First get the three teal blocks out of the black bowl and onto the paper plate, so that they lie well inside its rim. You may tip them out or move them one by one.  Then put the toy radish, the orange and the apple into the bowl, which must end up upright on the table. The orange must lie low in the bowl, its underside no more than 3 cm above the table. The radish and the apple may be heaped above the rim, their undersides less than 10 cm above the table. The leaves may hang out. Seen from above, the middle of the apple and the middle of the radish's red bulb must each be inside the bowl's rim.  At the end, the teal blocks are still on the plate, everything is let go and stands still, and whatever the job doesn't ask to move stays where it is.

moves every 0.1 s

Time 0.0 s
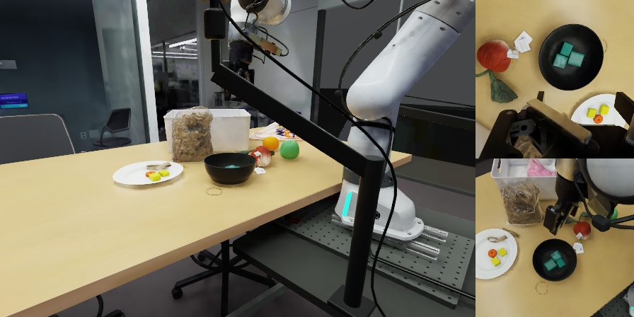C516 R500517469489599488444484419088e611432420

R499503498500497500466
R498507497501493500466
R496514493502486500469
R493520490503479500479
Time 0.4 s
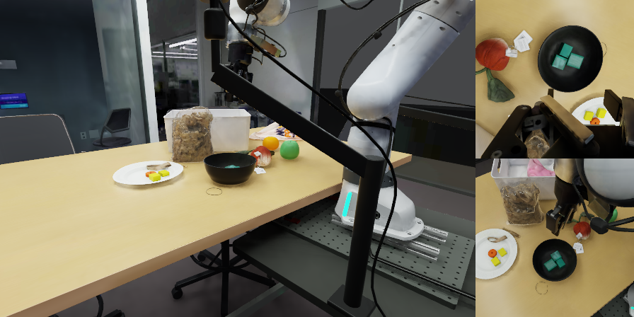C516 R500518469490599487448484416066e610432420

R492525489504475500488
R491528489505473500500
R491528489505472500500
R491528489505472500500
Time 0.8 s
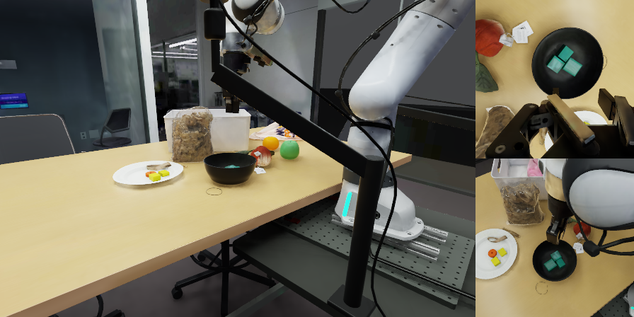C516 R497526464494599488473487405054e607430424

R491528489505472501500
R492527489505471501500
R492527489505471501500
R492527490505471501500
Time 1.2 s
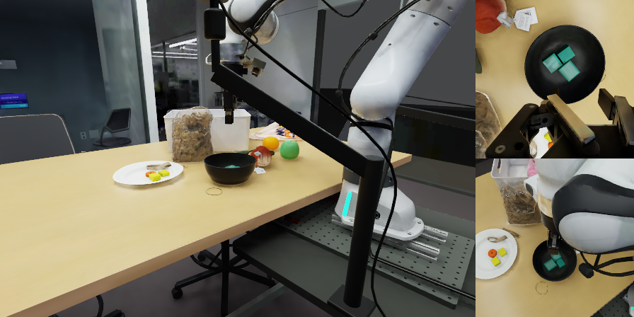C516 R495533460497599490501490401054e604429427

R492526490505471501500
R492526491505471501500
R493525492505471501500
R493524492505471501500
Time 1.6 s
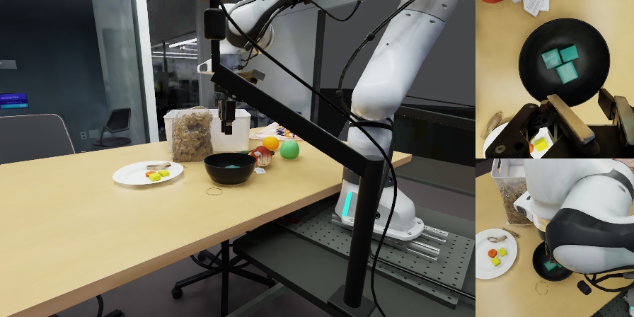C516 R493540457499600493528493404054e599429430

R493524492505471501500
R493525492505471501500
R494526493505474501500
R495526495504478501500
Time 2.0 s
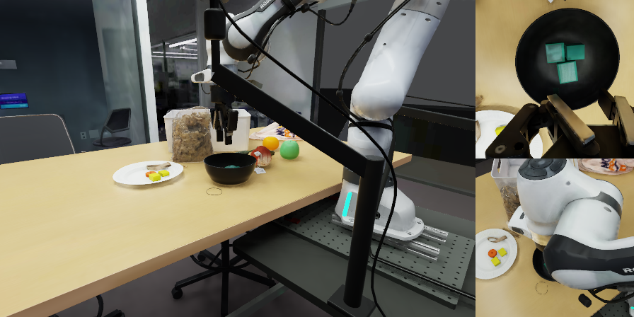C516 R491547455500600496552497415054e595428432

R497523496504481501500
R498518498503485501500
R499514500502490501500
R500511502502493501500
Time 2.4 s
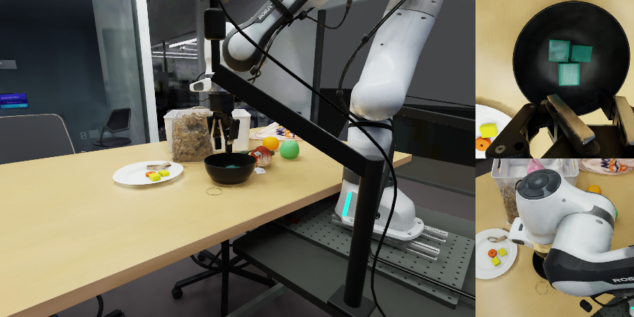C516 R490553454501600498562498422054e591428433

R501510503502495501500
R502510504502496502500
R502510505501497502500
R502509505501497502500
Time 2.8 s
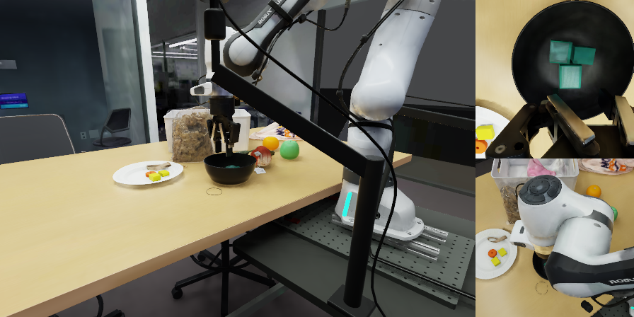C516 R491555454501600498564498423054e590428433

R502507505501497501500
R501504505
R501502505
R501501505
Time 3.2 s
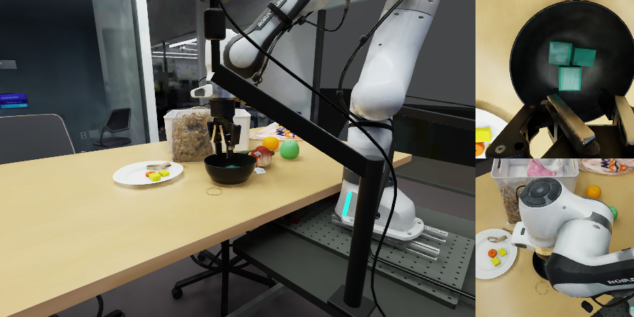C516 R491557454501600498564498423054e589428434

R500501505
R500501505
R500501505
R500501505
R500501505
R501501505
R501501503
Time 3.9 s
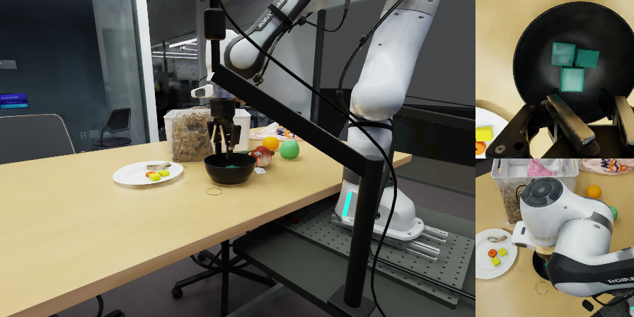C516 R491557455501600499565499424054e589428434

R501500502
hold
hold
R499507500500501501500
R497515500500502501500
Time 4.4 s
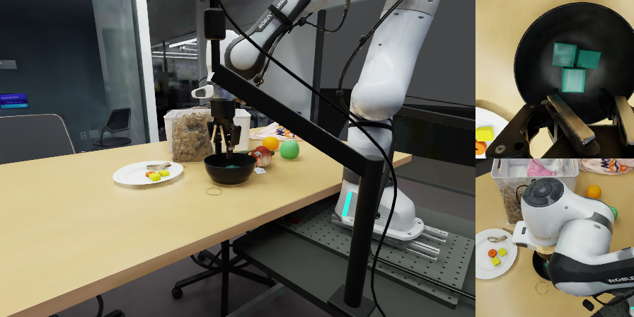C516 R491557455500600499566500424054e588428434

R497530499
R497541499
R498537499
R498534499
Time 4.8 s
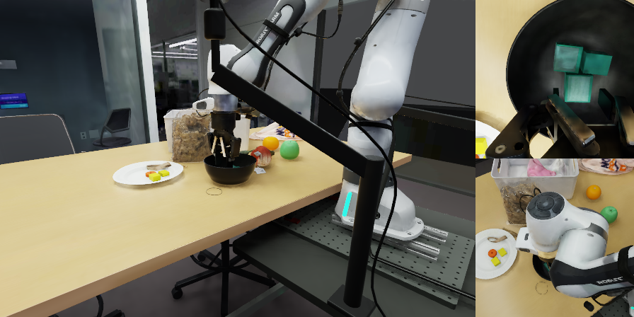C516 R490567456499600499566500425054e582429436

R498528499500503499500
R498520498501503499500
R498514498501503499500
R498508498501503500460
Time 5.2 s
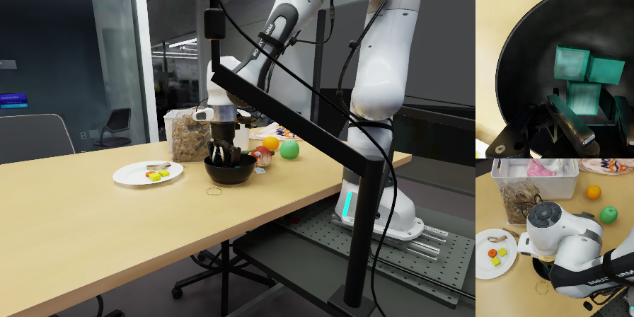C516 R490574456500600499566499425053e576430439

R498504498500503500460
R498501498500503500460
R498499498500503500460
R498498498500503500464
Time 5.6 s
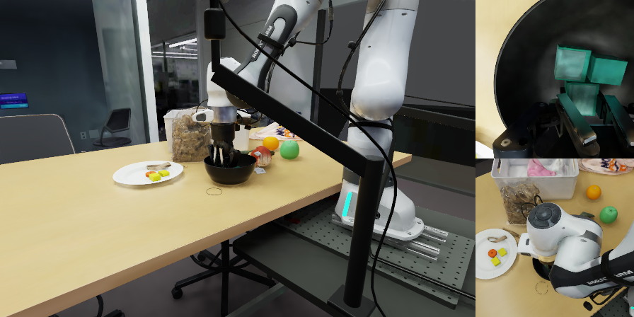C516 R490574456500600499566499425036e576430439

R498498497500503500464
R501487495500503500464
R503477493
R503456494500501500490
R504437493500500499490
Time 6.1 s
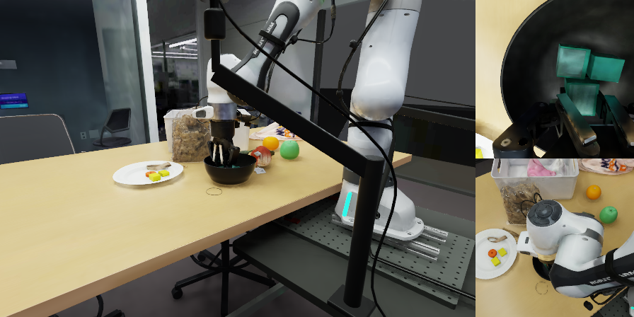C516 R490570456499600500566500425036e579429438

R492425495500496499490
R480421496499493499490
R469441498498492499490
R461463500498493499490
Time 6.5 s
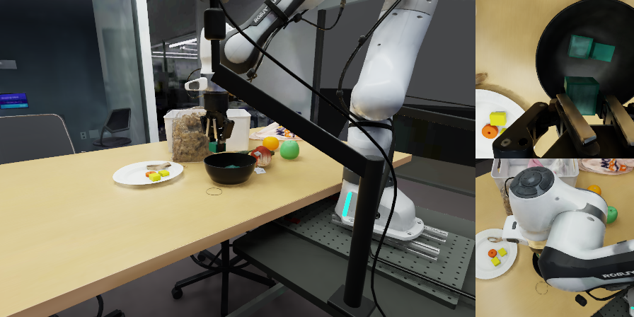C516 R483550458497600502570503429036e587428434

R457482502497493498490
R468495499497495496490
R465502501497496495490
R460504503497496495490
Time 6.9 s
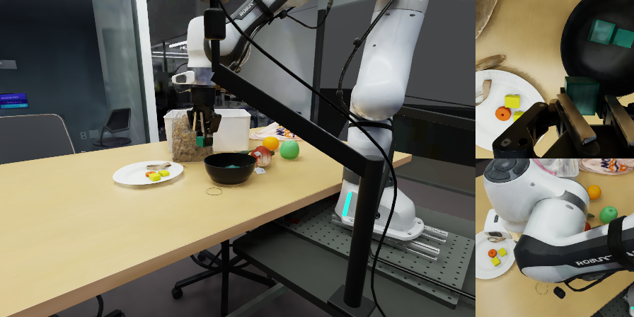C516 R473548460497600501574503433036e580429437

R454503506498495496490
R463502505498496496490
R462502506499496496490
R460502507499495496490
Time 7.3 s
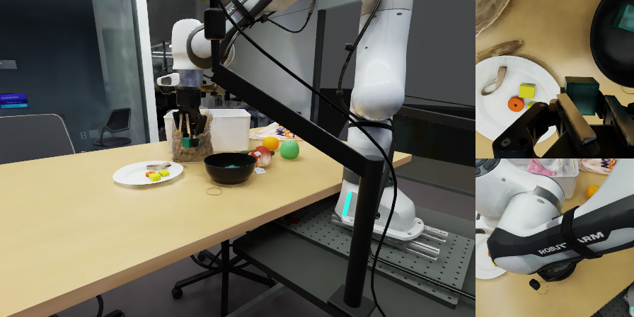C516 R462549462497600501577503436036e570431441

R455501508499495496490
R465501505499496496490
R462502506499496496490
R460502506499496496490
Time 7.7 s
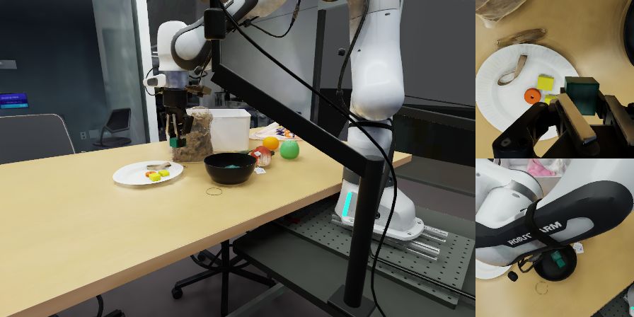C516 R451550465497600501579503439036e561435444

R454502507499495496490
R464501504498496496490
R461503504498496496490
R459503504498495496490
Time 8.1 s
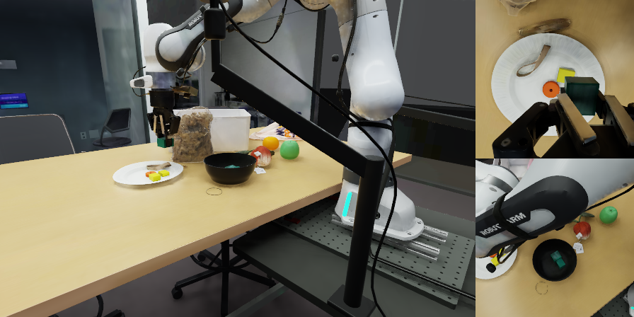C516 R440550468497600501582502443036e552440447

R453502505499495497490
R463502502499496497490
R461505502499495497490
R459508502499495496490
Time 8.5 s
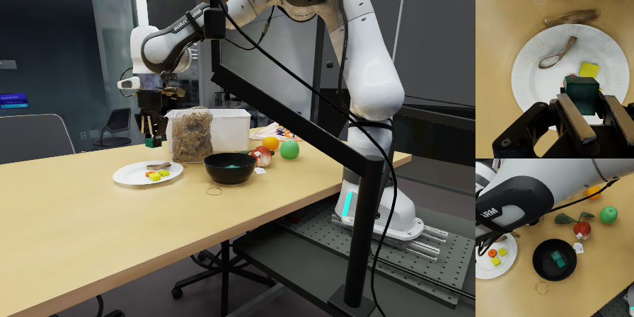C516 R429551471497600501584503446036e543446450

R454509503499494496490
R463507501498495496490
R469516499498495497490
R476521498498496497490
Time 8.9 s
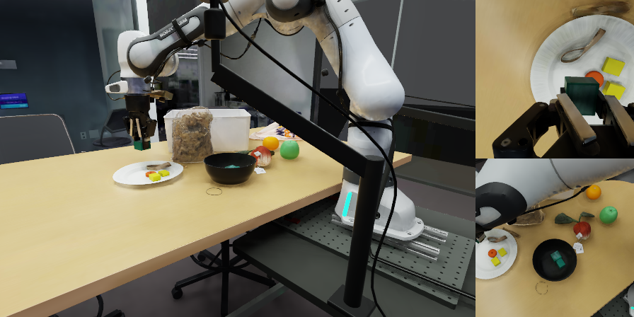C516 R419555473498600501587502451036e535454452

R480523497499496497490
R483522496499496497490
R485518495499496497490
R489511494499497497490
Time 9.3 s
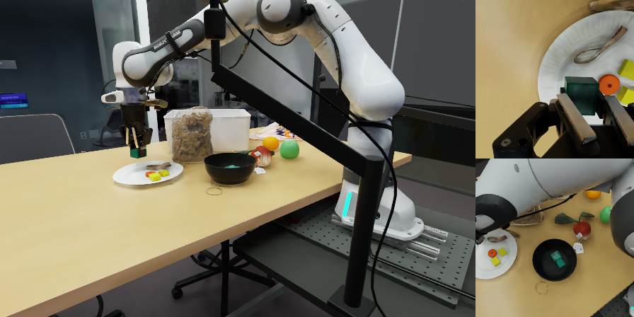C516 R415561474498600501588502453036e530460453

R494508493499498498490
R498506492
R501506492
R502507492
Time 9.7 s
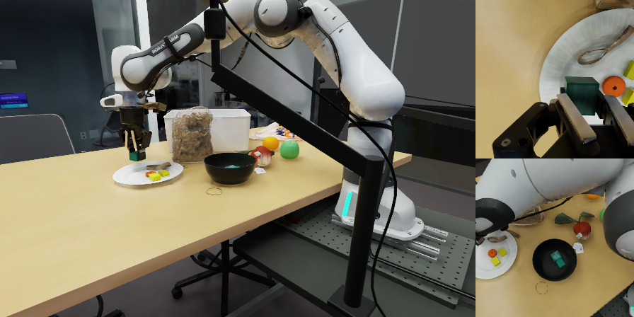C516 R414564474499600501589501455036e528462454

R503508491
R503509491
R503508491
R502505492
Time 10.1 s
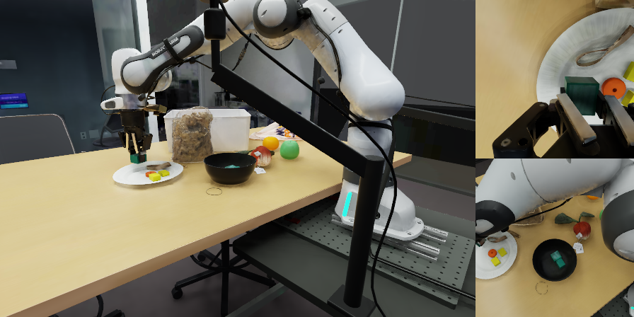C516 R415566474500600500589500455036e528463454

R501503492
R501501492
R501501492
R501501492
R501501492
R501501492
R501501493
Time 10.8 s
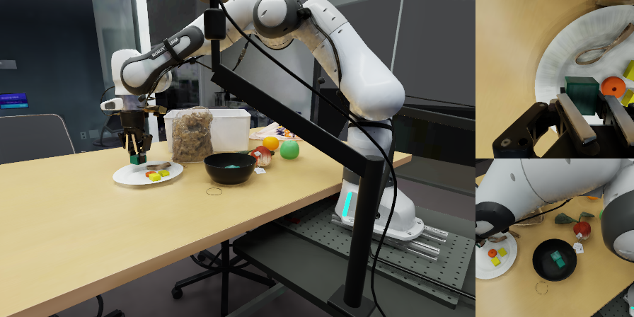C516 R415567473500600500589500455036e528463454

R501500495
R501500498
hold
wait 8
R501505501
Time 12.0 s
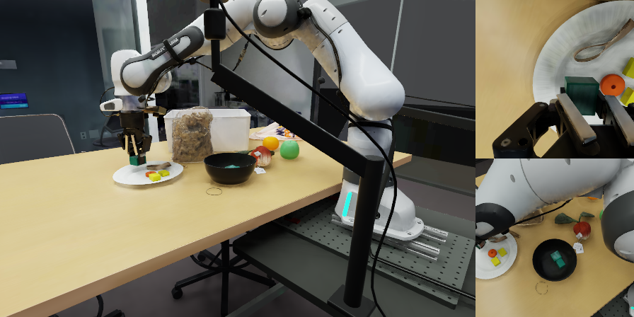C516 R415567472500600500590500455036e528463454

R500511502
R500517502
R500522502
R499521502
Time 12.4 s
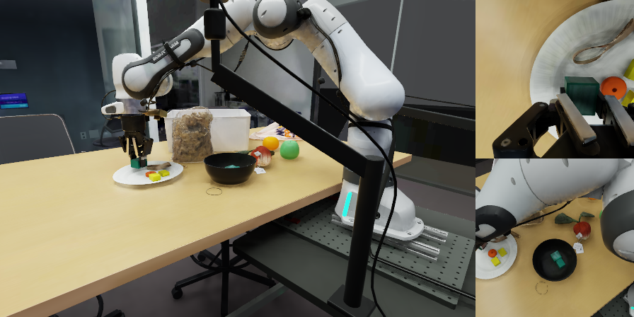C516 R416570472500600500589500455036e528463454

R498518503
R497513503500500500514
R496508503500500500513
R496505503500500500513
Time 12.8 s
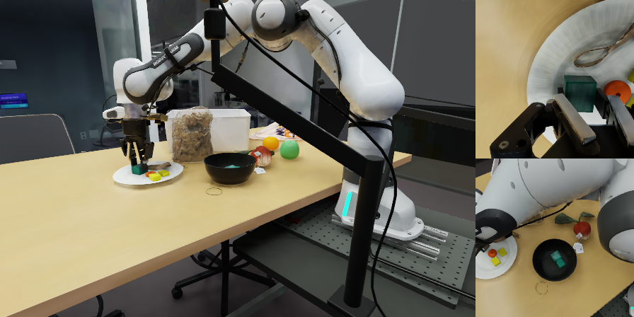C516 R416573472500600499589500455046e527464454

R496504502500500500506
R500492501
R504481501
R505468500500507500500
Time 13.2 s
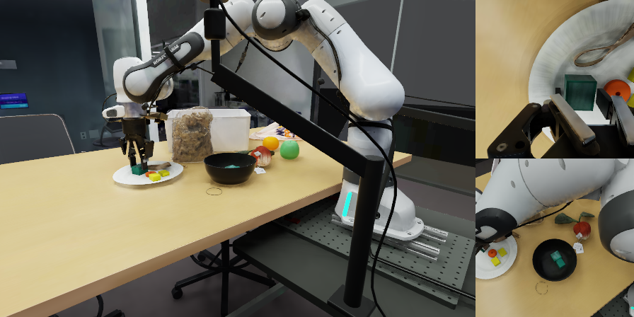C516 R416571472499600500589501455049e528463454

R507457500500515499500
R513456497499521498500
R517458495499525497500
R525465491498527497500
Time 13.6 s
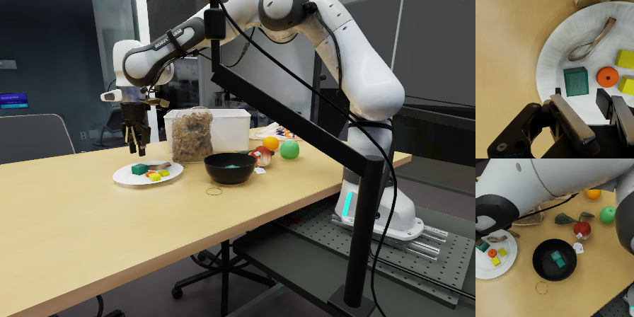C516 R416559473497600501578503438049e532458453

R532470489498528497500
R542479486497528497500
R550485484497529497500
R555490483498529498500
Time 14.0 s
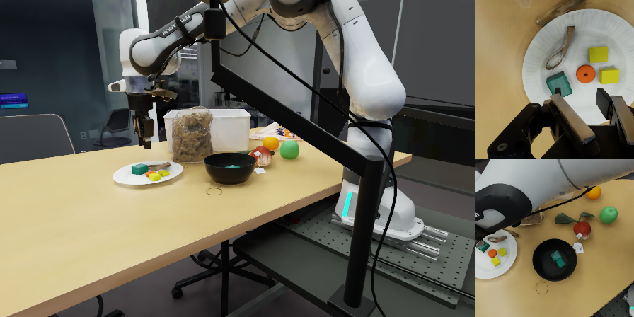C516 R424553471499600501560501420049e537451450

R556493483498529499500
R556494483498529500500
R556494484498529500500
R556494486498529501500
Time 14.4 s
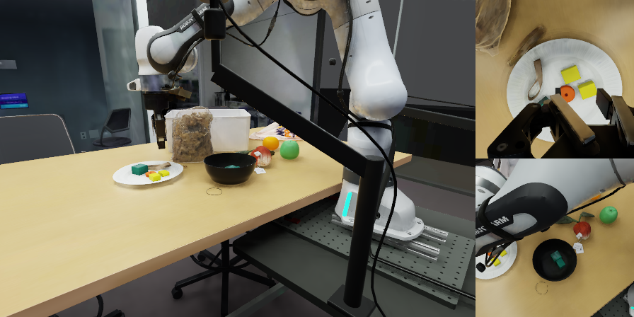C516 R440552467501600501531501405049e549441446

R555493487499529501500
R555492488499529501500
R554492489498529502500
R553492490498528502500
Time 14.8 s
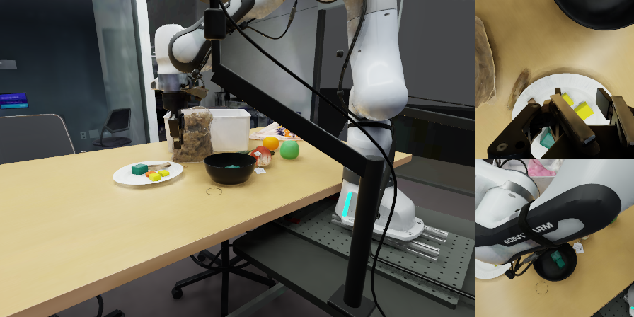C516 R455552466501600501503501400049e561435443

R552491491498528502500
R551491492498529502500
R550491492498529502500
R550490494498529502500
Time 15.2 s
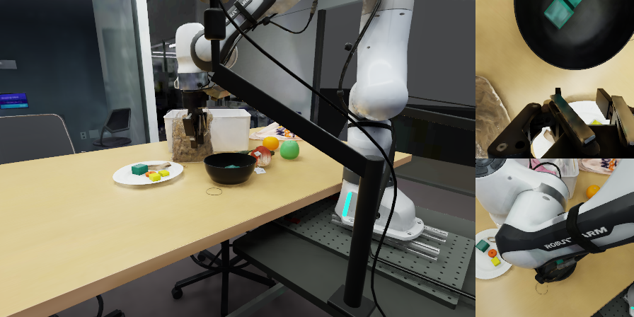C516 R469551465502600501478502403049e572431441

R549490495499529502500
R548490498499529503500
R548490499499528503500
R545492500499528503500
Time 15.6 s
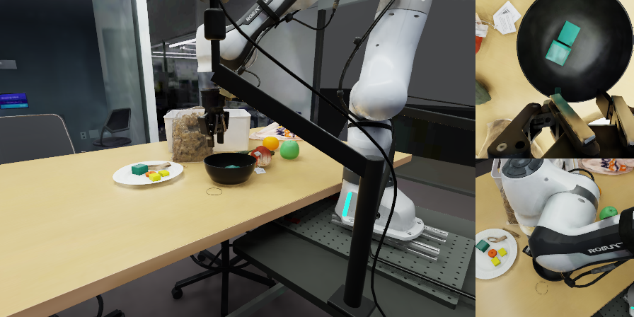C516 R486550465502600501448502415049e586428437

R540493501499528503500
R526493500499520503500
R519499499498518503500
R513503498498517502500
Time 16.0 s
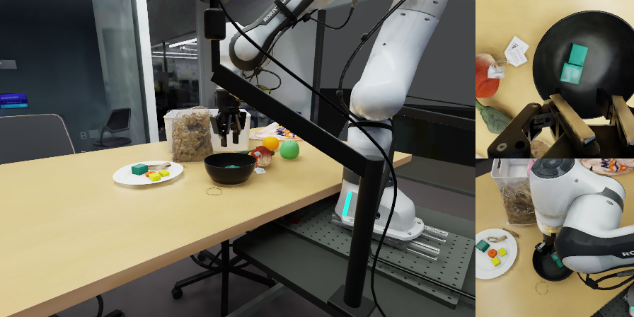C516 R496551466501600502430502428049e595428434

R510506498498517502500
R505504498498513502500
R499503498499508502500
R494502497499505502500
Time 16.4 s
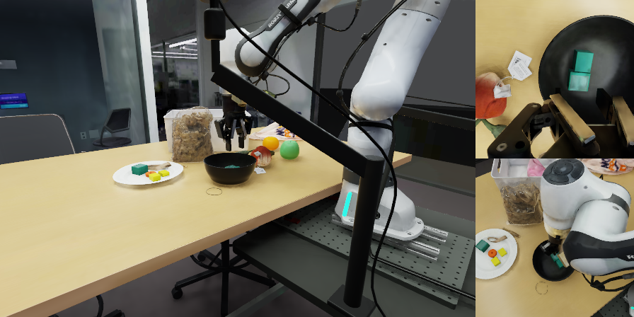C516 R499554466501600501422501437049e597428434

R491502497499503502500
R489503497499503501500
R488504498
R487506498
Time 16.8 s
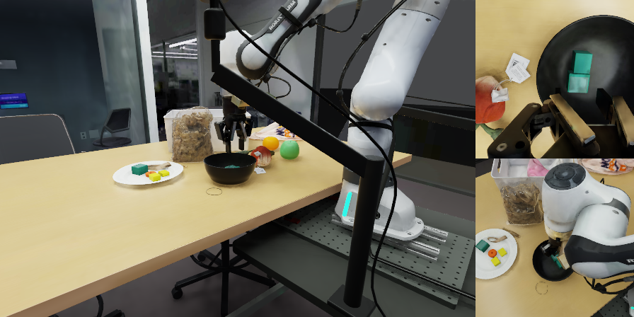C516 R499556466500600502421501439049e596428434

R487504499
R489503499
R489500499
R489498500
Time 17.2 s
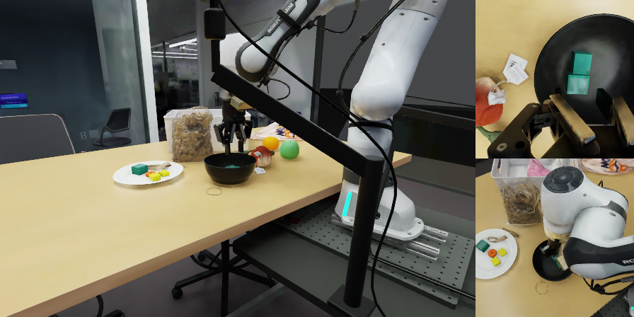C516 R499557466500600502421501439049e595428434

R489497500
R490497500
R490497500
R489497499
R489497499
R489497499
R489497499
R490497500
R490497500
R492498500
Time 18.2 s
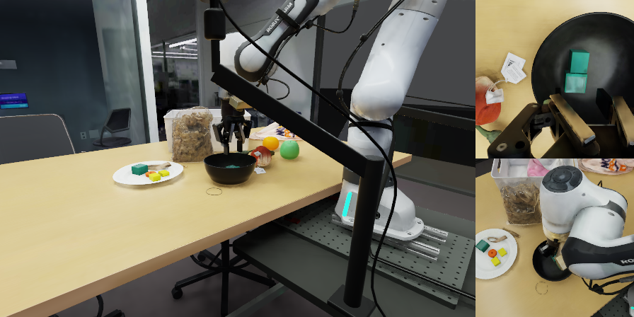C516 R498557465500600501420501439049e594428434

R493499500
R494499500
R494499500
R494498500
R494498500
R495498501
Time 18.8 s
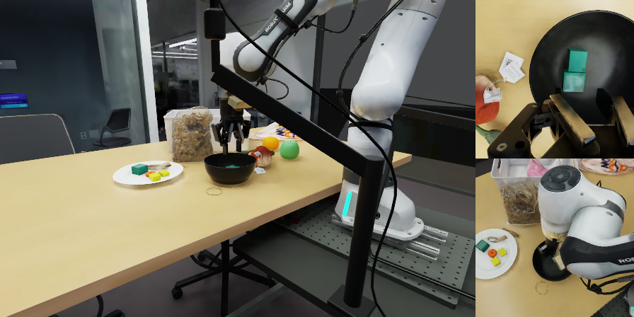C516 R497557465499600501420500440049e593428434

R497499501
R497499500
R498499500
R497499500
R497499500
R497499500
R498499500
R498499500
R498499500
R498499500
R498499500
R497507501499501500500
R495514502
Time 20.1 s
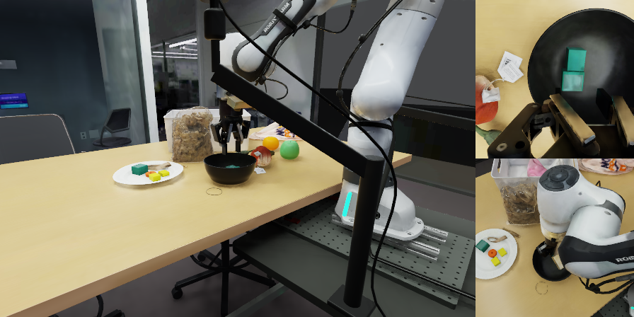C516 R496557465499600501420500440049e592428435

R495529502
R495541502499502500500
R497537501
R500535500
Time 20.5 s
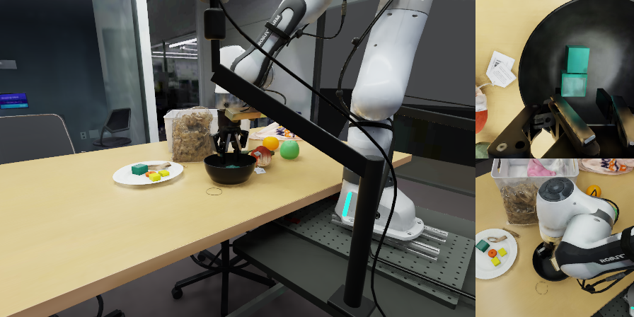C516 R495567466499600500419499441049e584429438

R500530499
R501521499
R502515499
R502509499501500500460
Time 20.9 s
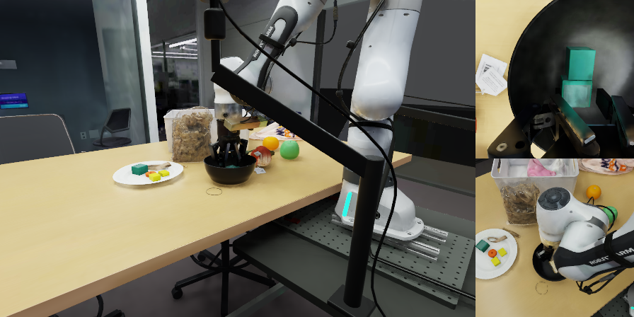C516 R494573466500600499419499441049e578430440

R502504500501500500460
R502501500501500500460
R502499500501500500464
R503499500501500500465
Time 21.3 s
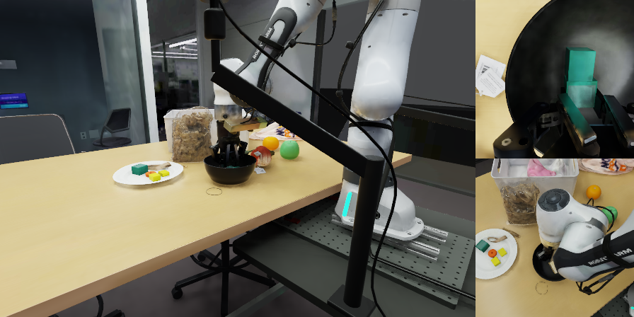C516 R494574466500600499419499442035e577430440

R503499500501500500465
R505488501501500500465
R508477501
R508456501501504500490
R508436500501508500490
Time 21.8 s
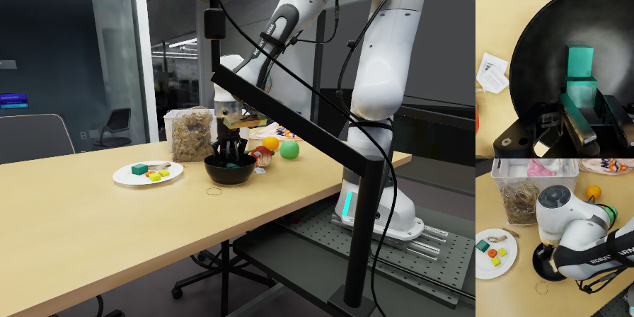C516 R494571467499600499418499442035e579429440

R496426498501515500490
R485424496501520500490
R474444494500521499490
R466466494499519498490
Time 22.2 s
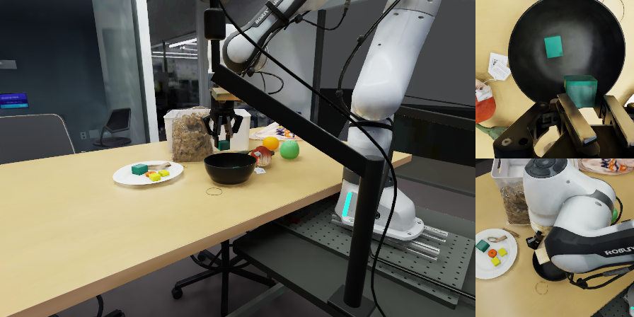C516 R487550466497600501409498459035e589428435

R461484495499518497490
R472496497499512496490
R468503498498511496490
R465505500499512496490
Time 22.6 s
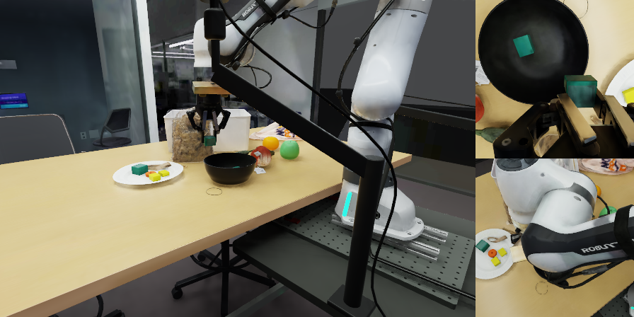C516 R477547464496600501404497472035e583429436

R458504500499513496490
R467503501500510496490
R466503501500510496490
R464503502501511496490
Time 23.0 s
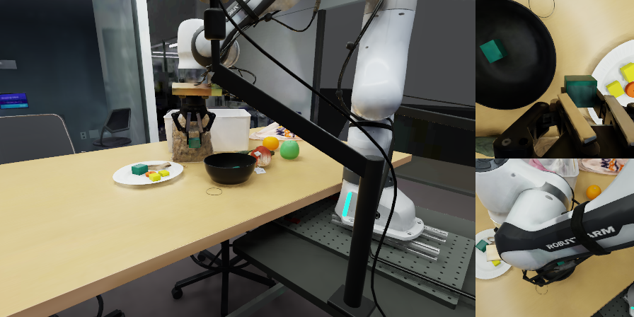C516 R465548463496600499401496483035e573431440

R459503502501512496490
R468502503501509496490
R465503502501509496490
R463504502502510496490
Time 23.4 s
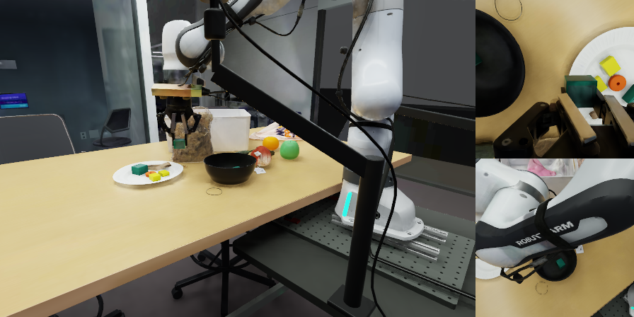C516 R454549462496600499400496494035e564434443

R457503501502512496490
R467503501502509496490
R465504501502509496490
R463504502502510495490
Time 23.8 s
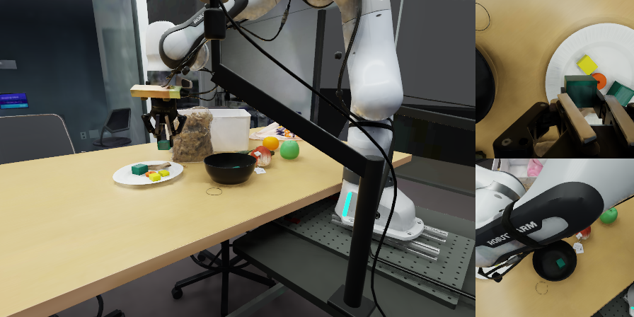C516 R442550461496600498400496505035e555438446

R457503502502512496490
R466503503502510496490
R464506504502510496490
R462507505503512496490
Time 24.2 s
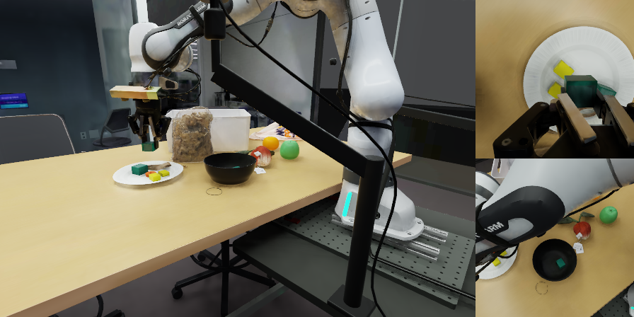C516 R431551460496600497401497516035e546444448

R457508505503514496490
R467507505503510496490
R471514505503510496490
R477519507504510496490
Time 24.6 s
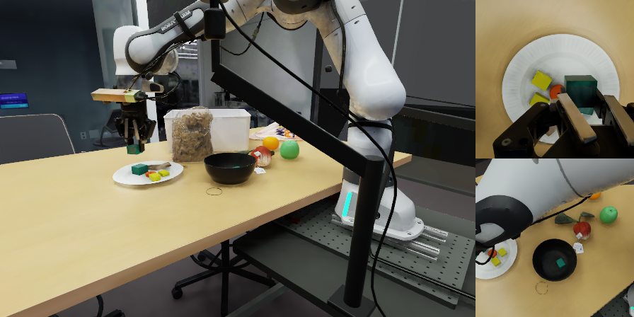C516 R420553459496600497404497527035e537451449

R481521507504510496490
R484520507504509496490
R487516506504508496490
R494513507504505496490
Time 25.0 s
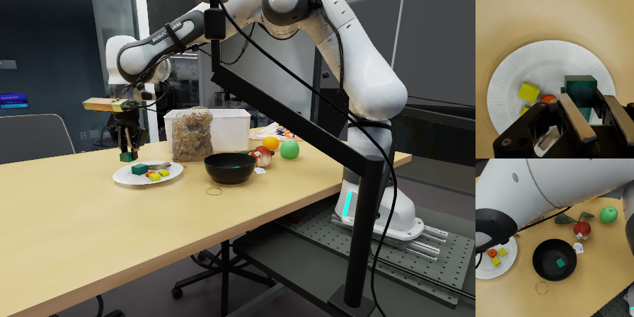C516 R415560458497600497407498536035e531457449

R500510507504503496490
R505509508504502496490
R507508508505501496490
R508508507505501497490
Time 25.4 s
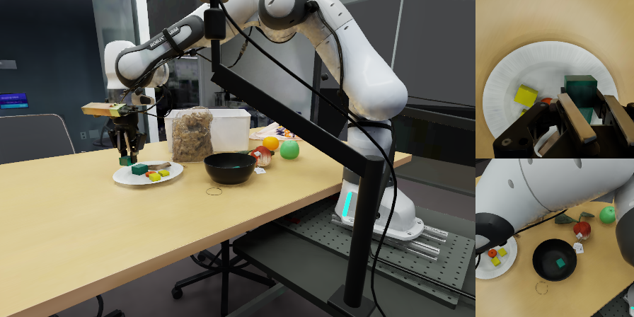C516 R414562459498600497407499538035e530459449

R508508506505501497490
R508507506504500497490
R508505507504500498490
R507503507504500498490
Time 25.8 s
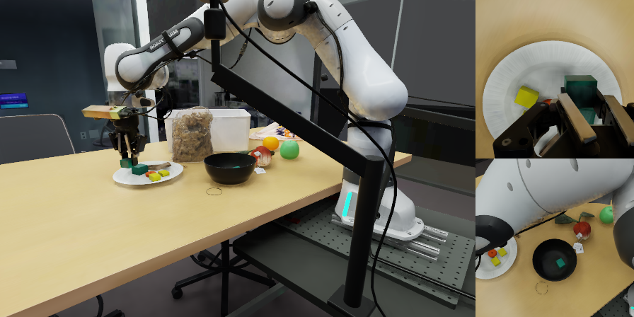C516 R415564459499600497408500538035e529459449

R507502507504500498490
R506502506504500498490
R506502506504500498490
R506502506504500498490
R506502506504500498490
R506501506504500498490
R506501505504500498490
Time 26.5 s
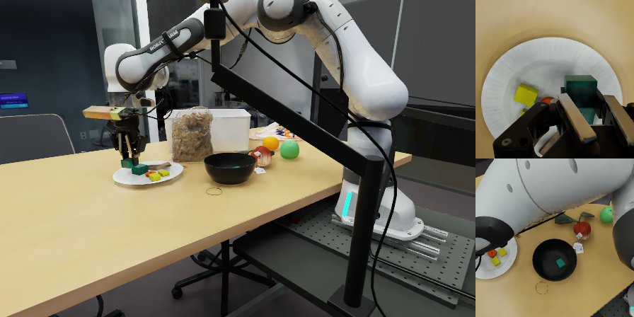C516 R415564460499600498408500538035e529459449

R506501502503500499490
R505500502
R505500502
R505500502
R505499502
R505499502
R505499502
R505499502
R505499502
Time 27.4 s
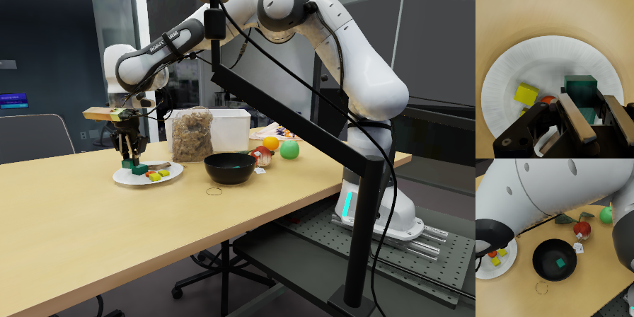C516 R415565460499600500408500539035e529459448

R504499501
R503498500
R503497500
R502497500
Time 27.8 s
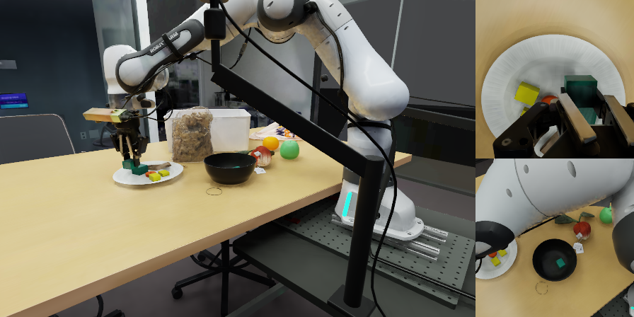C516 R416565460500600500408500539035e529459448

R502497501
R502497501
R502497500
R502497500
R502497500
R502497500
R502498500
R500508502
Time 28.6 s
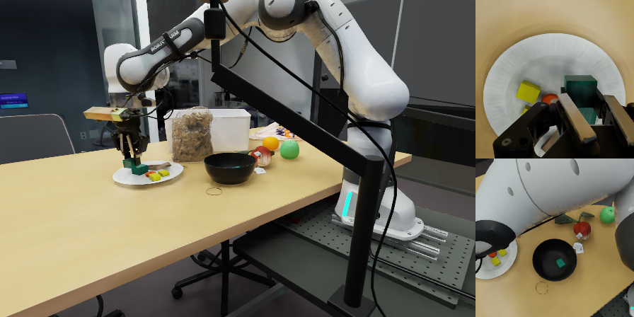C516 R416564460500600501408500538035e530459448

R498517504
R497526504
R495532503
R494529501
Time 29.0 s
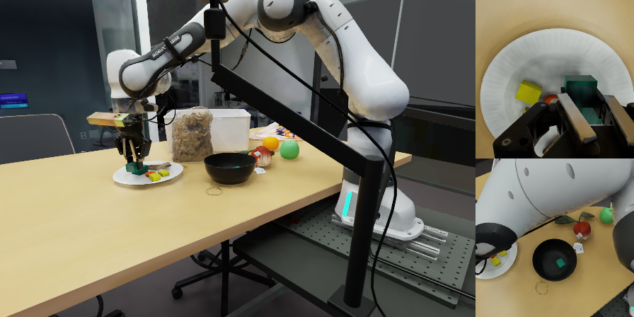C516 R418569461500600501408500539035e529459448

R493523500
R492515500500499501514
R492510500500499501513
R492507500500499501513
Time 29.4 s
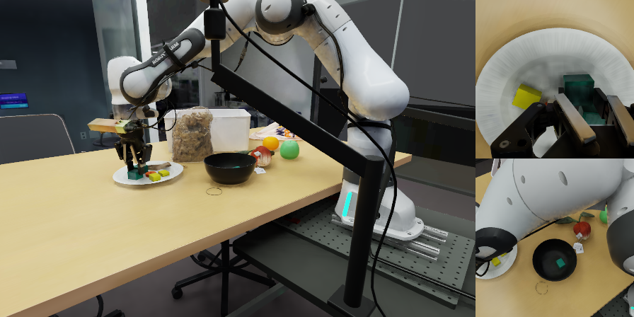C516 R418573461501600501408500538041e528461448

R492506501499500501507
R496496500
R500485500
R504465499499494501500
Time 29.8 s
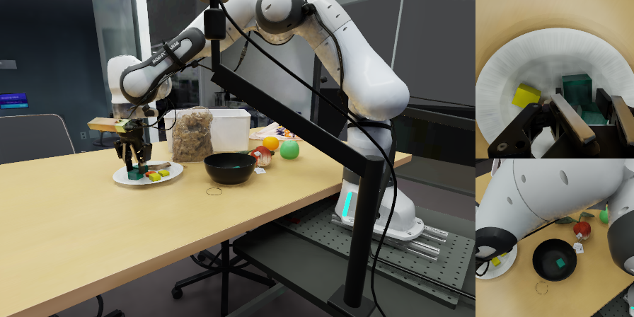C516 R417571461500600501408499538048e529460448

R508447499499489500500
R527443497499481499500
R544445495499476498500
R556463494498477498500
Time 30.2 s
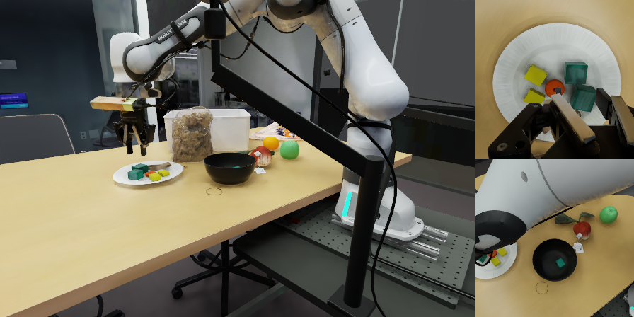C516 R422556462498600503403497524048e536451447

R562479493498479497500
R563490493498481497500
R559496493497482499500
R555497492497483501500
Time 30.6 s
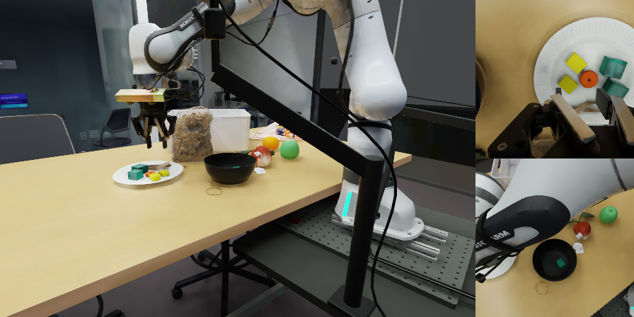C516 R439552462501600503400501507048e549441446

R553497492497483501500
R537496492497488502500
R536495492497488502500
R536494492497487502500
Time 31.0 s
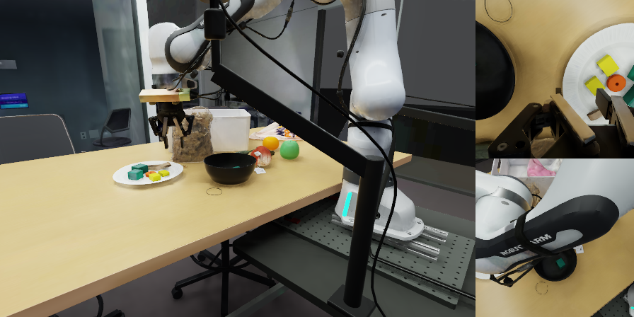C516 R453552461502600503400502495048e559436443

R541494492497485502500
R530494493497488503500
R532493493497488503500
R534492493497487503500
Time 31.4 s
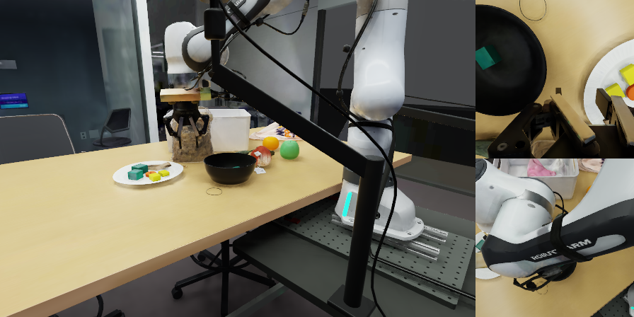C516 R464551460502600503401502485048e569432441

R540492493497485502500
R528492494497488503500
R530492494498488503500
R532491495498487503500
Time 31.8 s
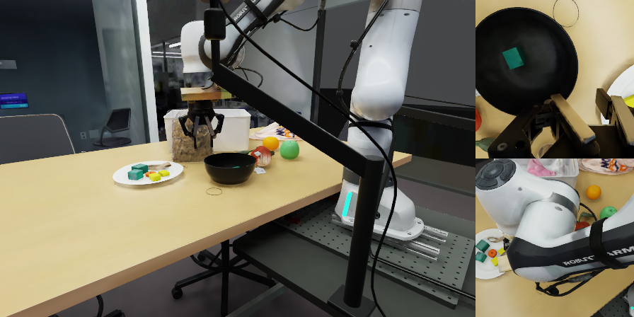C516 R476551459502600502403503474048e578429438

R538492495498485503500
R527492496498488503500
R528491497498487504500
R531491497498486504500
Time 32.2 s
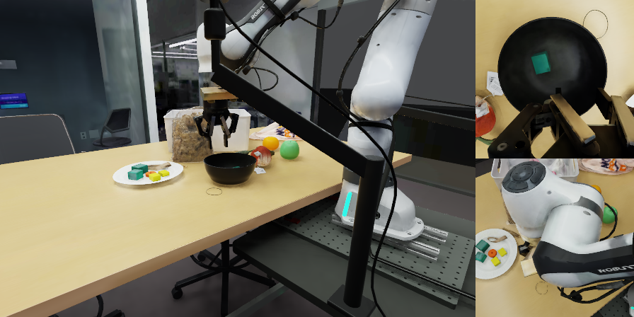C516 R487551459503600502407503463048e589428434

R535492497498484503500
R525491497498488504500
R521496496498488504500
R517499495498488504500
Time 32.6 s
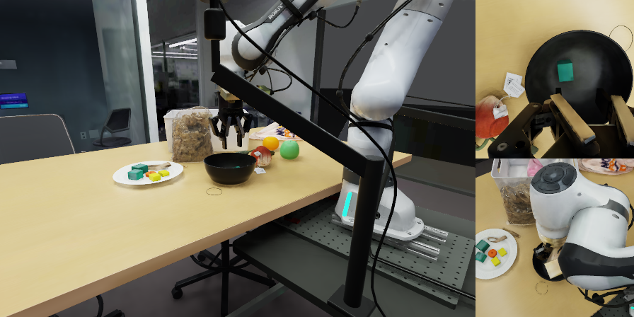C516 R498551459503600501411503454048e598429431

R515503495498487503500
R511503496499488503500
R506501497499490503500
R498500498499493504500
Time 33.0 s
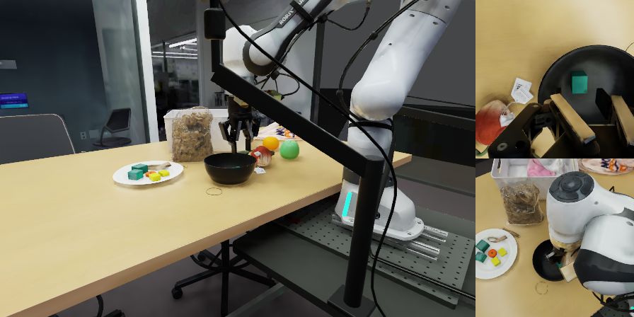C516 R505554458503600501416503446048e603429430

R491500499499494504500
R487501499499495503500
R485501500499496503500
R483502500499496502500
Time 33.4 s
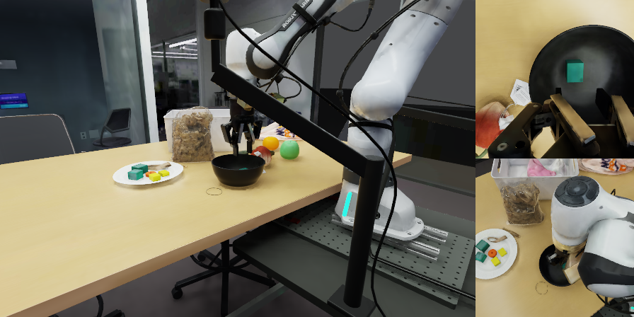C516 R505556458501600501417502445048e603429430

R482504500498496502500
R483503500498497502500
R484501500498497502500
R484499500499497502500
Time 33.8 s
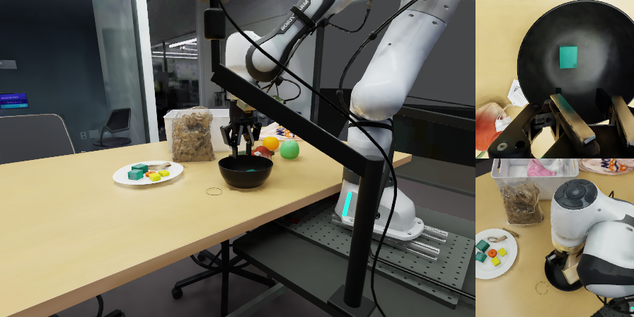C516 R505557458501600501417502444048e602429430

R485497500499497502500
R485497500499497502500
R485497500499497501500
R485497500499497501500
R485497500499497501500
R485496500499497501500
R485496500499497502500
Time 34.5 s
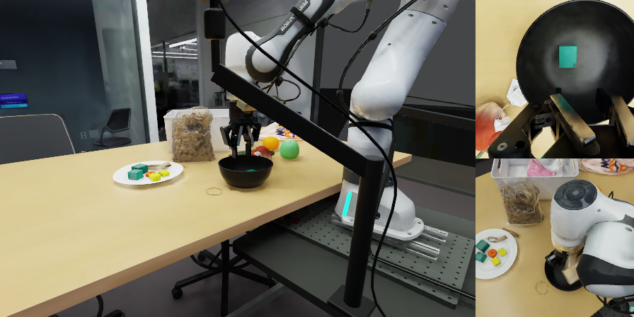C516 R505558458501600501417501444048e602429430

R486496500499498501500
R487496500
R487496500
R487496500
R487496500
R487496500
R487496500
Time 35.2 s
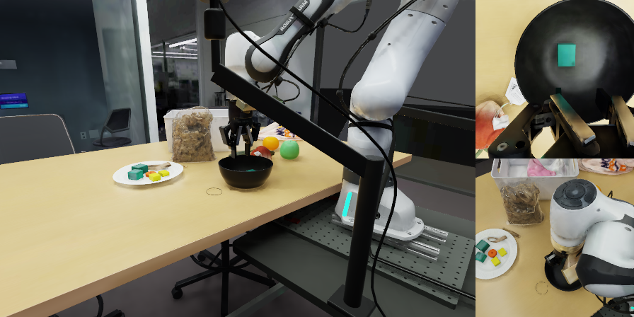C516 R504557458500600501417501444048e601429430

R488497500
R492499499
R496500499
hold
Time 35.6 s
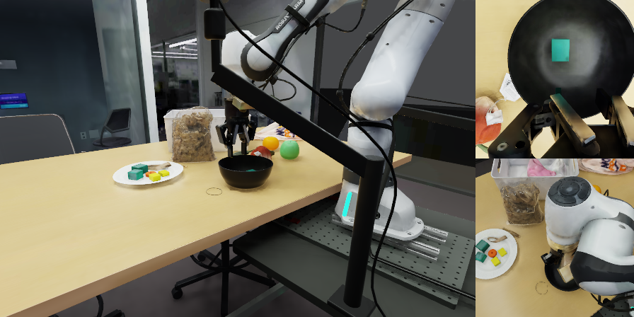C516 R501557458500600501418500443048e599429431

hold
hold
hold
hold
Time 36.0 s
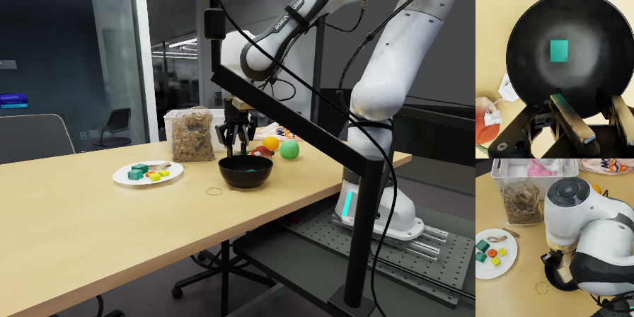C516 R501557457500600500418500442048e599429431

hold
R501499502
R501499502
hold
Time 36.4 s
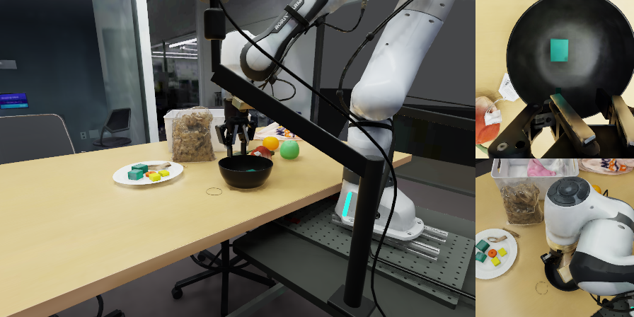C516 R501557458500600500418500442048e599429431

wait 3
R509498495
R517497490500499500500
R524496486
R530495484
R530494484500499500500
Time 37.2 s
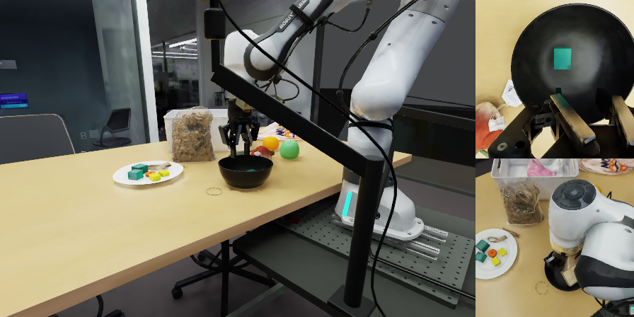C516 R504557455500600500419500442048e602429429

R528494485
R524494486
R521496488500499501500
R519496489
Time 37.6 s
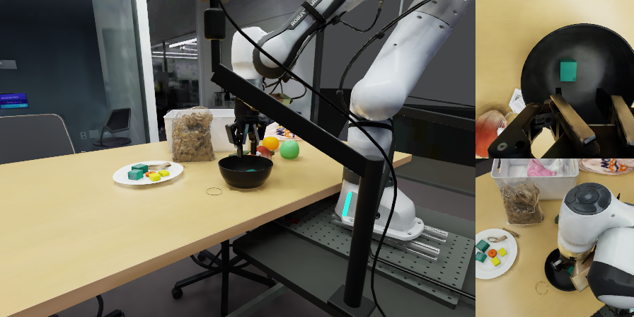C516 R509556453500600500419500442048e609430427

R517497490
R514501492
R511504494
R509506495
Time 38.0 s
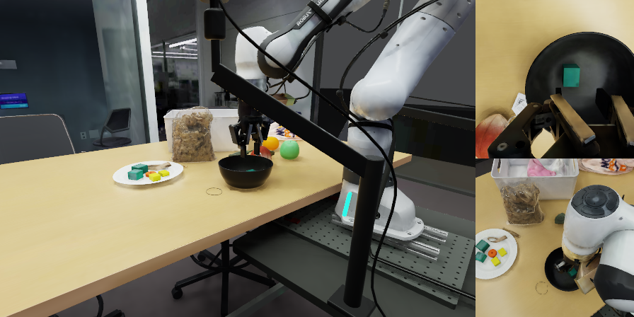C516 R511556452500600500419500441048e612431426

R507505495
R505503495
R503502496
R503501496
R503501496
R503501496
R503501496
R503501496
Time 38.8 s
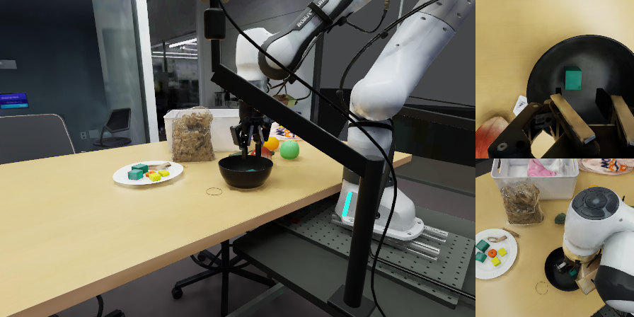C516 R512556451501600500419501441048e612431426

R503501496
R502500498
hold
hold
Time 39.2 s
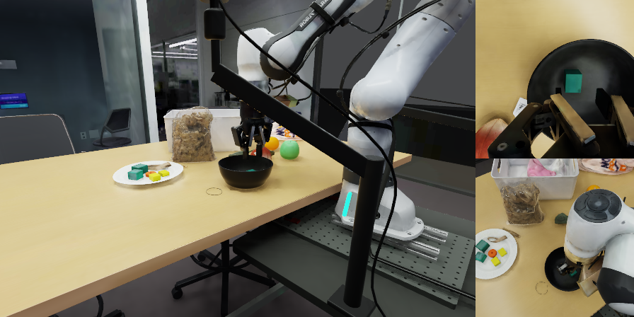C516 R513557451501600500419500441048e613431426

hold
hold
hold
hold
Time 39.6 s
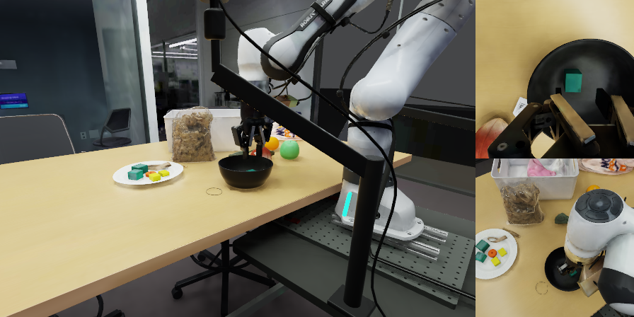C516 R513557451500600500419500441048e613432426

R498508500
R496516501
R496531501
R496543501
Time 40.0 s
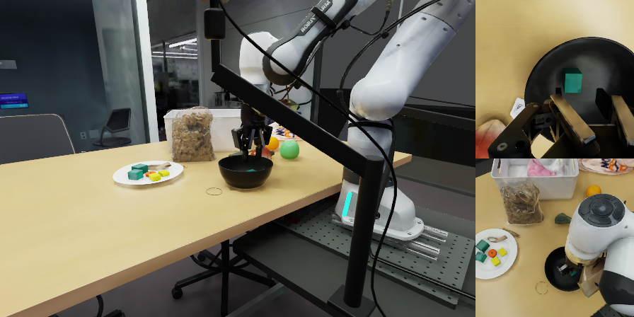C516 R512560451497600501419498441048e611431427

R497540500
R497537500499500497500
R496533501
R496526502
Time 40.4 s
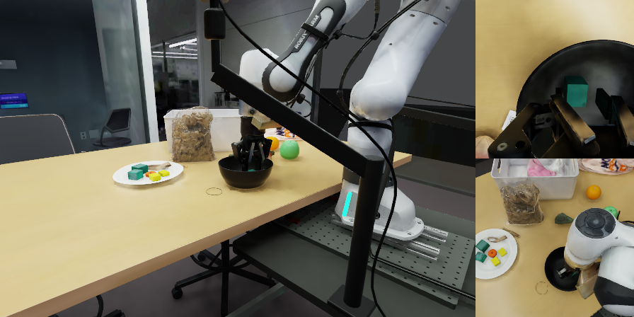C516 R512570450497600500420498441048e602429430

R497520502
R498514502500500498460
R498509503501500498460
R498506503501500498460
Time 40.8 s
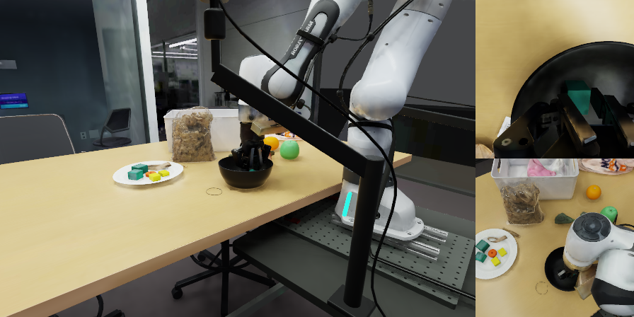C516 R512573450498600499420498441031e597428431

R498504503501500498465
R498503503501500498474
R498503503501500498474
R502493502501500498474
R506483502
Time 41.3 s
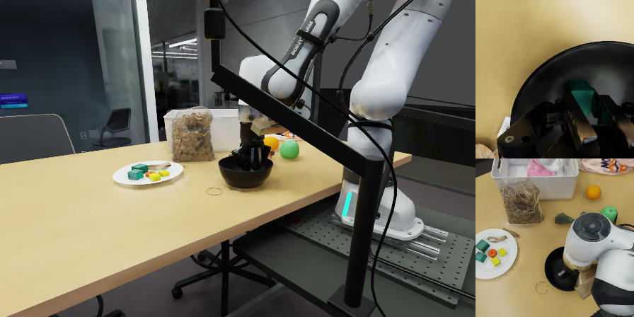C516 R512573450498600499420498441026e599429431

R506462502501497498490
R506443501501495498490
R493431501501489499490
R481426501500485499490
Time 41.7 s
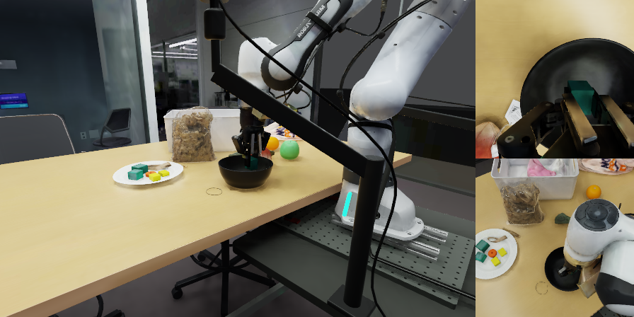C516 R511559450498600500423498436026e609430428

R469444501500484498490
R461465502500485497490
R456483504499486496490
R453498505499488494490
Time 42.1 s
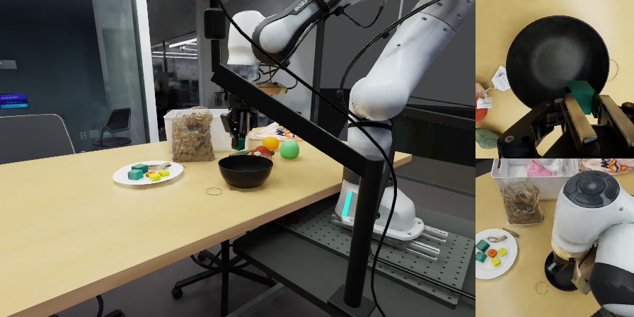C516 R500546450493600500433496426026e611431428

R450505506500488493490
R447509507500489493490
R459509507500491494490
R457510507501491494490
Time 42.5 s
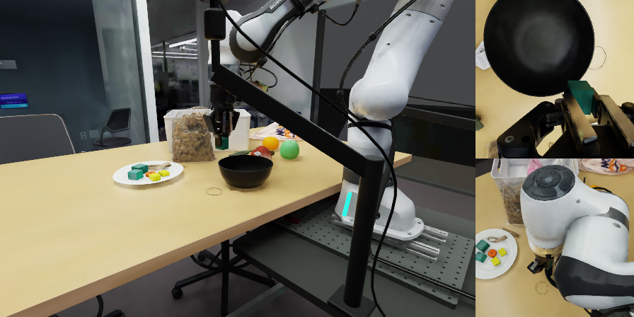C516 R488546450496600499440496420026e597428432

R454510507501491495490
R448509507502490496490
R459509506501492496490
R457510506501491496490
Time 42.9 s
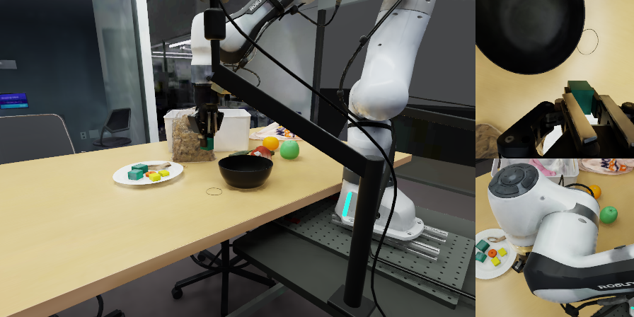C516 R478547450496600499445497417026e587428435

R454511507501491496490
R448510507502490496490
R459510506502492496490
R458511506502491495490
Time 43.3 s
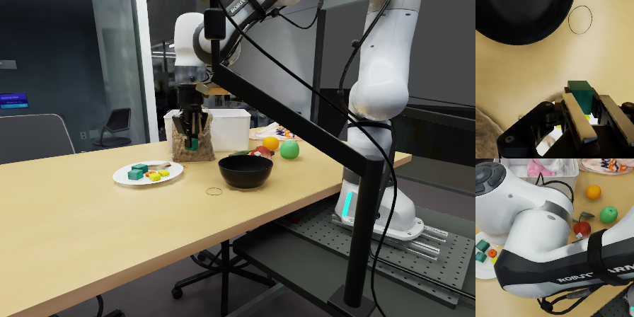C516 R465547450495600499452497412026e575430438

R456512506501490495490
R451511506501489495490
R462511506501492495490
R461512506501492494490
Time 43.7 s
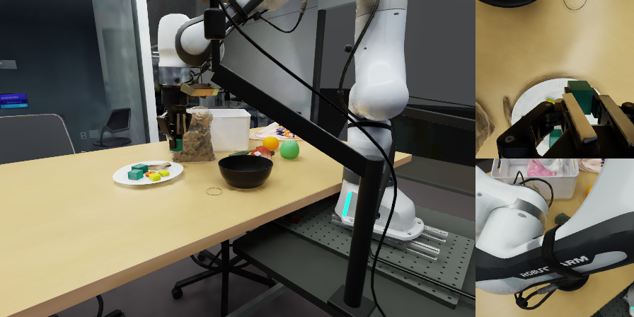C516 R454548450495600499459496409026e565433440

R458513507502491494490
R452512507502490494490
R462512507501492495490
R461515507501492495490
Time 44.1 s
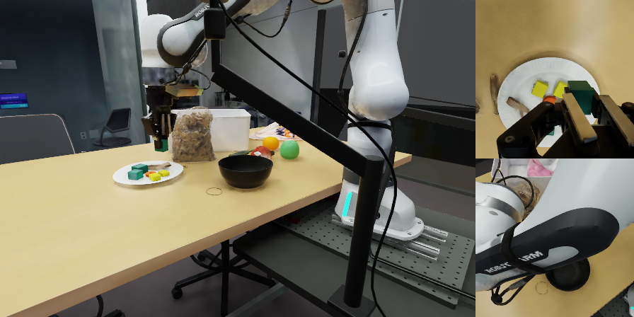C516 R444548450495600499465497406026e557436442

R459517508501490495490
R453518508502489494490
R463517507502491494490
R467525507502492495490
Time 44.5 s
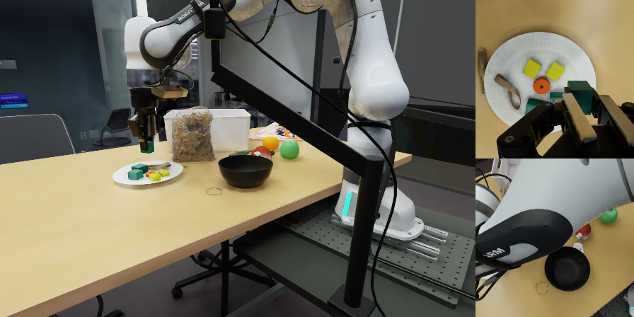C516 R432549450495600499474497403026e547442444

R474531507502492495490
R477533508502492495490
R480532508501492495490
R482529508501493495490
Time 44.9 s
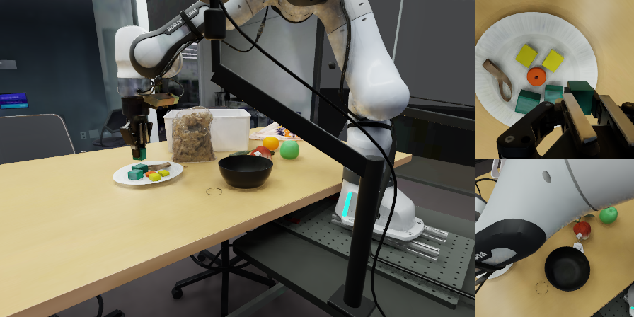C516 R425555450496600498481498402026e541447445

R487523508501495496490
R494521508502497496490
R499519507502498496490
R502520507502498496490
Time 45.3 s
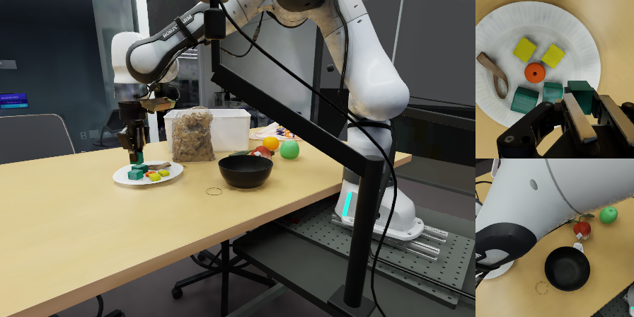C516 R424558451497600498483498402026e538449445

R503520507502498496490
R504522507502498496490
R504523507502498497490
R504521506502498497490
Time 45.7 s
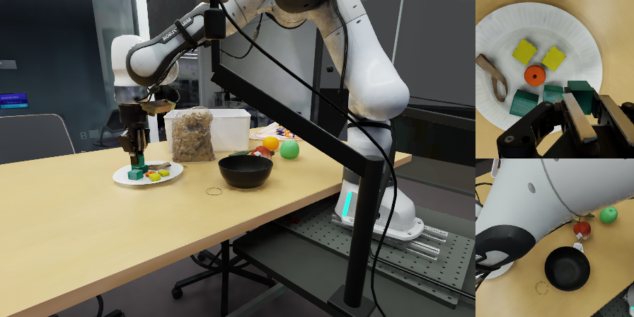C516 R424560451498600498483498401026e537450445

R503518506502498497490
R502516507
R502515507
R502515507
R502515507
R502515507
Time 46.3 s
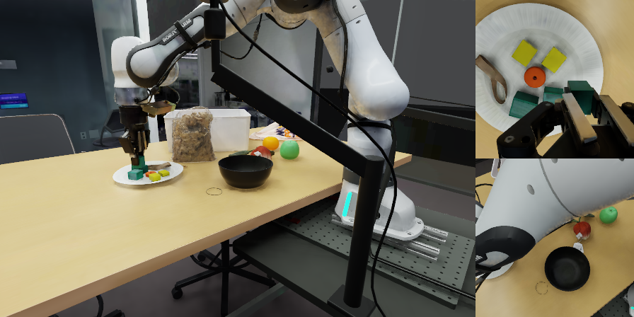C516 R424561451498600499484498401026e537450446

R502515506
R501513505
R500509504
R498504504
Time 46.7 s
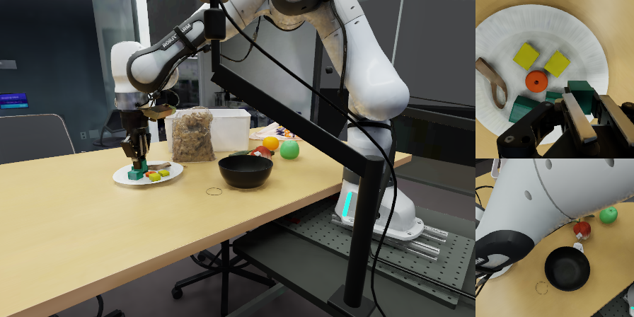C516 R425564451500600500485500401026e536451446

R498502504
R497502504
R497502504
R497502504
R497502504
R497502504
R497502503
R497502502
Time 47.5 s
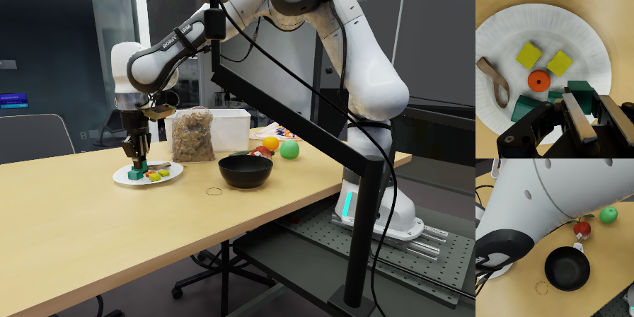C516 R425564452500600500485500401026e536452446

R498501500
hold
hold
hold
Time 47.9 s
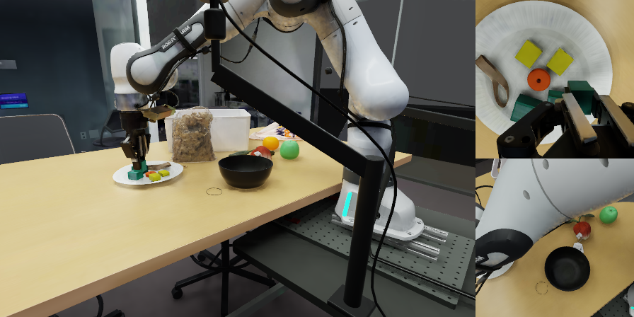C516 R425565452500600500485500401026e535452446

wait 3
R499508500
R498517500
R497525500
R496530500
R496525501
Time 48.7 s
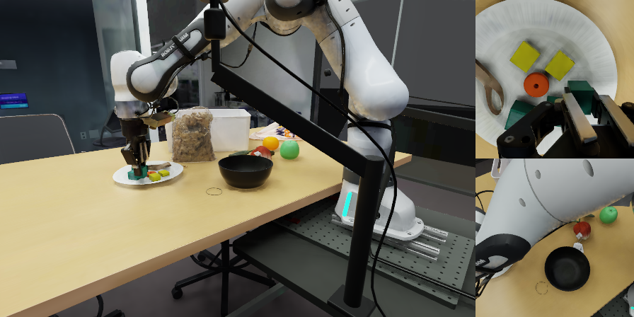C516 R425570452501600500486500401026e533454447

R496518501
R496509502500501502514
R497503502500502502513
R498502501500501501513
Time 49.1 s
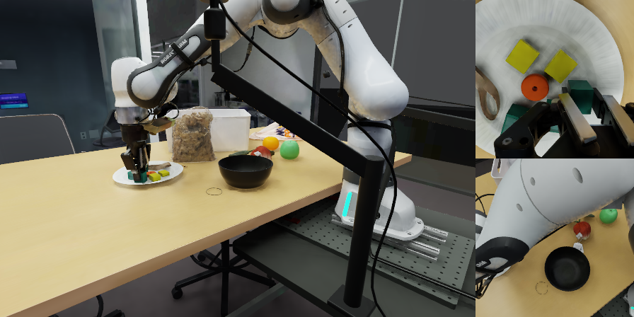C516 R424574452501600500486500401033e532456447

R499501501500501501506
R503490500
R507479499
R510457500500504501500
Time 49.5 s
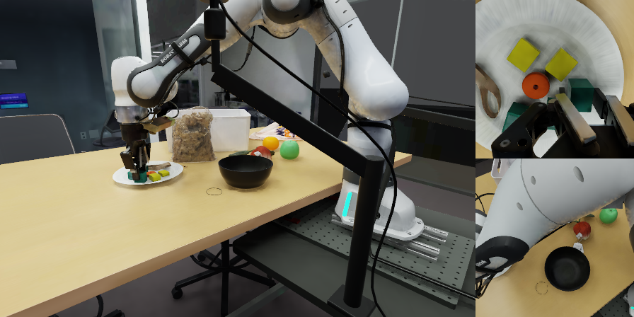C516 R423572452500600500486500401039e533455447

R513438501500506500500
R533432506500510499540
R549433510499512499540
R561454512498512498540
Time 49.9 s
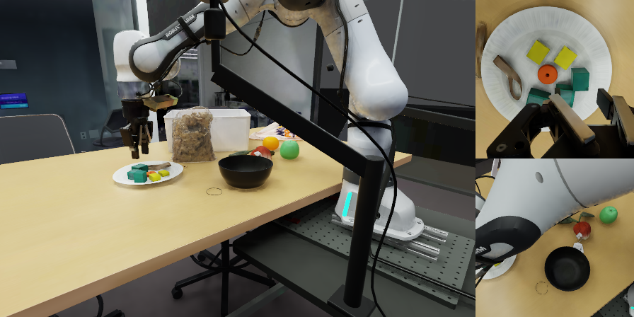C516 R427555456498600501479501402055e540448446

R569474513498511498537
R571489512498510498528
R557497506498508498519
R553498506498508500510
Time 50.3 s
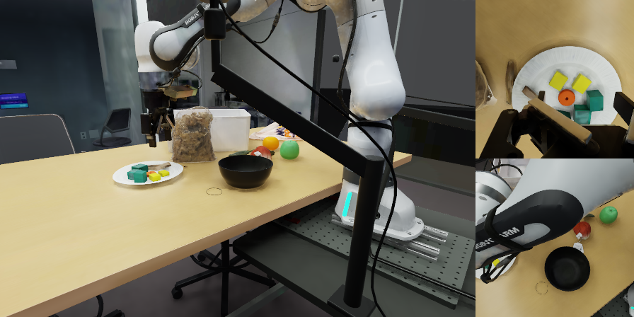C516 R442550461501600501473501404087e552440446

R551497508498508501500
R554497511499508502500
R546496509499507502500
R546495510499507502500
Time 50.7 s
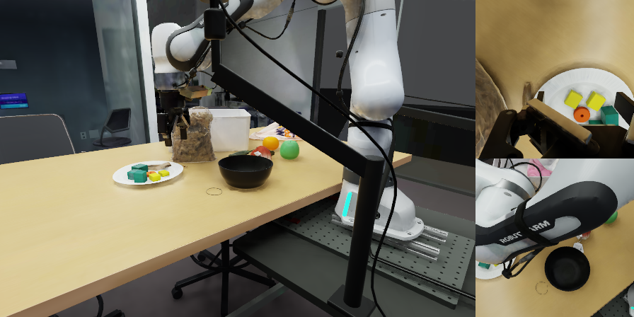C516 R453551466502600501468502405088e560436445

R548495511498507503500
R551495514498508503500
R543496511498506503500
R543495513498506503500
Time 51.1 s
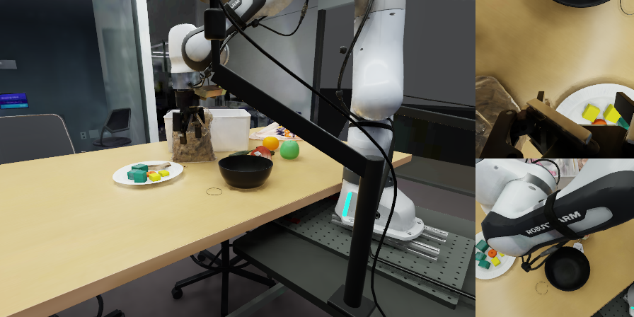C516 R464550471502600501462502408088e567432443

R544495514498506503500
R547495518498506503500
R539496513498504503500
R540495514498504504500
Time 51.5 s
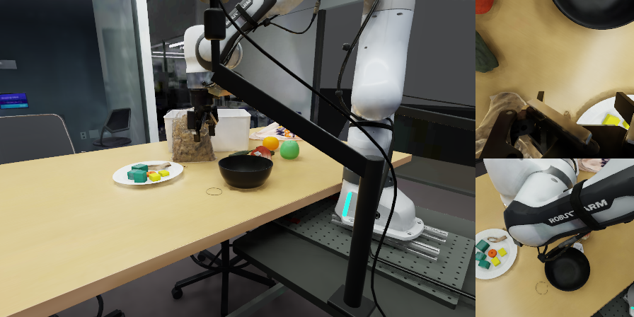C516 R474550477503600502457503410088e573431442

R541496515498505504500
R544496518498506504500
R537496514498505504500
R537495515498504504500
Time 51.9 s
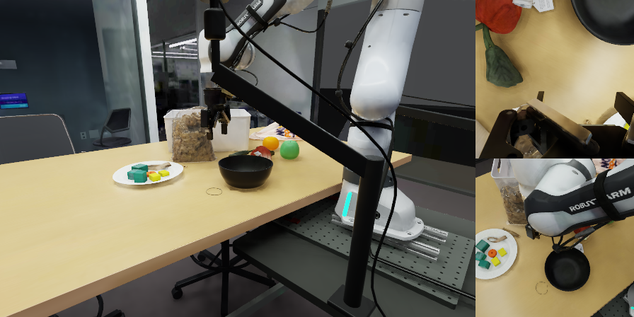C516 R485550485503600501452503412088e580429441

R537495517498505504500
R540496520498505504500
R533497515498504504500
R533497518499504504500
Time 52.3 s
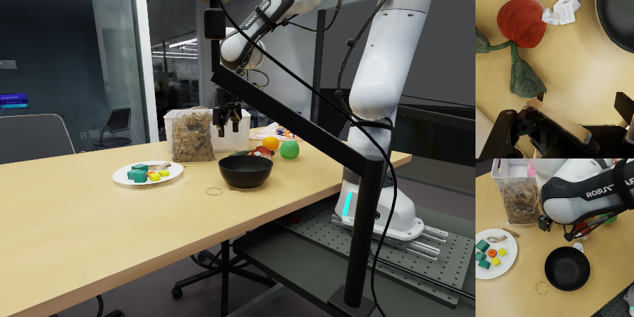C516 R494550492503600501448502414088e585429440

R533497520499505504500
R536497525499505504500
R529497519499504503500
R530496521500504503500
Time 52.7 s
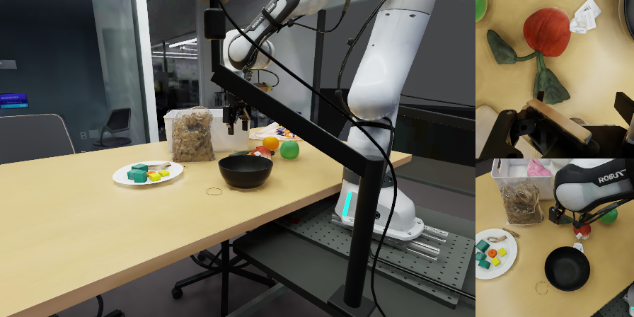C516 R502549500502600500444501417088e588428440

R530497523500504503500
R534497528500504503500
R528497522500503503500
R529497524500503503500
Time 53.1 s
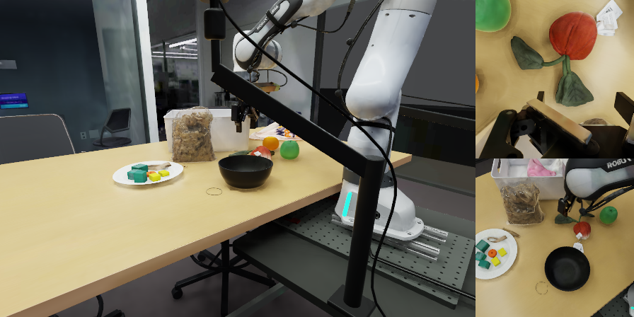C516 R510549509502600499440500420088e590428440

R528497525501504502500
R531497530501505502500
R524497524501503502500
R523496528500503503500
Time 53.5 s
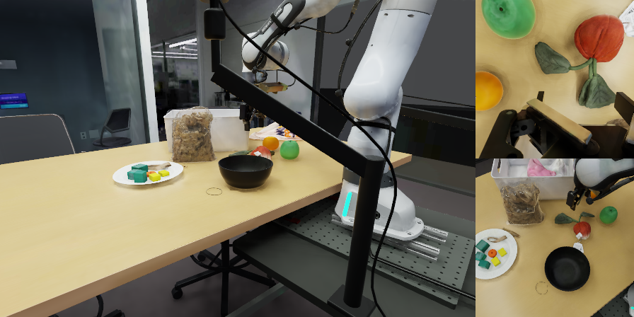C516 R518549518502600500436501423088e591428441

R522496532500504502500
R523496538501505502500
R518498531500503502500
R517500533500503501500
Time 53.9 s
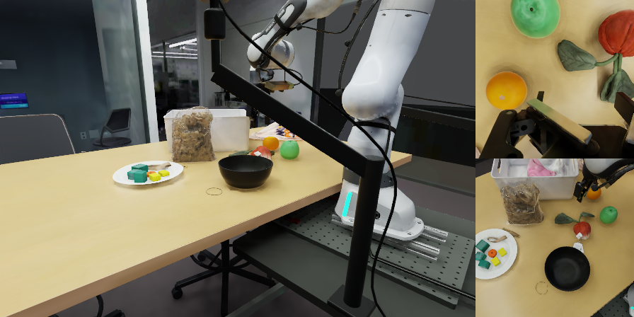C516 R525548527500600500432500426088e591429443

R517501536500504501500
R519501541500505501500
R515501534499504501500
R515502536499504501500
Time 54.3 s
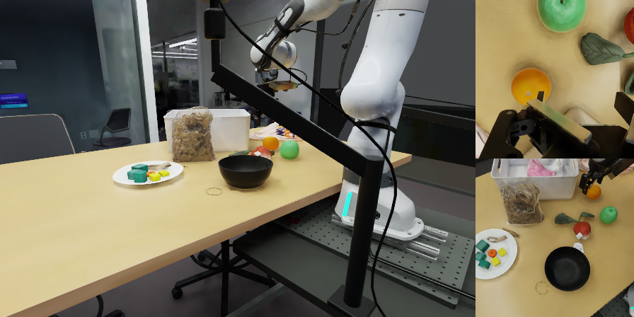C516 R530547536501600501429501429088e589429446

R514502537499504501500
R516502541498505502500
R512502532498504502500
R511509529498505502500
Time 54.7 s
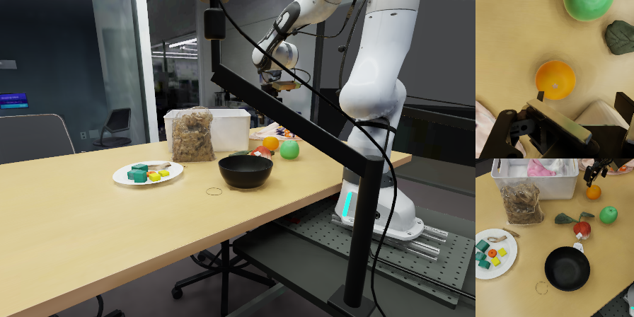C516 R536548549501600502426502433088e585430452

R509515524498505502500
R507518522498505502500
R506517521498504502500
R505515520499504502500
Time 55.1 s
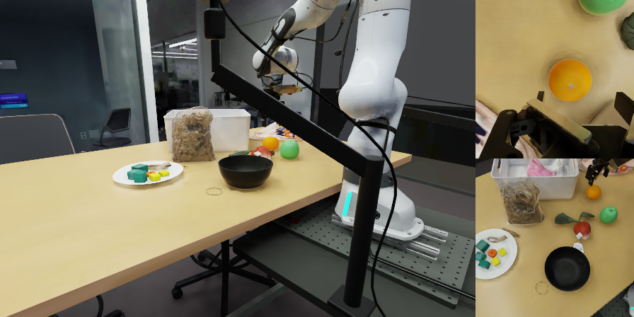C516 R539553554502600500423502436088e581432456

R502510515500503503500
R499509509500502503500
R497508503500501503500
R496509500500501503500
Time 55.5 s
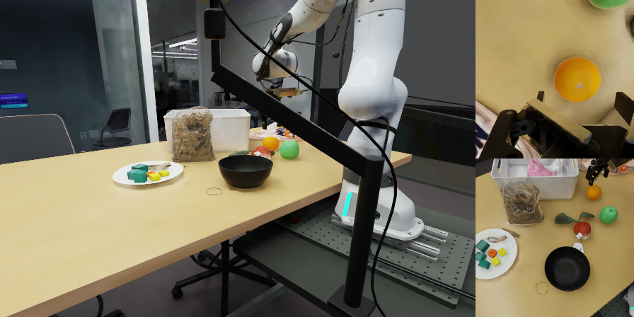C516 R540555556502600500422502437088e579433459

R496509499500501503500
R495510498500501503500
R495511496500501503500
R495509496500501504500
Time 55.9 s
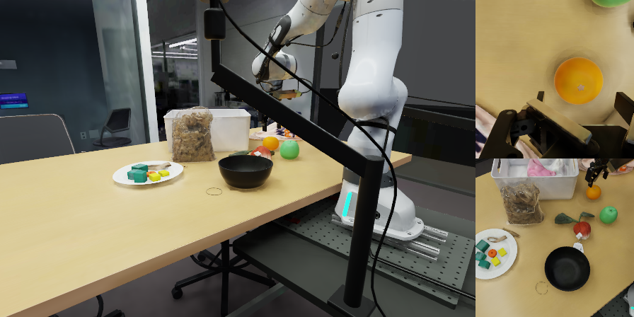C516 R540558557503600500422502438088e578434460

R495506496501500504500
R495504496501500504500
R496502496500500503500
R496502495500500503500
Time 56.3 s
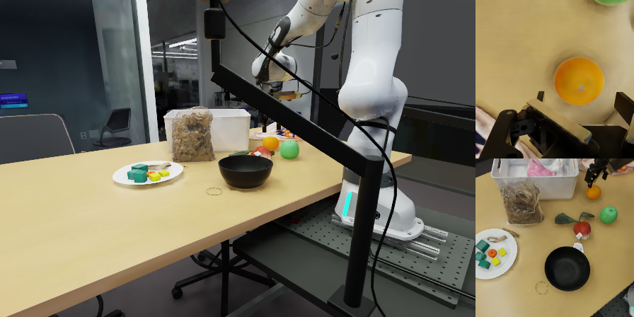C516 R540559557503600500422502438088e578434461

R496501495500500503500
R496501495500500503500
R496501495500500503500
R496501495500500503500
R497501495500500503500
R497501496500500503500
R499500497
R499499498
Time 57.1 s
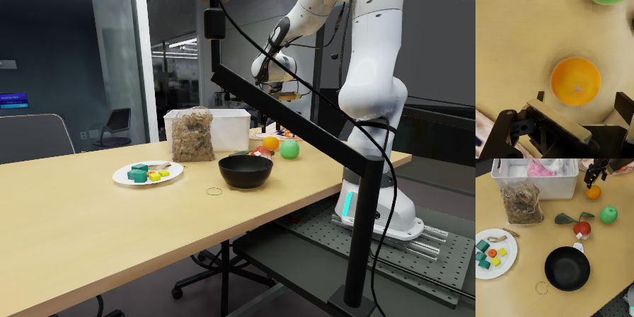C516 R539559556501600500422501438088e577434461

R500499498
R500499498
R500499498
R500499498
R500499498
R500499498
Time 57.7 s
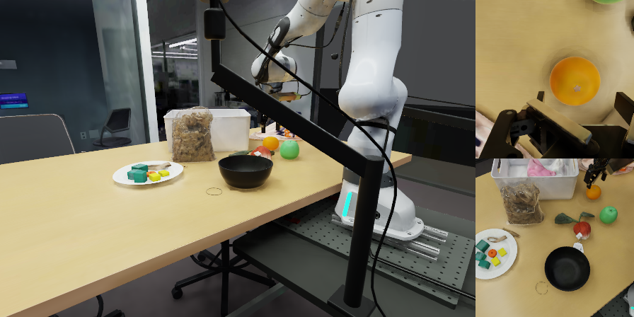C516 R538560556500600500422500438088e577434461

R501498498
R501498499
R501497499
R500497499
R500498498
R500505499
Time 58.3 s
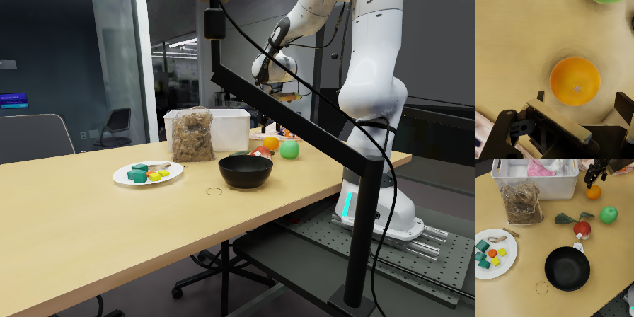C516 R538560556500600500422500438088e577434461

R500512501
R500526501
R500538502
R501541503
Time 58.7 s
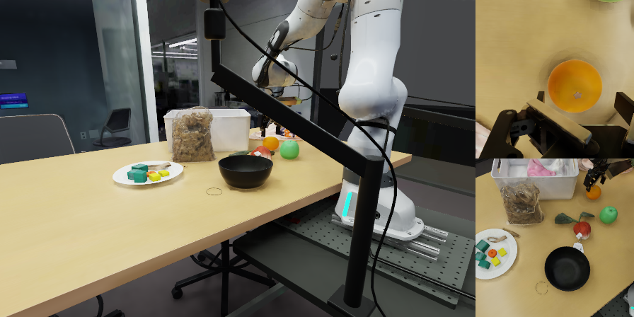C516 R538565555499600500422499438088e576435462

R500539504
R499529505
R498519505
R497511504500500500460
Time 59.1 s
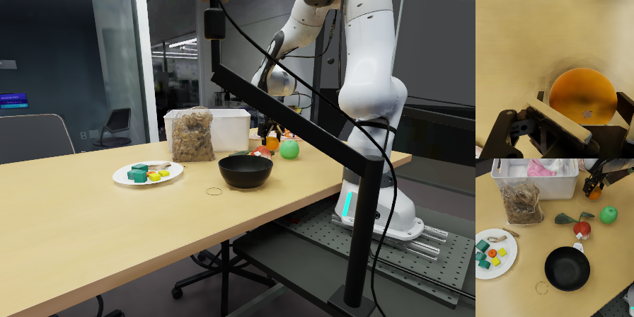C516 R539574555500600500422500438086e572437466

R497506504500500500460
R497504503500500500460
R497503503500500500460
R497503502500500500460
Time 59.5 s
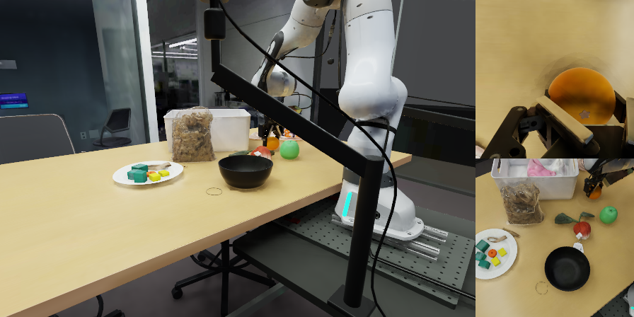C516 R539574556499600501422500438073e572437466

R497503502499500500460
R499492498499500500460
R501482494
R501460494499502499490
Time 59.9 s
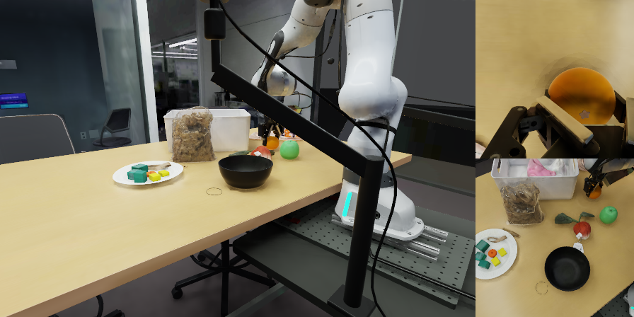C516 R539572556499600501422499438073e573437465

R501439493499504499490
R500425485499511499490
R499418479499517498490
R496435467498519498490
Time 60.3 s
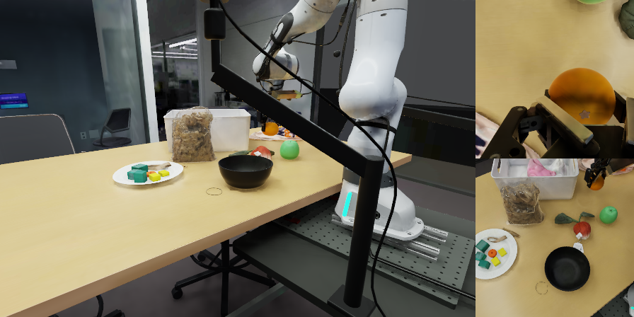C516 R537557554497600501417498444073e580432458

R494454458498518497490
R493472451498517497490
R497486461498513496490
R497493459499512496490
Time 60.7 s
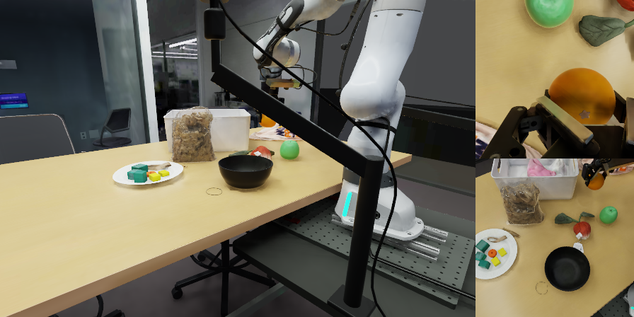C516 R533545542496600500409497458073e589429447

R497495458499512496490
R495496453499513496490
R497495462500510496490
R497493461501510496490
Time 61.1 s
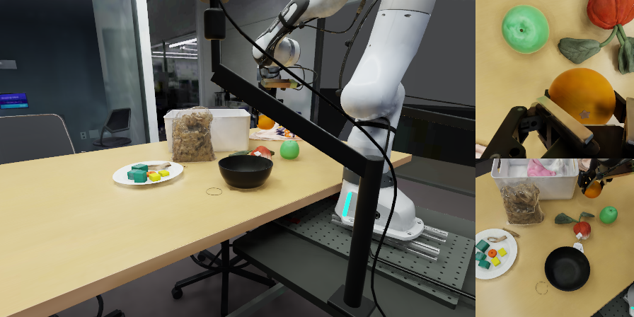C516 R529546532496600499406496466073e592429442

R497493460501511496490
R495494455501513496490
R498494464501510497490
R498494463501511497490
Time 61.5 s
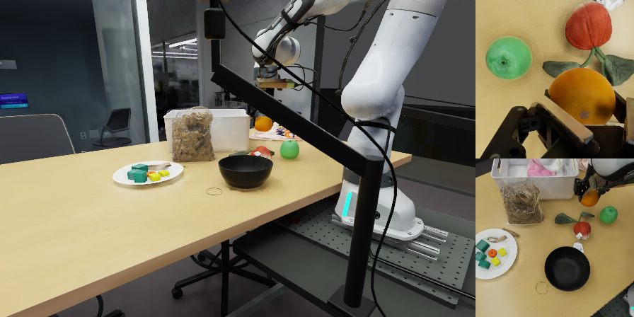C516 R526545520497600499403497474073e596428437

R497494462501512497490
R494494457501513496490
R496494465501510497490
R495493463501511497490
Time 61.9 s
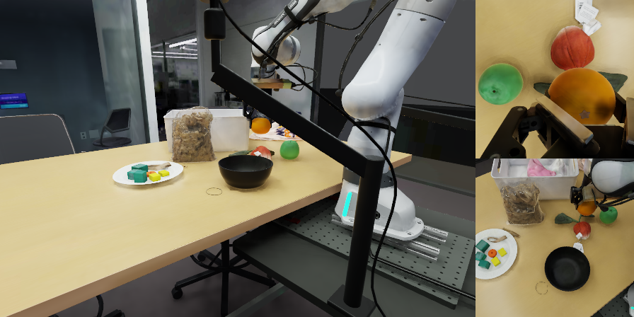C516 R523545509497600500402497483073e600429432

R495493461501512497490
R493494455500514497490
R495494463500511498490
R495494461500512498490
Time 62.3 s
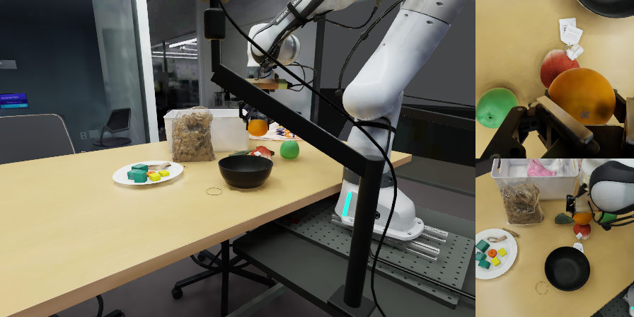C516 R519545497498600501400498493073e604429427

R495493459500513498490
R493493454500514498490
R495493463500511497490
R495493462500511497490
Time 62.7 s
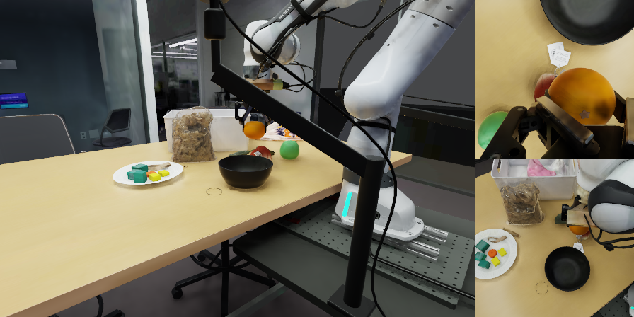C516 R516545487497600501400497501073e607430423

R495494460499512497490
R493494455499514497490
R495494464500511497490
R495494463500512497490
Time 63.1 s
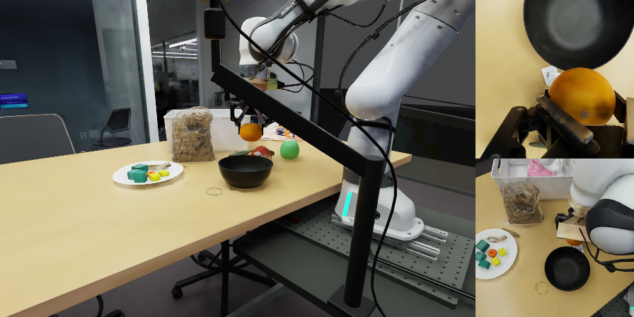C516 R512545475498600500401498511073e609431420

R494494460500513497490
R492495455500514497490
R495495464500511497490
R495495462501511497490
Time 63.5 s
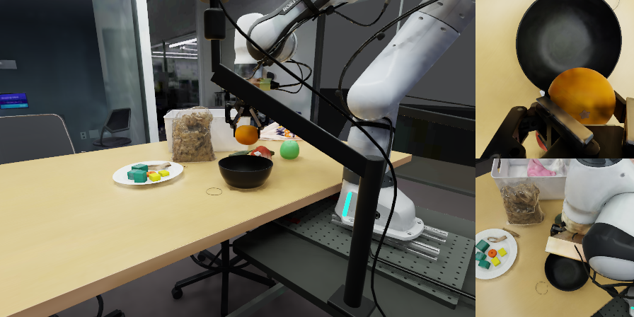C516 R508545464498600500402498521073e610432418

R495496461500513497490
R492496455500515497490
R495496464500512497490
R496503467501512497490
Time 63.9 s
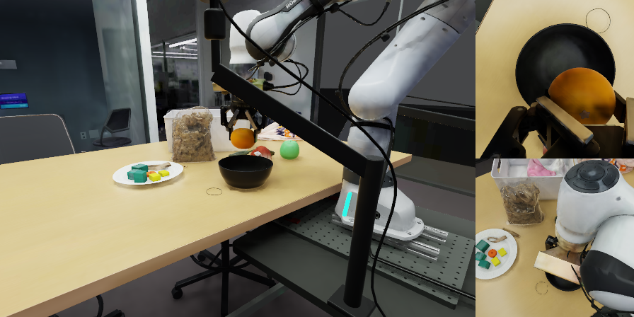C516 R506546454498600500404498530073e611433416

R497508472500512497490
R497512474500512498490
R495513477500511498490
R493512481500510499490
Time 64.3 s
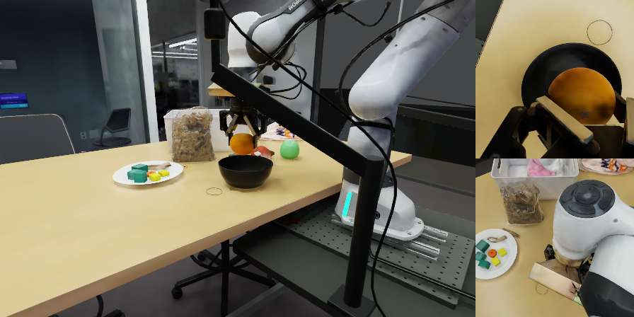C516 R505549446499600500408499539073e611433415

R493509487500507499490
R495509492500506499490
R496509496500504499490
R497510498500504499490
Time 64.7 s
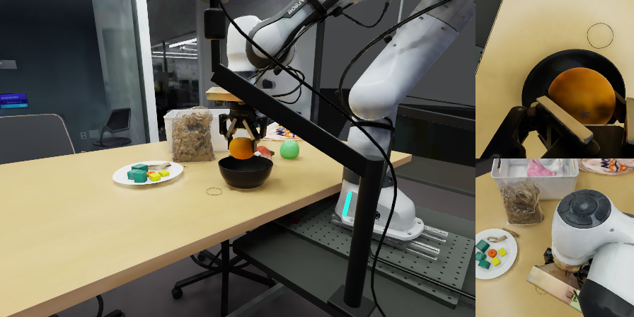C516 R505551445499600500409499542073e609432415

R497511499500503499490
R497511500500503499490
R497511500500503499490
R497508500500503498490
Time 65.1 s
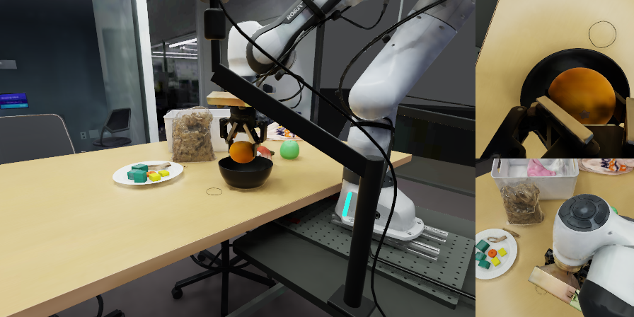C516 R505554445499600500409499542073e608432416

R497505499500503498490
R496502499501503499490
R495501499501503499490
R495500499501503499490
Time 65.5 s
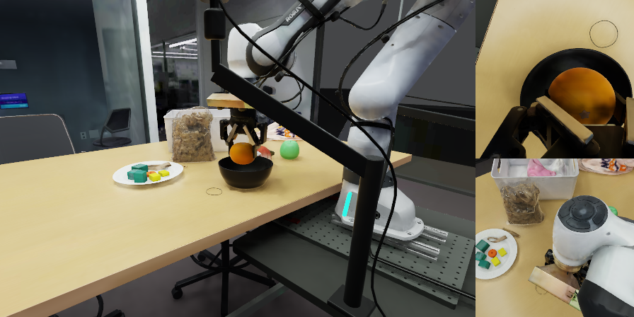C516 R505555445499600500410499543073e607432417

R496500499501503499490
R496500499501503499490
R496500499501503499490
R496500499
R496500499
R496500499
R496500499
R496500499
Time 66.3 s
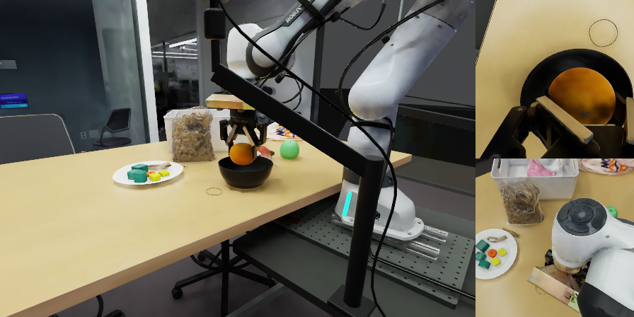C516 R505555445499600501411499545073e606432416

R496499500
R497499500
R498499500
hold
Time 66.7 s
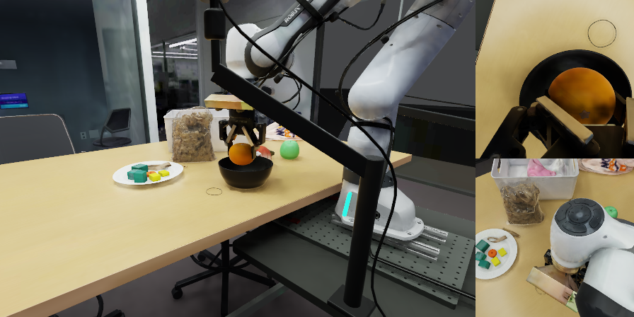C516 R505555445499600501411499545073e605431416

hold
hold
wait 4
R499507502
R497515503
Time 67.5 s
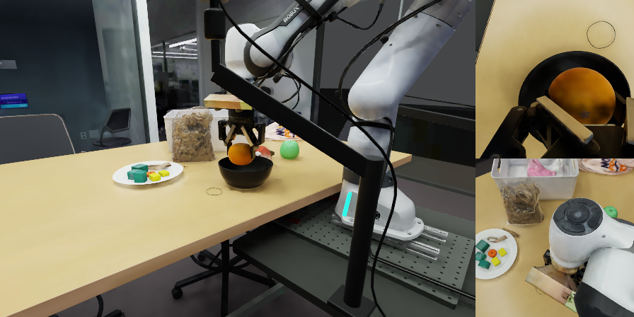C516 R504555445500600501411499545073e605431416

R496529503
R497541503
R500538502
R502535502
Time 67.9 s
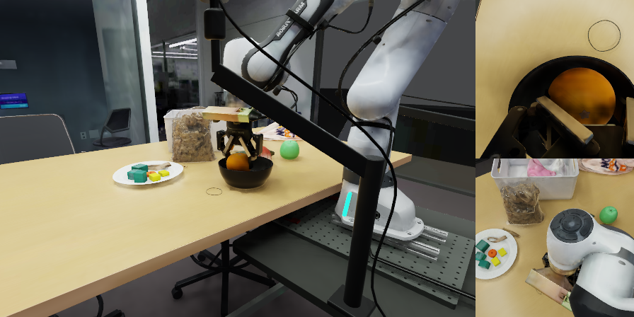C516 R503564445500600500411500545073e596429421

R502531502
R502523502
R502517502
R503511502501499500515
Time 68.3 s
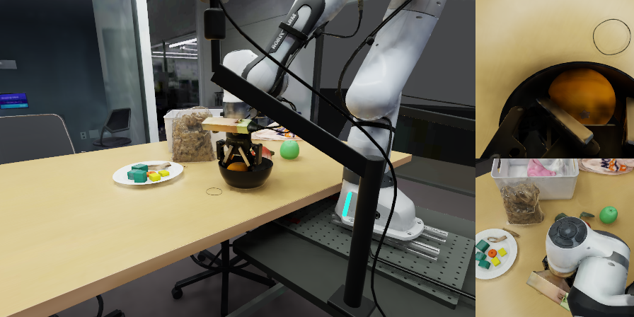C516 R502571445500600499411501546073e589429424

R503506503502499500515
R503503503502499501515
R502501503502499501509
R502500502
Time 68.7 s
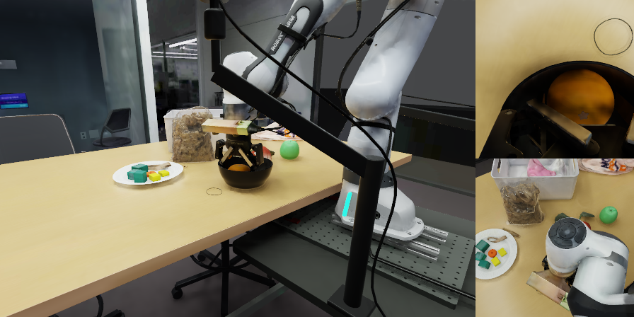C516 R502571445501600499411501545088e588429425

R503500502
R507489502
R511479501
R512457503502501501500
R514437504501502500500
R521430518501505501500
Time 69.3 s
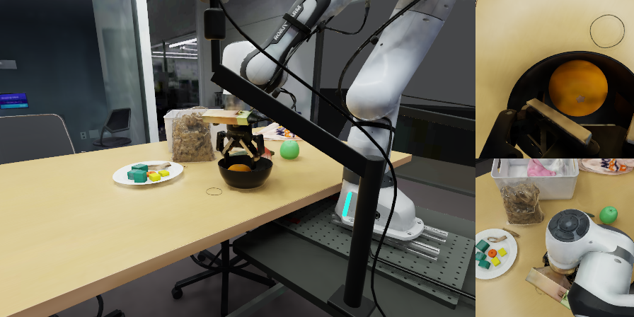C516 R504562447502600500412501548088e597430420

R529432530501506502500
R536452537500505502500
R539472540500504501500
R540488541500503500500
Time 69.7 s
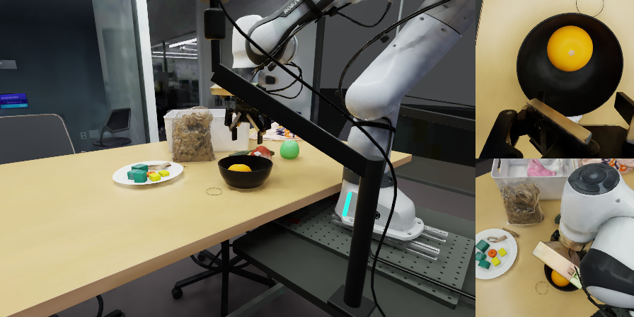C516 R510548458499600501416499555088e610433412

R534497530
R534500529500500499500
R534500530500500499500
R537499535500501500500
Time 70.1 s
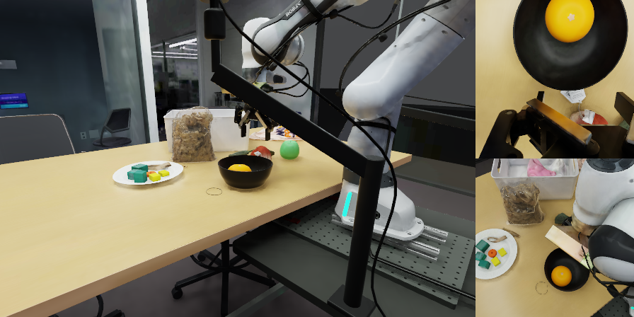C516 R517548468500600501419499558088e611434410

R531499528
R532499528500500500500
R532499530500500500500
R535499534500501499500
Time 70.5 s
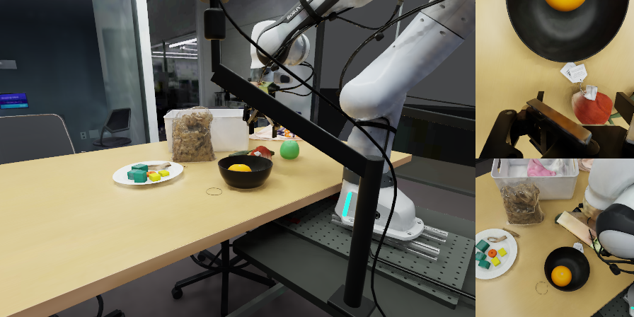C516 R523548478500600501421499561088e610434409

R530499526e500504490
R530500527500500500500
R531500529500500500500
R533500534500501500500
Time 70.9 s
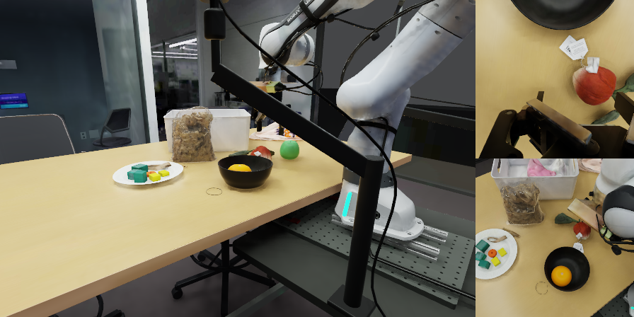C516 R531547488500600501423499564088e608434408

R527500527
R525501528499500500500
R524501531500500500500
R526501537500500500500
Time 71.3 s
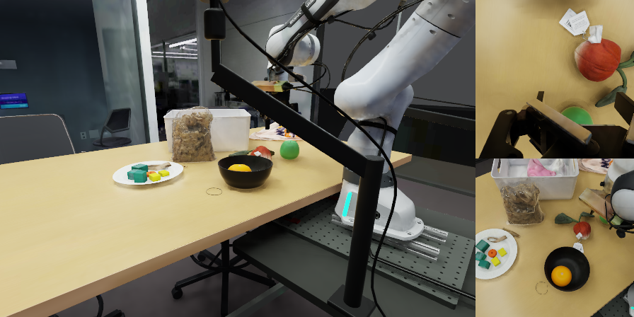C516 R539547496500600501426499567088e606434409

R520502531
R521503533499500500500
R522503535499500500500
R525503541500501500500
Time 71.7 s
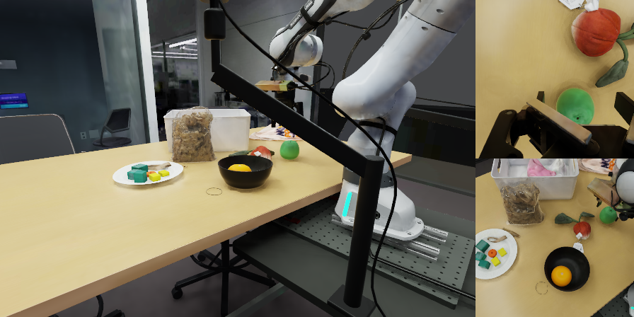C516 R545547506500600501428500570088e603432412

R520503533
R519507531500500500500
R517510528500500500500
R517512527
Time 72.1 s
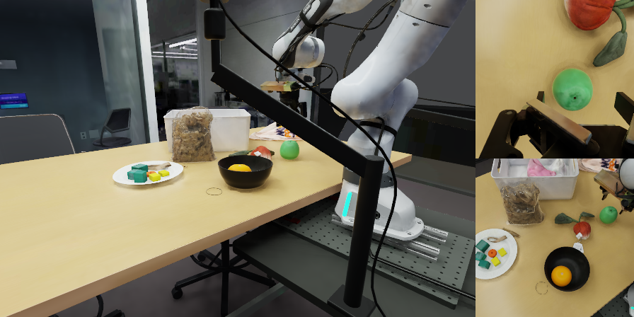C516 R551548515500600501431499573088e600430418

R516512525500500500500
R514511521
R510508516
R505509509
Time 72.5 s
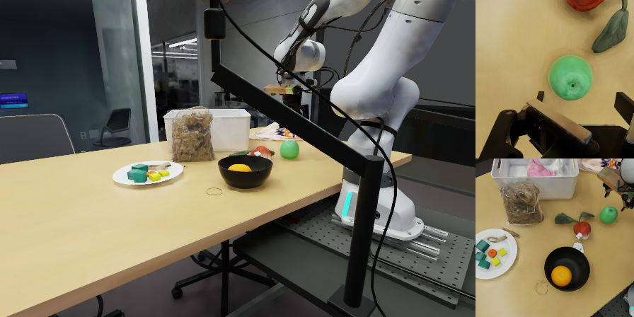C516 R554551520500600500433500574088e597429423

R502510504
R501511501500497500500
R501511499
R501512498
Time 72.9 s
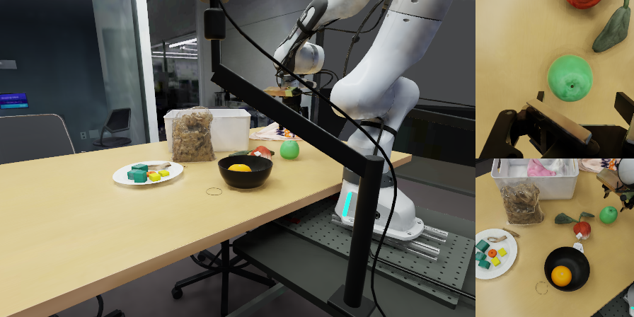C516 R554553521500600500433501574088e596429426

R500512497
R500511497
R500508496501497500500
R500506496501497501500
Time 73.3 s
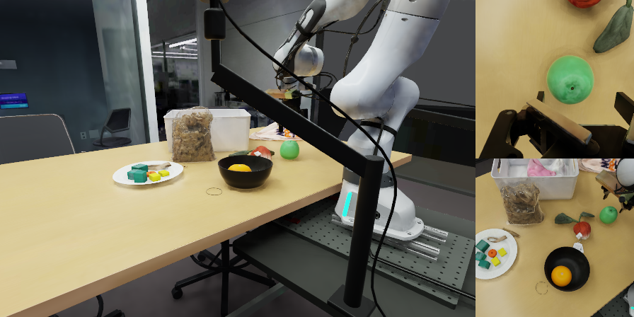C516 R554555521501600499433501574088e596429427

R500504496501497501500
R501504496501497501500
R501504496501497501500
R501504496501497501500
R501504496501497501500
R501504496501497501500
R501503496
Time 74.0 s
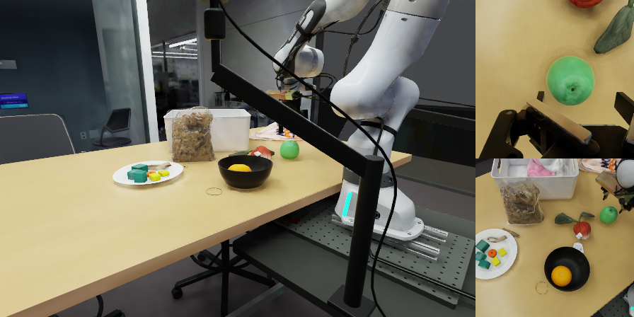C516 R554556521500600500432500574088e596429427

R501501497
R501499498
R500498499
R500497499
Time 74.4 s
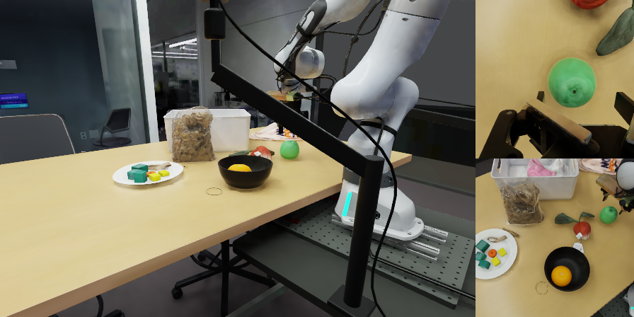C516 R554556520500600500431500573088e596429427

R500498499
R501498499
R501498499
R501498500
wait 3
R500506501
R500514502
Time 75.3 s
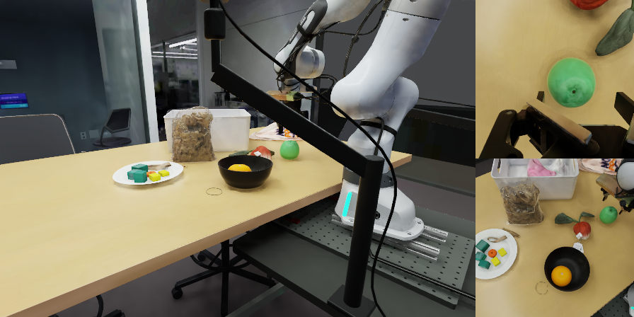C516 R554556520499600501431499572088e596429428

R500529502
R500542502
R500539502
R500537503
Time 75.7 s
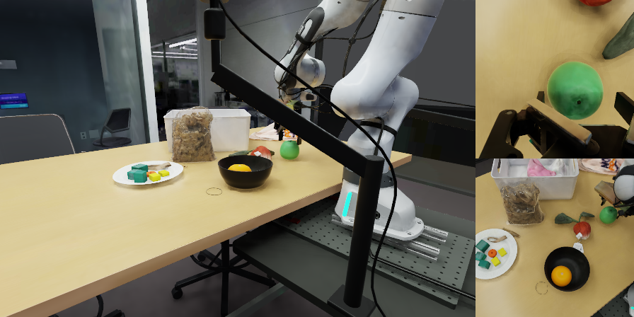C516 R554565520499600502431498572088e594428432

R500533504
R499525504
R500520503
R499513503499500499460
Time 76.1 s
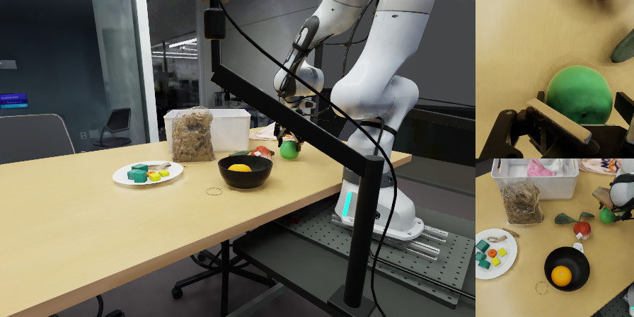C516 R554571520499600501431499572087e591428439

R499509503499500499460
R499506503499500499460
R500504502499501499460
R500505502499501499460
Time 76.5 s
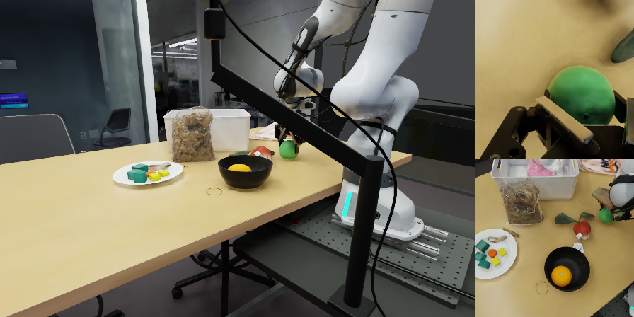C516 R554571520499600501431498572074e591428439

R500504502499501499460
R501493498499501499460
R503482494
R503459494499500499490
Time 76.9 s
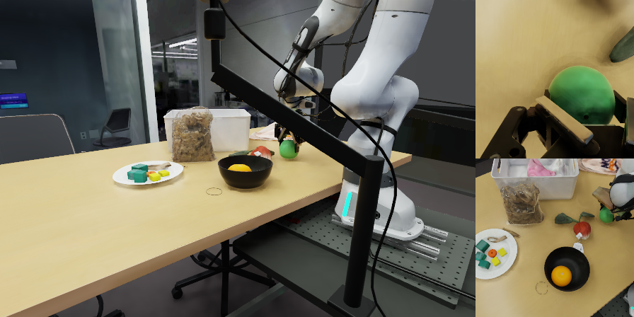C516 R554570520499600502431498572074e592428437

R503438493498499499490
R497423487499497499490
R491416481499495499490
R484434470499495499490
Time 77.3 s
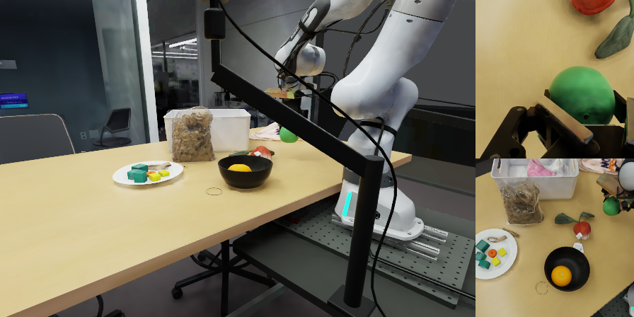C516 R552551518499600502428498570074e599429423

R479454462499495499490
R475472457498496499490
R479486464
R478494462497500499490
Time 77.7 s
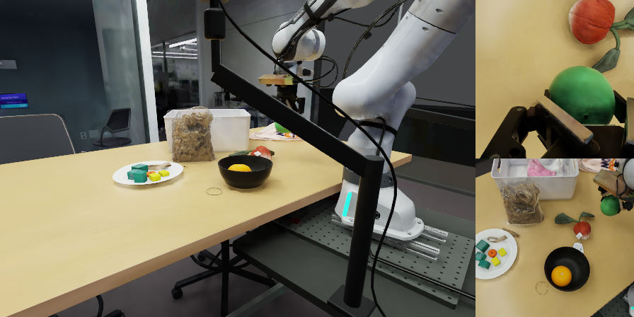C516 R546542509499600503424498564074e605433412

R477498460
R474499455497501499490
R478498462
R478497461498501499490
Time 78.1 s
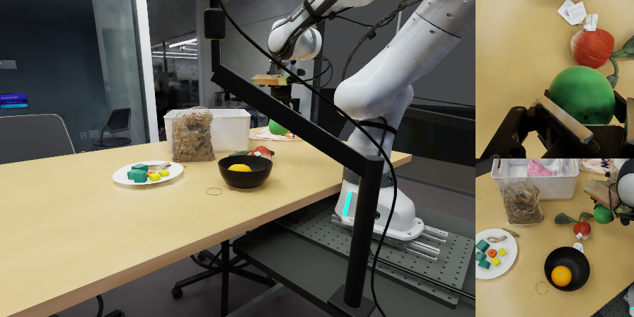C516 R540542500499600502422498563074e608434409

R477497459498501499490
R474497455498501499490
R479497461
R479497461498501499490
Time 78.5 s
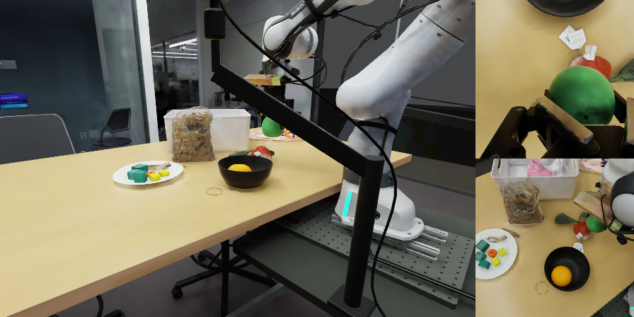C516 R532542489499600502420498560074e611436406

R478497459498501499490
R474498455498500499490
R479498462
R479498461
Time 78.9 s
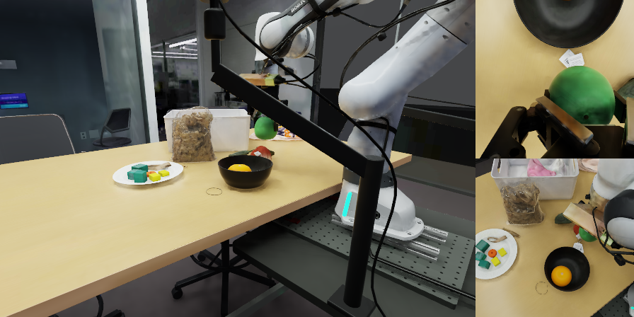C516 R525542479499600503418497558074e614437405

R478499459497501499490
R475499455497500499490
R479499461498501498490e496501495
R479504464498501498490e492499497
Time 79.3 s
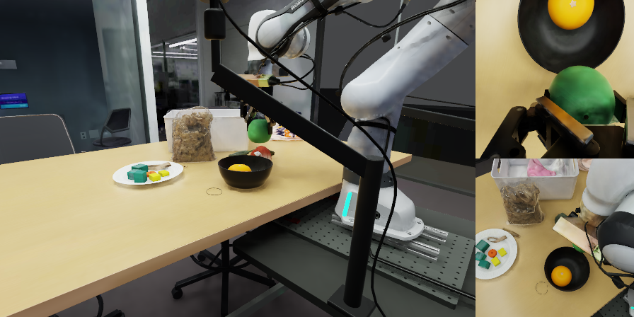C516 R519543469499600503417497555074e615437405

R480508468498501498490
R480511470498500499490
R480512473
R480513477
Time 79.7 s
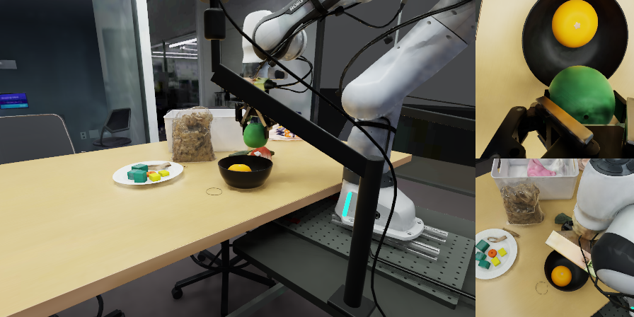C516 R515545462499600503415498553074e614437405

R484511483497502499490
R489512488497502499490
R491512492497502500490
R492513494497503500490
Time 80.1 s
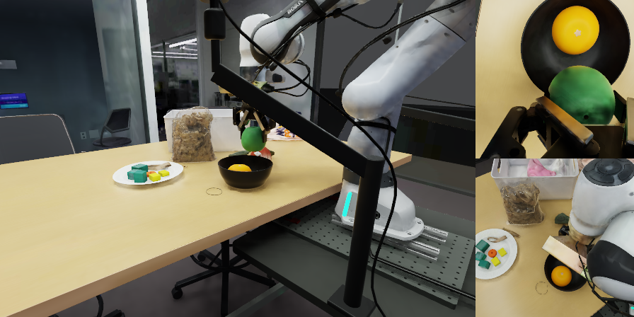C516 R514547461500600503415498553074e612436406

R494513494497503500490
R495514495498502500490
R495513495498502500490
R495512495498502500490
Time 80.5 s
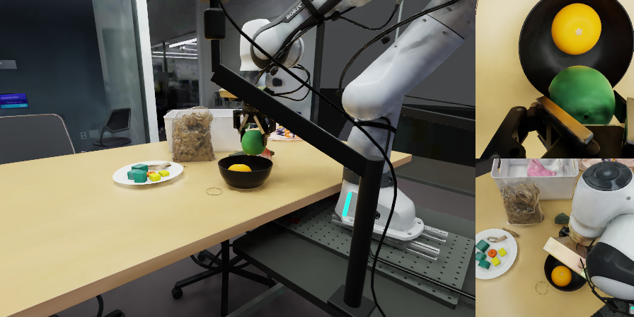C516 R514550461500600502415498553074e611435408

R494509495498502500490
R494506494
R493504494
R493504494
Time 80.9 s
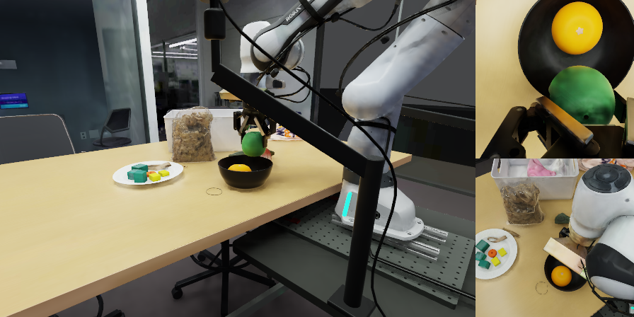C516 R514551461500600502415498553074e610435408

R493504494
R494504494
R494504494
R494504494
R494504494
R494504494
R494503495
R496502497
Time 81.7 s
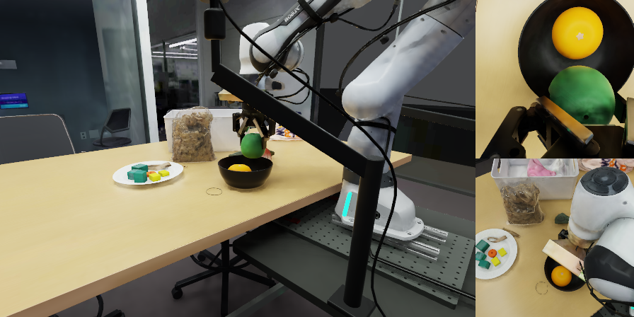C516 R514552460499600501416499554074e609434408

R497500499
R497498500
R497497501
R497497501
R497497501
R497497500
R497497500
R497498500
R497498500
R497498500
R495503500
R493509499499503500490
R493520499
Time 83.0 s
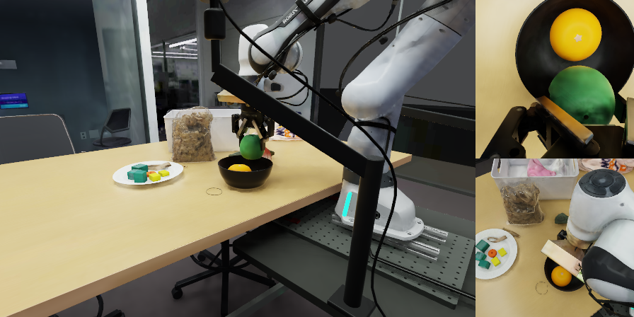C516 R512554460499600501416499555074e607434409

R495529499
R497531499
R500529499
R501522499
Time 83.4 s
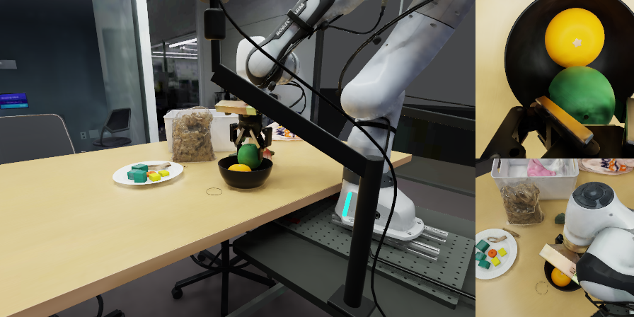C516 R511560460499600501417499556074e601431413

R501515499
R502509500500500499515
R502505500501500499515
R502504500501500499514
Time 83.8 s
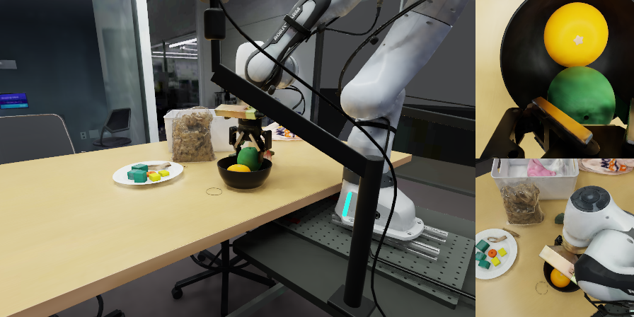C516 R511564460500600500417500556084e598431415

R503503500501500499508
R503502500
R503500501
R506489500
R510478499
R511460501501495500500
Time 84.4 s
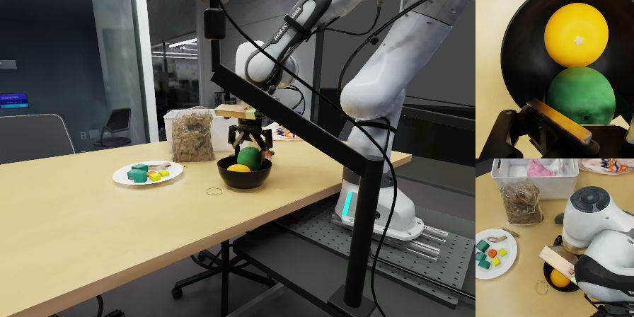C516 R511562460500600500417500556088e600431414

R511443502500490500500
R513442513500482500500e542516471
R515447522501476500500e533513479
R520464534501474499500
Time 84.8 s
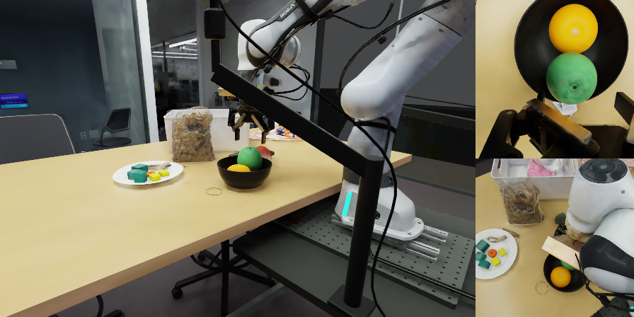C516 R512548463498600501409498542088e608434409

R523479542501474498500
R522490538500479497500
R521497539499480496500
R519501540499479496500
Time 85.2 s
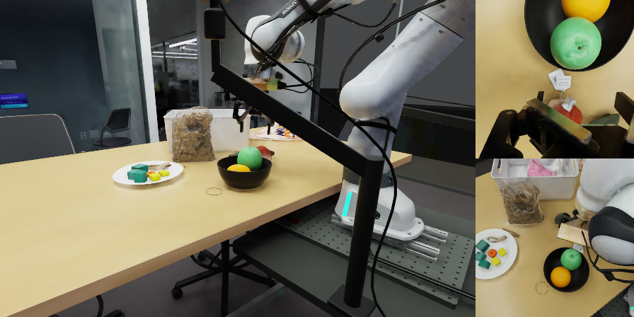C516 R516545475497600502403497523088e609434409

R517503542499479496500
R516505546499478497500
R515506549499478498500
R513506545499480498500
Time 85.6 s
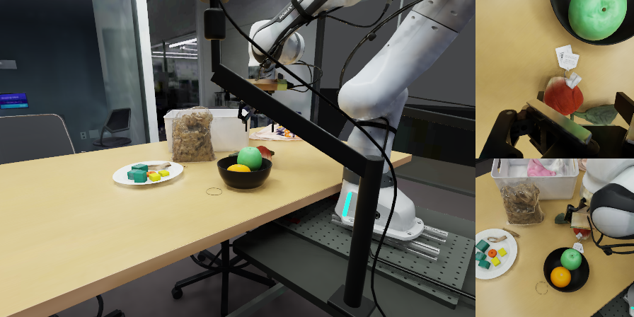C516 R521546487498600501400498504088e605432415

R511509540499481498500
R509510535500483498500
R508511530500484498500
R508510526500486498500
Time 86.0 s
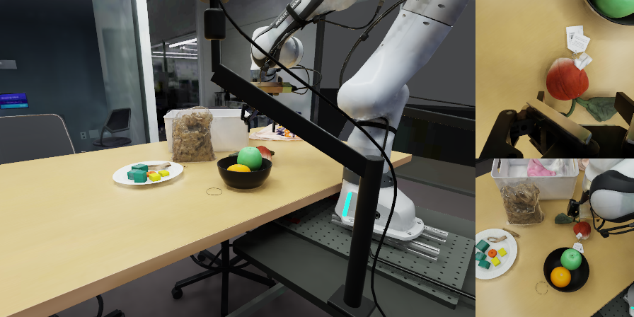C516 R523549496498600500401498490088e601430421

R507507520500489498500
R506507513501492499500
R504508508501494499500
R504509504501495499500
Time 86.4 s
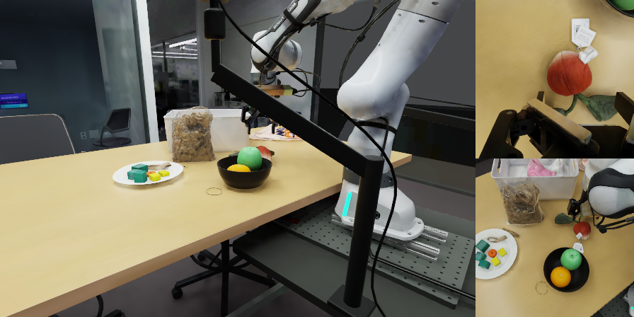C516 R523551499498600499401498484088e599429424

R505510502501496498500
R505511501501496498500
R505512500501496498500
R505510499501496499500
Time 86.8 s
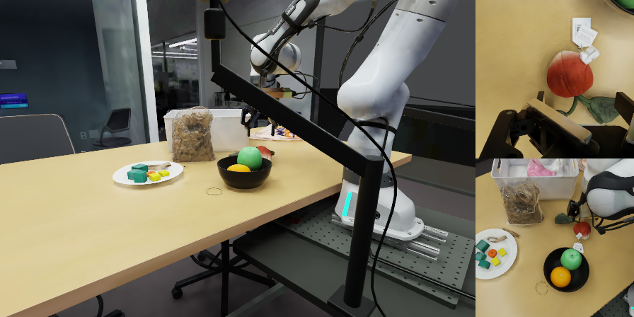C516 R523553499499600499401498484088e597429426

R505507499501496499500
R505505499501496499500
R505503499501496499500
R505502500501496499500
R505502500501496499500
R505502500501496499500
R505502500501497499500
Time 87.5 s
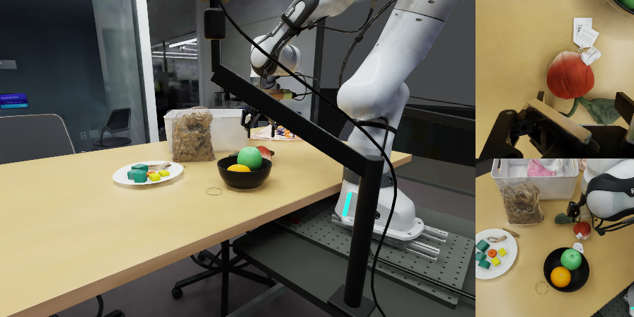C516 R523554499499600499401499483088e597429427

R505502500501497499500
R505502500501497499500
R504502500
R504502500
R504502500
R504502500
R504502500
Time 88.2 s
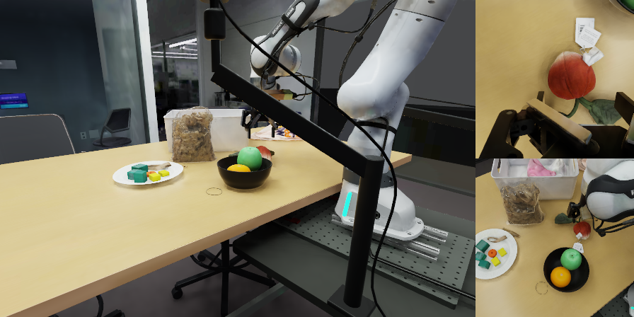C516 R523554499500600500402499481088e597429427

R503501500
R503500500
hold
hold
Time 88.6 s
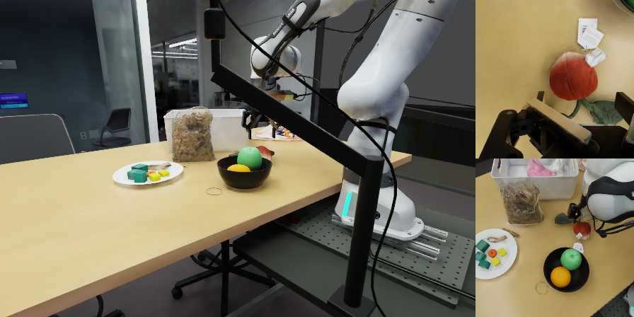C516 R524555499500600500402500480088e597429427

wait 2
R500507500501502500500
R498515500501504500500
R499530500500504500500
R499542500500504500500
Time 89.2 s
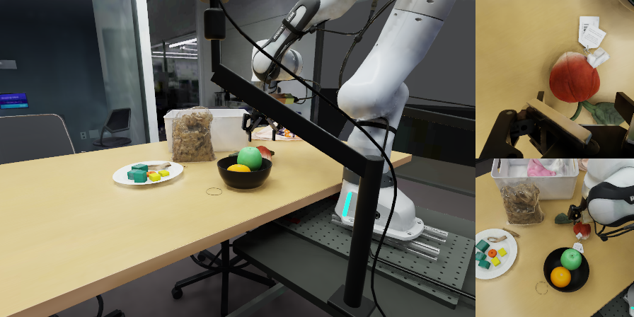C516 R524559499499600501402499481088e596429429

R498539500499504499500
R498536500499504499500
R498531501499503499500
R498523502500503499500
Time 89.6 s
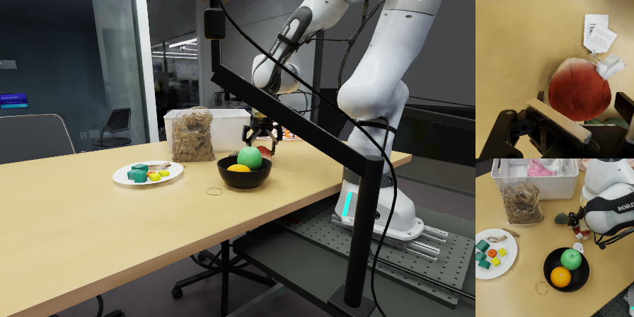C516 R524568499498600500402499481088e590428435

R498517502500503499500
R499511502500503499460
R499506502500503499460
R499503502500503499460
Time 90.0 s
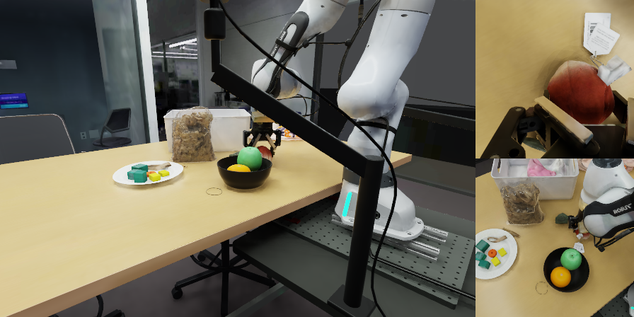C516 R524572499499600500402499481072e587428438

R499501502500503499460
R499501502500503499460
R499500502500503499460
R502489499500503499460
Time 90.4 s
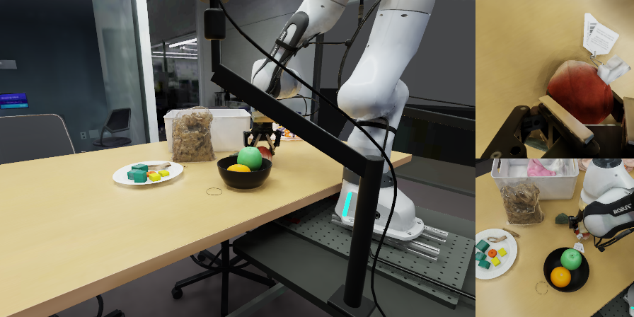C516 R524572499499600500402499481068e587428438

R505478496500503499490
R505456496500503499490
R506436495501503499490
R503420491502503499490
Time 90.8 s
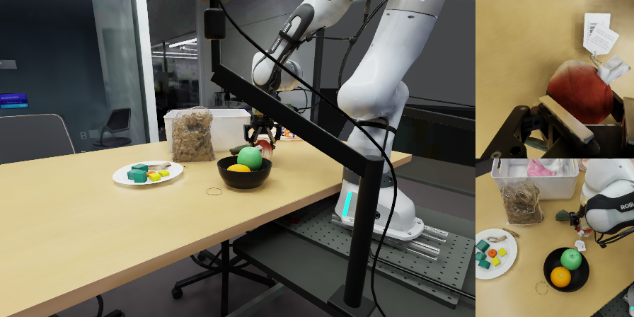C516 R524563499499600501402499481068e593429431

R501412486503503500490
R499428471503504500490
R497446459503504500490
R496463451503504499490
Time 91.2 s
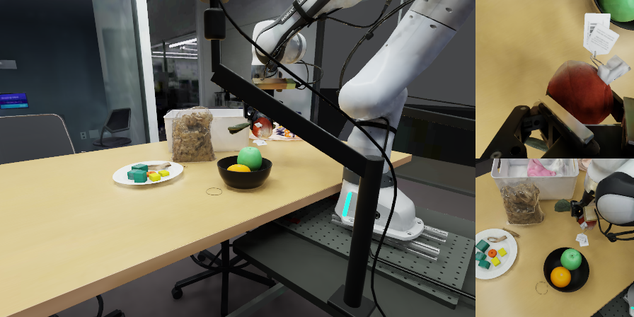C516 R522543494498600506402499481068e607432417

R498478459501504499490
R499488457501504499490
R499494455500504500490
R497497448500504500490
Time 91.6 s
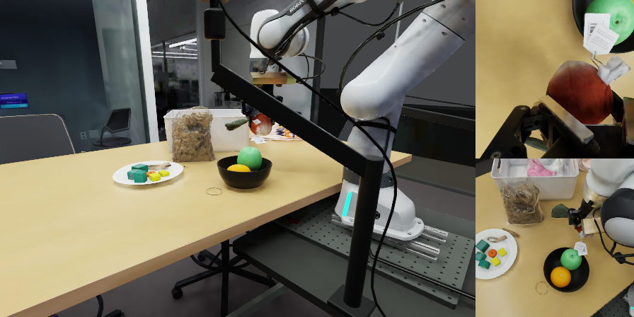C516 R520539483498600508402499481068e614435410

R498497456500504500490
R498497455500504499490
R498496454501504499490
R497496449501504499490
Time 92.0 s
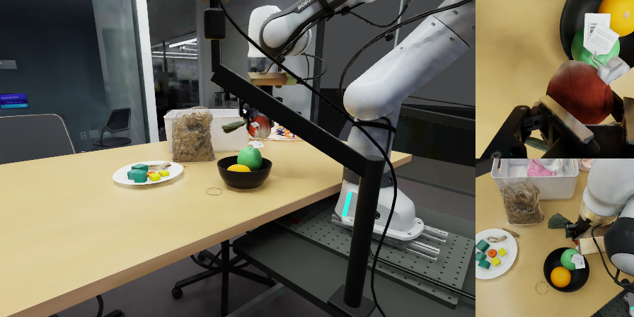C516 R518540471497600509402499481068e619438407

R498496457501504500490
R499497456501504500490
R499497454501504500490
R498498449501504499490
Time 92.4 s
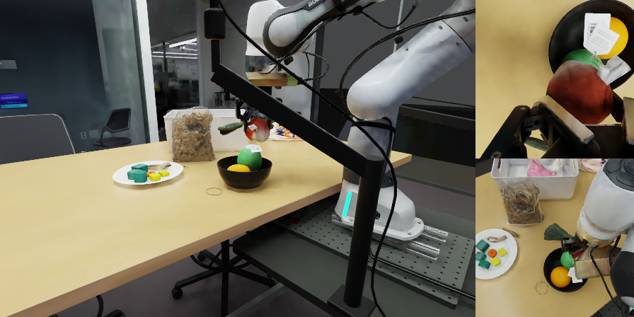C516 R516539459496599512402499481068e624441405

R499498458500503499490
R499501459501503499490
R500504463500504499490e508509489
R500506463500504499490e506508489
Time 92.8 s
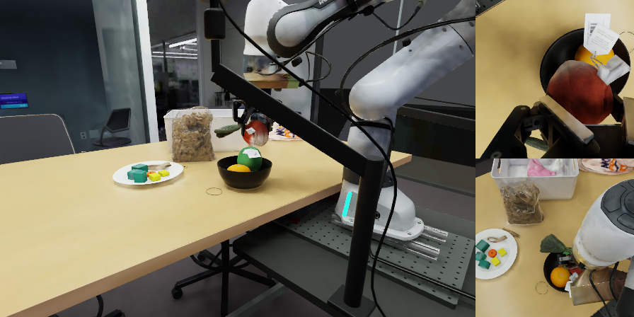C516 R514540448496599513402498481068e627443405

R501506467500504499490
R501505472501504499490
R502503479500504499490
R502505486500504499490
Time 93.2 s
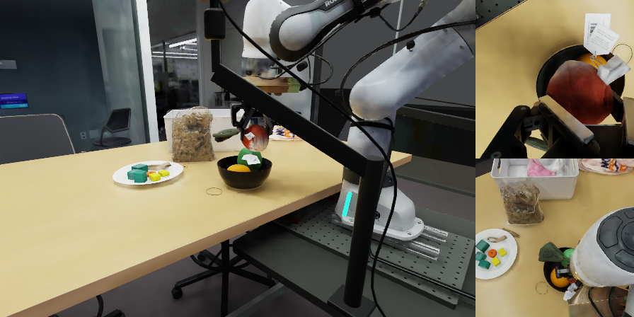C516 R514542442496599515402499481068e628443404

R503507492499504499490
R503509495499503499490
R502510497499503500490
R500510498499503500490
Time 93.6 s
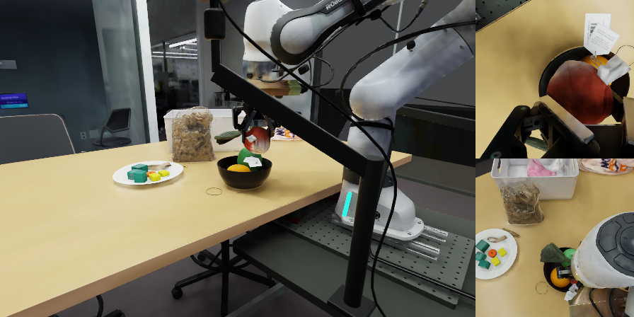C516 R515544442497599515402500482068e628443404

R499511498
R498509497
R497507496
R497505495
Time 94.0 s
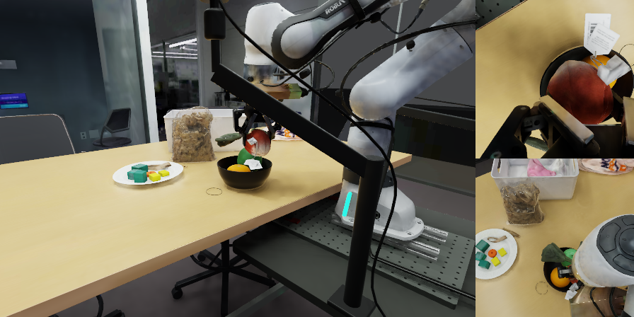C516 R515545443497599515402500482068e628443404

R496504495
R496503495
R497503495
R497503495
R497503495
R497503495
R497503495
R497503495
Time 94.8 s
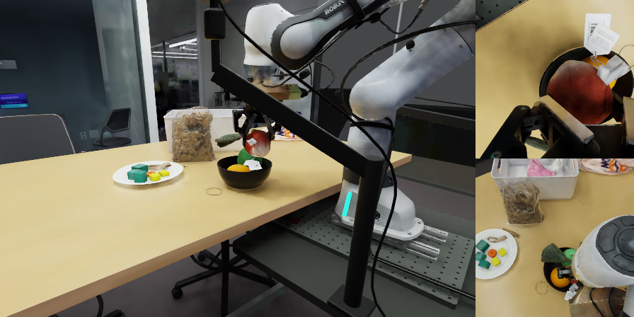C516 R515546443497599515402500482068e627443404

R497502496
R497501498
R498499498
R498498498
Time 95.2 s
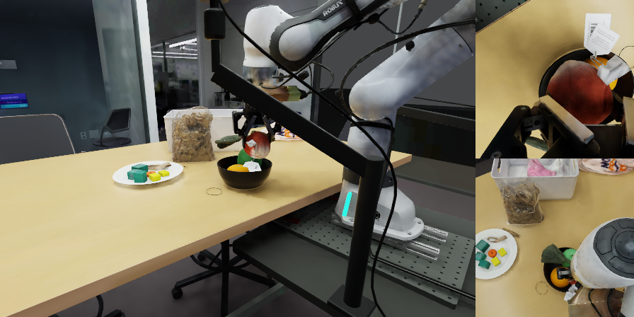C516 R515547442497599514401500483068e626443403

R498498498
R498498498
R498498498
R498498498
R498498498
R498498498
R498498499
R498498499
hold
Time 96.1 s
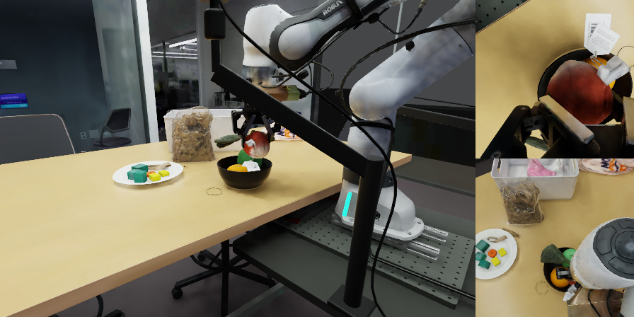C516 R514546442497599514401499484068e626443403

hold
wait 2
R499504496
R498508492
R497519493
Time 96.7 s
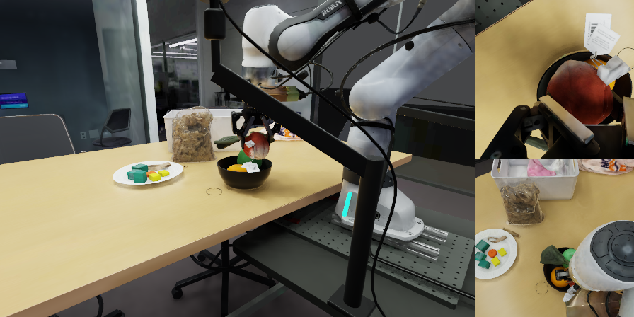C516 R514547441498599514401500484068e626442403

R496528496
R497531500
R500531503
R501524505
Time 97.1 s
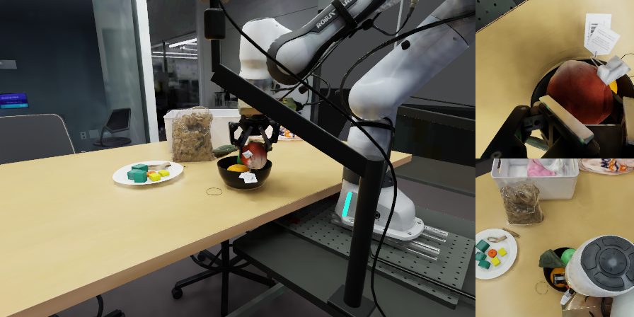C516 R512555440498599514401500484068e620439405

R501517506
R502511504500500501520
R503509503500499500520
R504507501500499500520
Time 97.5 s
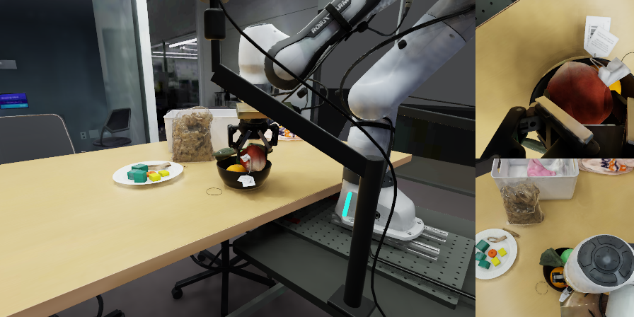C516 R512557441498599514401500485079e616438405

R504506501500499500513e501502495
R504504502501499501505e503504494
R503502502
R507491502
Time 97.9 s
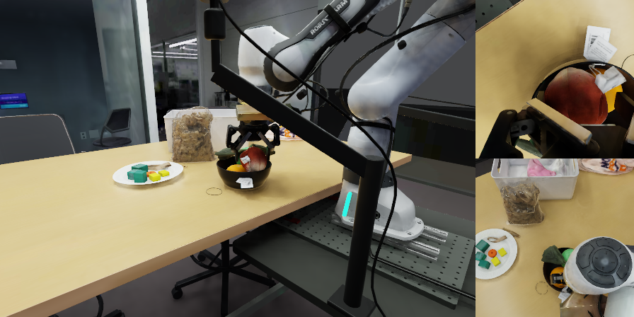C516 R512558440498599513401500486088e616438405

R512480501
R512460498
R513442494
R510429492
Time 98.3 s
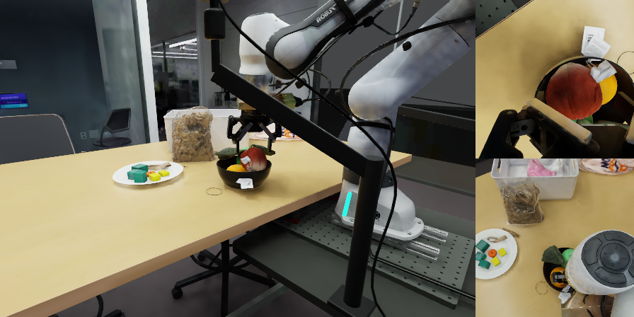C516 R513549439498599513401500487088e623441402

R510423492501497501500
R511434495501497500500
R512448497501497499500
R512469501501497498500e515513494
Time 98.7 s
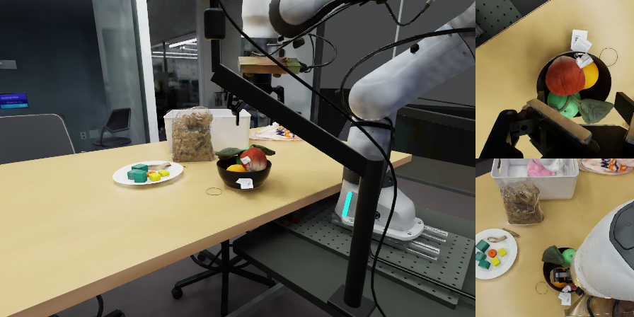C516 R513530436496599513401497487088e631448399

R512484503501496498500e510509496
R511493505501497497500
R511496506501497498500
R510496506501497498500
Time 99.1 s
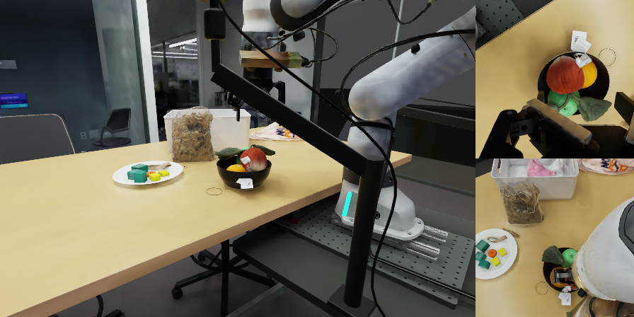C516 R513528435496599513401498486088e632449399

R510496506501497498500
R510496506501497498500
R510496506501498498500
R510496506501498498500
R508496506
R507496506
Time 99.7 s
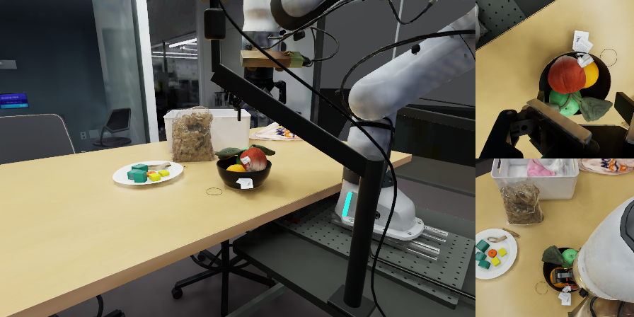C516 R514528436496599513401498485088e633449398

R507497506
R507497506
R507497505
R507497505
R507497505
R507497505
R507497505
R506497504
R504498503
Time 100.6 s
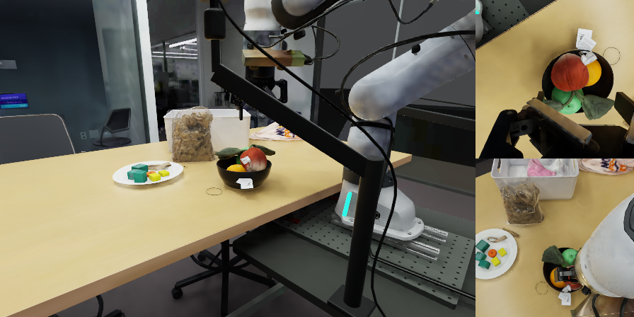C516 R515527437497599514401499485088e633449398

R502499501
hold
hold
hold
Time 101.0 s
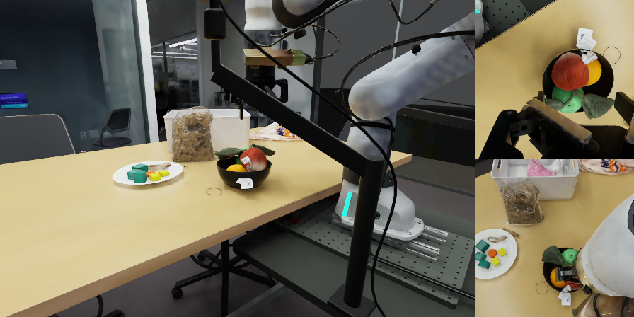C516 R515527437497599514401499484088e634450398

hold
hold
hold
hold
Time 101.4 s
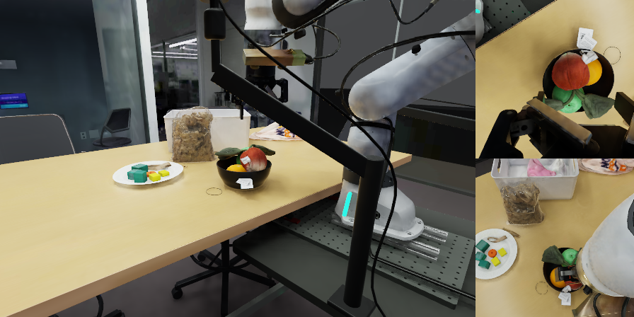C516 R515527437497599514401500484088e634450398

hold
hold
hold
hold
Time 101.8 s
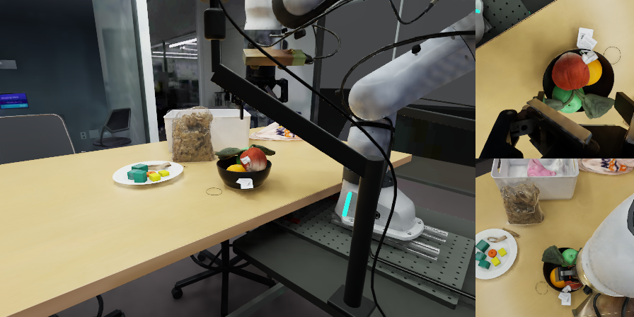C516 R515527437497599514401500484088e634450398

hold
hold
hold
hold
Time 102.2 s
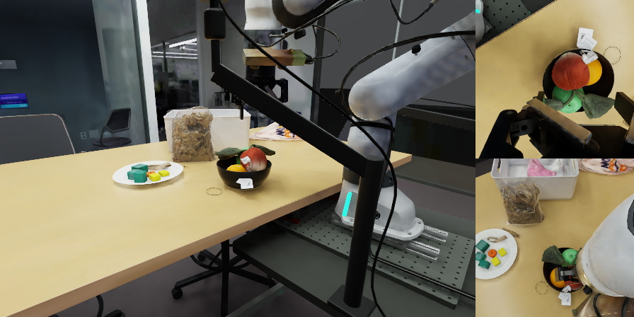C516 R515527437497599514401500484088e634450398

done
